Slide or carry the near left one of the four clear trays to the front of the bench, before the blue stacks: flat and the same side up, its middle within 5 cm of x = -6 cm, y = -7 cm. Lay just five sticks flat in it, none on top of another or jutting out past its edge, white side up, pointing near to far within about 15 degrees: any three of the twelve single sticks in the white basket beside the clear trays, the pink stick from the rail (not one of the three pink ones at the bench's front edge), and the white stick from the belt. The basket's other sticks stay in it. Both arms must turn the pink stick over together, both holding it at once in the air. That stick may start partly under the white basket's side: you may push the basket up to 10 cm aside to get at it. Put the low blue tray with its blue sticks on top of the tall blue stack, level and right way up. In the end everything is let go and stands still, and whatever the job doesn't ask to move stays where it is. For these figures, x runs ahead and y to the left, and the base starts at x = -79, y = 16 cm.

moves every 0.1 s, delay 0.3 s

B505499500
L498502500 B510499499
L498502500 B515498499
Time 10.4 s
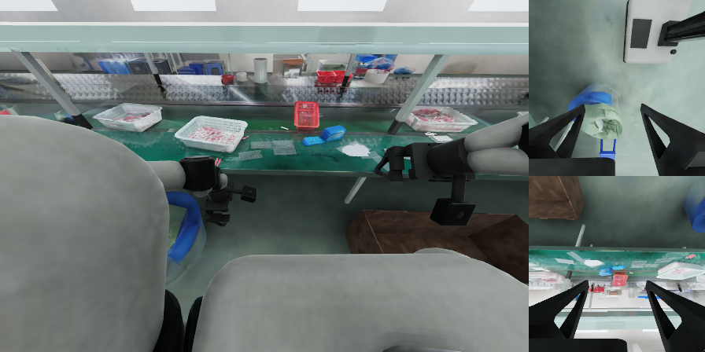C546 R576565316500582558400500501089e616562229 L466616319499600498503498400089e413527266

L498501499 B518498499
L498501499 B519497500
L498502500 B519497500
B519497499
B519497499
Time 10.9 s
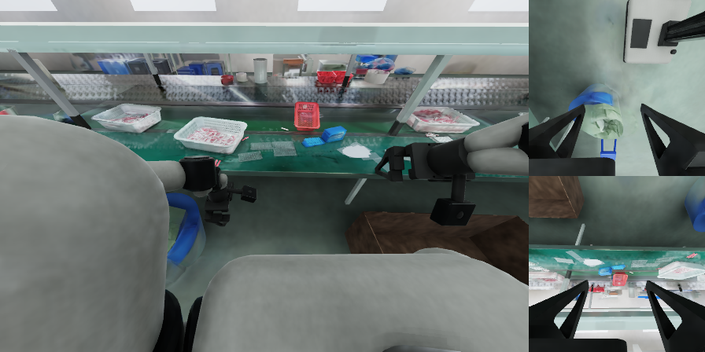C546 R577564316501582558400500502089e617560229 L467615320499600498502498400089e414526267

B519497499
B519497499
B518497499
B518497499
B518498499
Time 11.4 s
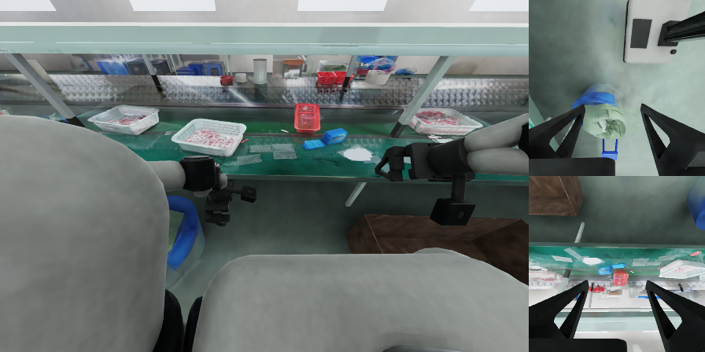C546 R578566318501582558400500502089e617562231 L467617321499600498502498400089e414528269

B519498499
B519498499
B519497499
B519497499
B519497499
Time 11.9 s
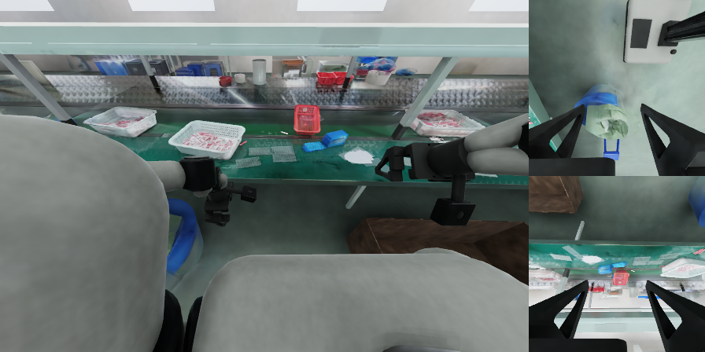C546 R577564318500582558400500501089e617560232 L466615321499600498503498400089e414526268

B519497499
B519497498
B519497499
B518497499
B518497499
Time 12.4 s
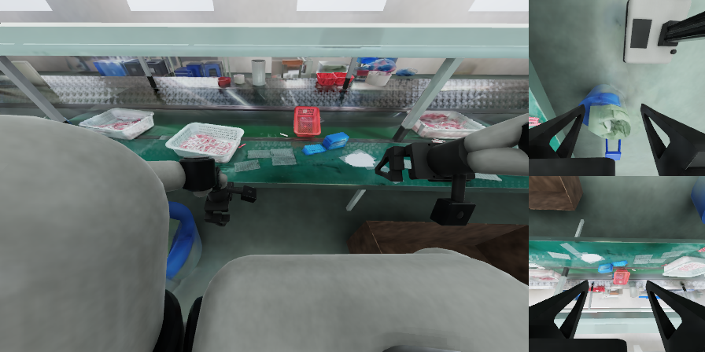C546 R575565323499582558400500499089e616562237 L464616324499600498505498400089e413527270

B518497499
B519497499
B519497499
B519497499
B519497499
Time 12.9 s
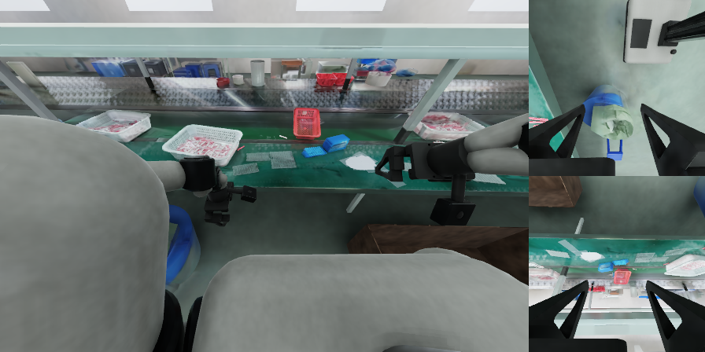C546 R578565317500582558400500501089e619562231 L467617320499600498504498400089e415528266

B519497498
B519497498
B519497499
B519497499
B519497499
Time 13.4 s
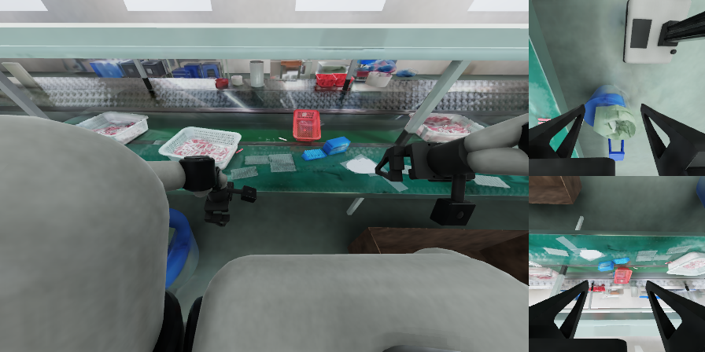C546 R579565317500582558400500501089e619561230 L468616319499600498503498400089e416527266

B518497499
B518498499
B518498499
B519498499
B519497499
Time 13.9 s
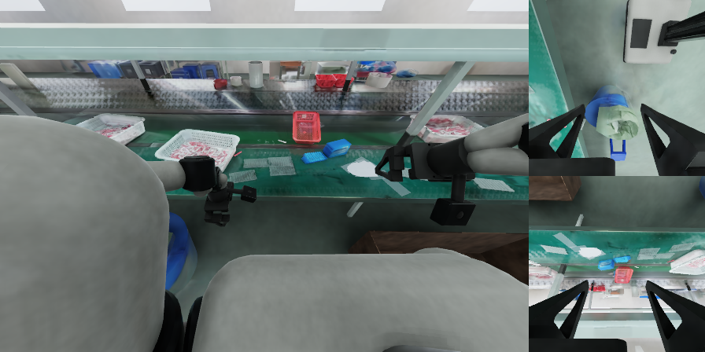C546 R578564318500582558400500500089e619560232 L467615320499600498504498400089e415526267

B519497499
B519497499
B519497499
B519497499
B519497499
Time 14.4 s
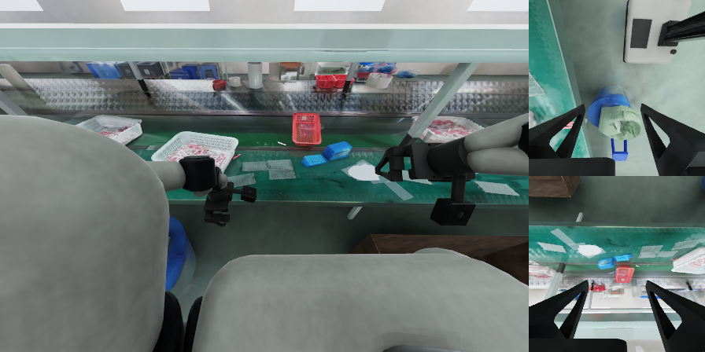C546 R577561318499582558400500499089e619557232 L467612319499600498505498400089e415523265

B519497499
B519497499
B518497498
B518497498
B518497499
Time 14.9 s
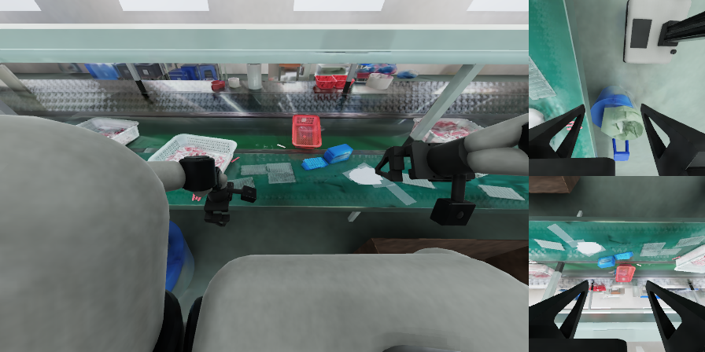C546 R580568315500582558400500501089e621565228 L470620317499600498503498400089e417531264

B519497499
B519497499
B519497499
B519497499
B519497499
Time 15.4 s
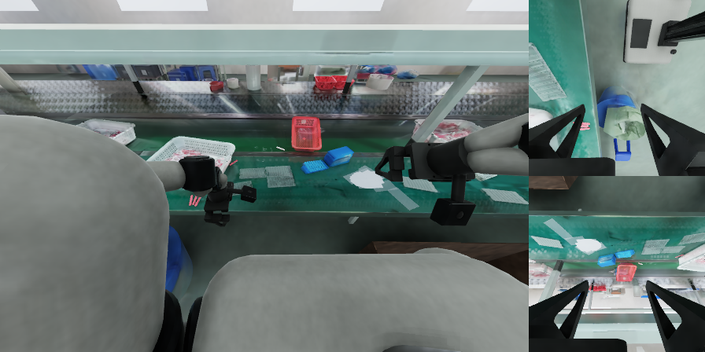C546 R578566317500582558400500501089e618562230 L467617320499600498503498400089e415528267

B519497499
B519497499
B519498499
B519498499
B518498499
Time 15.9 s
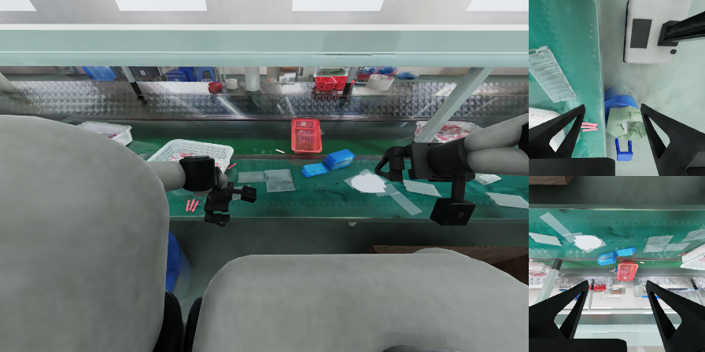C546 R577561315500582558400500500089e618558229 L466613317499600498504498400089e415523263

B518497499
B518497499
B519497499
B519497499
B519497498
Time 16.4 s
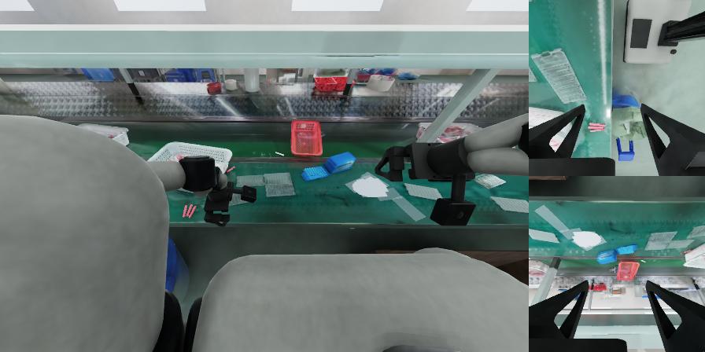C546 R576565318500582558400500501089e617561231 L466616320499600498504498400089e413527267

B519497499
B519497499
B519497499
B519497499
B519497499
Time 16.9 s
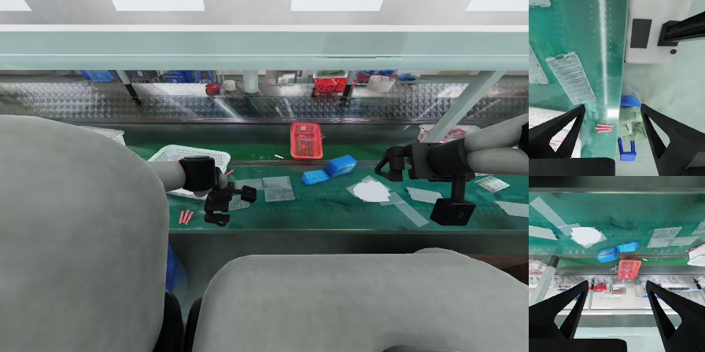C546 R574566317500582558400500501089e613563230 L463618320499600498503498400089e410529267

B519497499
B519497499
B518497498
B518497499
B518497499
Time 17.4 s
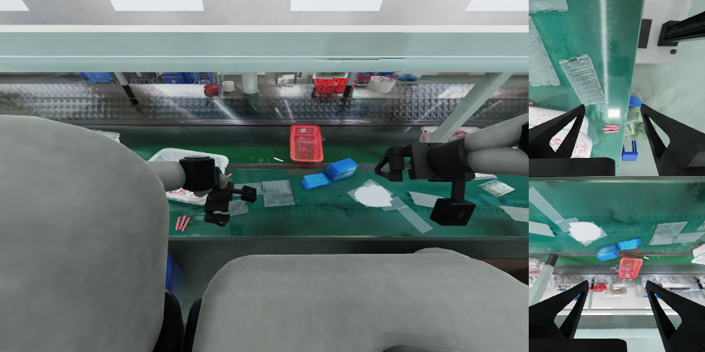C546 R579569317501582558400500502089e617565230 L468620322499600498502498400089e415531269

B519497499
B519498499
B519498499
B519497499
B519497498
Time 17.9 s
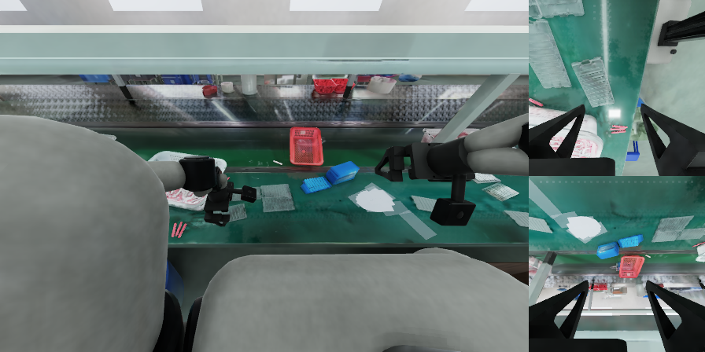C546 R577565317500582558400500500089e618561231 L466616319499600498504498400089e414527265

B519497498
B519497499
B519497499
B519497499
B518497499
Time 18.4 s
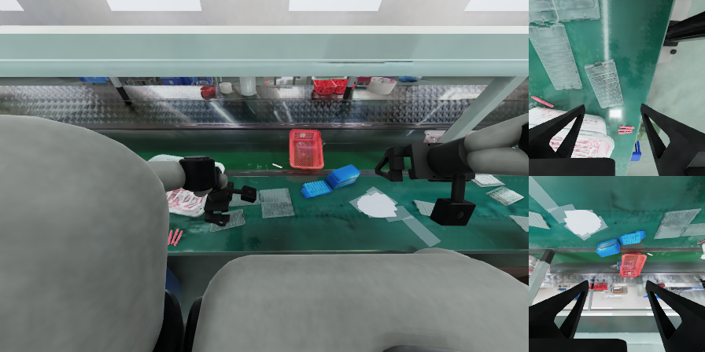C546 R577565317500582558400500501089e618562230 L467617319499600498503498400089e414527266

B518497499
B518497499
B519497499
B519497499
B519498499
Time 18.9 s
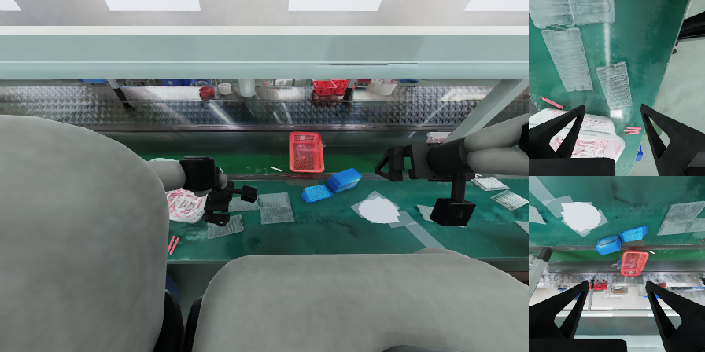C546 R577567316500582558400500501089e617563230 L466618320499600498503498400089e414529267

B519498499
B519498499
B519497499
B519497499
B519497499
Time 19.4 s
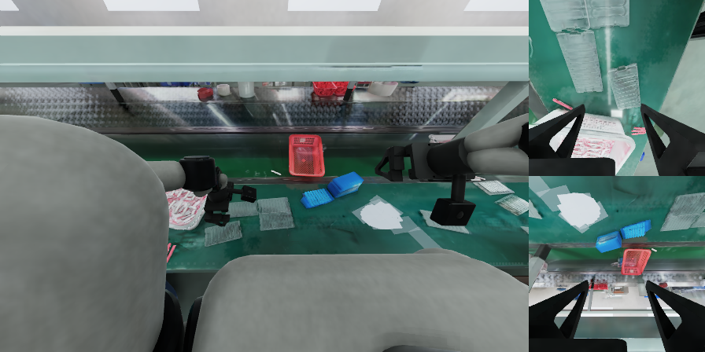C546 R576565316500582558400500501089e617562230 L465617319499600498503498400089e413528266

B514498499
B509498499
hold
hold
hold
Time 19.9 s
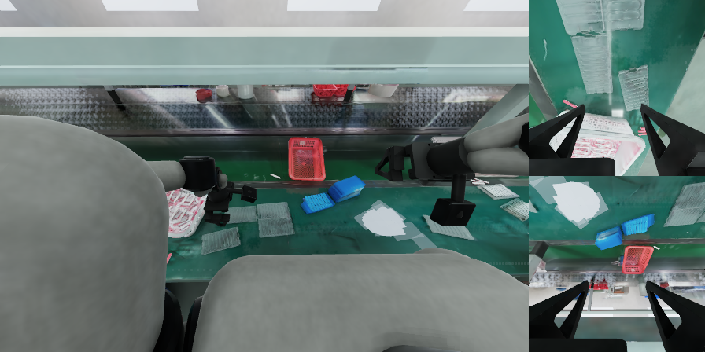C547 R577563314501582558400500503089e615560226 L466615319499600498501498400089e413526267

hold
L502503495501498497500
L503506491501496494500
L504512479502491488500
L508516472503487483500
L504521469501487485500e497487478
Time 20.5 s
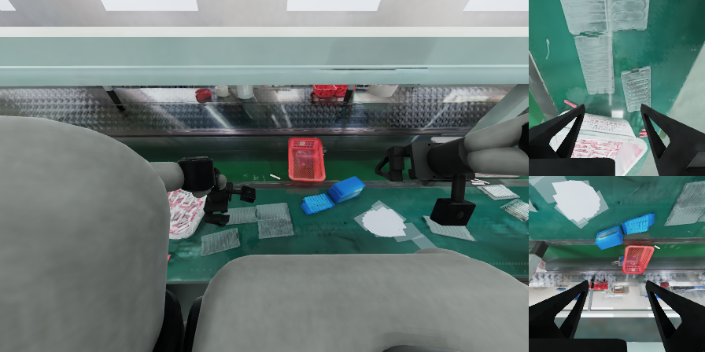C546 R577567317500582558400500500089e618563231 L466620318503600499507499400089e414529263

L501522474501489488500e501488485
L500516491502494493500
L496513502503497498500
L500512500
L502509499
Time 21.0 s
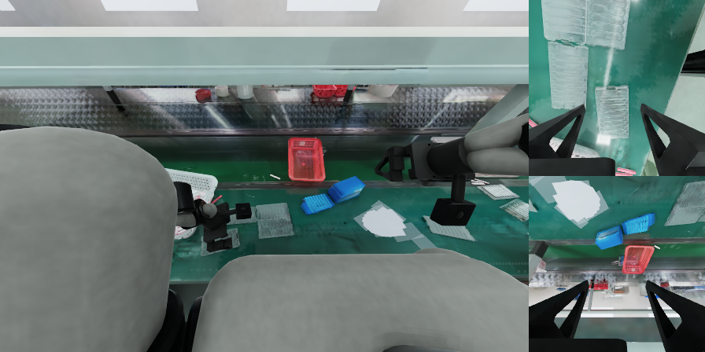C546 R577567317500582558400500500089e618563231 L469629306526596506524499403089e412527255

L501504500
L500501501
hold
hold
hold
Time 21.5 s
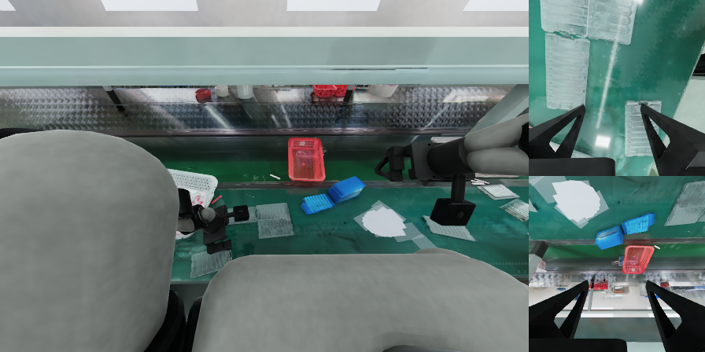C546 R577567317500582558400500500089e618563231 L469632306528596507526500403089e412528255

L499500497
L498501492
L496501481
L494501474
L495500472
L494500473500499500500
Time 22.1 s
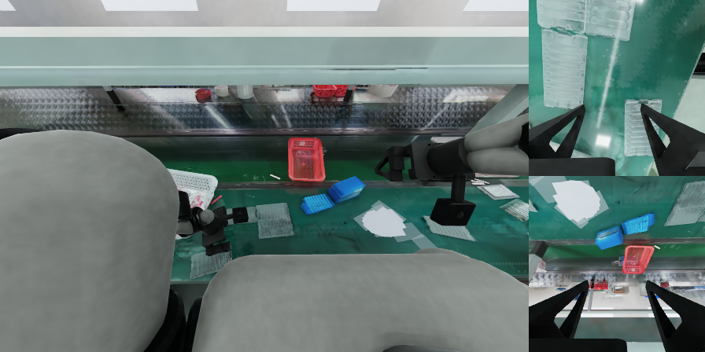C546 R577567317500582558400500500089e618563231 L468633304527596508526501403089e412527254

L495500480
L498499485
L500498494e504493498
L502498497e504495500
L500497509
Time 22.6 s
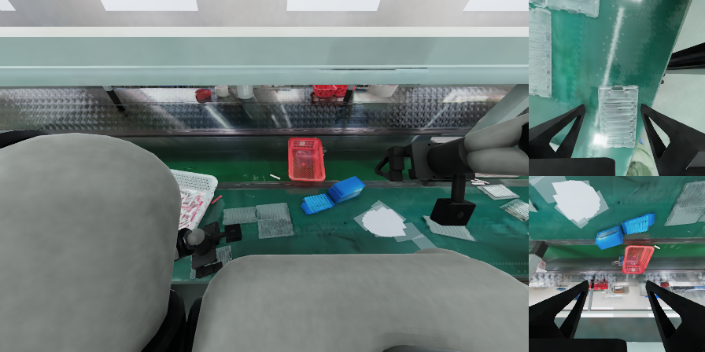C546 R577567317500582558400500500089e618563231 L465634291526596508527500404089e412522248

L500496510
L502499501
hold
hold
L500502500
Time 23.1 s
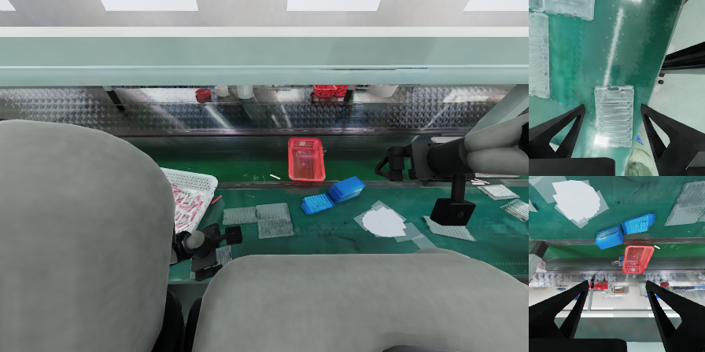C546 R577567317500582558400500500089e618563231 L466634290527596508526500403089e413521247

L500504499500499500500
L499505499
L499505498
L500506499
L500505499
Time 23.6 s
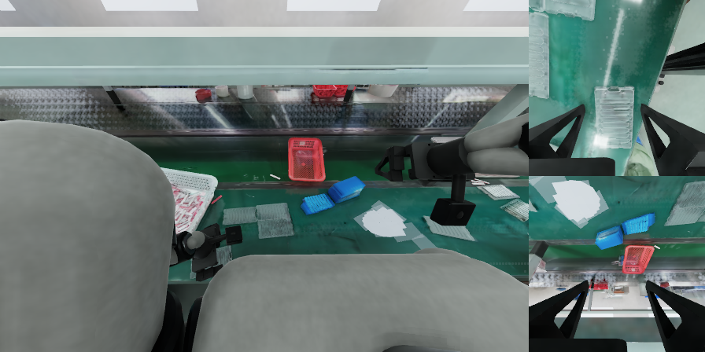C546 R577567317500582558400500500089e618563231 L466634290527596508527500404089e413521248

L500504500
L500503500
L500503500e503498506
L499504500e503498506
L499501505
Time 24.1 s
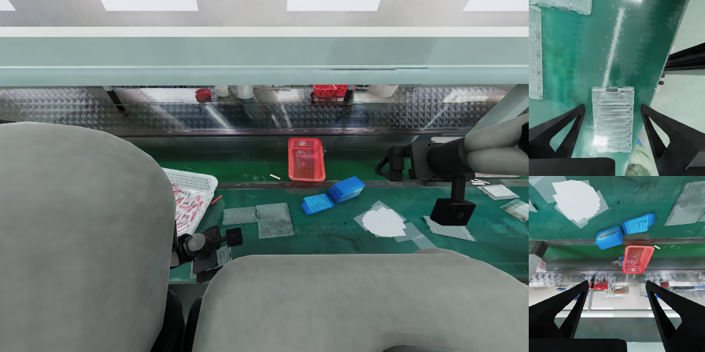C546 R577567317500582558400500500089e618563231 L466636290527596508527500404089e413522249

L500502503
L499503501
L500500500
L500500500
hold
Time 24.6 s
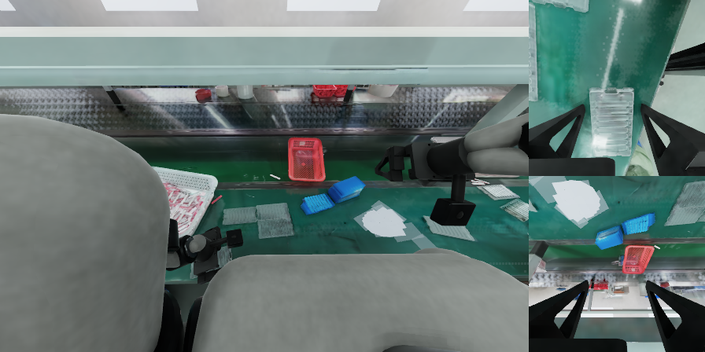C546 R577567317500582558400500500089e618563231 L466638289527596507527500404089e413522250

hold
L500501501
L500502501
L500502501500500500495
L500502500500500500495
L500502500500500500490
L500499499500500500490
L499499499500500500490
L499499500500500500490
L500500499500501500490
L500500499500501500490
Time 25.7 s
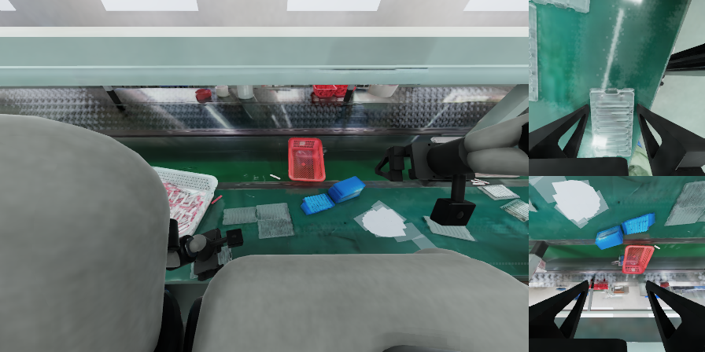C546 R577567317500582558400500500089e618563231 L466638289528596508528500404073e413522250

L500500499500500500490
L500500499500500500495
L500500498500500500495
L500491499500500500495
L500482499500500500505
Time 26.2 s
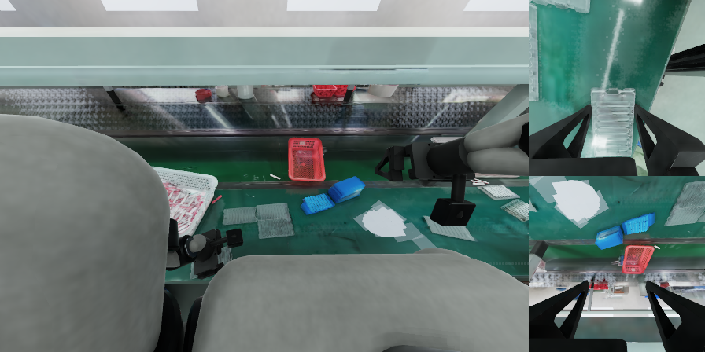C546 R577567317500582558400500500089e618563231 L466637289528596508528500404068e413522250

L500486501
L500495501
hold
hold
L507499500
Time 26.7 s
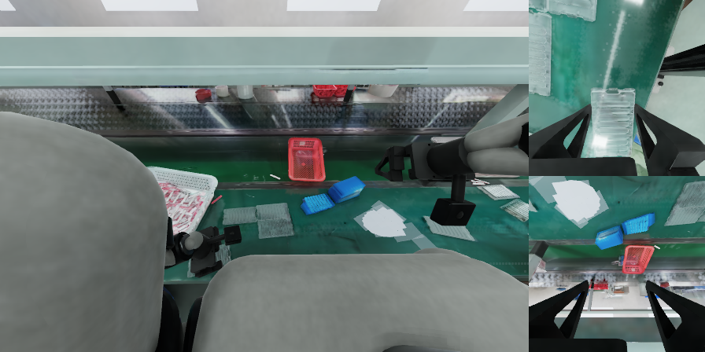C546 R577567317500582558400500500089e618563231 L466633290528596509528501404068e414519247

L515498501
L537494505500502499500
L550494507
L562495508500504498500
L565499506499506498500e516539558
L569500506500507498500e524544560
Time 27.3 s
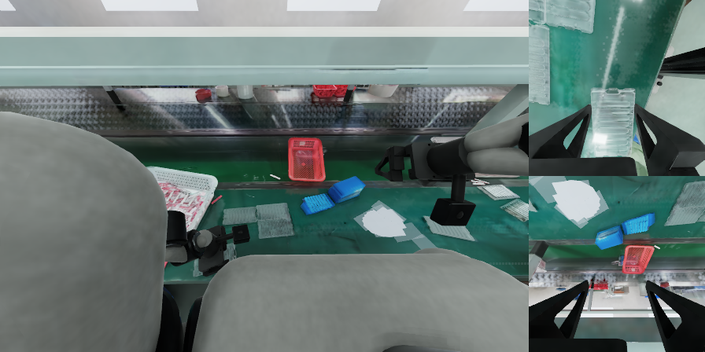C546 R577567317500582558400500500089e618563231 L473632291525596508528500404068e414524253

L566500508501507500500
L565501509501506499500
L567501504499506499500
L566501504499506499500
L568500506499507498500
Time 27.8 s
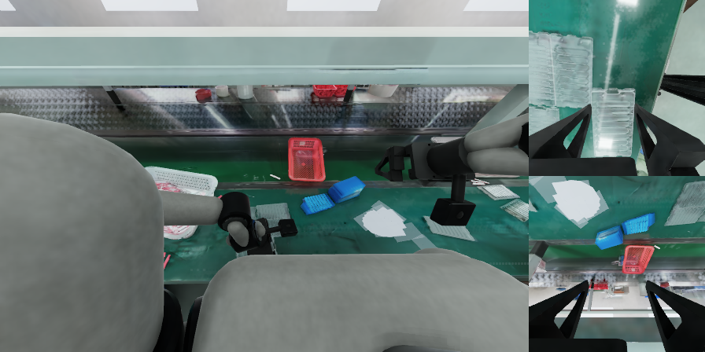C546 R577567317500582558400500500089e618563231 L505631296527596506519501402068e424544279

L567500504499506499500
L567498507500505499500e561540514
L567500502499506498500e562521515
L564499505500506499500
L552501503500505499500
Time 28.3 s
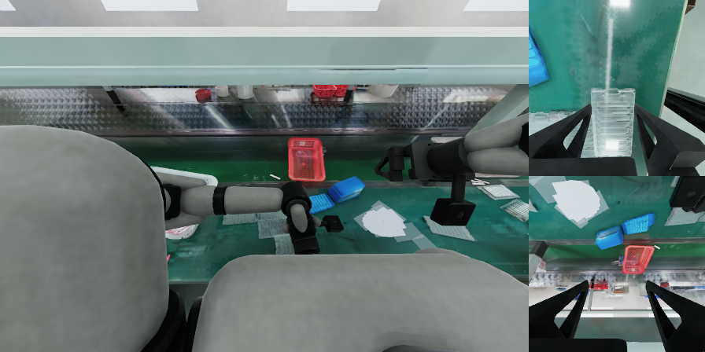C546 R577567317500582558400500500089e618563231 L536632300527596502510499400068e449567295

L540504502500503499500
L522509500
L513510501
L506508498
L502506499
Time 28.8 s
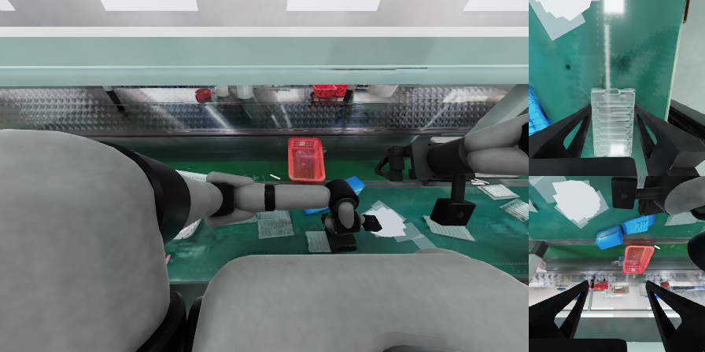C546 R577567317500582558400500500089e618563231 L562635303528596500503499400068e473572300

L502501499
hold
hold
hold
L501500499500500500522
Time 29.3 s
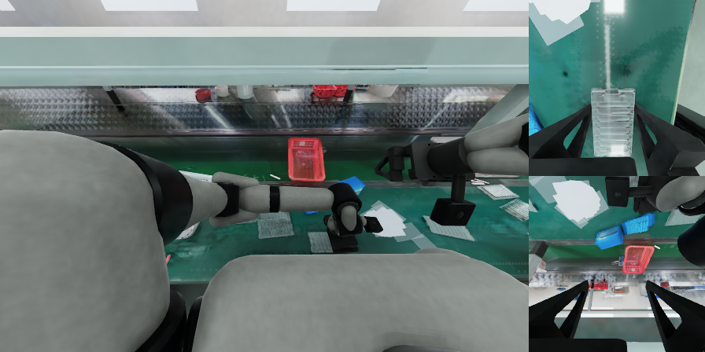C546 R577567317500582558400500500089e618563231 L563637303528596500503499400068e475572300

L501500499500500500522
L500500500500500500514
hold
hold
hold
hold
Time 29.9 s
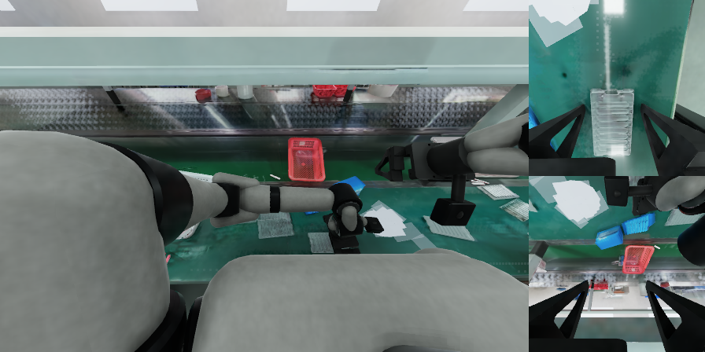C546 R577567317500582558400500500089e618563231 L563637302528596500502499400089e475571300

L499496501
L499491500
L490483501501506500500
L482477503502511500500
L464481509503518502495
L450486511504523503495
L440487515506526505490
L441486517506526504490
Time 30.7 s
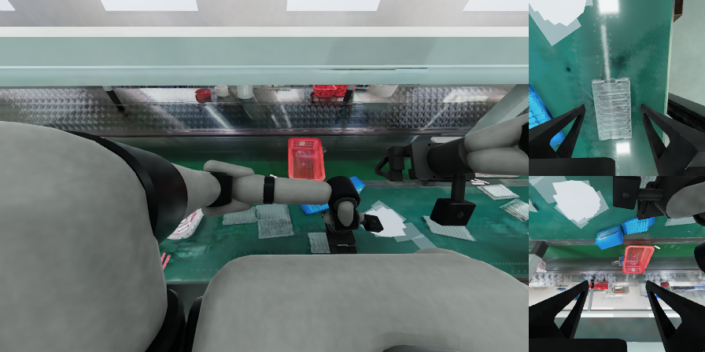C546 R577567317500582558400500500089e618563231 L558631302527596497491499400088e470562302

L442486515506527503490
L441486514506526503490
L442486512505526504490
L444486512505526504490
L444486511504526503490
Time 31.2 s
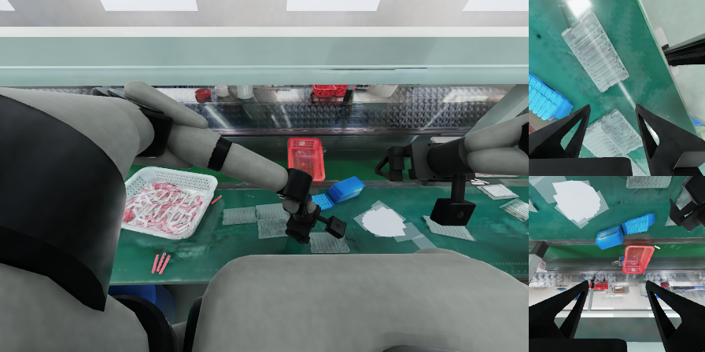C546 R577567317500582558400500500089e618563231 L530626307520598493445505417070e452527300

L443487511504526503490e474476467
L442487515505526504490e476482469
L441489513505525504490
L442489511505526503490
L444488511505526502490
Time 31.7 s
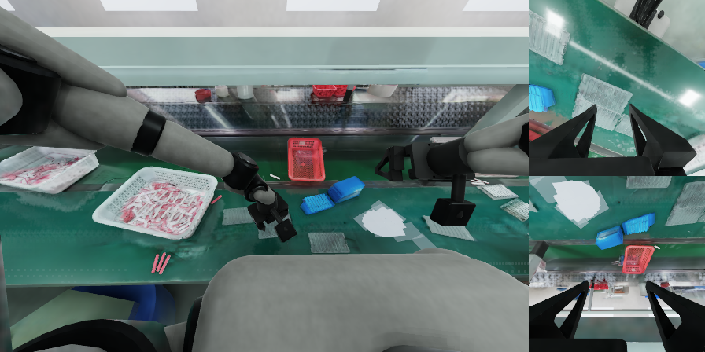C546 R577567317500582558400500500089e618563231 L502620310511599492411506455050e440509284

L445487512504525502490
L445488511504524503490e486498481
L443491512503518502493e483503482
L442494512502512500500
L436498512501505500500
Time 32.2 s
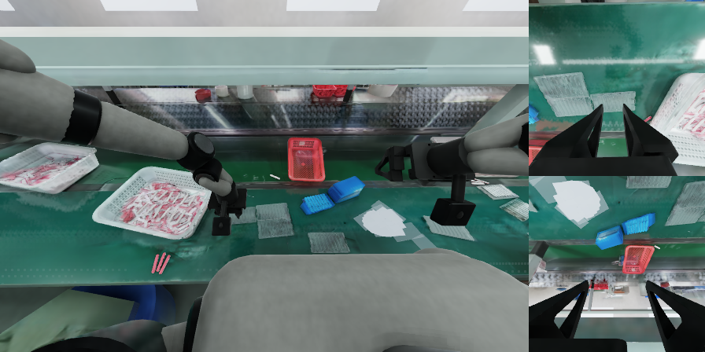C546 R577567317500582558400500500089e618563231 L472615314501600497400501504029e434503273

L436499512
L441506511
L448511509
L466521503
L480527501
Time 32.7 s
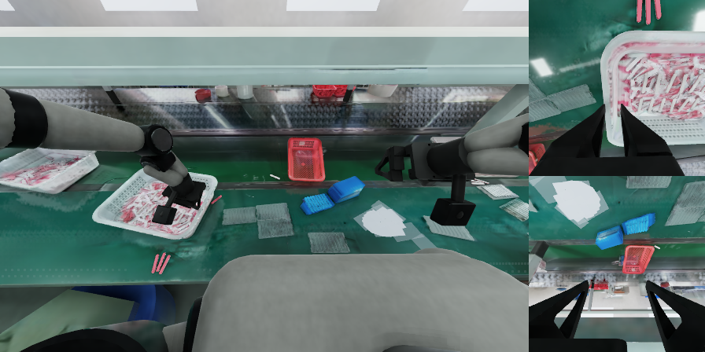C546 R577567317500582558400500500089e618563231 L436614322498600501402498519024e428506267

L494527499
L502523499
L503514501
L502509502e496509502
L502504503e496506500
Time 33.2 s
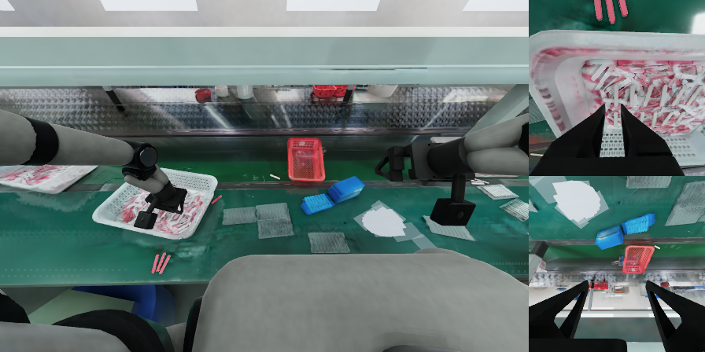C546 R577567317500582558400500500089e618563231 L425624322498600499402498518024e426512270

L501502499
L499501496
L500501498
hold
hold
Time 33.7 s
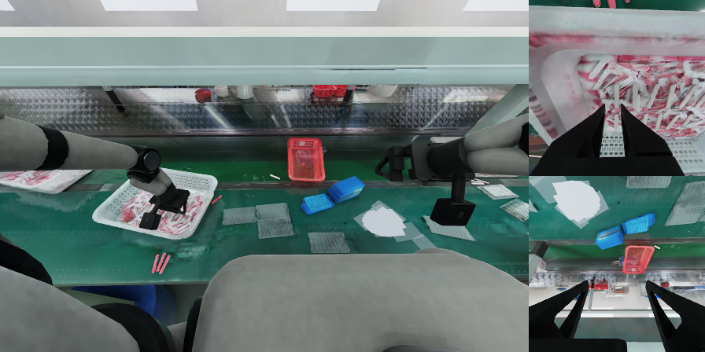C546 R577567317500582558400500500089e618563231 L425627324499600501402499518024e425515272

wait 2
L499502499
L498504498
L498505499500501499500
L498504499
L500504500
L499504500
L499503500
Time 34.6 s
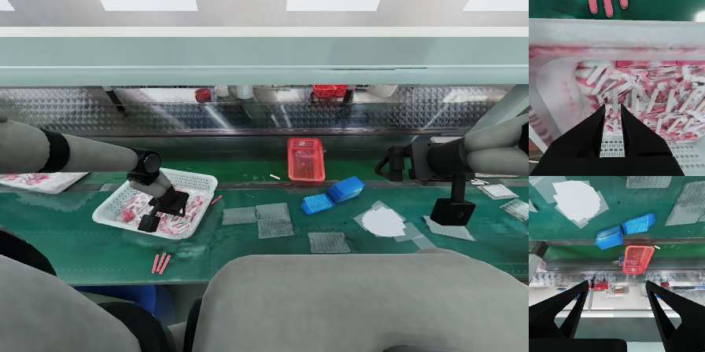C546 R577567317500582558400500500089e618563231 L424629322499600499402499520024e425516272

L500503501
L500504502
L500504502
L502503502
L502503503e496505499
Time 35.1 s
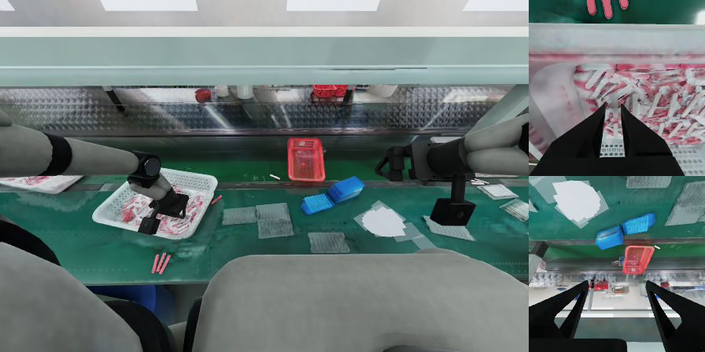C546 R577567317500582558400500500089e618563231 L424630322499600499402499520024e424517272

L502503503e496506499
L500502501
L501503498
L501503500
L501503501
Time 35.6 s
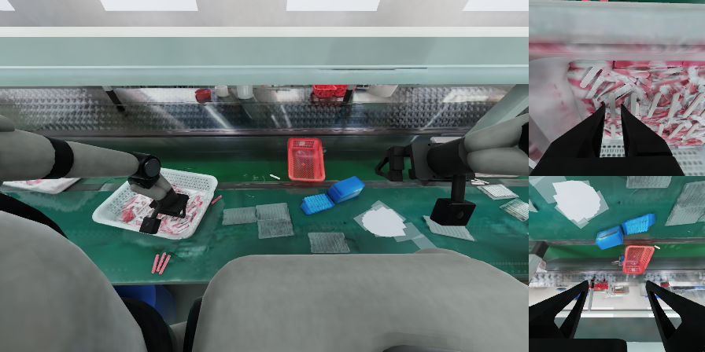C546 R577567317500582558400500500089e618563231 L423632323499600500402499519024e423518272

L501503501
L500500500
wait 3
L500501501
L500502501
L501502501500500500495
L502502500500500500495
L501502500500500500492
L500502500500500500492
L500502500500500500493
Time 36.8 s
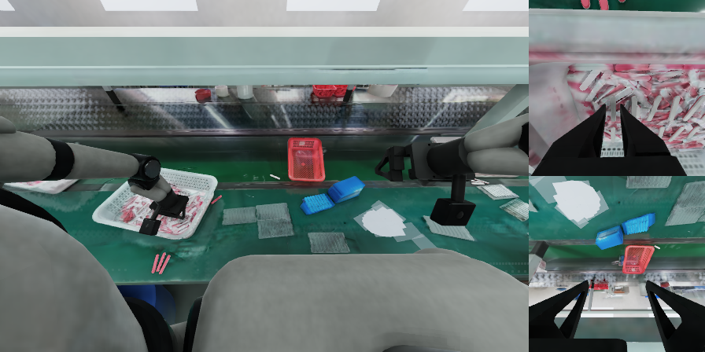C546 R577567317500582558400500500089e618563231 L423632323499600500402499519020e423519272

L501502499500500500495
L501502499500500500495
L500502500
hold
hold
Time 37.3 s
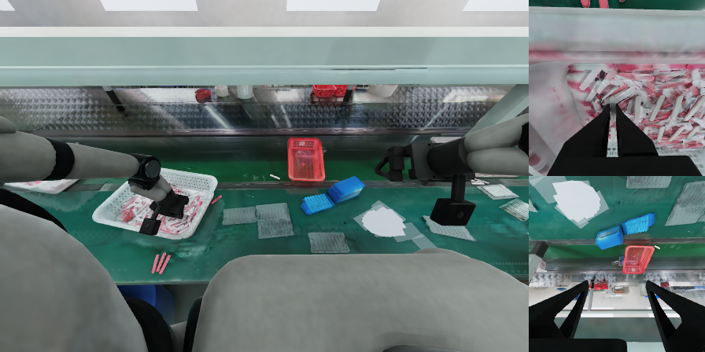C546 R577567317500582558400500500089e618563231 L423632323499600500402499519007e423518272

L501502499
L501478499500500500495
L500455500500500500495
L500461505501499499495
L502482508503499498506
L505498500
L505500499
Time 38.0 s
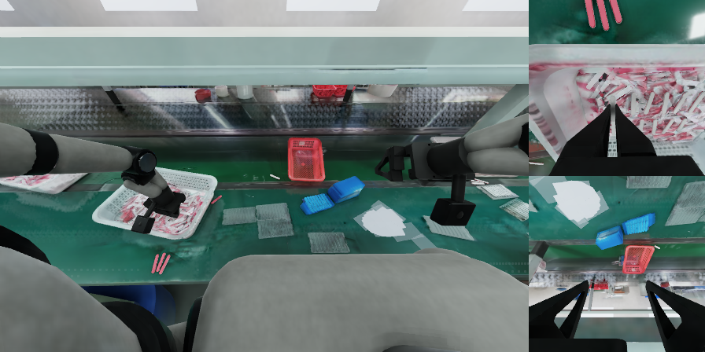C546 R577567317500582558400500500089e618563231 L422624321497600499402497520007e423515269

L505499501
L505498501
L503498501
L503499501
L502499501
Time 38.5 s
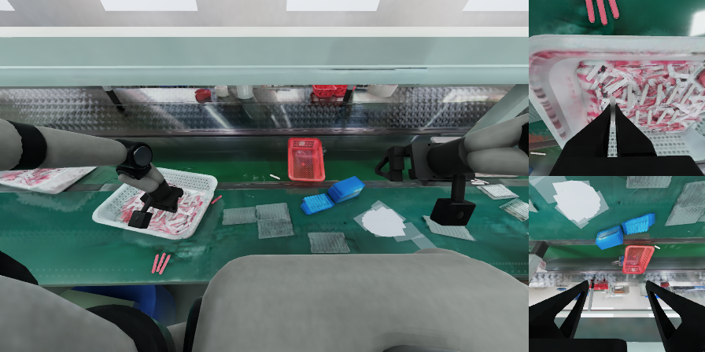C546 R577567317500582558400500500089e618563231 L422622322498600500402498519007e423513268

hold
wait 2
L503494500
L506488500
L517480499
L527477498
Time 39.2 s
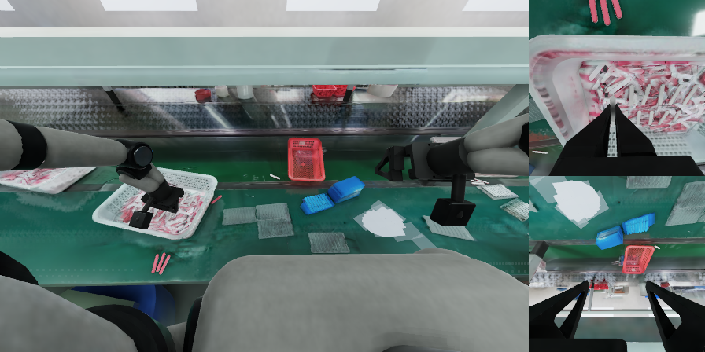C546 R577567317500582558400500500089e618563231 L424621322500600500402500519007e424512267

L544484494
L554492491
L562499487
L564501489
L564503490500499502500
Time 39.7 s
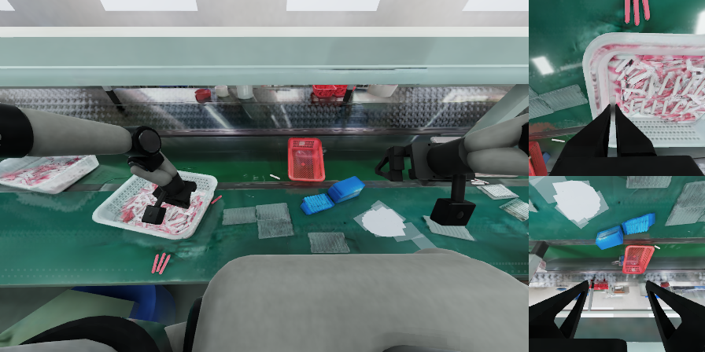C546 R577567317500582558400500500089e618563231 L439613320500600500402500518007e425508265

L563506489500498502500
L564510489500497501500
L565512488500497501500
L565513488500497501500
L567511488500497501500e518522536
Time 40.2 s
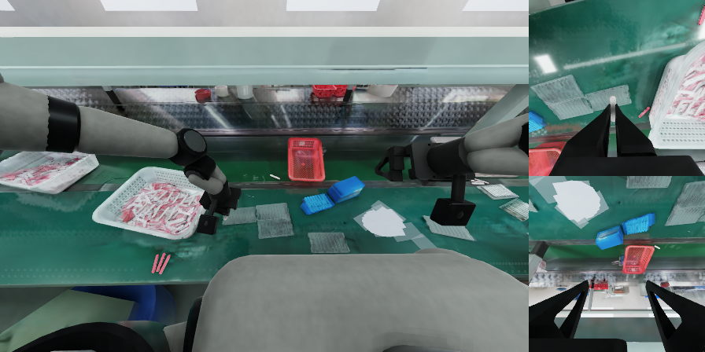C546 R577567317500582558400500500089e618563231 L477615315500600500401500514007e431508273

L567511488499497501500e522527537
L567513485498496500500
L566514484499497500500
L568512485500497501500
L568512486499497501500
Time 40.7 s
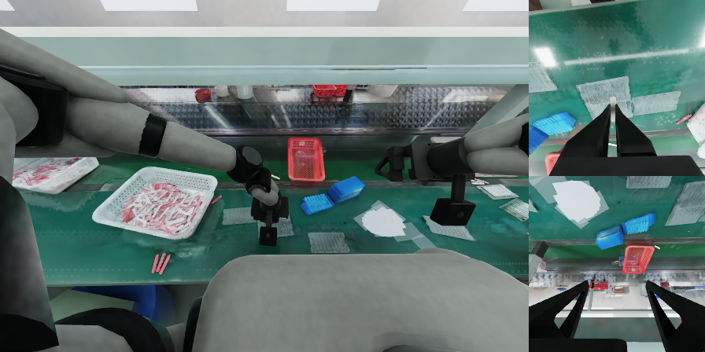C546 R577567317500582558400500500089e618563231 L511621310500600500400500505007e442517290

L567512489499497500500
L556514490500497501500
L547515490500498501500
L529516494
L515516498
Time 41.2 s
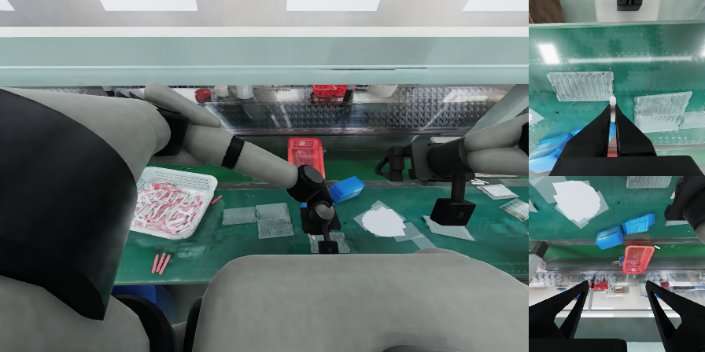C546 R577567317500582558400500500089e618563231 L544627304500600500400500499007e461532304

L504513502
L501510503
L500505503
L500503503
L499503504
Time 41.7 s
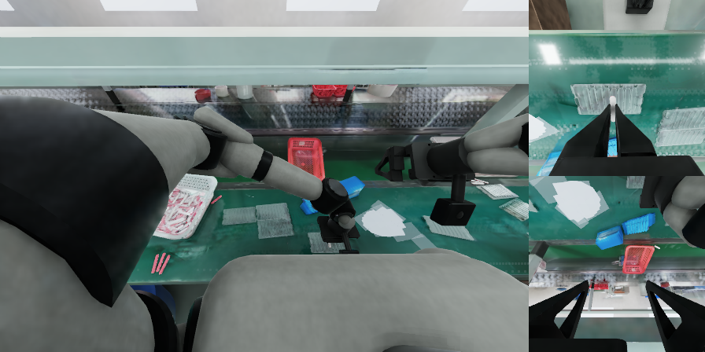C546 R577567317500582558400500500089e618563231 L553633302500600498400500498007e471540306

L498502504
L498502503
L499502503
L499501503
L499501502
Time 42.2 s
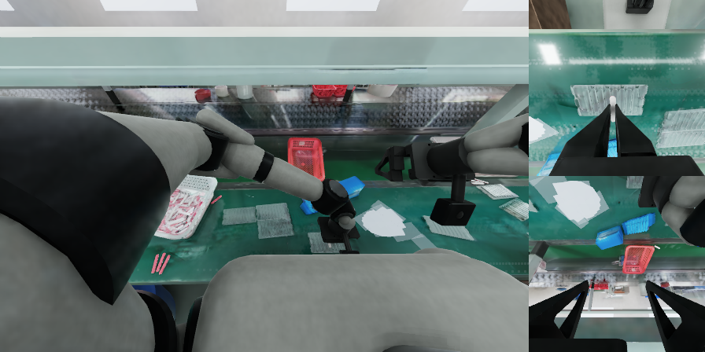C546 R577567317500582558400500500089e618563231 L553633302500600499400500499007e472540306

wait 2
L499502499
L499504498
L499504498500499500500
L500503498
L500503497
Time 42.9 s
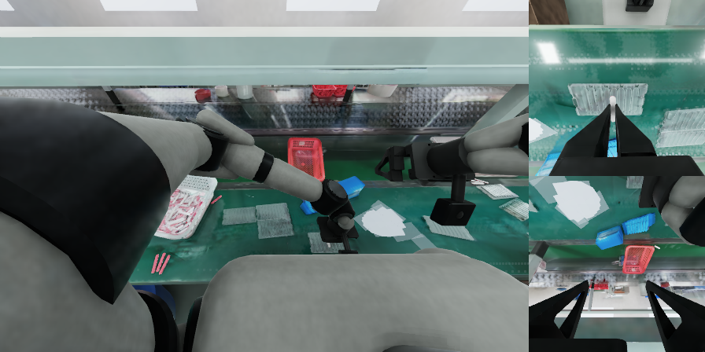C546 R577567317500582558400500500089e618563231 L552634302499600499400499498007e472541306

L500503497
L501501497
L502500499
L502500499
L502500498
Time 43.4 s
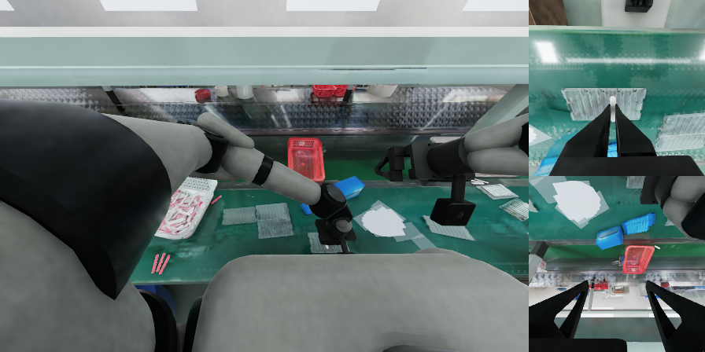C546 R577567317500582558400500500089e618563231 L551636302499600499400499497007e472542306

L502499499
L502499499
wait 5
L501499499
hold
hold
hold
hold
L500500500500500499514
L500500500500500499508
hold
hold
hold
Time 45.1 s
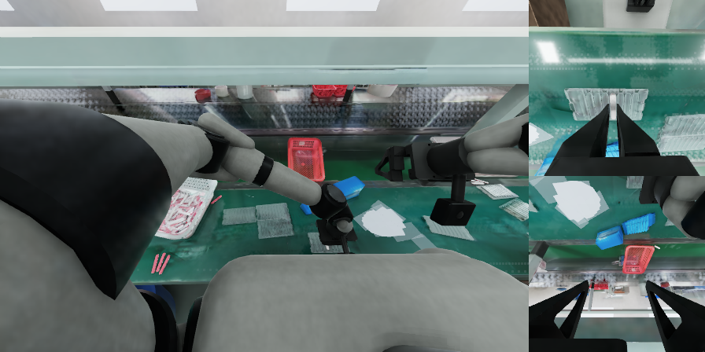C546 R577567317500582558400500500089e618563231 L552636301500600500400500497016e472542306

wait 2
L500495500
L499490500
L488483503
L476478507500502501500
L454481514500503502509
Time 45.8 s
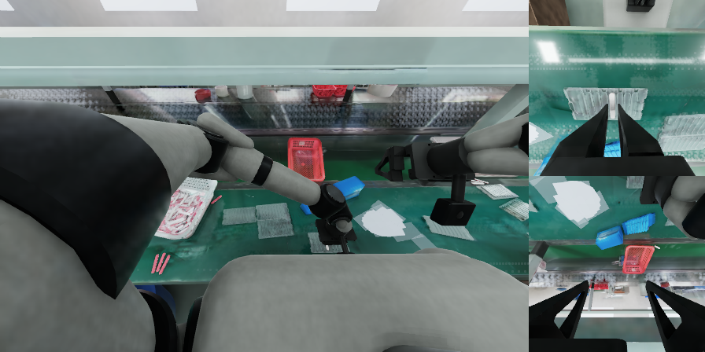C546 R577567317500582558400500500089e618563231 L552635302500600500400500497015e470540306

L441484519499504501509
L434487524500503501506
L432487524501504501500
L432487521500505501500
L432487522500504500500
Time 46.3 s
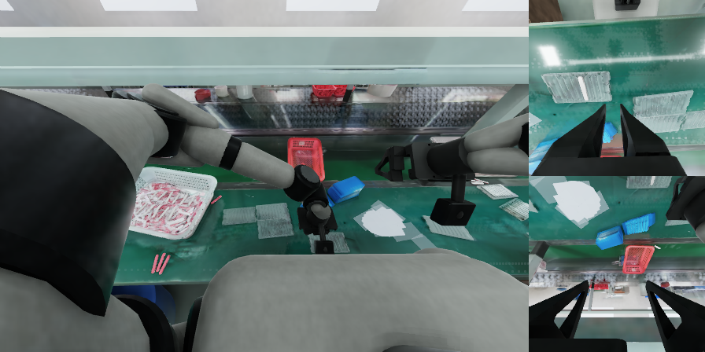C546 R577567317500582558400500500089e618563231 L534626307500600499400500503023e456529301

L432487523501504501500
L431488522500504501500
L431487524501503501500
L431487523501503501500
L433488522500503501500e481496478
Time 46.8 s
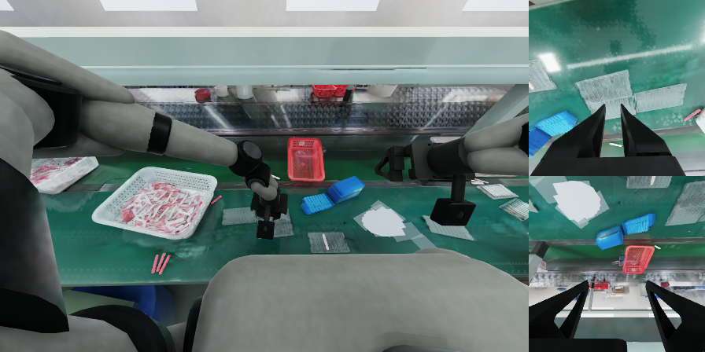C546 R577567317500582558400500500089e618563231 L497619317501600499401501515023e437515286

L433489522500503501500e483500482
L433493522
L432498518499501500500
L434500520
L435501520
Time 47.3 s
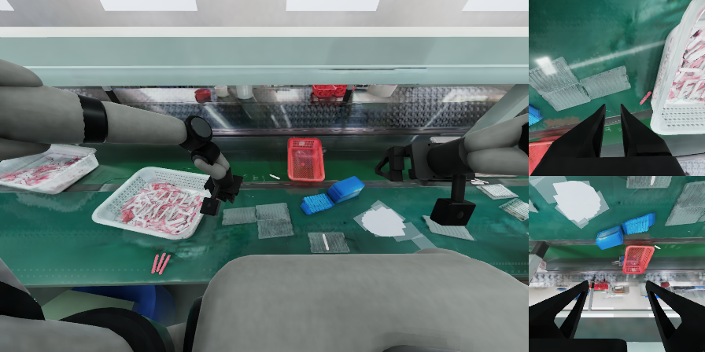C546 R577567317500582558400500500089e618563231 L467613328499600501402499522023e429512276

L443511514
L452519510
L470528503
L483533500
L496530499
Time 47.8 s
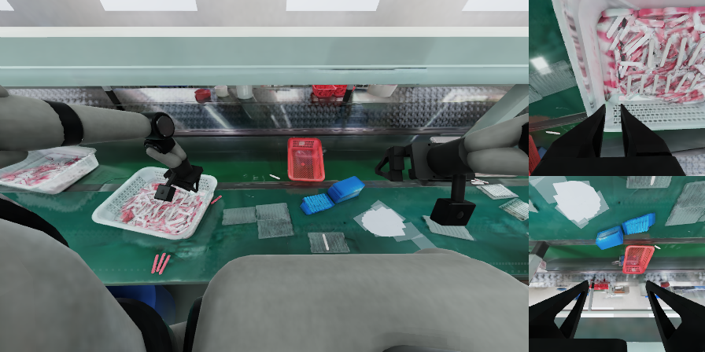C546 R577567317500582558400500500089e618563231 L434614338499600501403499523023e425517275

L502525500
L500515501
L500509501
L500504501
L500502502e497505500
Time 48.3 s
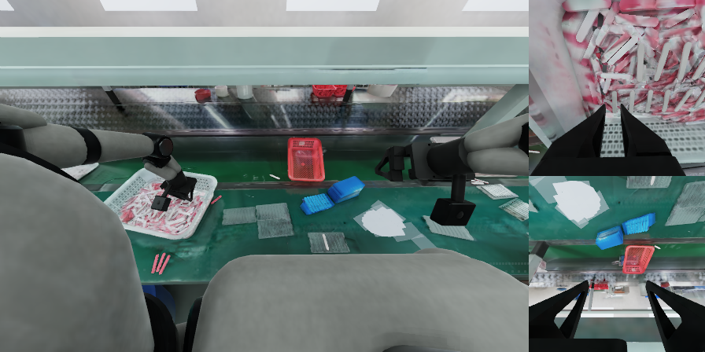C546 R577567317500582558400500500089e618563231 L427627338499600500402499522023e424525279

L501500502e497505499
L499501498
L499503495
L499502498
hold
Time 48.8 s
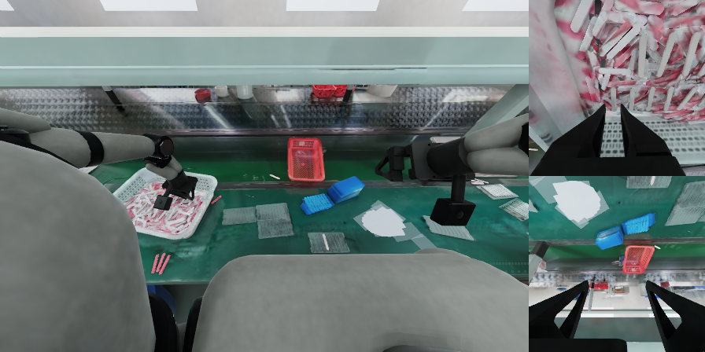C546 R577567317500582558400500500089e618563231 L427628340500600501402500521023e424526279

hold
hold
hold
hold
hold
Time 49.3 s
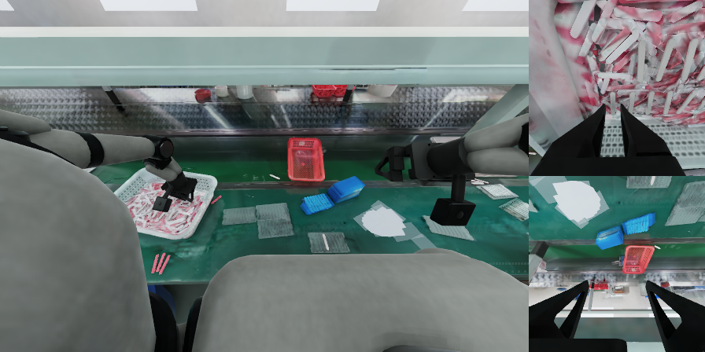C546 R577567317500582558400500500089e618563231 L426629339499600500402499522023e424527280

L501502502500498500500
L501503503500497500500
L502504502499496500500
L501504502499497500500
L499505502
L499504501500498499500
L500503501
L500502502
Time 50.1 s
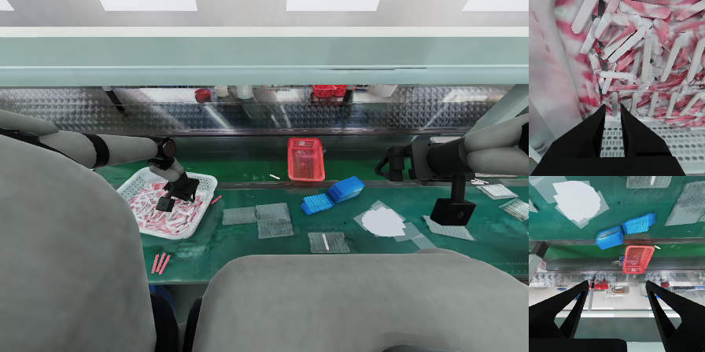C546 R577567317500582558400500500089e618563231 L427631340499600499402499519023e424528280

L500502502
L500502501
L500503501
L500503502
L500503502
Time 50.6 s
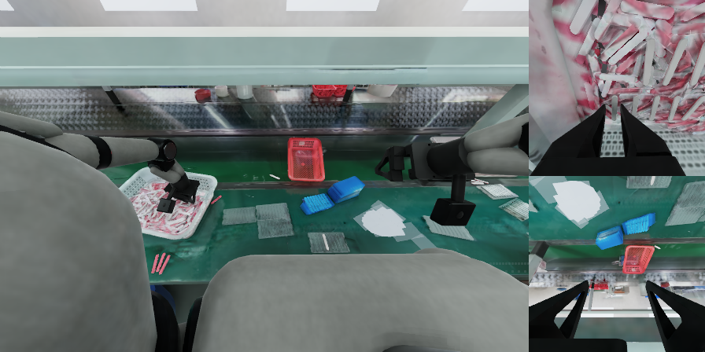C546 R577567317500582558400500500089e618563231 L427632339499600498402499518023e424529281

L499503502
L499503502
L500504501
L500500500500500500500
hold
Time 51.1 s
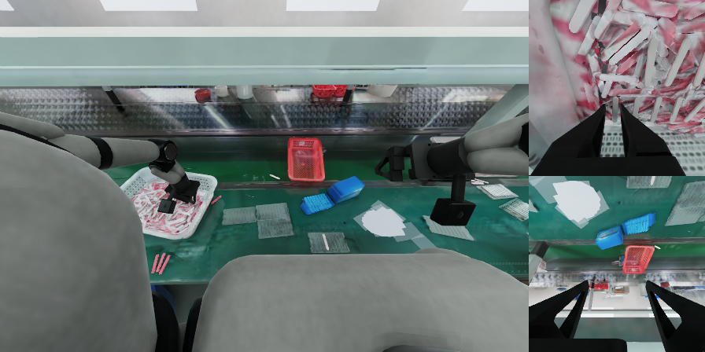C546 R577567317500582558400500500089e618563231 L427633339499600499402499518024e424530281

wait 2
L500501501
L500502500
L500502500500500500495
L500502500500500500495
L500502500500500500492
L500502500500500500492
L499502500500500500493
L498502499500499500495
L498502499500499500495
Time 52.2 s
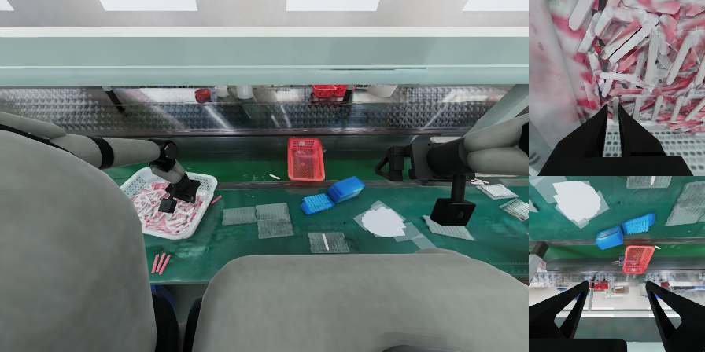C546 R577567317500582558400500500089e618563231 L428633340499600499402499518013e424530281

L497502499
L497502499
L498502498
L499502499
L499478499500500500495
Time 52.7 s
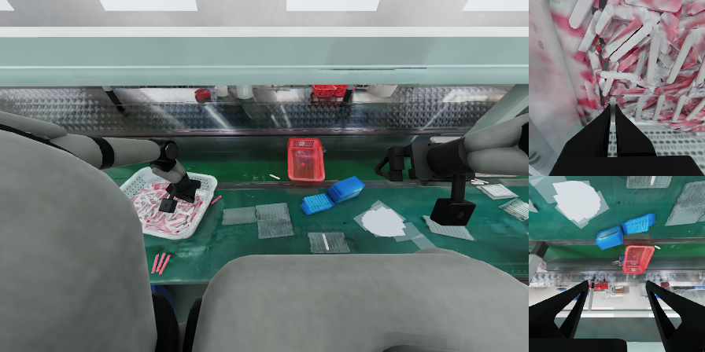C546 R577567317500582558400500500089e618563231 L428633340499600499402499518007e424528281

L499455499500500500495
L498460502501500500495
L501480507502500500506
L504498500
L504501498
L503499499
L503498499
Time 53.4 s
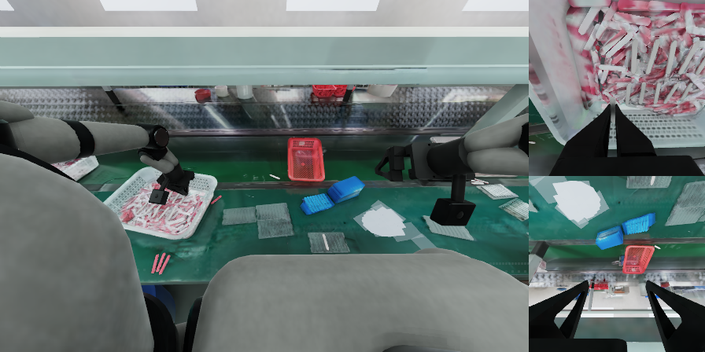C546 R577567317500582558400500500089e618563231 L425622341498600500401498517007e424523278

L501498500
hold
hold
hold
L504494500
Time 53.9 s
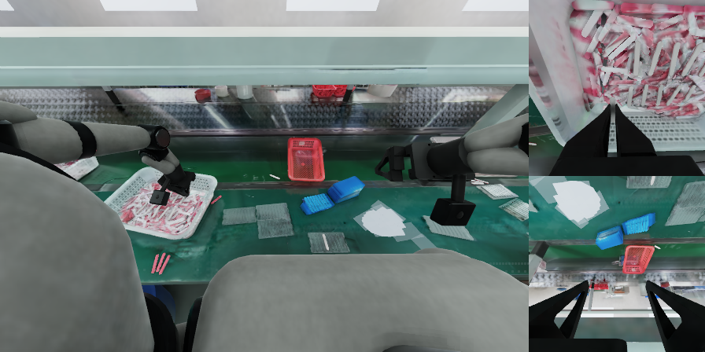C546 R577567317500582558400500500089e618563231 L426622340498600499401499517007e424523278

L506488500
L517479499
L524475496
L541481489
L551489484
L558496480
L559498480
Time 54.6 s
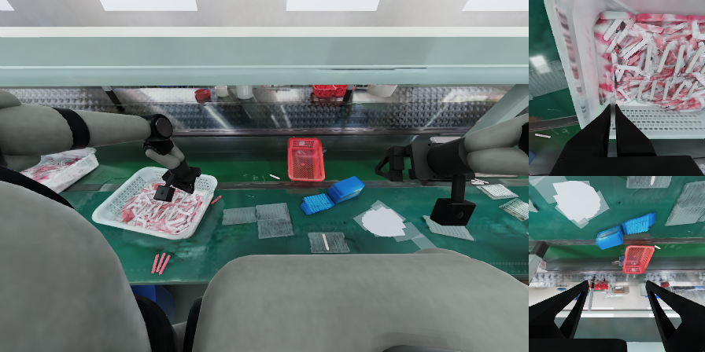C546 R577567317500582558400500500089e618563231 L438614337499600498401499517007e425518276

L561500481502499500500
L562503482502498500500
L561508481501497500500
L562510480500497500500
L563510479500497500500
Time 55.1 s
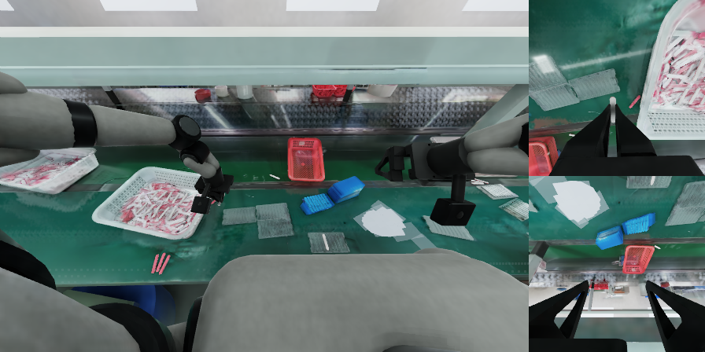C546 R577567317500582558400500500089e618563231 L466614327499600499401499515007e427513276

L563511479501497500500
L563512477500496500500
L563513475499496500500
L564512476499497500500e526530530
L565512475499497499500e530534530
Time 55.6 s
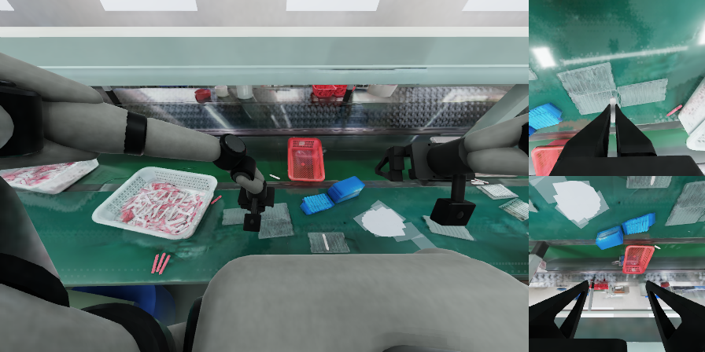C546 R577567317500582558400500500089e618563231 L501619317499600501400499507007e436518286

L566511475500497499500
L564511474500497499500
L555512479499498499500
L543514485499498500500
L525516495
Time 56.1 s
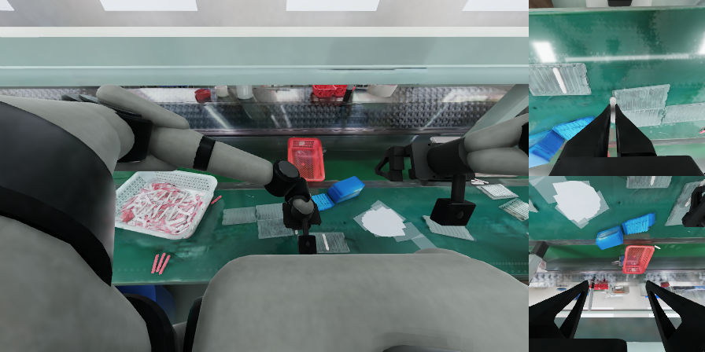C546 R577567317500582558400500500089e618563231 L529625307500600501400500500007e448531299

L514516497
L505513500
L503510503
L502504503
L501502503
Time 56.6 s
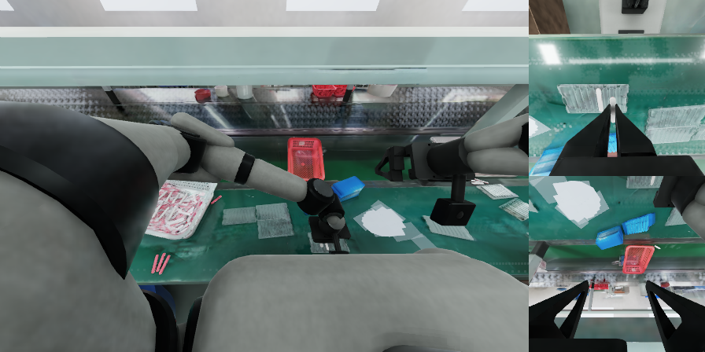C546 R577567317500582558400500500089e618563231 L545631301500600499400500499007e462541305

L501501502
L501501502
L501501503
L500501503
L500501502
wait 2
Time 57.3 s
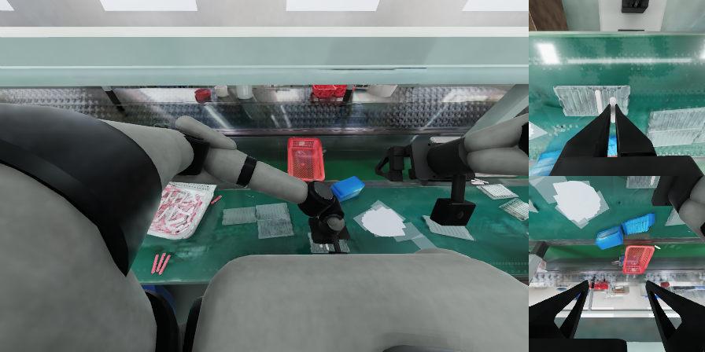C546 R577567317500582558400500500089e618563231 L546633301500600499400500498007e463543305

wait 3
L500503499
L501505498
L501504498
L502503498
L501504498
L501504497500499500500
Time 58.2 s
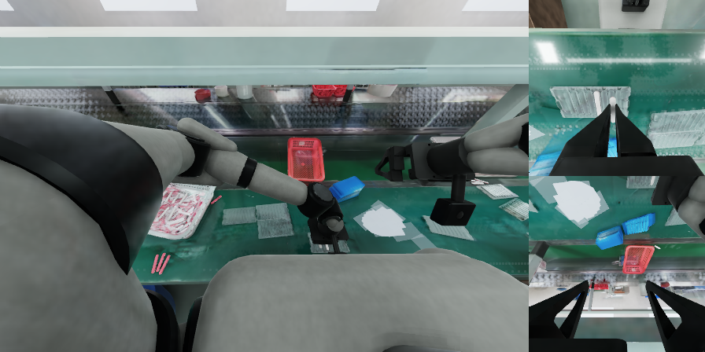C546 R577567317500582558400500500089e618563231 L546634301500600500400500498007e464544305

L501502498
hold
hold
hold
L500500500500500500514
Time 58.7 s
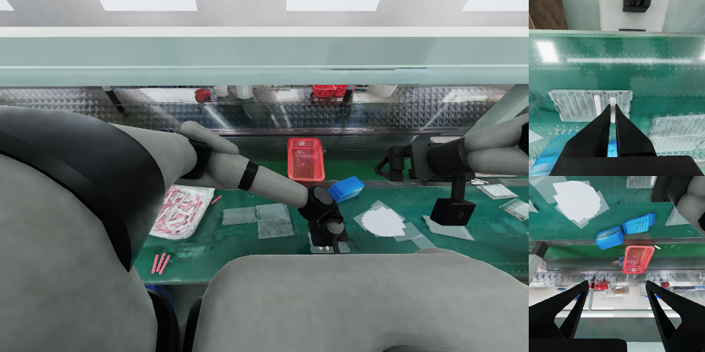C546 R577567317500582558400500500089e618563231 L546636301500600500400500497007e464545305

L500499500500500500508
hold
hold
hold
hold
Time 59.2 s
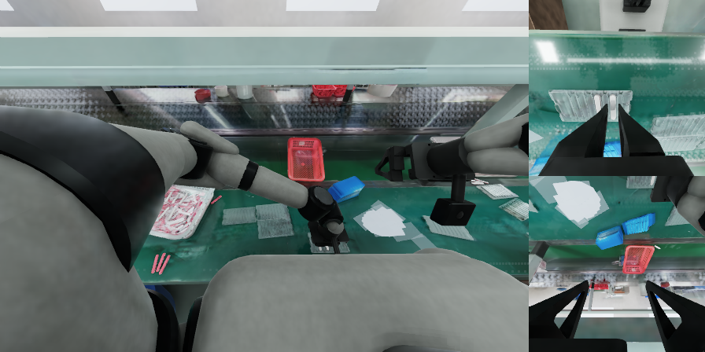C546 R577567317500582558400500500089e618563231 L546636301500600500400500497015e464544305

hold
L500495500
L499490500
L486483503500501500500
L474477506
L453480511500502501509
L439483514500502501509
L431485517500502501506
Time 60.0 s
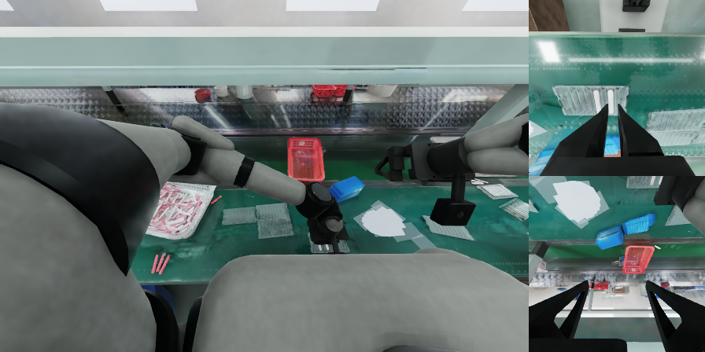C546 R577567317500582558400500500089e618563231 L543631301501600500400501498015e460541304

L429487517500502501500
L430486517501502500500
L430485516501502500500
L430484515501503501500
L430485516501503501500
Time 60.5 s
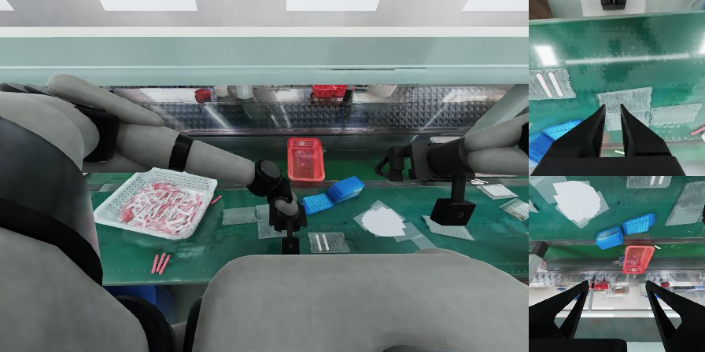C546 R577567317500582558400500500089e618563231 L509623308500600500400500504023e438523289

L429486517
L428486517500501501500
L429488514
L430490515501501500500
L430493514
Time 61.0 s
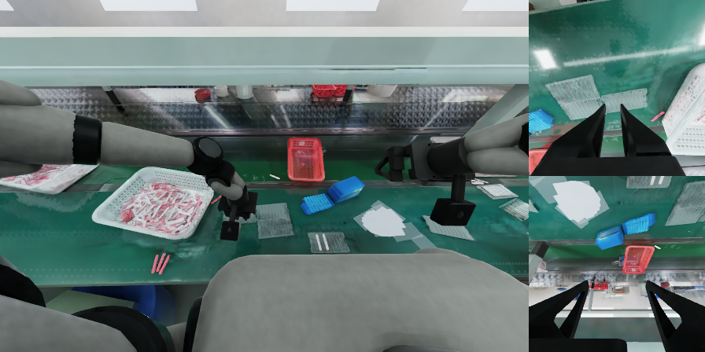C546 R577567317500582558400500500089e618563231 L475616314500600499401500511023e425512271

L429497512
L430501510
L430502508
L440509505
L448517504
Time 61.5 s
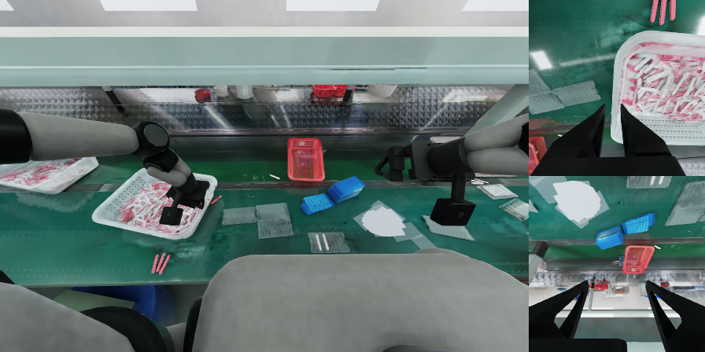C546 R577567317500582558400500500089e618563231 L443612321500600502401500513023e421510262

L467528499
L481533500e495522511
L495529499e495519509
L499525497
L499517496
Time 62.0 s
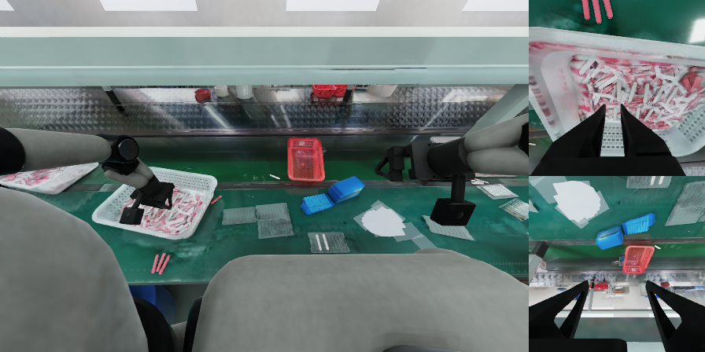C546 R577567317500582558400500500089e618563231 L416620324499600501401499511023e419516264

L499510499
L499505500
L499502500
hold
hold
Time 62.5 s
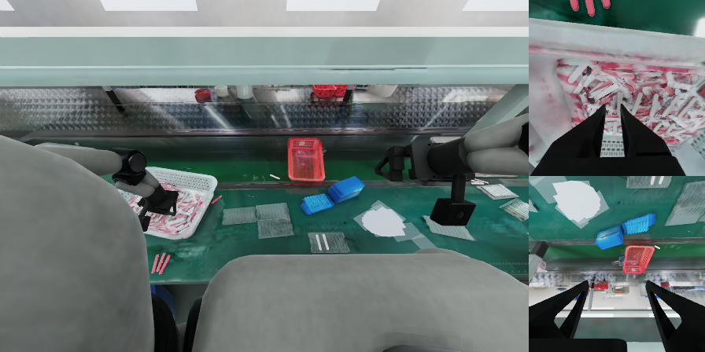C546 R577567317500582558400500500089e618563231 L416629324500600501401500512023e418521267

hold
L497501501499502501500
L494501502499504501500
L494502502499505500500
L494501502499505500500
L497501502500503500500
hold
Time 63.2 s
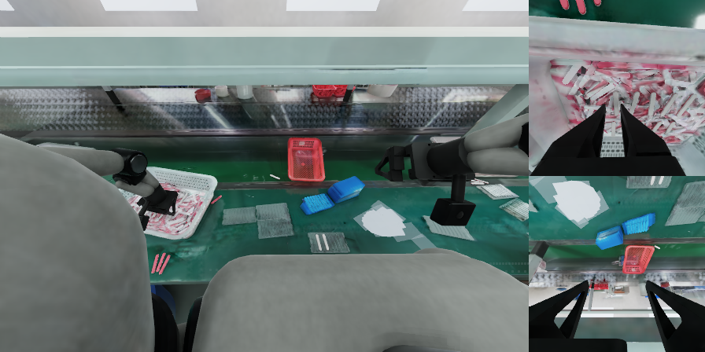C546 R577567317500582558400500500089e618563231 L414629324499600500401499516023e418522268

hold
hold
L501502501500497500500
L501503503500494500500
L500503502500494500500
L500504500500496500500
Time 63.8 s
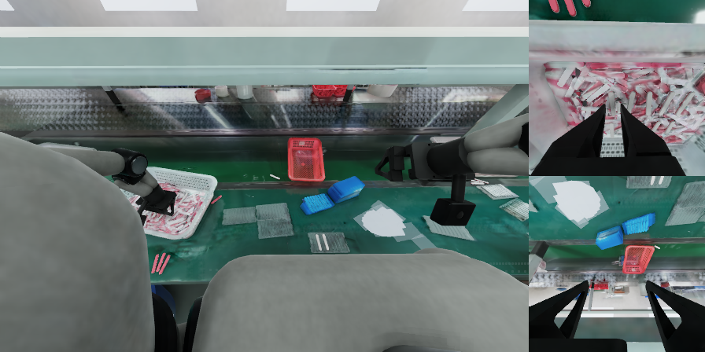C546 R577567317500582558400500500089e618563231 L413629325499600500402499518023e419523269

L499505500499496501500
L499504501499497501500
L500503500
L500503499
L499503499
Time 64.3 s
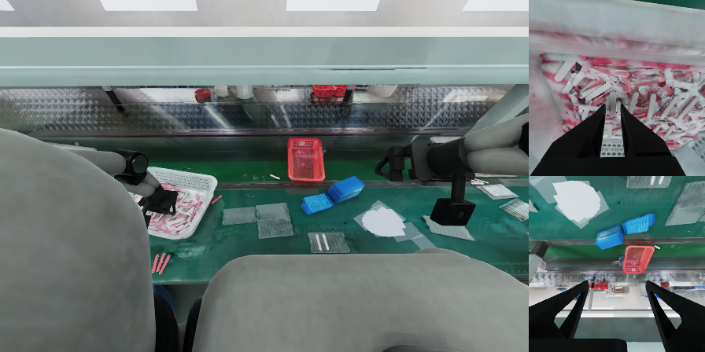C546 R577567317500582558400500500089e618563231 L413631326500600500401500511023e419524270

L499503500
L499503500
L499504500e497505498
L499504500e496505497
L498505495
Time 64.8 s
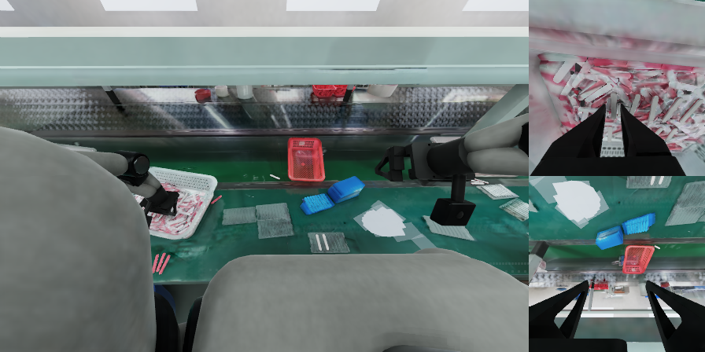C546 R577567317500582558400500500089e618563231 L414632326500600499401500511023e419525270

L498505493
L500500500500500500500
hold
hold
L499501498
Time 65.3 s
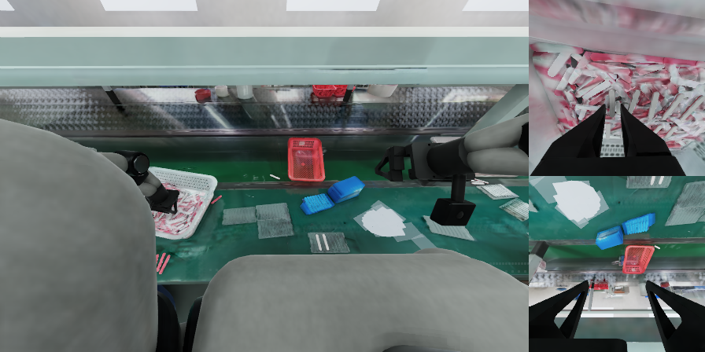C546 R577567317500582558400500500089e618563231 L413632328500600502400500509023e418526270

L499502498
L500503498
L500503498499500500495
L500502499500500500495
L500502499500500500492
L500502498499500500492
L501502498499500500493
L502502499500500500495
L502502499
L500502498
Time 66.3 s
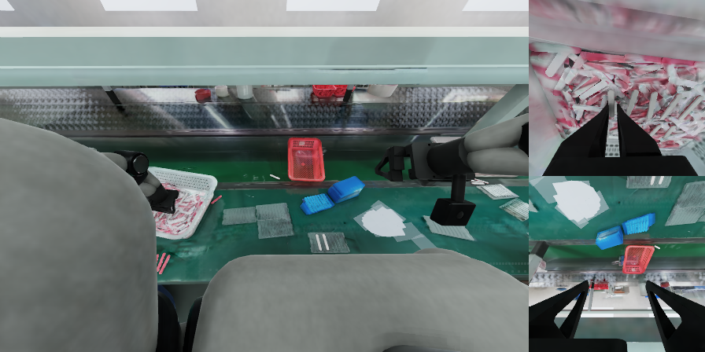C546 R577567317500582558400500500089e618563231 L413632328500600502400500509011e418526270

L500502498
L500501498
L500478498499500500495
L500455498499500500495
L499460504502500500495
L498479509504499500506
L501496502
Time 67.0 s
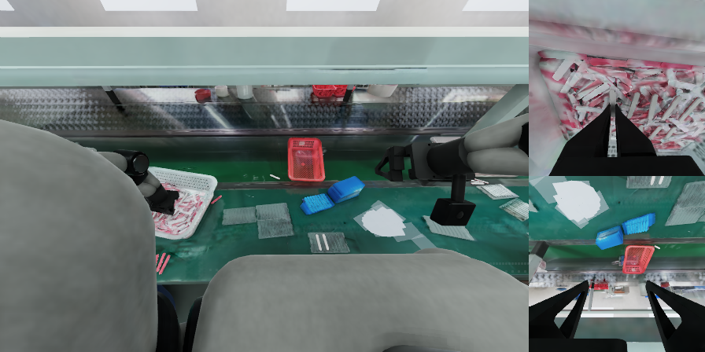C546 R577567317500582558400500500089e618563231 L414629325500600499401500510007e418525269

L503499501
L502497502
L502497502
L502497502
L501498502
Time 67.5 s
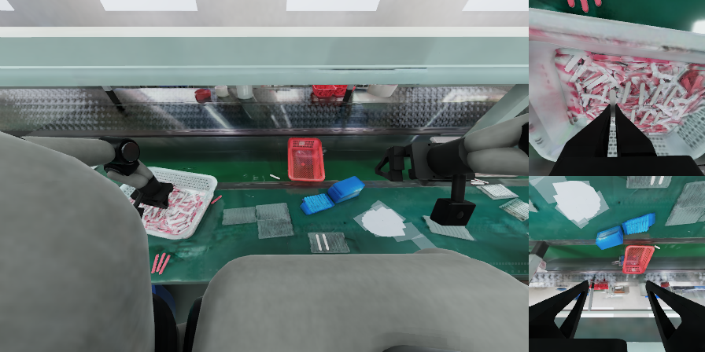C546 R577567317500582558400500500089e618563231 L412622327499600501400499509007e418520266

L500499501
L500499501
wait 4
L503493501
L506487501
L518480499
L526478496
L545484492
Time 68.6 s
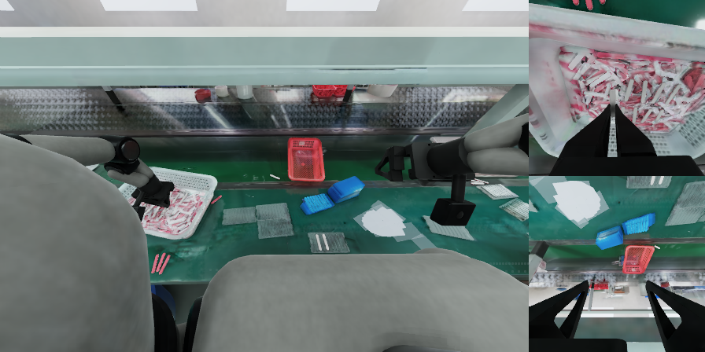C546 R577567317500582558400500500089e618563231 L414620327501600501400501509007e418519266

L555492490
L563498488
L564499490
L566500490
L566502488
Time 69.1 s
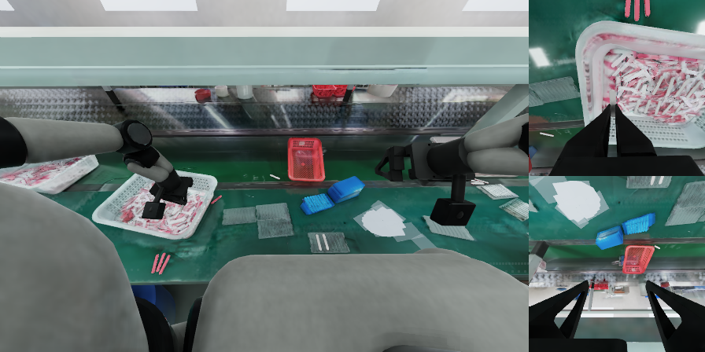C546 R577567317500582558400500500089e618563231 L436613324501600501400501508007e419514263

L565506486499500501500
L565509485499499501500
L564512484500498501500
L565514481
L566515479498499501500
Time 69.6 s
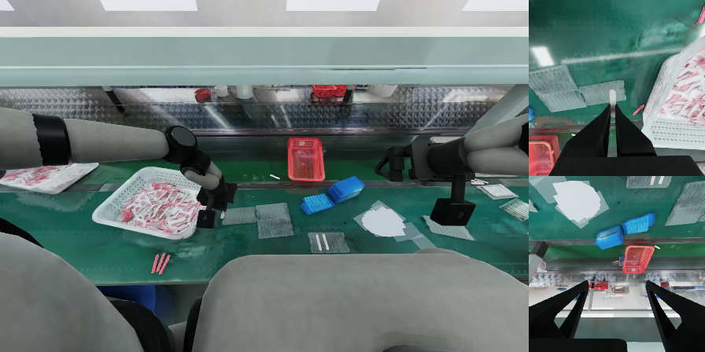C546 R577567317500582558400500500089e618563231 L470614319501600501400501507007e423514269

L567515479498498501500
L567514479e526534538
L568514478498499500500e531538538
L569514478
L568513479499499500500
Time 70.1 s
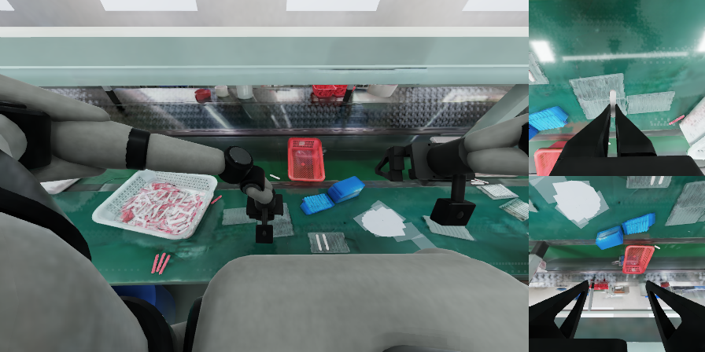C546 R577567317500582558400500500089e618563231 L507621311499600502400499501007e434525287

L557514484499498500500
L547515487
L528517493
L515517497
L505514500
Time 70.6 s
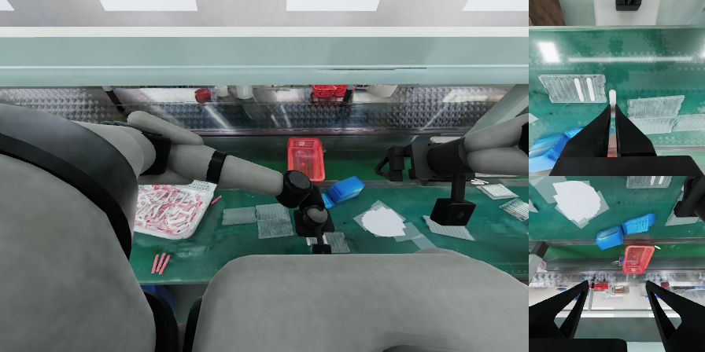C546 R577567317500582558400500500089e618563231 L536627303501600500400501498007e450540301

L501511500
L500506500
L500503501
L499502502
L499502502
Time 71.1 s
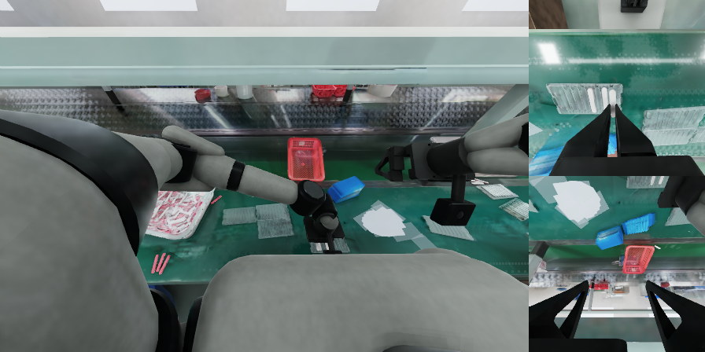C546 R577567317500582558400500500089e618563231 L543632302501600499400501498007e457546303

L499502502
L499502502
L499502501
hold
hold
hold
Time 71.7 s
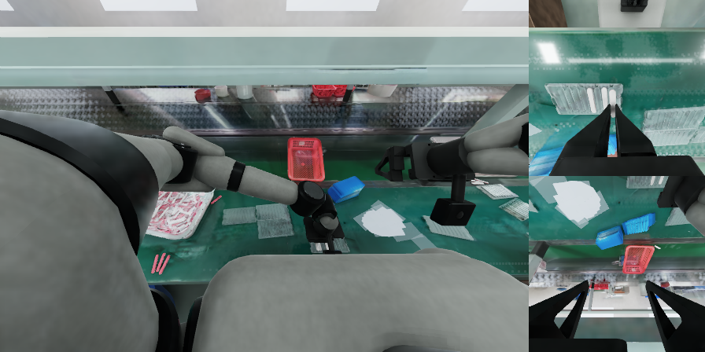C546 R577567317500582558400500500089e618563231 L543633302501600500400501498007e457547303

hold
L501502501
L501504502500499501500
L501504502
L502503501
L501504502
L501503502
hold
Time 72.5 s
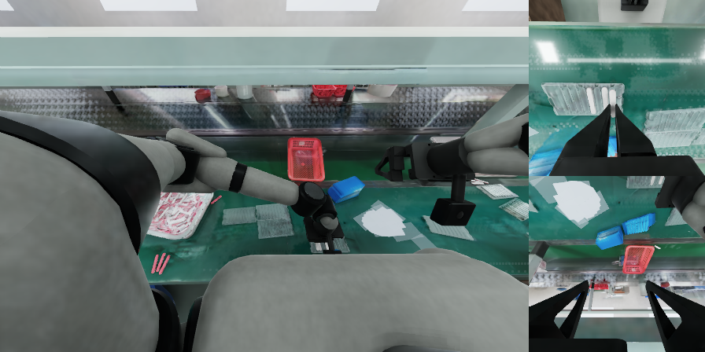C546 R577567317500582558400500500089e618563231 L543634303500600500400500497007e458548304

hold
hold
hold
L500500500500500500514
L500500500500500500508
hold
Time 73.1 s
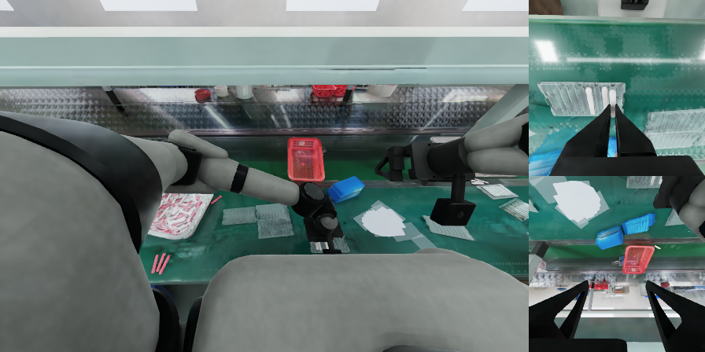C546 R577567317500582558400500500089e618563231 L543635304500600500400500497007e459548304

hold
hold
hold
hold
L500495500
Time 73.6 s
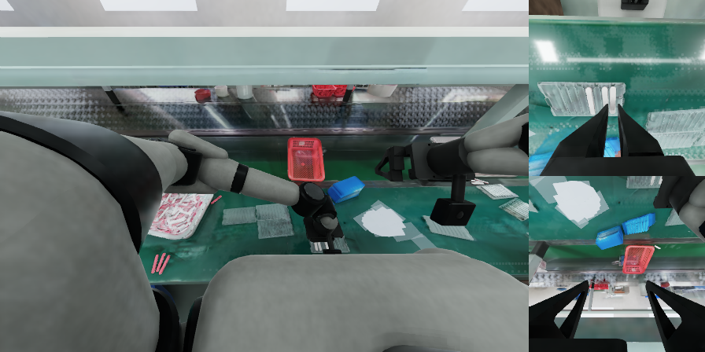C546 R577567317500582558400500500089e618563231 L543635303500600500400500497015e458548303

L500490500
L494484508500495501500
L490478517500490501500
L481481532500481500511
L474487540500475500511
L470490545500472501507
L471490544499471501500
L471490544499471500500
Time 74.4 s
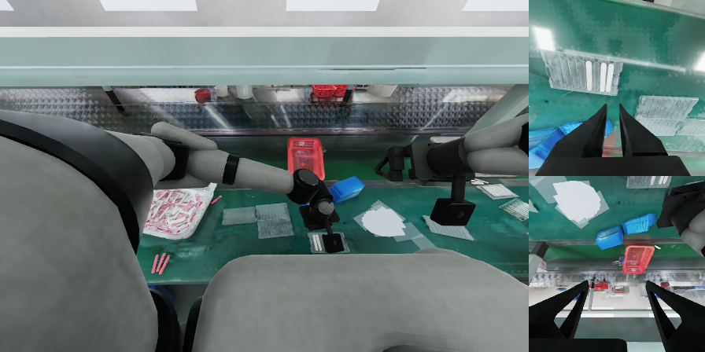C546 R577567317500582558400500500089e618563231 L537627315500600500404500474024e453544302

L469492545499471501500
L469494545498471501500
L472493544499472500500
L475497544499478500500
L477502543498484500500
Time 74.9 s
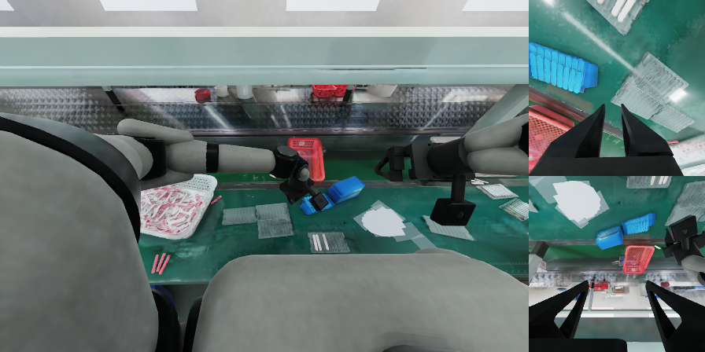C546 R577567317500582558400500500089e618563231 L525622336501600501425501434025e446543300

L481509544498491500500
L488513542498497500500
L490515542
L490514544
L494514537
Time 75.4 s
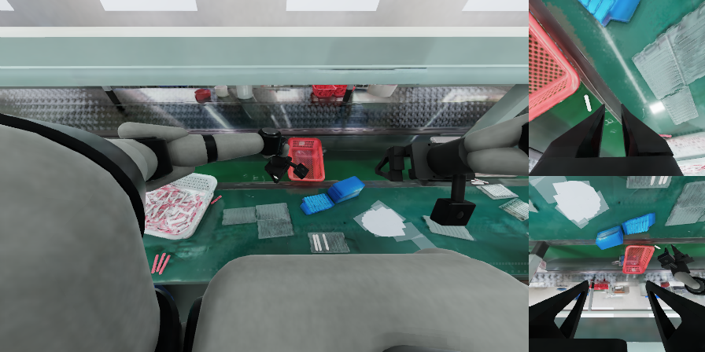C546 R577567317500582558400500500089e618563231 L511623363501600500448501414025e449546302

L497516529
L504517516
L506516508
L507512503
L505507503
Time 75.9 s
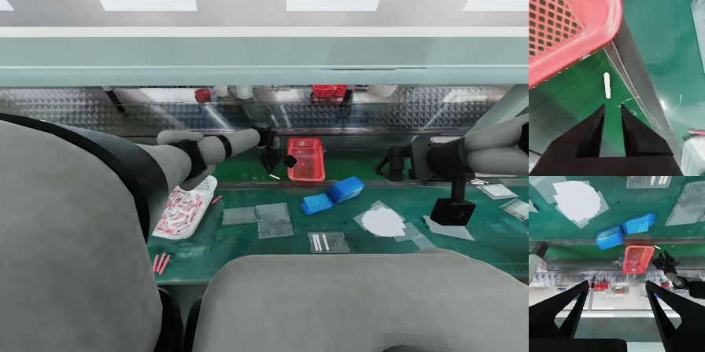C546 R577567317500582558400500500089e618563231 L506630382500600499449499414025e460551306

L502503502
L502500501
hold
hold
hold
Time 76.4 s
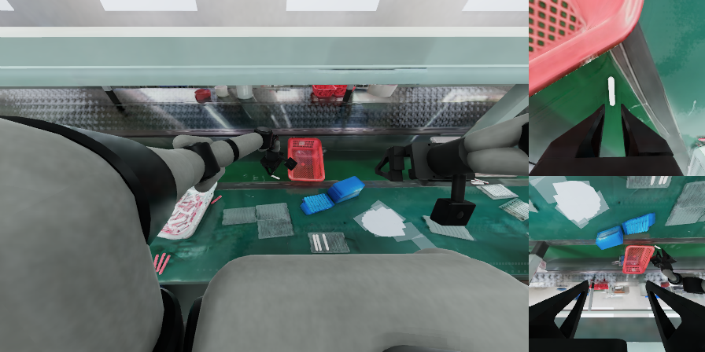C546 R577567317500582558400500500089e618563231 L508634382500600499448499414025e465553307

hold
L502501501
L503503500
L503505500501499500500
L501506500
L500506500
L501505500
L500504500
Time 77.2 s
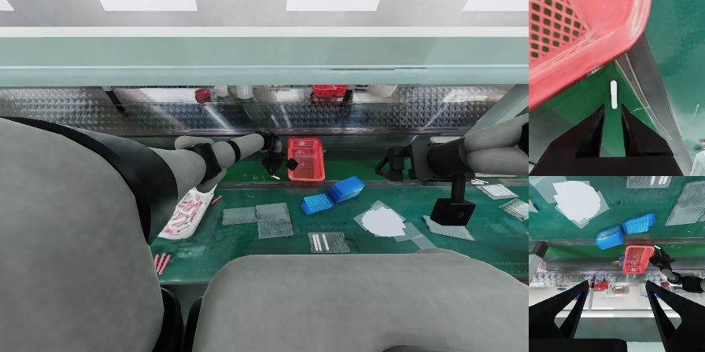C546 R577567317500582558400500500089e618563231 L509635382501600500448500414025e466554307

L500504500
L499503501
L499503500
L499503500
L500504500
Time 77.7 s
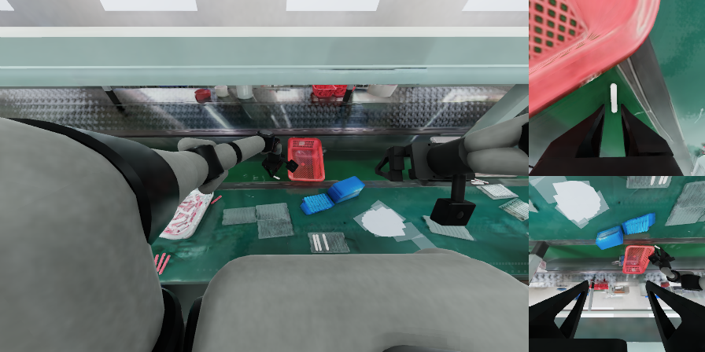C546 R577567317500582558400500500089e618563231 L510637382500600500449500414025e467555307

L499504500
L500503500
L500503501
L500504501
L500500500
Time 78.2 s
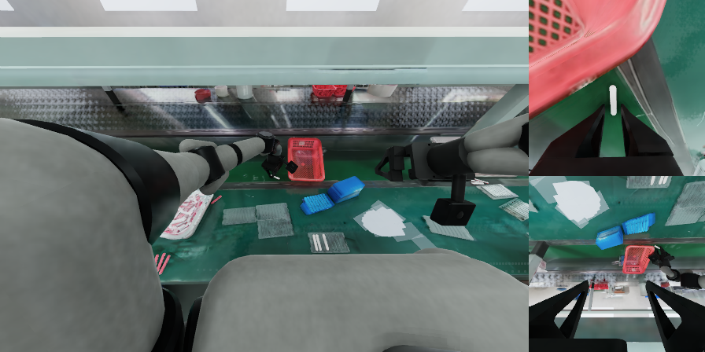C546 R577567317500582558400500500089e618563231 L509639382500600500449500414026e467555307

L500500500
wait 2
L500501500
L500502500
L500502500500500500495
L500502499500500500495
L499502500500500500492
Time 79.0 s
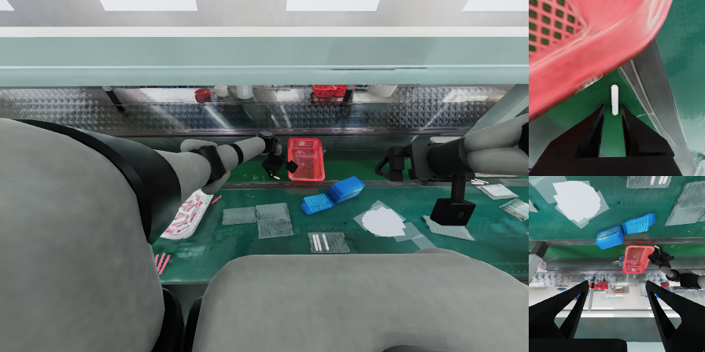C546 R577567317500582558400500500089e618563231 L510639383500600500449500414027e468555307

L499501499500500500492
L500501499500500500492
L500501500500500500494
L499501500500500500495
L500501500500500500495
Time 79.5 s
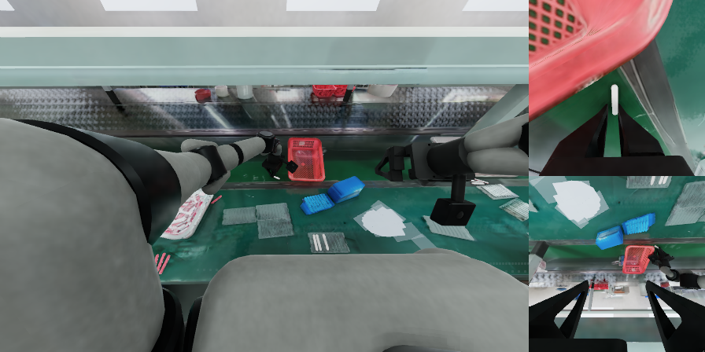C546 R577567317500582558400500500089e618563231 L510639383500600500449500414014e468555307

hold
hold
hold
hold
L500480500500500500495
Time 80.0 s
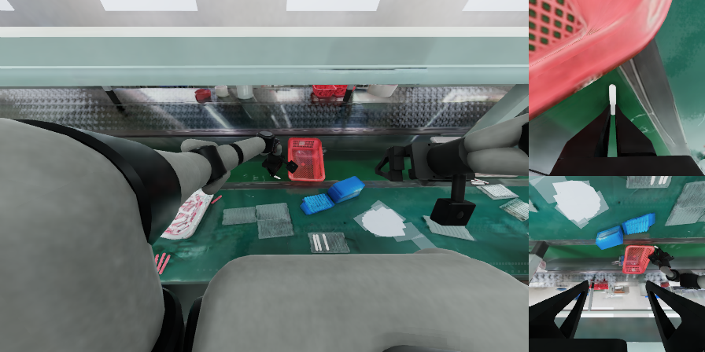C546 R577567317500582558400500500089e618563231 L510639383500600500449500414007e467554307

L500459500500500500495
L498465502501500500495
L497482505501500500506
L498499498
L499501497
L499500497
L499500498
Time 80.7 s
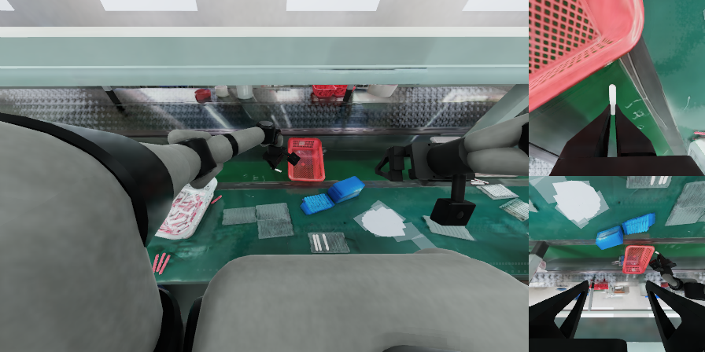C546 R577567317500582558400500500089e618563231 L510628383501600502449502414007e464550307

hold
hold
hold
hold
L501497492
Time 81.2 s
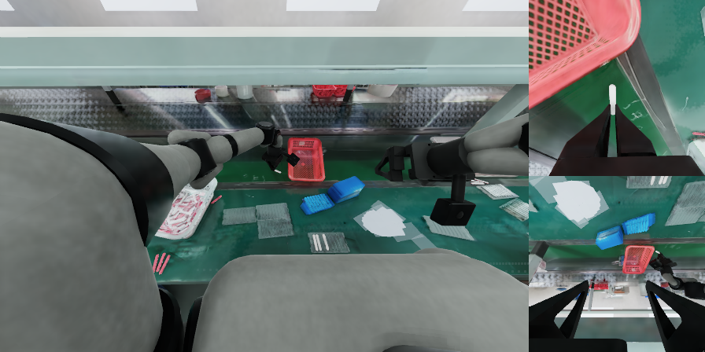C546 R577567317500582558400500500089e618563231 L510629383501600500449501414007e463551307

L502495484
L503490468
L504484458
L504482452
L502483452
L511487453502506500500
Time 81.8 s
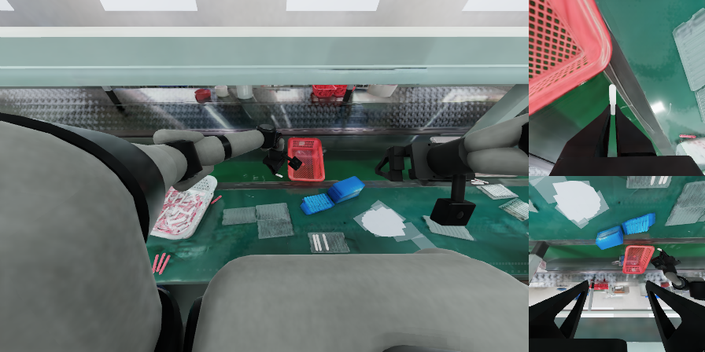C546 R577567317500582558400500500089e618563231 L512626369501600498448499414007e455548304

L518492454502512500500
L528498456502519500500
L536502458502525499500
L541504460502527499500
L544504458501528498500
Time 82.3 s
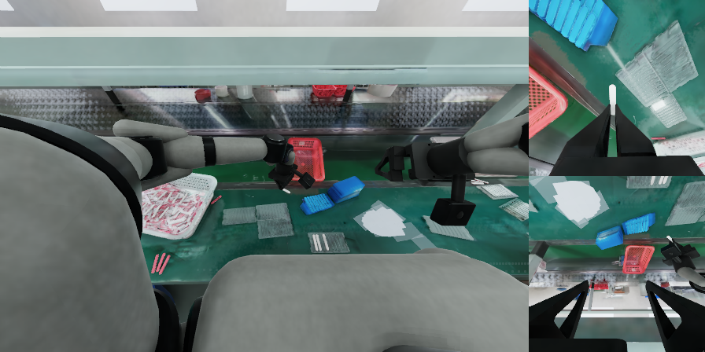C546 R577567317500582558400500500089e618563231 L519622344499600498436498423007e447543301

L545504458501529499500
L543504457501528499500
L543504457501528499500
L541505457501528499500
L536507464501523499500
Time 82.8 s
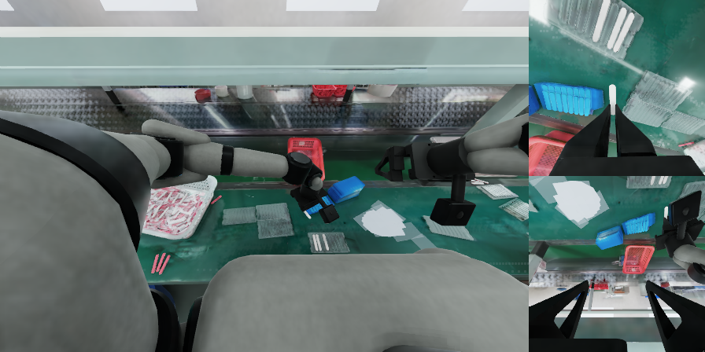C546 R577567317500582558400500500089e618563231 L537625324499600498409498458007e454544303

L528510474501517500500
L518513486501509500500
L511515494501504500500
L507512498
L505509500
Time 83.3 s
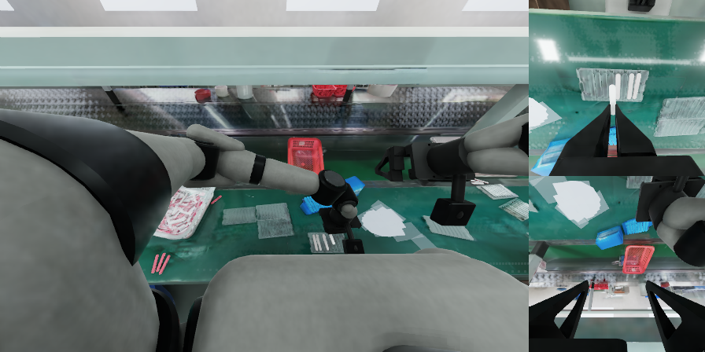C546 R577567317500582558400500500089e618563231 L555629306499600499400499496007e467548306

L505503500
L503501500
L502501500
L502501500
L503500500
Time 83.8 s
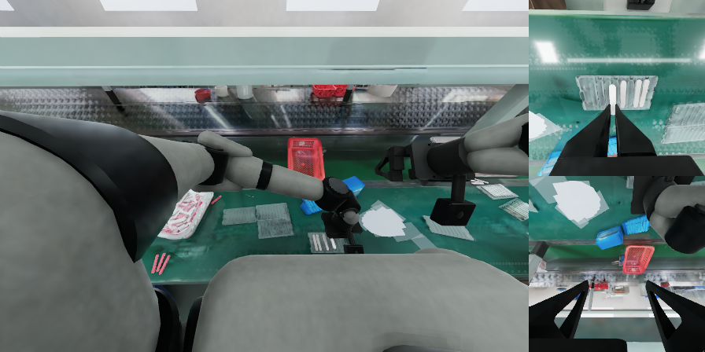C546 R577567317500582558400500500089e618563231 L556633306498600499400498498007e471550306

L502500500
hold
hold
hold
hold
L502502499
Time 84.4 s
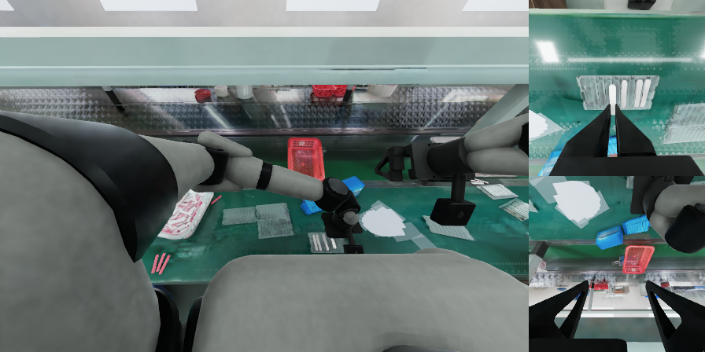C546 R577567317500582558400500500089e618563231 L557633306499600500400499498007e471551306

L503504500
L503504500
L502504501500499499500
L502504500
L502504501
L501502502
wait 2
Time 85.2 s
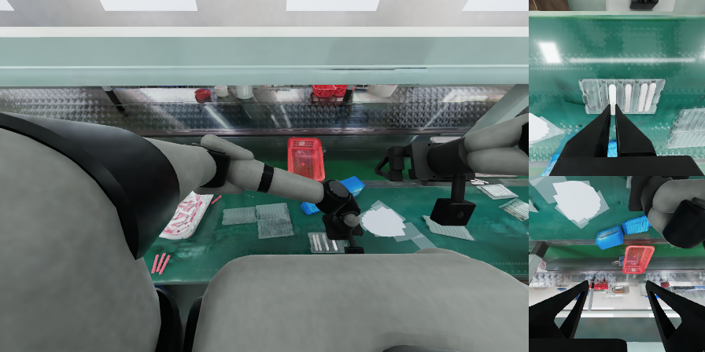C546 R577567317500582558400500500089e618563231 L558635305500600499400500498007e472552306

hold
L500500502
L499500504
L500500504
L500500502
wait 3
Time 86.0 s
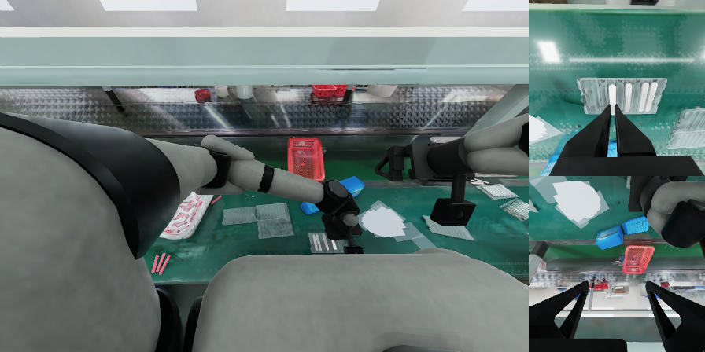C546 R577567317500582558400500500089e618563231 L558636306500600500400500498007e472552306

L500499500500500500514
L500499500500500500508
hold
hold
hold
hold
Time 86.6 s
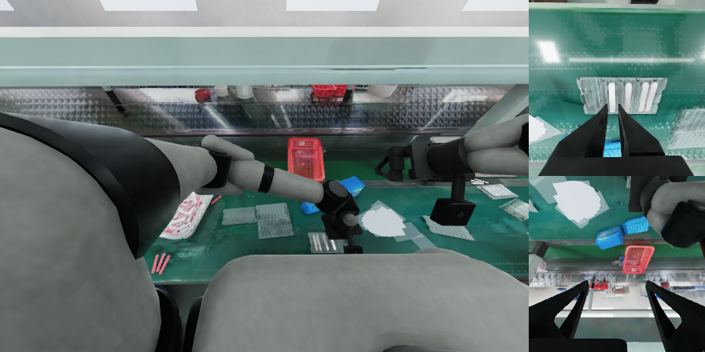C546 R577567317500582558400500500089e618563231 L558636306500600500400500498016e472552306

hold
L500495500
L499490501
L487485505500495500500
L474482508500490501500
L452488518500481502540
L438493524500476502540
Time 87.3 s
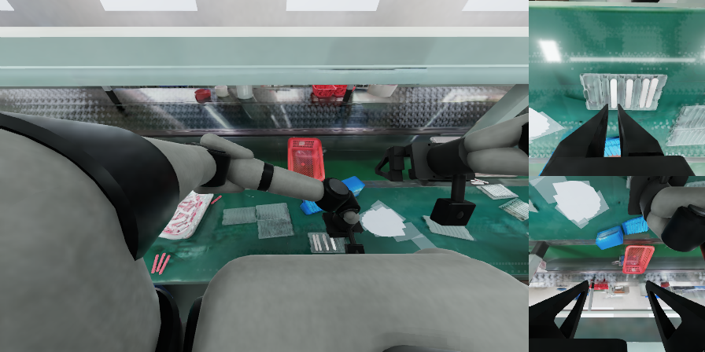C546 R577567317500582558400500500089e618563231 L558633307501600500400501497015e470551305

L429497526499473502531
L430496526500472501512
L431495525500472501500
L431496524500472501500
L431496525500472500500
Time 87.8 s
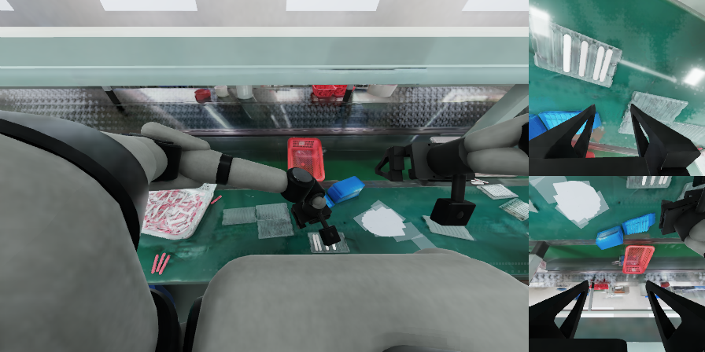C546 R577567317500582558400500500089e618563231 L532628316500600500408500461058e449543300

L431495524500472500500
L431496523500472501500
L432497521499473501500
L433498520499473500500
L432497522500472500500
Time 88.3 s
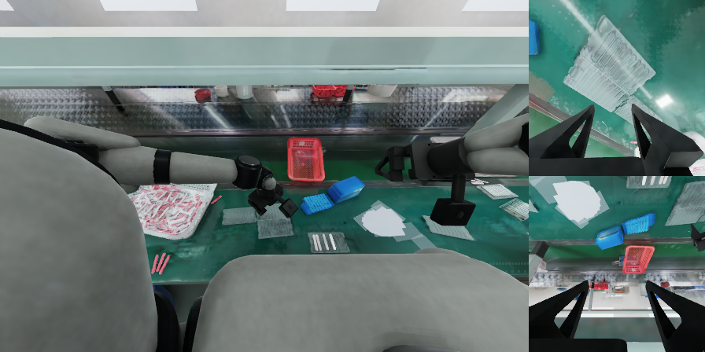C546 R577567317500582558400500500089e618563231 L494625330499600501441500419060e428534285

L436499518499476501500
L446500512499482501500
L461501504499491500500
L470502499499496500500
L473502497
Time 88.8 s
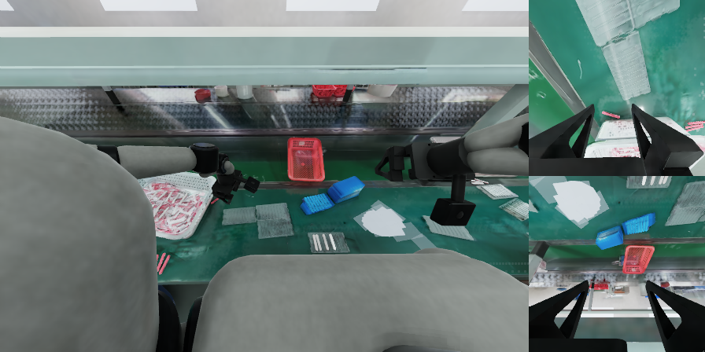C546 R577567317500582558400500500089e618563231 L464622340500600500478500402060e419529275

L473502498
L473501498
L473502497
L470502497
L468502497
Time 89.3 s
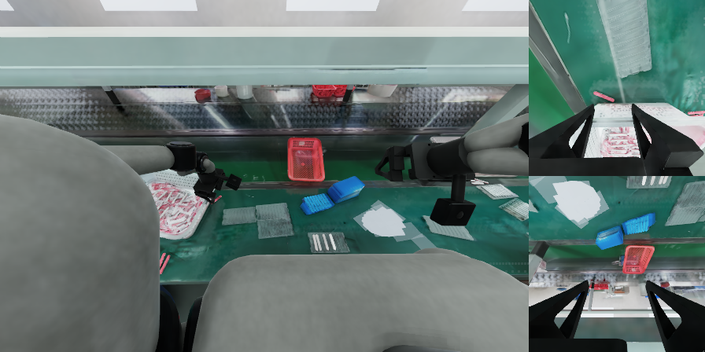C546 R577567317500582558400500500089e618563231 L452622339500600500480500402060e417527270

L470502497
L471502497
L477503497
L482503497
L489503497
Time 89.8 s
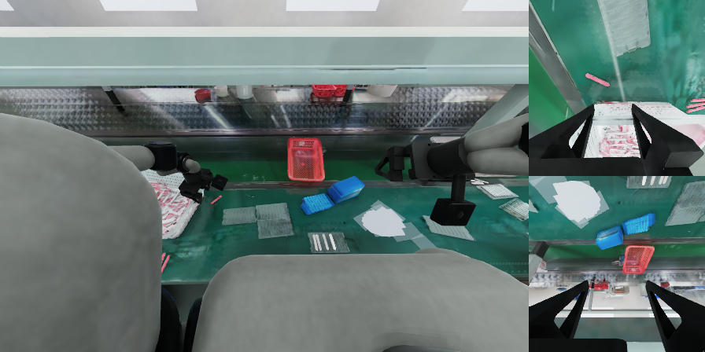C546 R577567317500582558400500500089e618563231 L441622339500600500480500402060e415525265

L493503498
L494503498
L494503498
L494503498
L494503498
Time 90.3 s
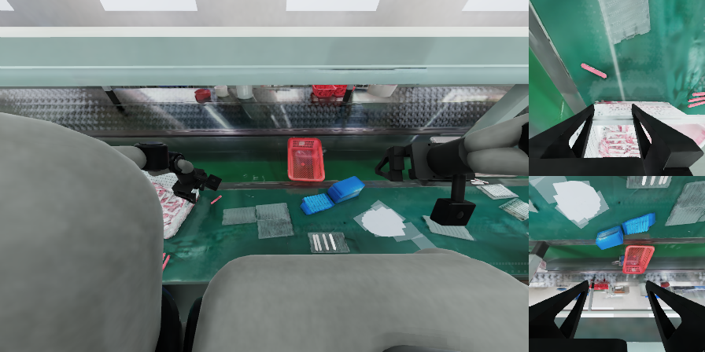C546 R577567317500582558400500500089e618563231 L437622339500600500480500402060e415524264

L496502498
L497501498
L497501498
L503501498500500500495
L508501499500500500495
L518502500500497500492
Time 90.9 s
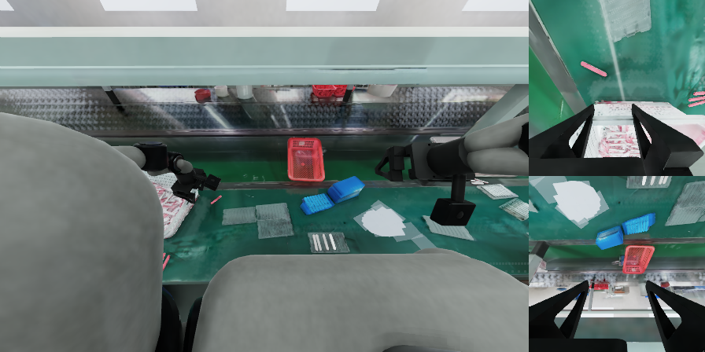C546 R577567317500582558400500500089e618563231 L436622339500600500481500402060e415524264

L526502501499495499492
L526502503499488499492
L525500508501482499492
L522501510501478498492
L521501509501477498492
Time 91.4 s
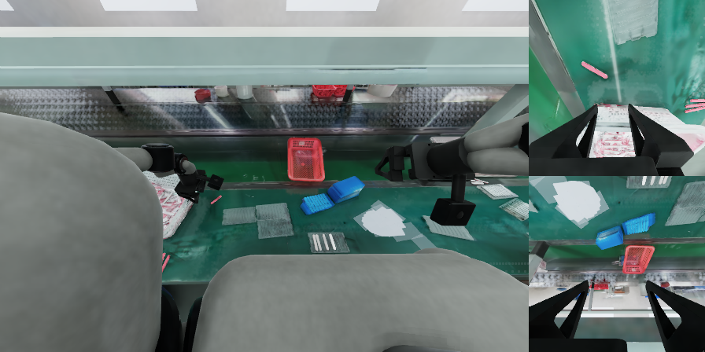C546 R577567317500582558400500500089e618563231 L438624339498600499491499400047e415526266

L519502509501477499492
L519503509501477499492
L519503509501476498493
L518503508500476498500
L515505507500476499500
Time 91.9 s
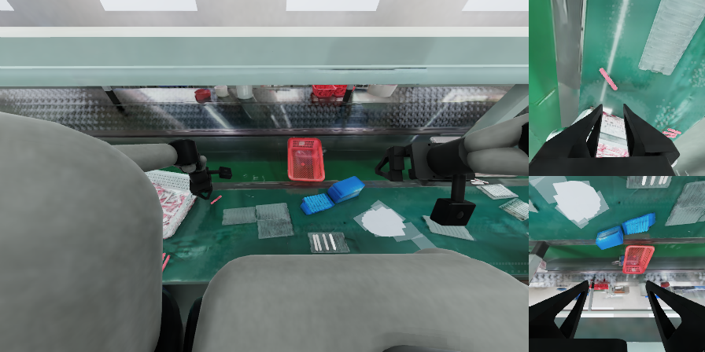C546 R577567317500582558400500500089e618563231 L444625342499600500535500406031e418532274

L517506507500476499500
L515509504499481499500
L513512502499486498500
L508515499499493498500
L506516499e504503504
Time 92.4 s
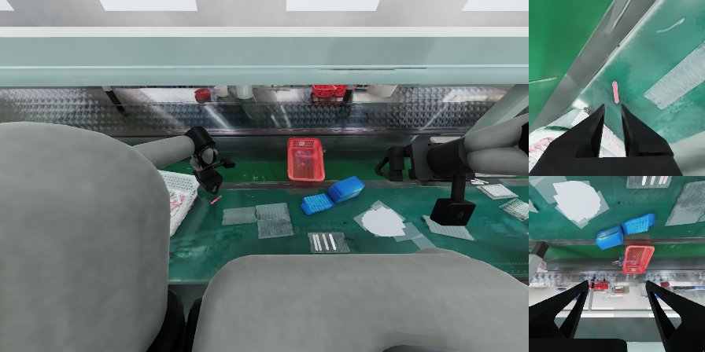C546 R577567317500582558400500500089e618563231 L449626348499600502575502434026e421546281

L504511500e503493504
L502502505
L504494509503501499500
L506496506
L506496504
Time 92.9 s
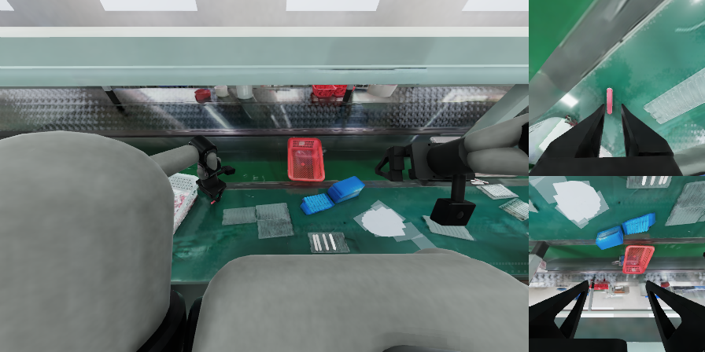C546 R577567317500582558400500500089e618563231 L449634346500600498580499440026e423553282

L506496504
L506496504
L506496504
L505498503
L503498503
L502498502
L501498501
hold
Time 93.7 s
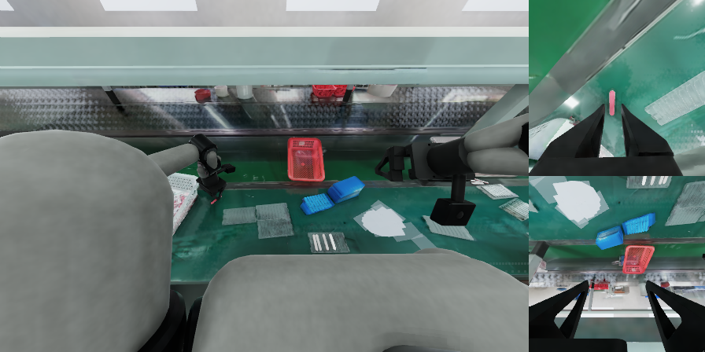C546 R577567317500582558400500500089e618563231 L450634347500600499579499439026e423552283

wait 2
L500502500
L500504501
L501506501
L501506500
L498506500e503492504
L499507500500501501500e503490504
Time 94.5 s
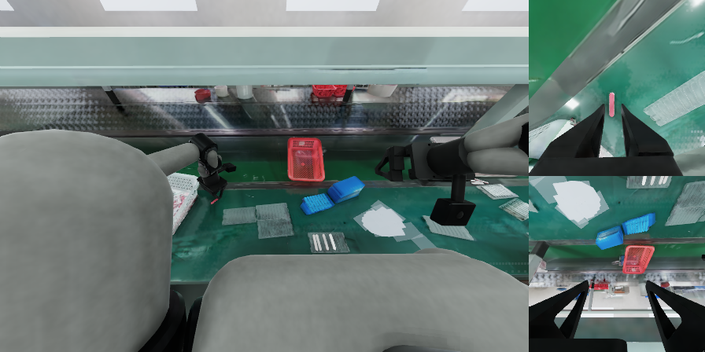C546 R577567317500582558400500500089e618563231 L451634348501600500579499439026e423552283

L499504501
L500501503
L499503500
L498505499
L498505499
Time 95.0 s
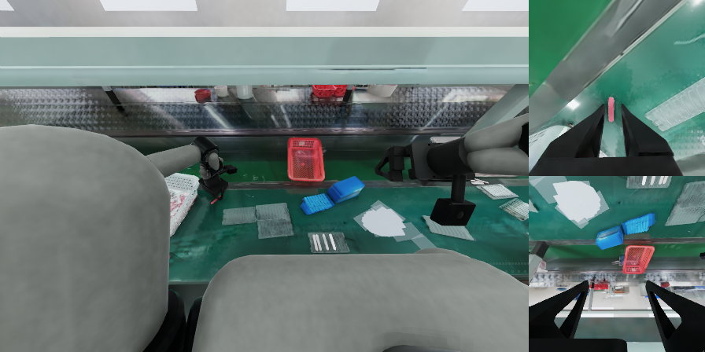C546 R577567317500582558400500500089e618563231 L452636348501600501578500438026e424550284

L499505500e503493503
L498505499e503493503
L499503499
L499504500
L499505499
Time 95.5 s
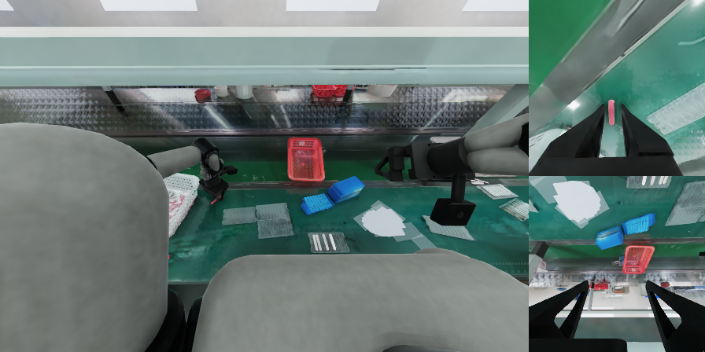C546 R577567317500582558400500500089e618563231 L451638348501600501578500438026e425550285

L500505499
L500500500
hold
hold
L499502499
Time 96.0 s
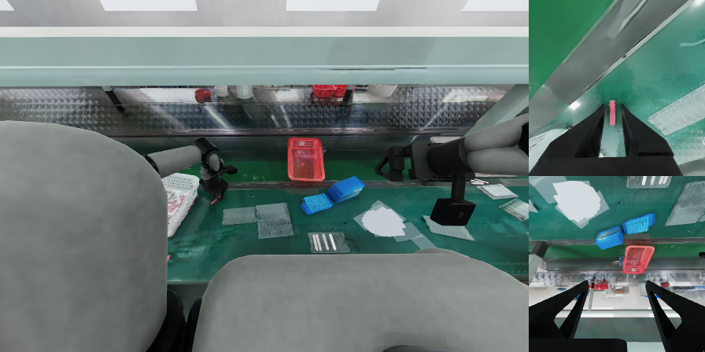C546 R577567317500582558400500500089e618563231 L451638348501600501579500438026e425549285

L499503499
L499503499
L499502499501500500495
L499501500501500500495
L499503499500500500492
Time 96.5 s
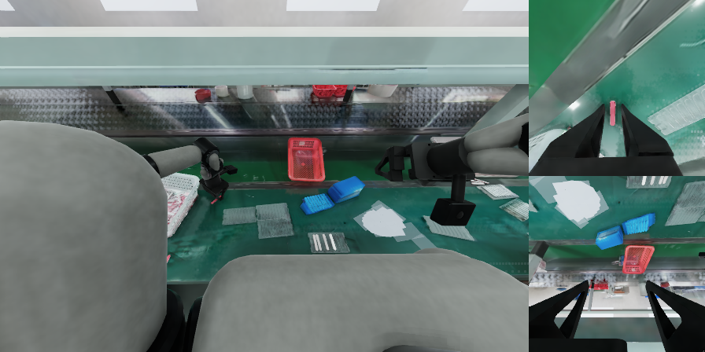C546 R577567317500582558400500500089e618563231 L451638349501600501579500438026e425549285

L499503499500500501492
L500502499500500501492
L498502499500500501494
L498502499500500501495
L498502500500500500495
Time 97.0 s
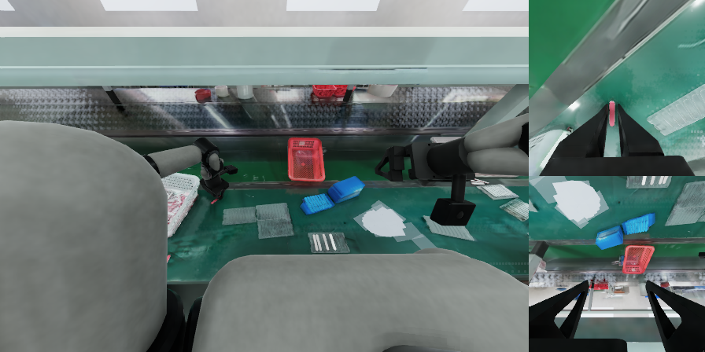C546 R577567317500582558400500500089e618563231 L452638349501600501579500438014e425549285

L497502500
L497501501
L498501501
L498501501
L502480501501500501495
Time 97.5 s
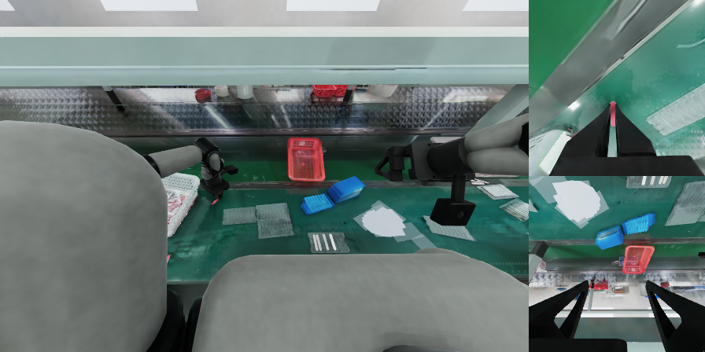C546 R577567317500582558400500500089e618563231 L452638348501600501578500438007e425548285

L506460501501500501495
L506466502501500500495
L503483506502500499506e501487502
L501499498e501493501
L500501497
hold
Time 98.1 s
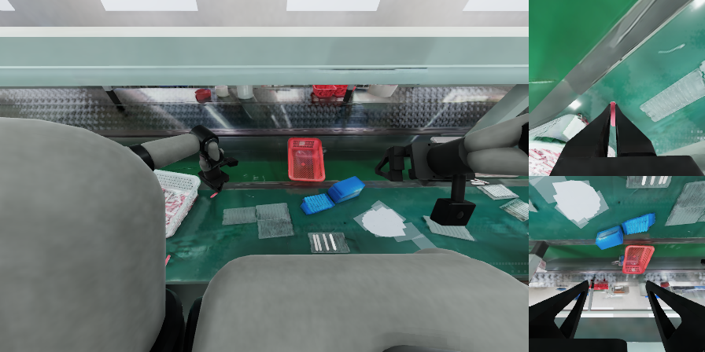C546 R577567317500582558400500500089e618563231 L454627350501600503578501438007e424545285

L501498501
hold
hold
hold
hold
hold
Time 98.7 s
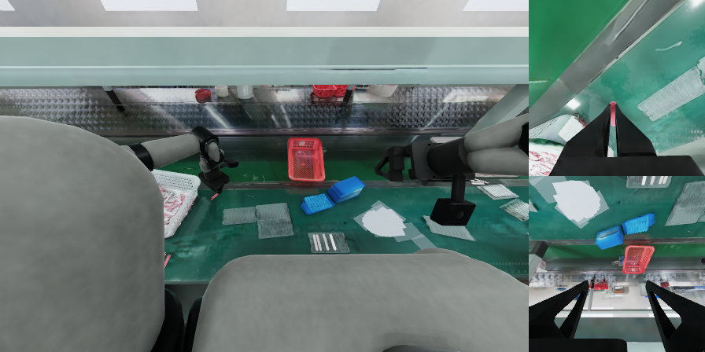C546 R577567317500582558400500500089e618563231 L454628348501600501579500438007e425544285

hold
Re500500500
R499500501499500502500e500500501
R498501502499500504500e501501502
R497501503498499506500e501502503
R497499505498499508500e501502505
R497498506498500510500e501502505
R495498507497500512500e501503506
R494498508496499514500e502503508
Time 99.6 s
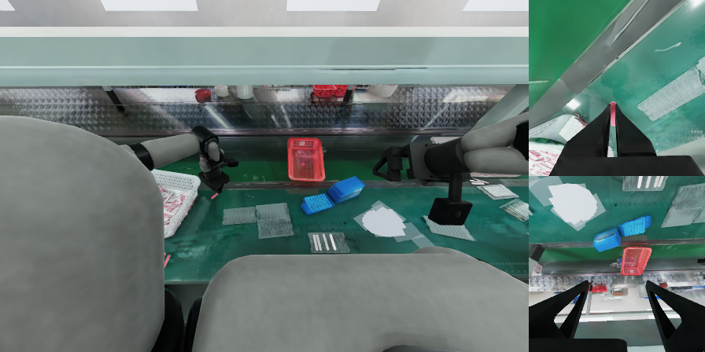C546 R576568318494583555400494499089e618564232 L454628348501600501579500438007e425543285

R493497509496499515500e502503508
R492496509496499516500e502503509
R491496510495499517500e501504510
R491495511495499519500e501504511
R491493512495499520500e501504511
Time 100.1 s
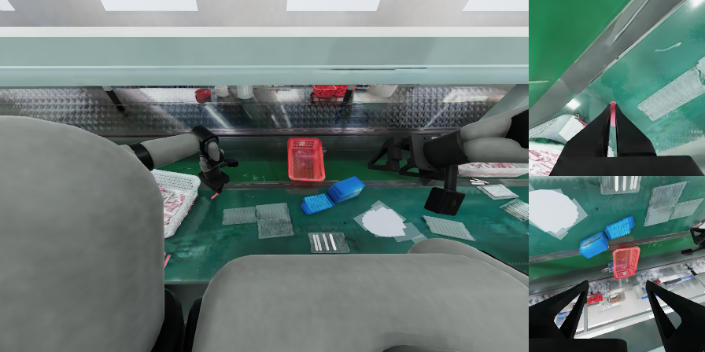C546 R573569321476584548403474498089e619565236 L454628348501600501579500438007e425543285

R490493513494499520500e501503512
R489492513493499520500e501503514
R488491513493499521500e501503514
R487491514493499522500e500503514
R487491514492498522500e500502516
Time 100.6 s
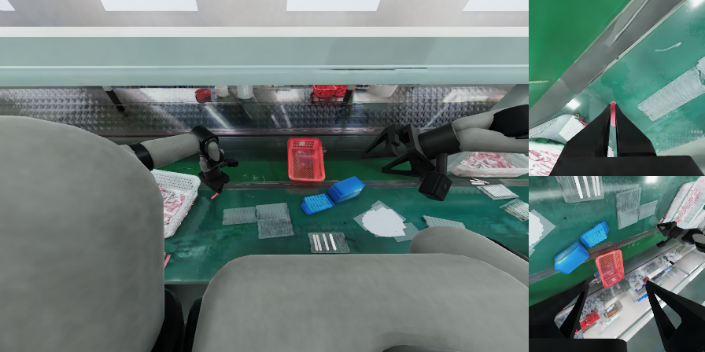C546 R566568326445576535419441502089e620567242 L454628348501600501579500438007e425543285

R486491515491498521500e500502517
R486490516491499521500e499501517
R485490515490499521500e499501516
R484492514489499521500e498500516
R483493514489498520500e498500517
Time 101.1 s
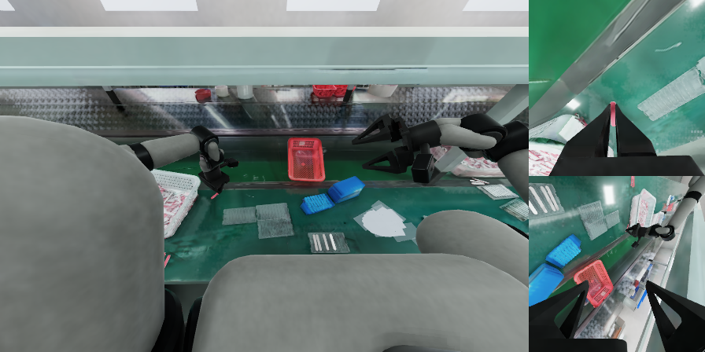C546 R558566333419555520446417512089e620568250 L454628348501600501579500438007e425543285

R482495514488498519500e497499518
R481495514487499518500e497498517
R480497512487498517500e497497516
R480500511486498516500e496496517
R479501510486499514500e496496515
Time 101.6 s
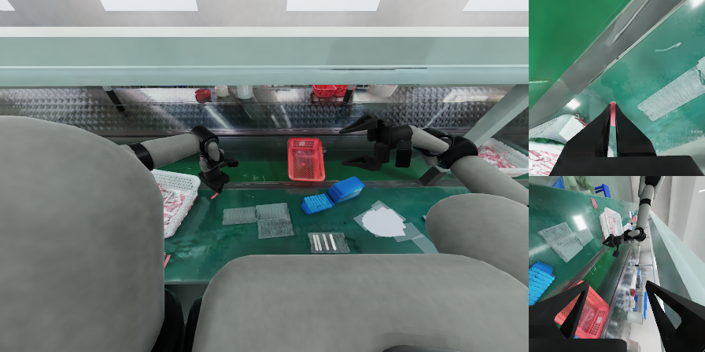C546 R550565338405530508473408530089e618568257 L454628348501600501579500438007e425543285

R478503508486499512500e496495515
R477506506485498511500e495494515
R477509505485499510500e495494514
R477510503485499508500e495493513
R477512500485499506500e495492512
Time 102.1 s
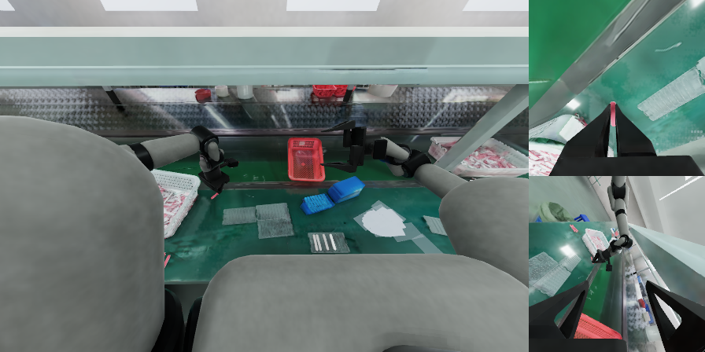C546 R538568341400507498493416554089e616566265 L454628348501600501579500438007e425543285

R478514498485499505500e495492511
R479516496486499504500e495492511
R481518495486500502500e495492510
R482518493487500501500e496491509
R484518491488499500500e495491508
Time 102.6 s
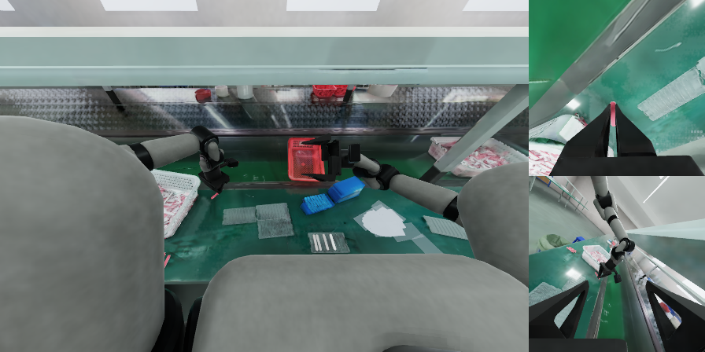C546 R524577338400493494500437577089e614562271 L454628348501600501579500438007e425543285

R486520490488499499500e496492508
R488519490489500498500e496492507
R490519490490500497500e497492506
R492518490491500497500e497493505
R494518490492500497500e497493505
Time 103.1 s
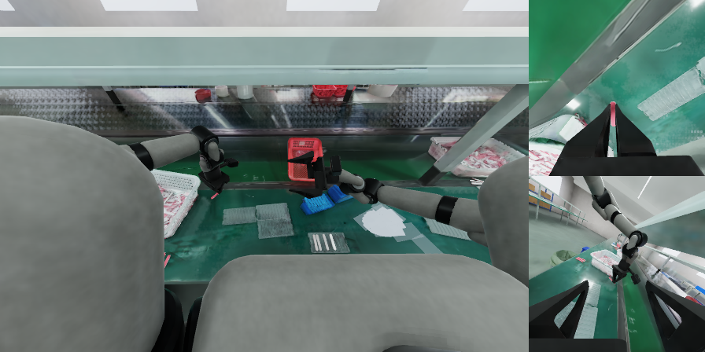C546 R516588331401492493497456590089e611558275 L454628348501600501579500438007e425543285

R496516490493501497500e497494504
R497514492494501497500e498494503
R498512494495500497500e498495503
R499511496496500497500e498497503
R499507498497501498500e499498502
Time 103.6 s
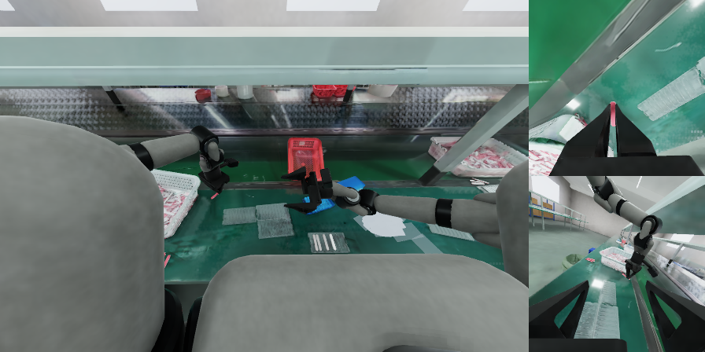C546 R513596325400496493494469595089e610555276 L454628348501600501579500438007e425543285

R500504500e499499501
R500503501e499500501
R501502502
R501502502
hold
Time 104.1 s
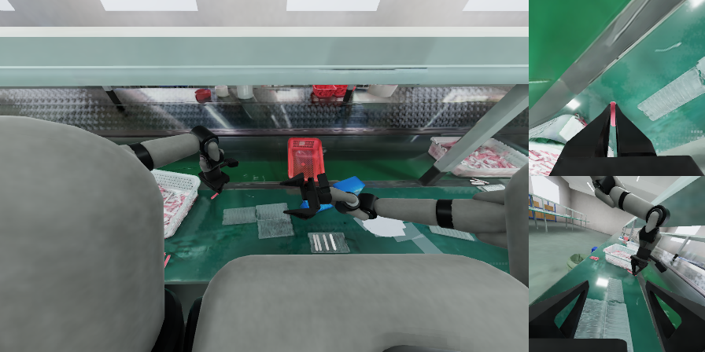C546 R512600322400498493493474596089e610554277 L454628348501600501579500438007e425543285

hold
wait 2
R500500500500500500460 L504494499
R500500500500500500460 L509489497
R500500500500500500460 L518475496
R500500500500500500472 L528465494e505482505
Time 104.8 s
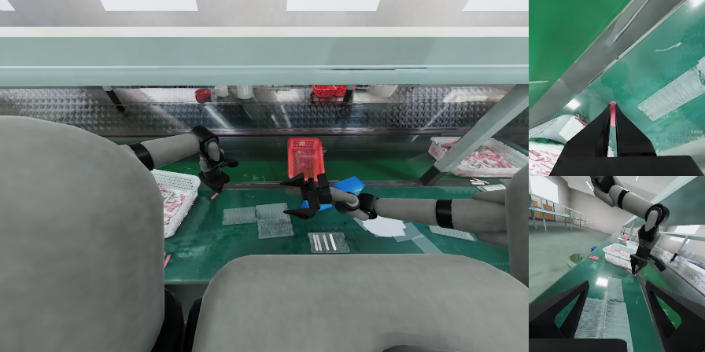C546 R512600322400499493494474596081e610554277 L454628348501600501579500438007e425543285

R500500500500500500487 L530464494503504497500e502473500
L529467494506506494500
L524477490509509488500
L519488487511511484500
L514494484512512481500e476481461
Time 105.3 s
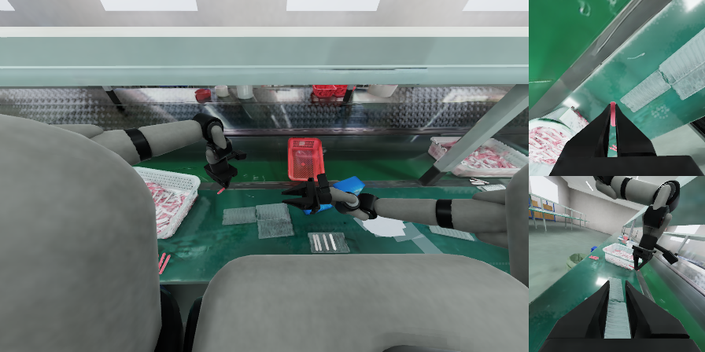C546 R512600322400499493494474596024e610554277 L465615346504600503578499437007e424537285

L513495483512512481500e480481459
L513494482512512482500
L515493484512513481500
L515496480511513481500
L515497480511513481500
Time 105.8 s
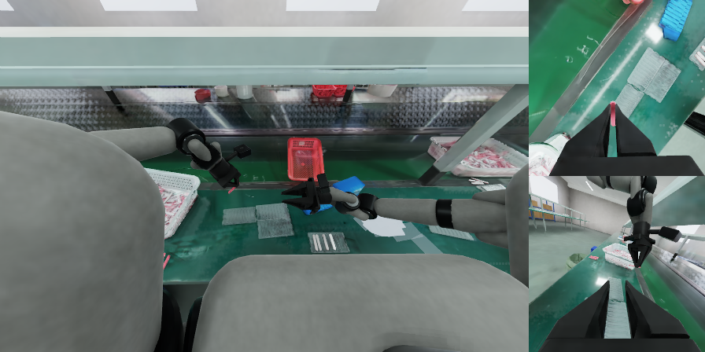C546 R512600322400499493494474596024e610554277 L476607341537590522561494421007e416528269

L517496480512513481500
L517496481512513481500
L518496480511514481500
L518496480511514481500
L516498481512513482500
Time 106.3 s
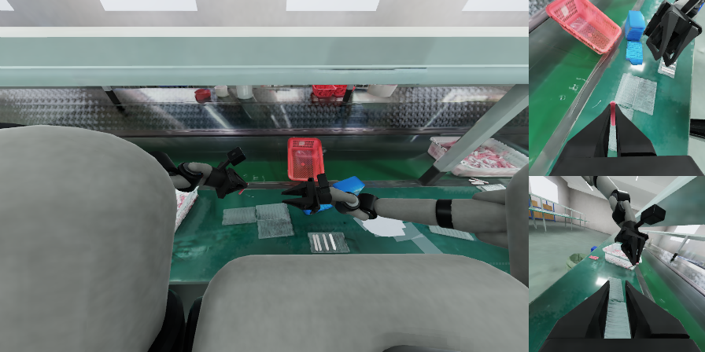C546 R512600322400499493494474596024e610554277 L485602335571563530540499408007e412525257

L518499481512514481500
L520497481512515481500
L520496482512515481500
L521496483511513483500
L522498485509511485500
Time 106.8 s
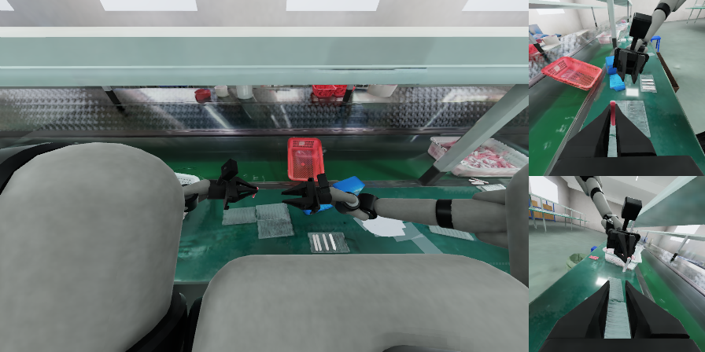C546 R512600322400499493494474596024e610554277 L495598327594527521518513402007e411534257

L522498489506508490500
L522500494503505495500
L516500497
L511501499
L506502499
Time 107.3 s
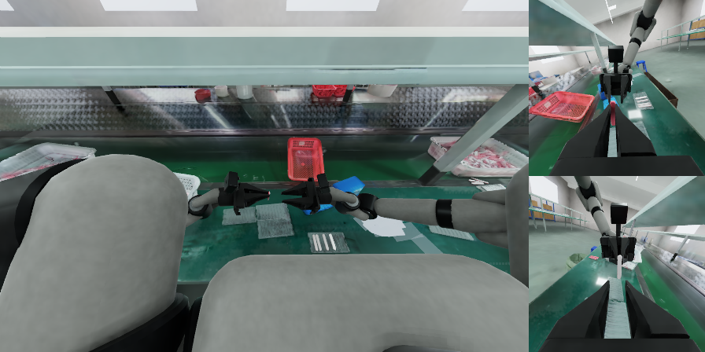C546 R512600322400499493494474596024e610554277 L505595321600500506506526404007e412550262

L503501499
L502501498
L502501498
L502501498
L501501498
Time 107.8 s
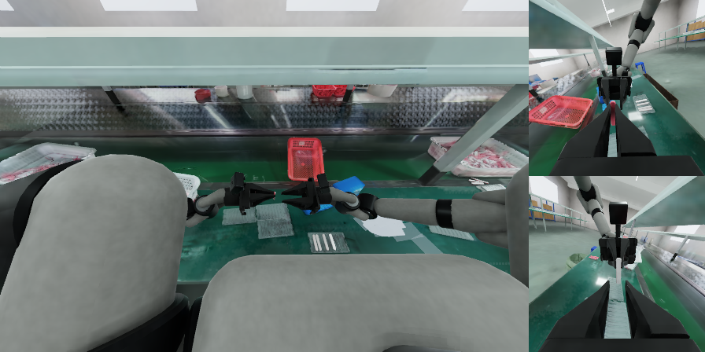C546 R512600322400499493494474596024e610554277 L508595321600499505505527404007e413552264

L501501499
hold
hold
hold
hold
R496501500
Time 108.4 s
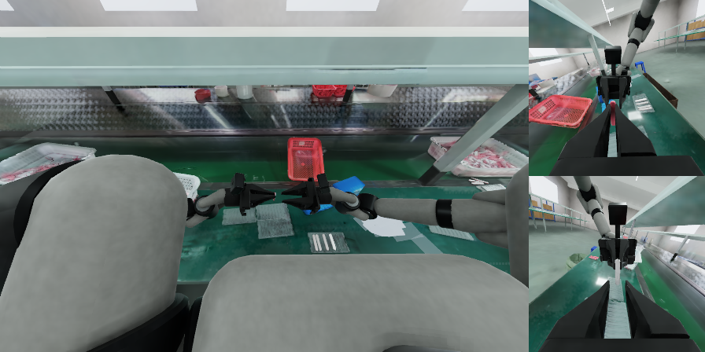C546 R512600322400499493494474596024e610554277 L508596321600500505505527404007e413552264

R493502501
R490503500
R491504500
R492503500
R494503500
R495503499
R495503499
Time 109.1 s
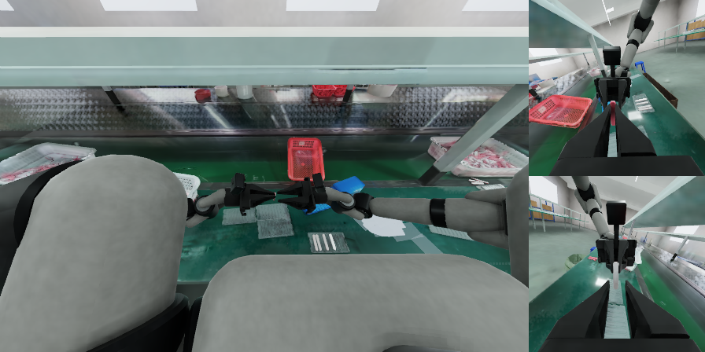C546 R509600323400498493494474596024e608555278 L508596321600500505505527404007e413552264

R495502499
R494502499
R494502498
R496501498
R498501498
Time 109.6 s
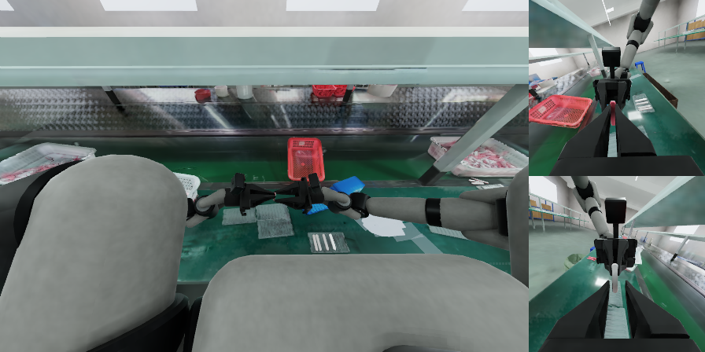C546 R507601323400498494494474596024e608556279 L508596321600500505505527404007e413552264

R499502498500500500495
R499501498500500500495
R498501498500499500492
R499501499500499500492
R499500499500499500493
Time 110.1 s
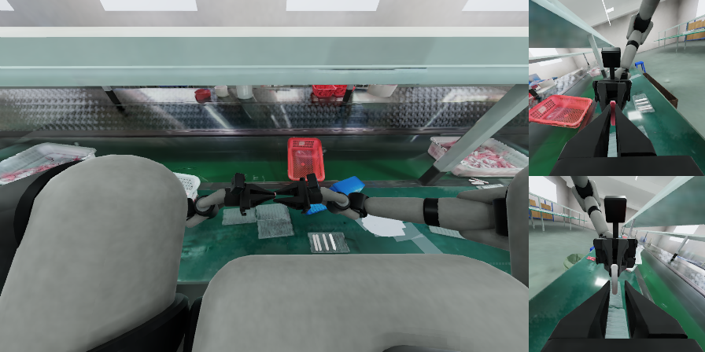C546 R506601323400499494494473596019e607557280 L508596321600500505505527404007e413552264

R500500499500500500495
hold
hold
hold
hold
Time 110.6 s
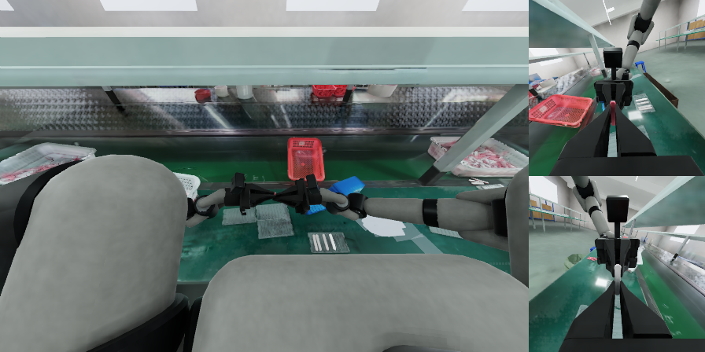C546 R505601323400498493494474596007e607557280 L508596322600500506505527404007e413552264

R500500500500500500506
hold
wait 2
L500500500500500500520
L500500500500500500520
L500500500500500500512
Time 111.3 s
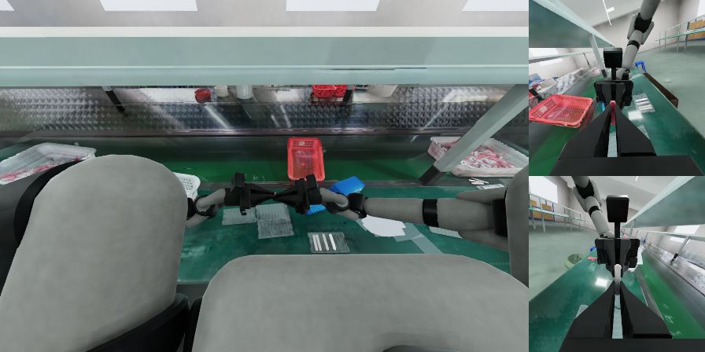C546 R505601323400498493494474596007e607557280 L508596322600500505505527404007e413552264

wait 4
L496501500
L492500500
R504500500 L482499498
R508500501 L472499499
R516502499502498498500 L461500501
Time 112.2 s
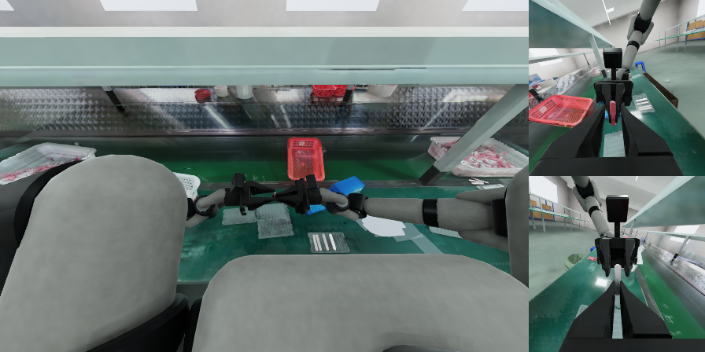C546 R505601323400498493494474596007e607557279 L508596321600500505505527404025e413552263

R523503498504497496500 L455498500
R528507497508493490500 L452497500
R528509494512489485500 L451497500
R527509494515487483500 L463498500
R526510493516487482500 L475499500
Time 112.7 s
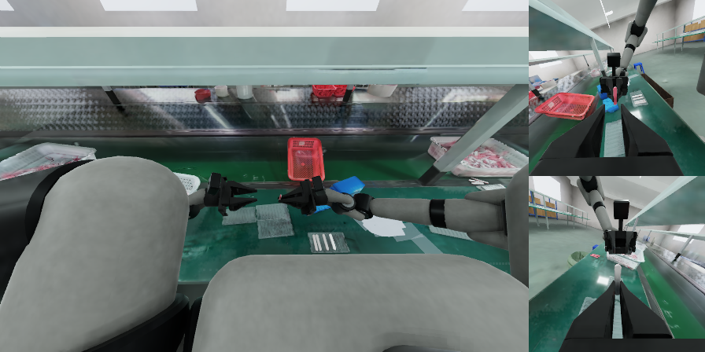C546 R512604321401505488487470595007e609553278 L490594320600499504504527404025e411546260

R526511492516486482500 L489498500
R526510492515486482500 L495499501
R525510491515486482500 L497499501
R525509491516486482500 L498499501
R525510492515486482500 L498499501
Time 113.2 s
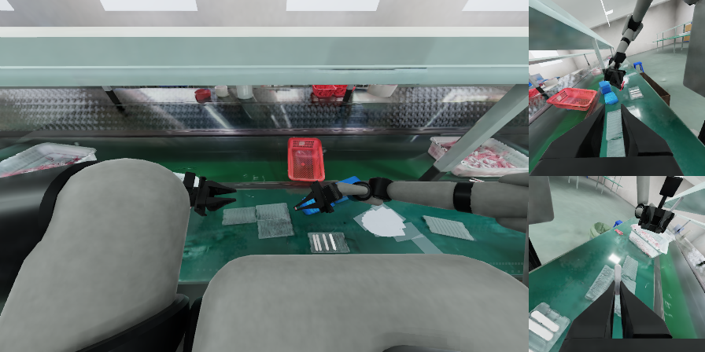C546 R524610317411538473457457579007e611544277 L480593319600500504504527404025e410542258

R525511491514486482500
R525511490515486481500
R525510491515486481500
R525510492515486482500
R526511492515486482500
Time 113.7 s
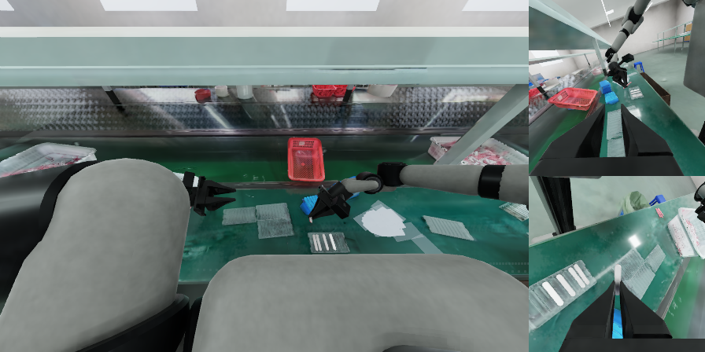C546 R537617312437571469426457552007e612535275 L479593319600500505505527404025e410542257

R526510491515486482500
R526510492515487481500
R525510492515487481500
R525509492514487482500
R522510494511489486500
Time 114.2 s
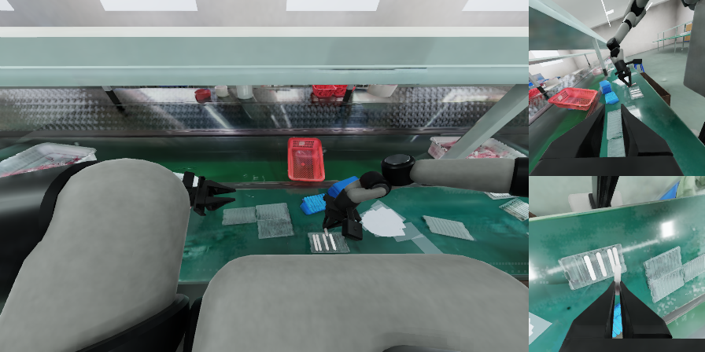C546 R550624308471594480405475520007e614527270 L479593319600500505505527404025e410541257

R519511496509492489500
R513513498506496493500
R507514498502498497500
R504511499
R502509499
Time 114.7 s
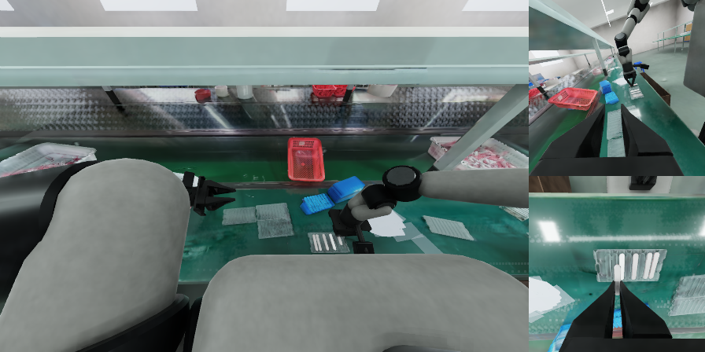C546 R560630305498600498400498498007e614524265 L479593319600500505505527404025e410541257

R500505501
R500502501
hold
hold
R500502501
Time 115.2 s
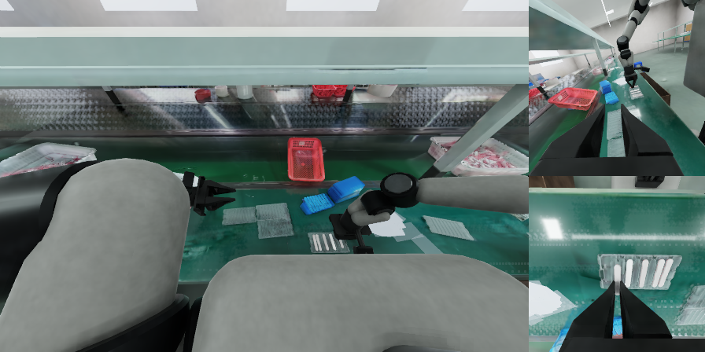C546 R562634305500600499400500497007e615526265 L479593319600500505505527404025e410541257

R502504501500501501500
R502505500
R502505500
R502505501501501500500
R502504500
R501502499
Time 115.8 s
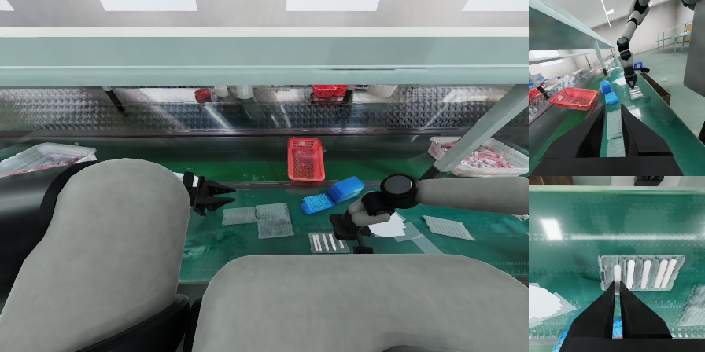C546 R563635305499600499400499498007e615526266 L479593319600500505505527404025e410541257

hold
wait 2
R501501499
R502501499499500500500
hold
hold
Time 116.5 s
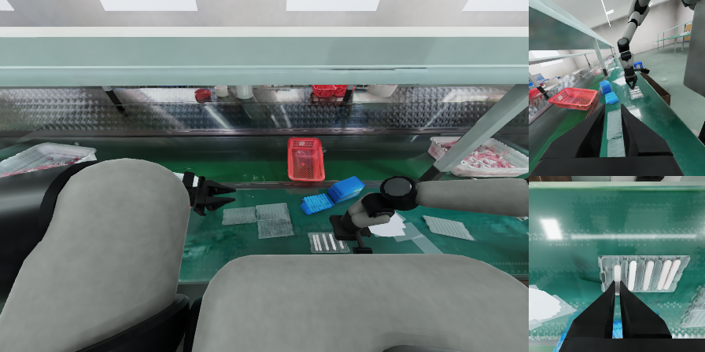C546 R563636305499600500400499499007e615527266 L479593319600500505505527404025e410541257

R498499498
R499499498
R499500498
R499500499
hold
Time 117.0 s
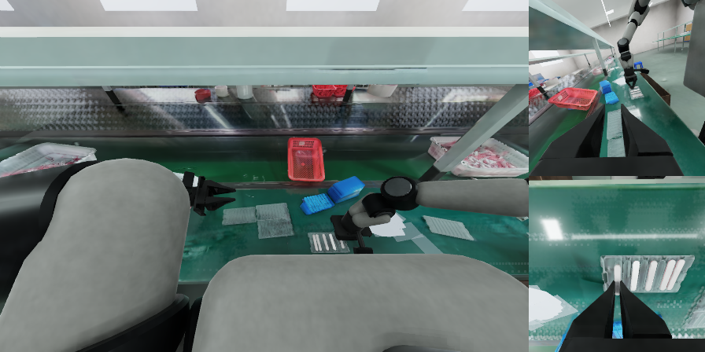C546 R564637305500600500400500499007e615527266 L479593319600500505505527404025e410541257

R498499499
R497498499
hold
hold
hold
hold
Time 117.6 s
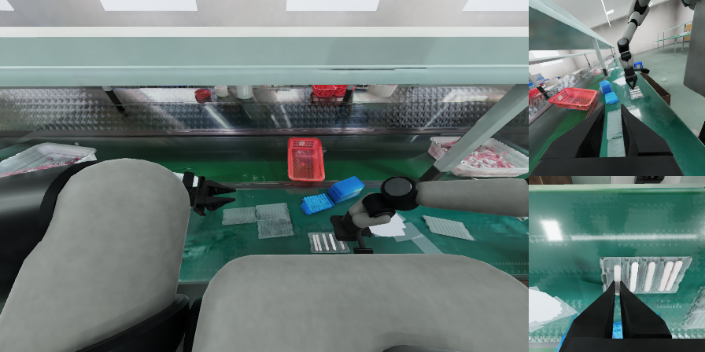C546 R564637304499600499400499499007e615527266 L479593319600500505505527404025e410541257

hold
R499499501501500499500
hold
hold
hold
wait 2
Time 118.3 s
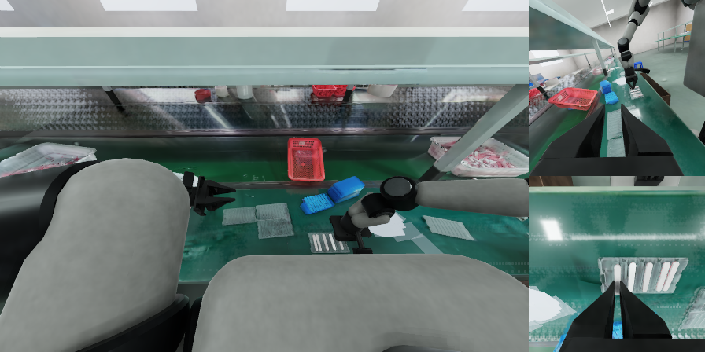C546 R563636304499600499400499499007e615527266 L479593319600500505505527404025e410541257

hold
hold
R500500500500500500514
R500500500500500500508
hold
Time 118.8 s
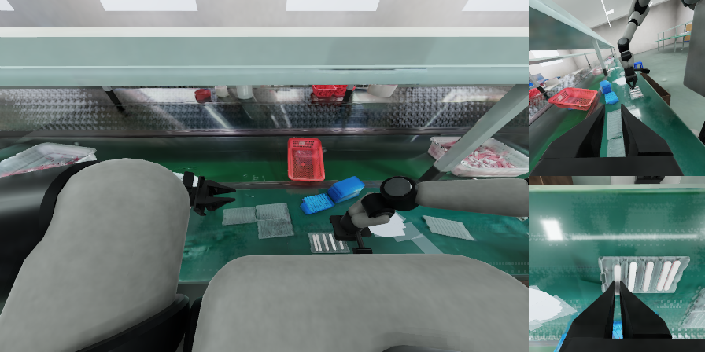C546 R563636304500600499400500499007e615527266 L479593319600500505505527404025e410541257

hold
hold
hold
hold
R500497500
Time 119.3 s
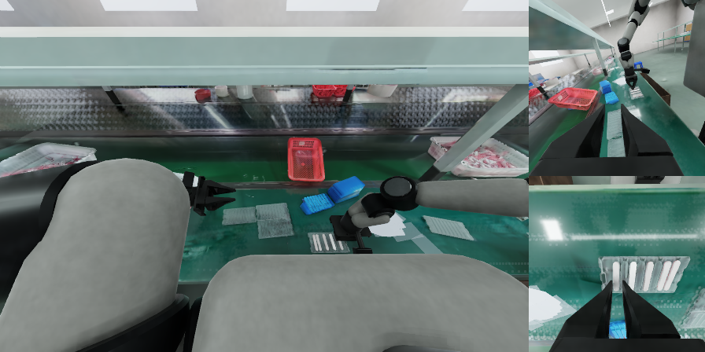C546 R563636304500600499400500499015e615527265 L479593319600500505505527404025e410541257

R499494500
R499488499
R500485499
R503487499
R503491499
R501495498
R501497498
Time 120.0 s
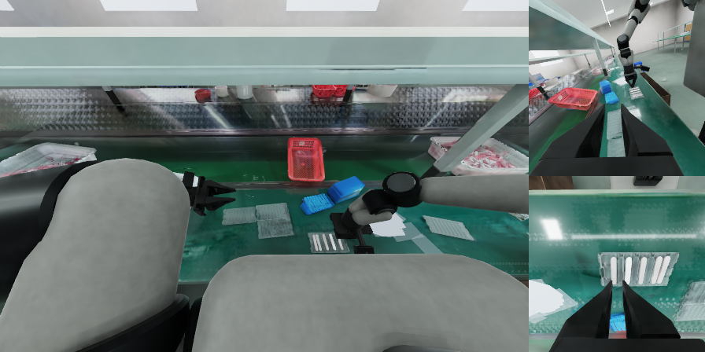C546 R563632305500600500400500499015e615524264 L479593319600500505505527404025e410541257

R501499498
R501499498
R501499498
R501499498
hold
hold
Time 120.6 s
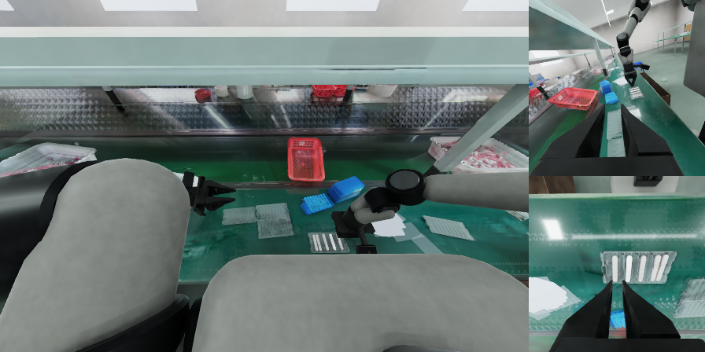C546 R563630304500600500400500499015e615523263 L479593319600500505505527404025e410541257

hold
hold
R499499504500505500540
R498498508500509500540
R497497518501518499540
R495496524500525499540
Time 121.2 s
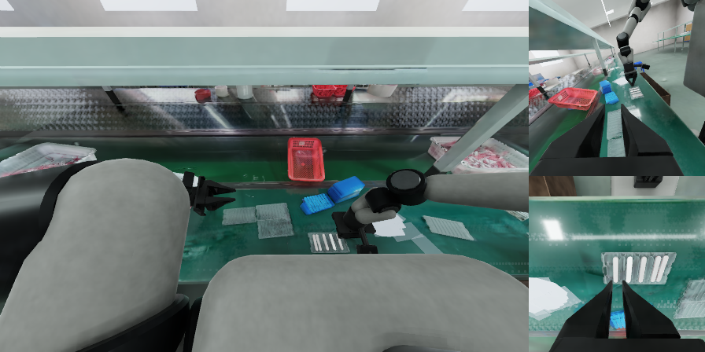C546 R563630304500600499400500500022e615523263 L479593319600500505505527404025e410541257

R493495528500527500530
R494497528500529500513
R496497527500530499500
R495497527500529500500
R493498528500529500500
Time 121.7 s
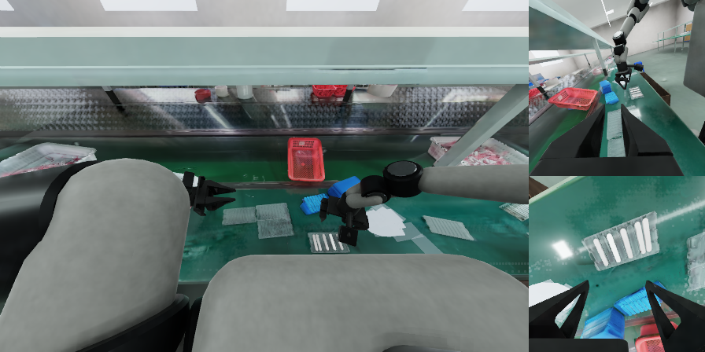C546 R559626316499600499410499543089e614525266 L479593319600500505505527404025e410541257

R493500530499529500500
R491504532499529500500
R490507535499529500500
R490512529499524500500
R491514524499519500500
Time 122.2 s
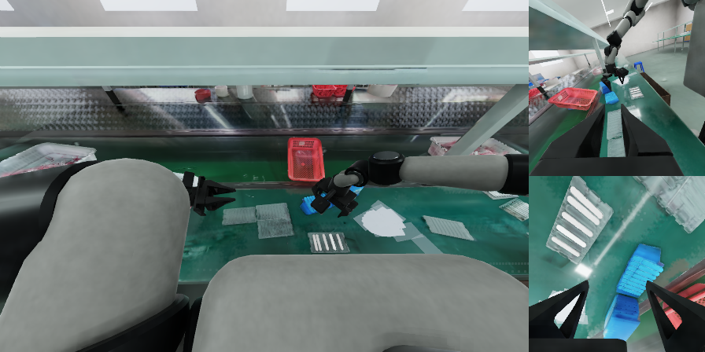C546 R556624330499600500440499580089e612529273 L479593319600500505505527404025e410541257

R494518514499511500500
R497519508499505500500
R500515504
R501511503
R500505504
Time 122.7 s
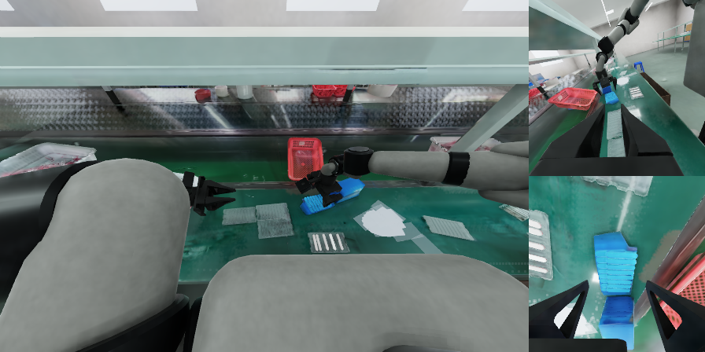C546 R553629342498600499469500595089e607538283 L479593319600500505505527404025e410541257

R501503504
R502502504
R502502504
R502502503
R502502503
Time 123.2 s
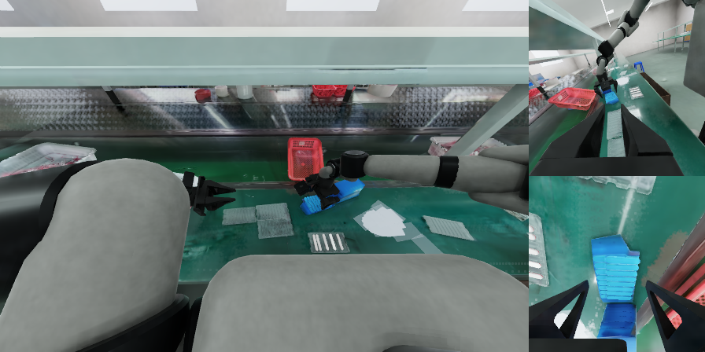C546 R552632342498600498470502595089e606541284 L479593319600500505505527404025e410541257

R501502502
R501502501
hold
hold
hold
R501501498
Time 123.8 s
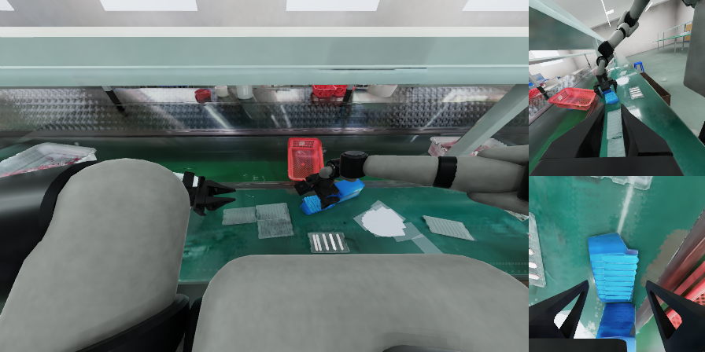C546 R552633343498600499471501596089e606541284 L479593319600500505505527404025e410541257

R501502495
R500506495
R500512495
R500512496
R500509497
R499504499
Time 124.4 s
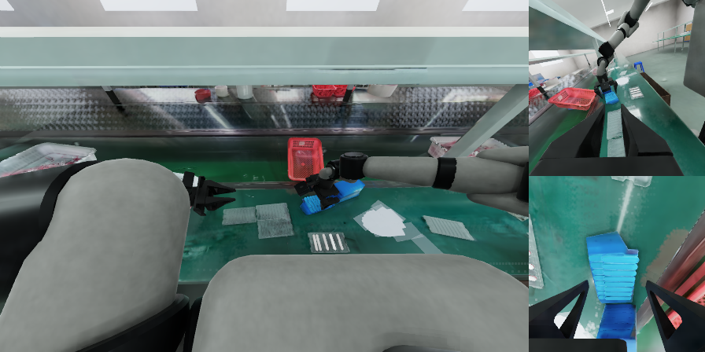C546 R553634343498600500471500596089e606542284 L479593319600500505505527404025e410541257

R499502499
R499501499500499499494
R499501499500499499494
R499500499500500500488
R501500500500500500488
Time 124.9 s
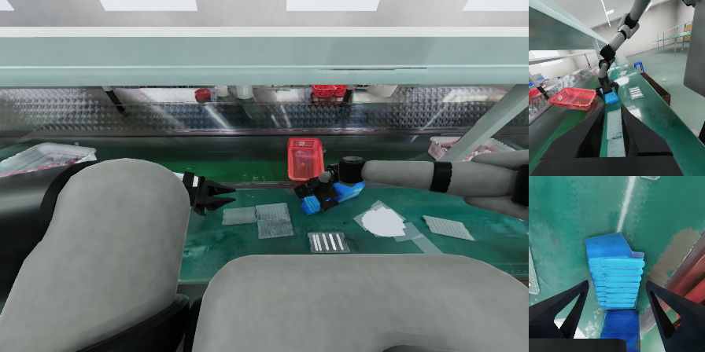C546 R553637342499600500471500596088e606543284 L479593319600500505505527404025e410541257

R501500500500500500488
R500499500500500500488
R500499500500500500488
R500500500500500500488
R500500500500500500494
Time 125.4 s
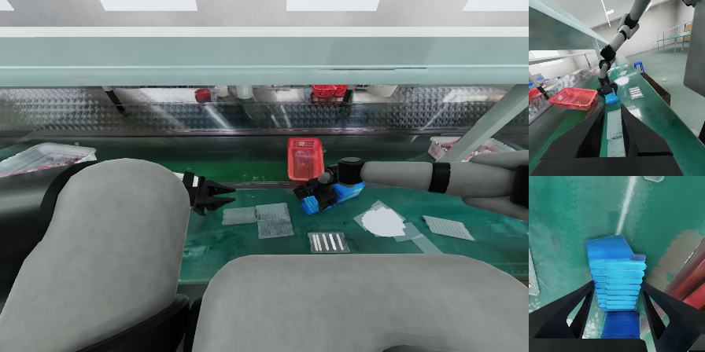C546 R553637342499600499471500596070e606543285 L479593319600500505505527404025e410541257

R500500499500500500494
R500495499500500500494
R500490499500500500504
R501481497
R501475495
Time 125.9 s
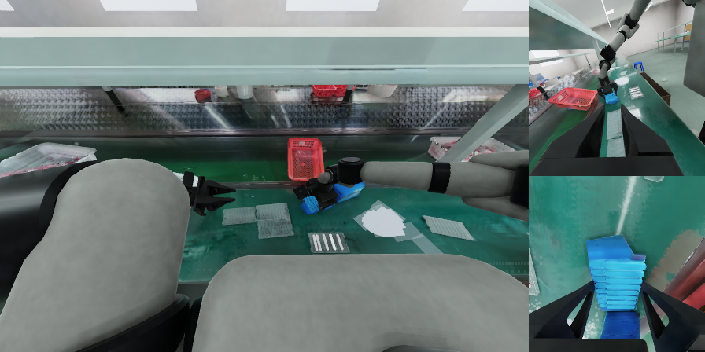C546 R553637342499600500471500596070e606542284 L479593319600500505505527404025e410541257

R501478495
R503485497
R502493496
R501498496
R500499497
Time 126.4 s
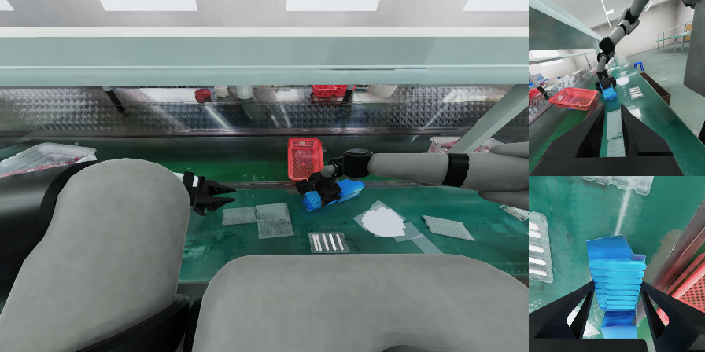C546 R553628342499600501471499596070e607538283 L479593319600500505505527404025e410541257

R499499497
R499500496
R499500497
R500500498
hold
hold
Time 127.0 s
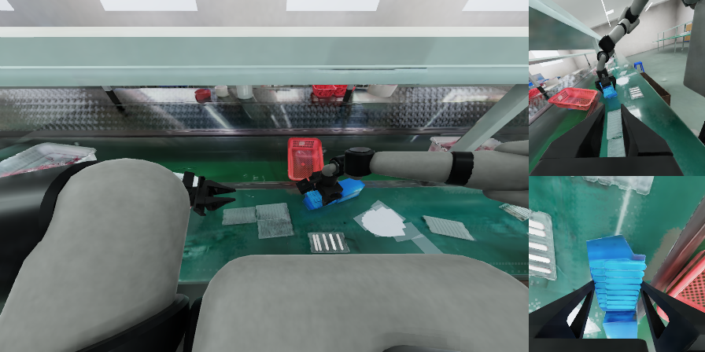C546 R553627341499600500471500596070e608537282 L479593319600500505505527404025e410541257

hold
R500493499
R500487499
R508480503
R516476506500499500500
R531481513
R541488519501497500500
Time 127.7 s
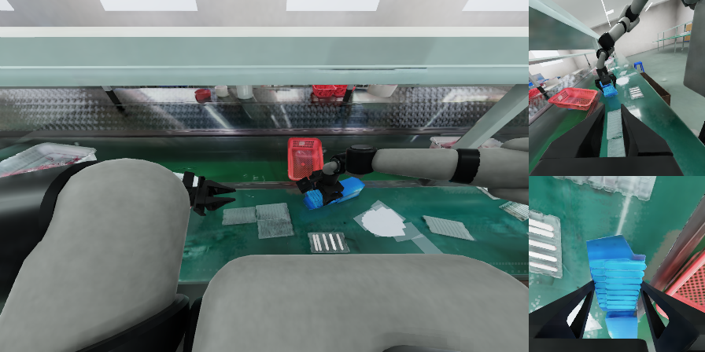C546 R554623340499600499471501596070e609534281 L479593319600500505505527404025e410541257

R552497520500498499500
R554500520500499499500
R548502519500498500500
R543504516499498500500
R529508510
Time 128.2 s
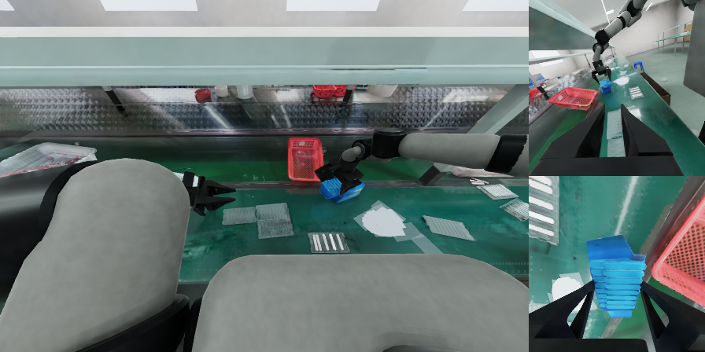C546 R572617349499600500466500594070e611529276 L479593319600500505505527404025e410541257

R517512505
R506512501
R501509502
R499504503
R499502504
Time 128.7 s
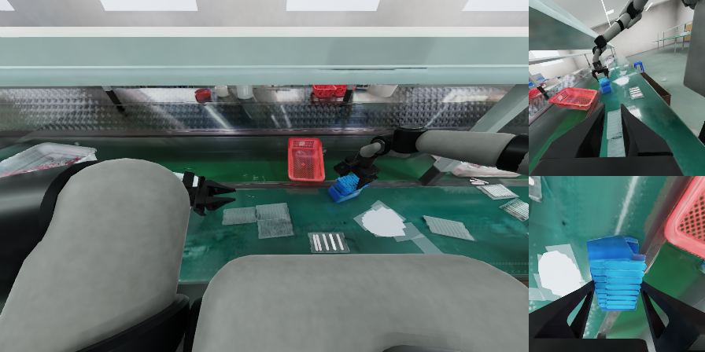C546 R585619353499600498465501594070e612530275 L479593319600500505505527404025e410541257

R500501504
R500501504
R500501503
R500502503
R500501502
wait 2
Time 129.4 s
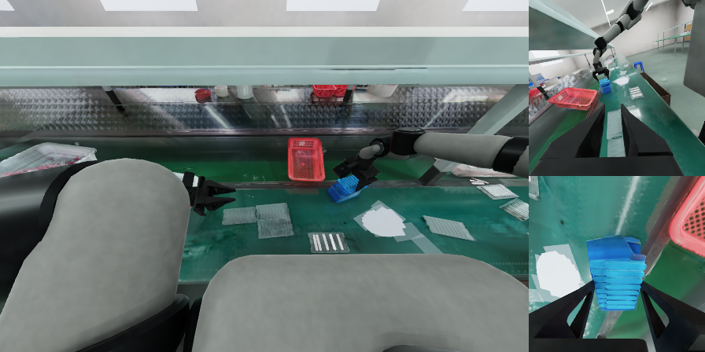C546 R586620353499600498465501593070e612531276 L479593319600500505505527404025e410541257

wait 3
R500503501501498500500
R499505502
R499504500
R499503499
R500503500
R500503500
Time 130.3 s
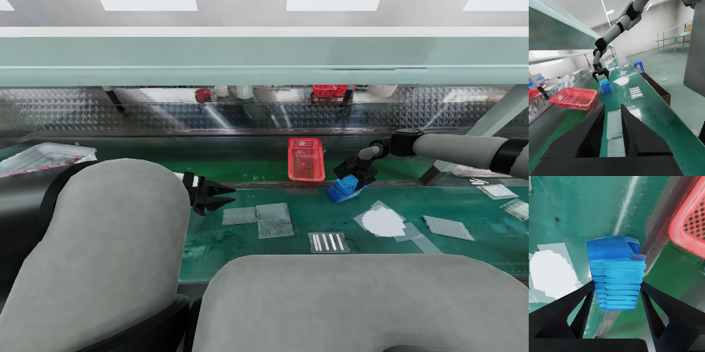C546 R585622354499600500463500593070e612531276 L479593319600500505505527404025e410541257

R500504499
R500503500
R500505499
R500500500
R500500500
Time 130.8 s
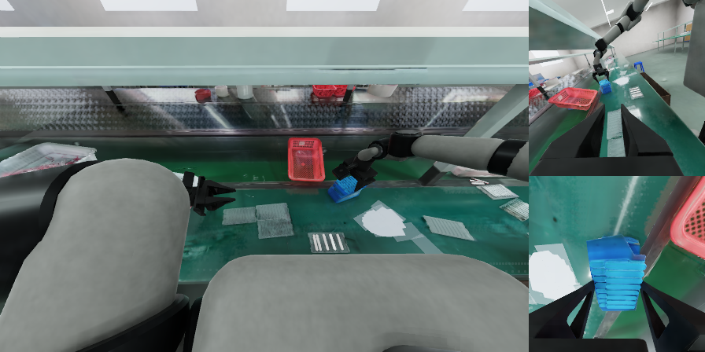C546 R585623355499600500463500593070e612532277 L479593319600500505505527404025e410541257

hold
hold
R500501499500500500521
R500501499500500500521
R500501499500500500513
hold
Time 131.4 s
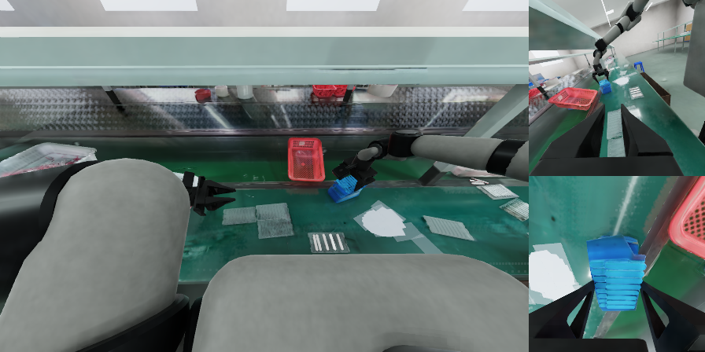C546 R585623355499600500463499593077e612532277 L479593319600500505505527404025e410541257

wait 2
R500490500
R500480500
R500465499
R501456499
R502470500
R502488500
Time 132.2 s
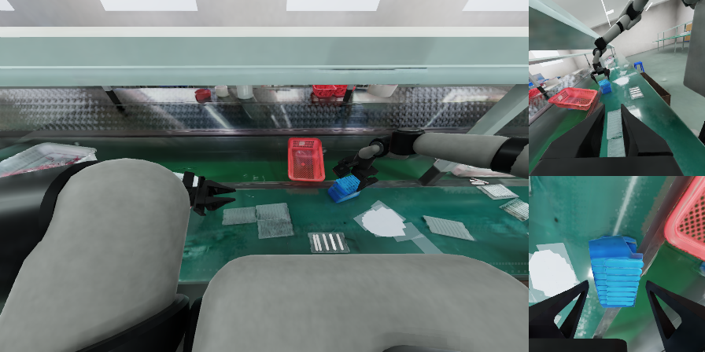C546 R585619355498600500463499593089e612530276 L479593319600500505505527404025e410541257

R500500496
R499503495
R499501496
R500501496
R500501497
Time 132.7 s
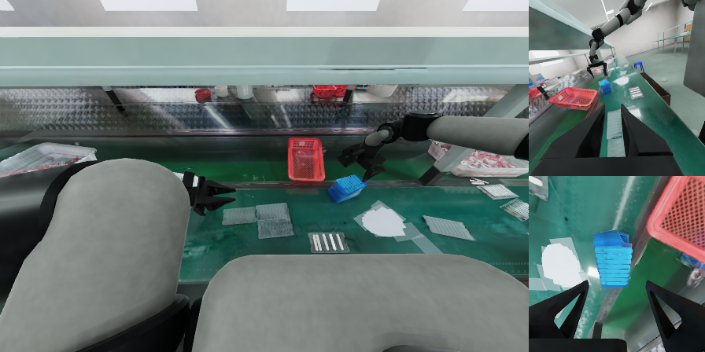C546 R586608357499600503463497593089e612525274 L479593319600500505505527404025e410541257

R500500498
hold
hold
hold
hold
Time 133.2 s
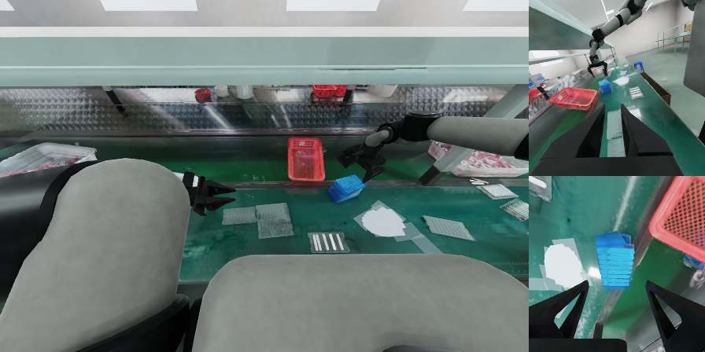C546 R586609356499600501463499593089e612525274 L479593319600500505505527404025e410541257

hold
hold
hold
hold
hold
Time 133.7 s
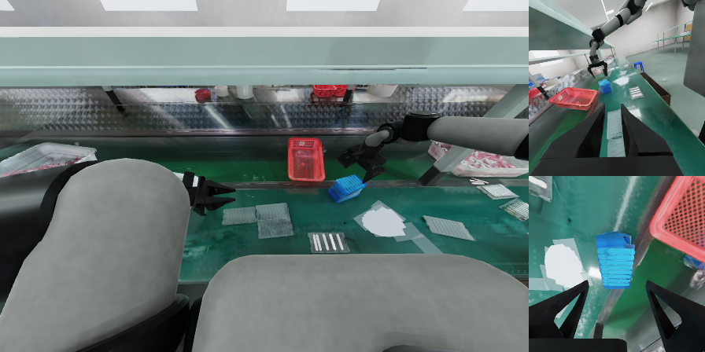C546 R586609355499600501463499593089e612525274 L479593319600500505505527404025e410541257

hold
hold
hold
hold
hold
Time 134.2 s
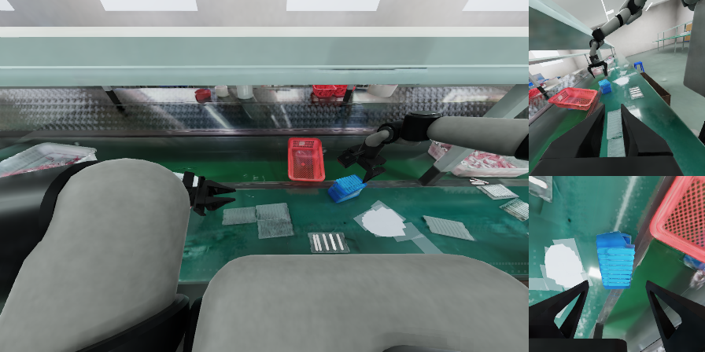C546 R586609355499600501463499593089e612525273 L479593319600500505505527404025e410541257

done
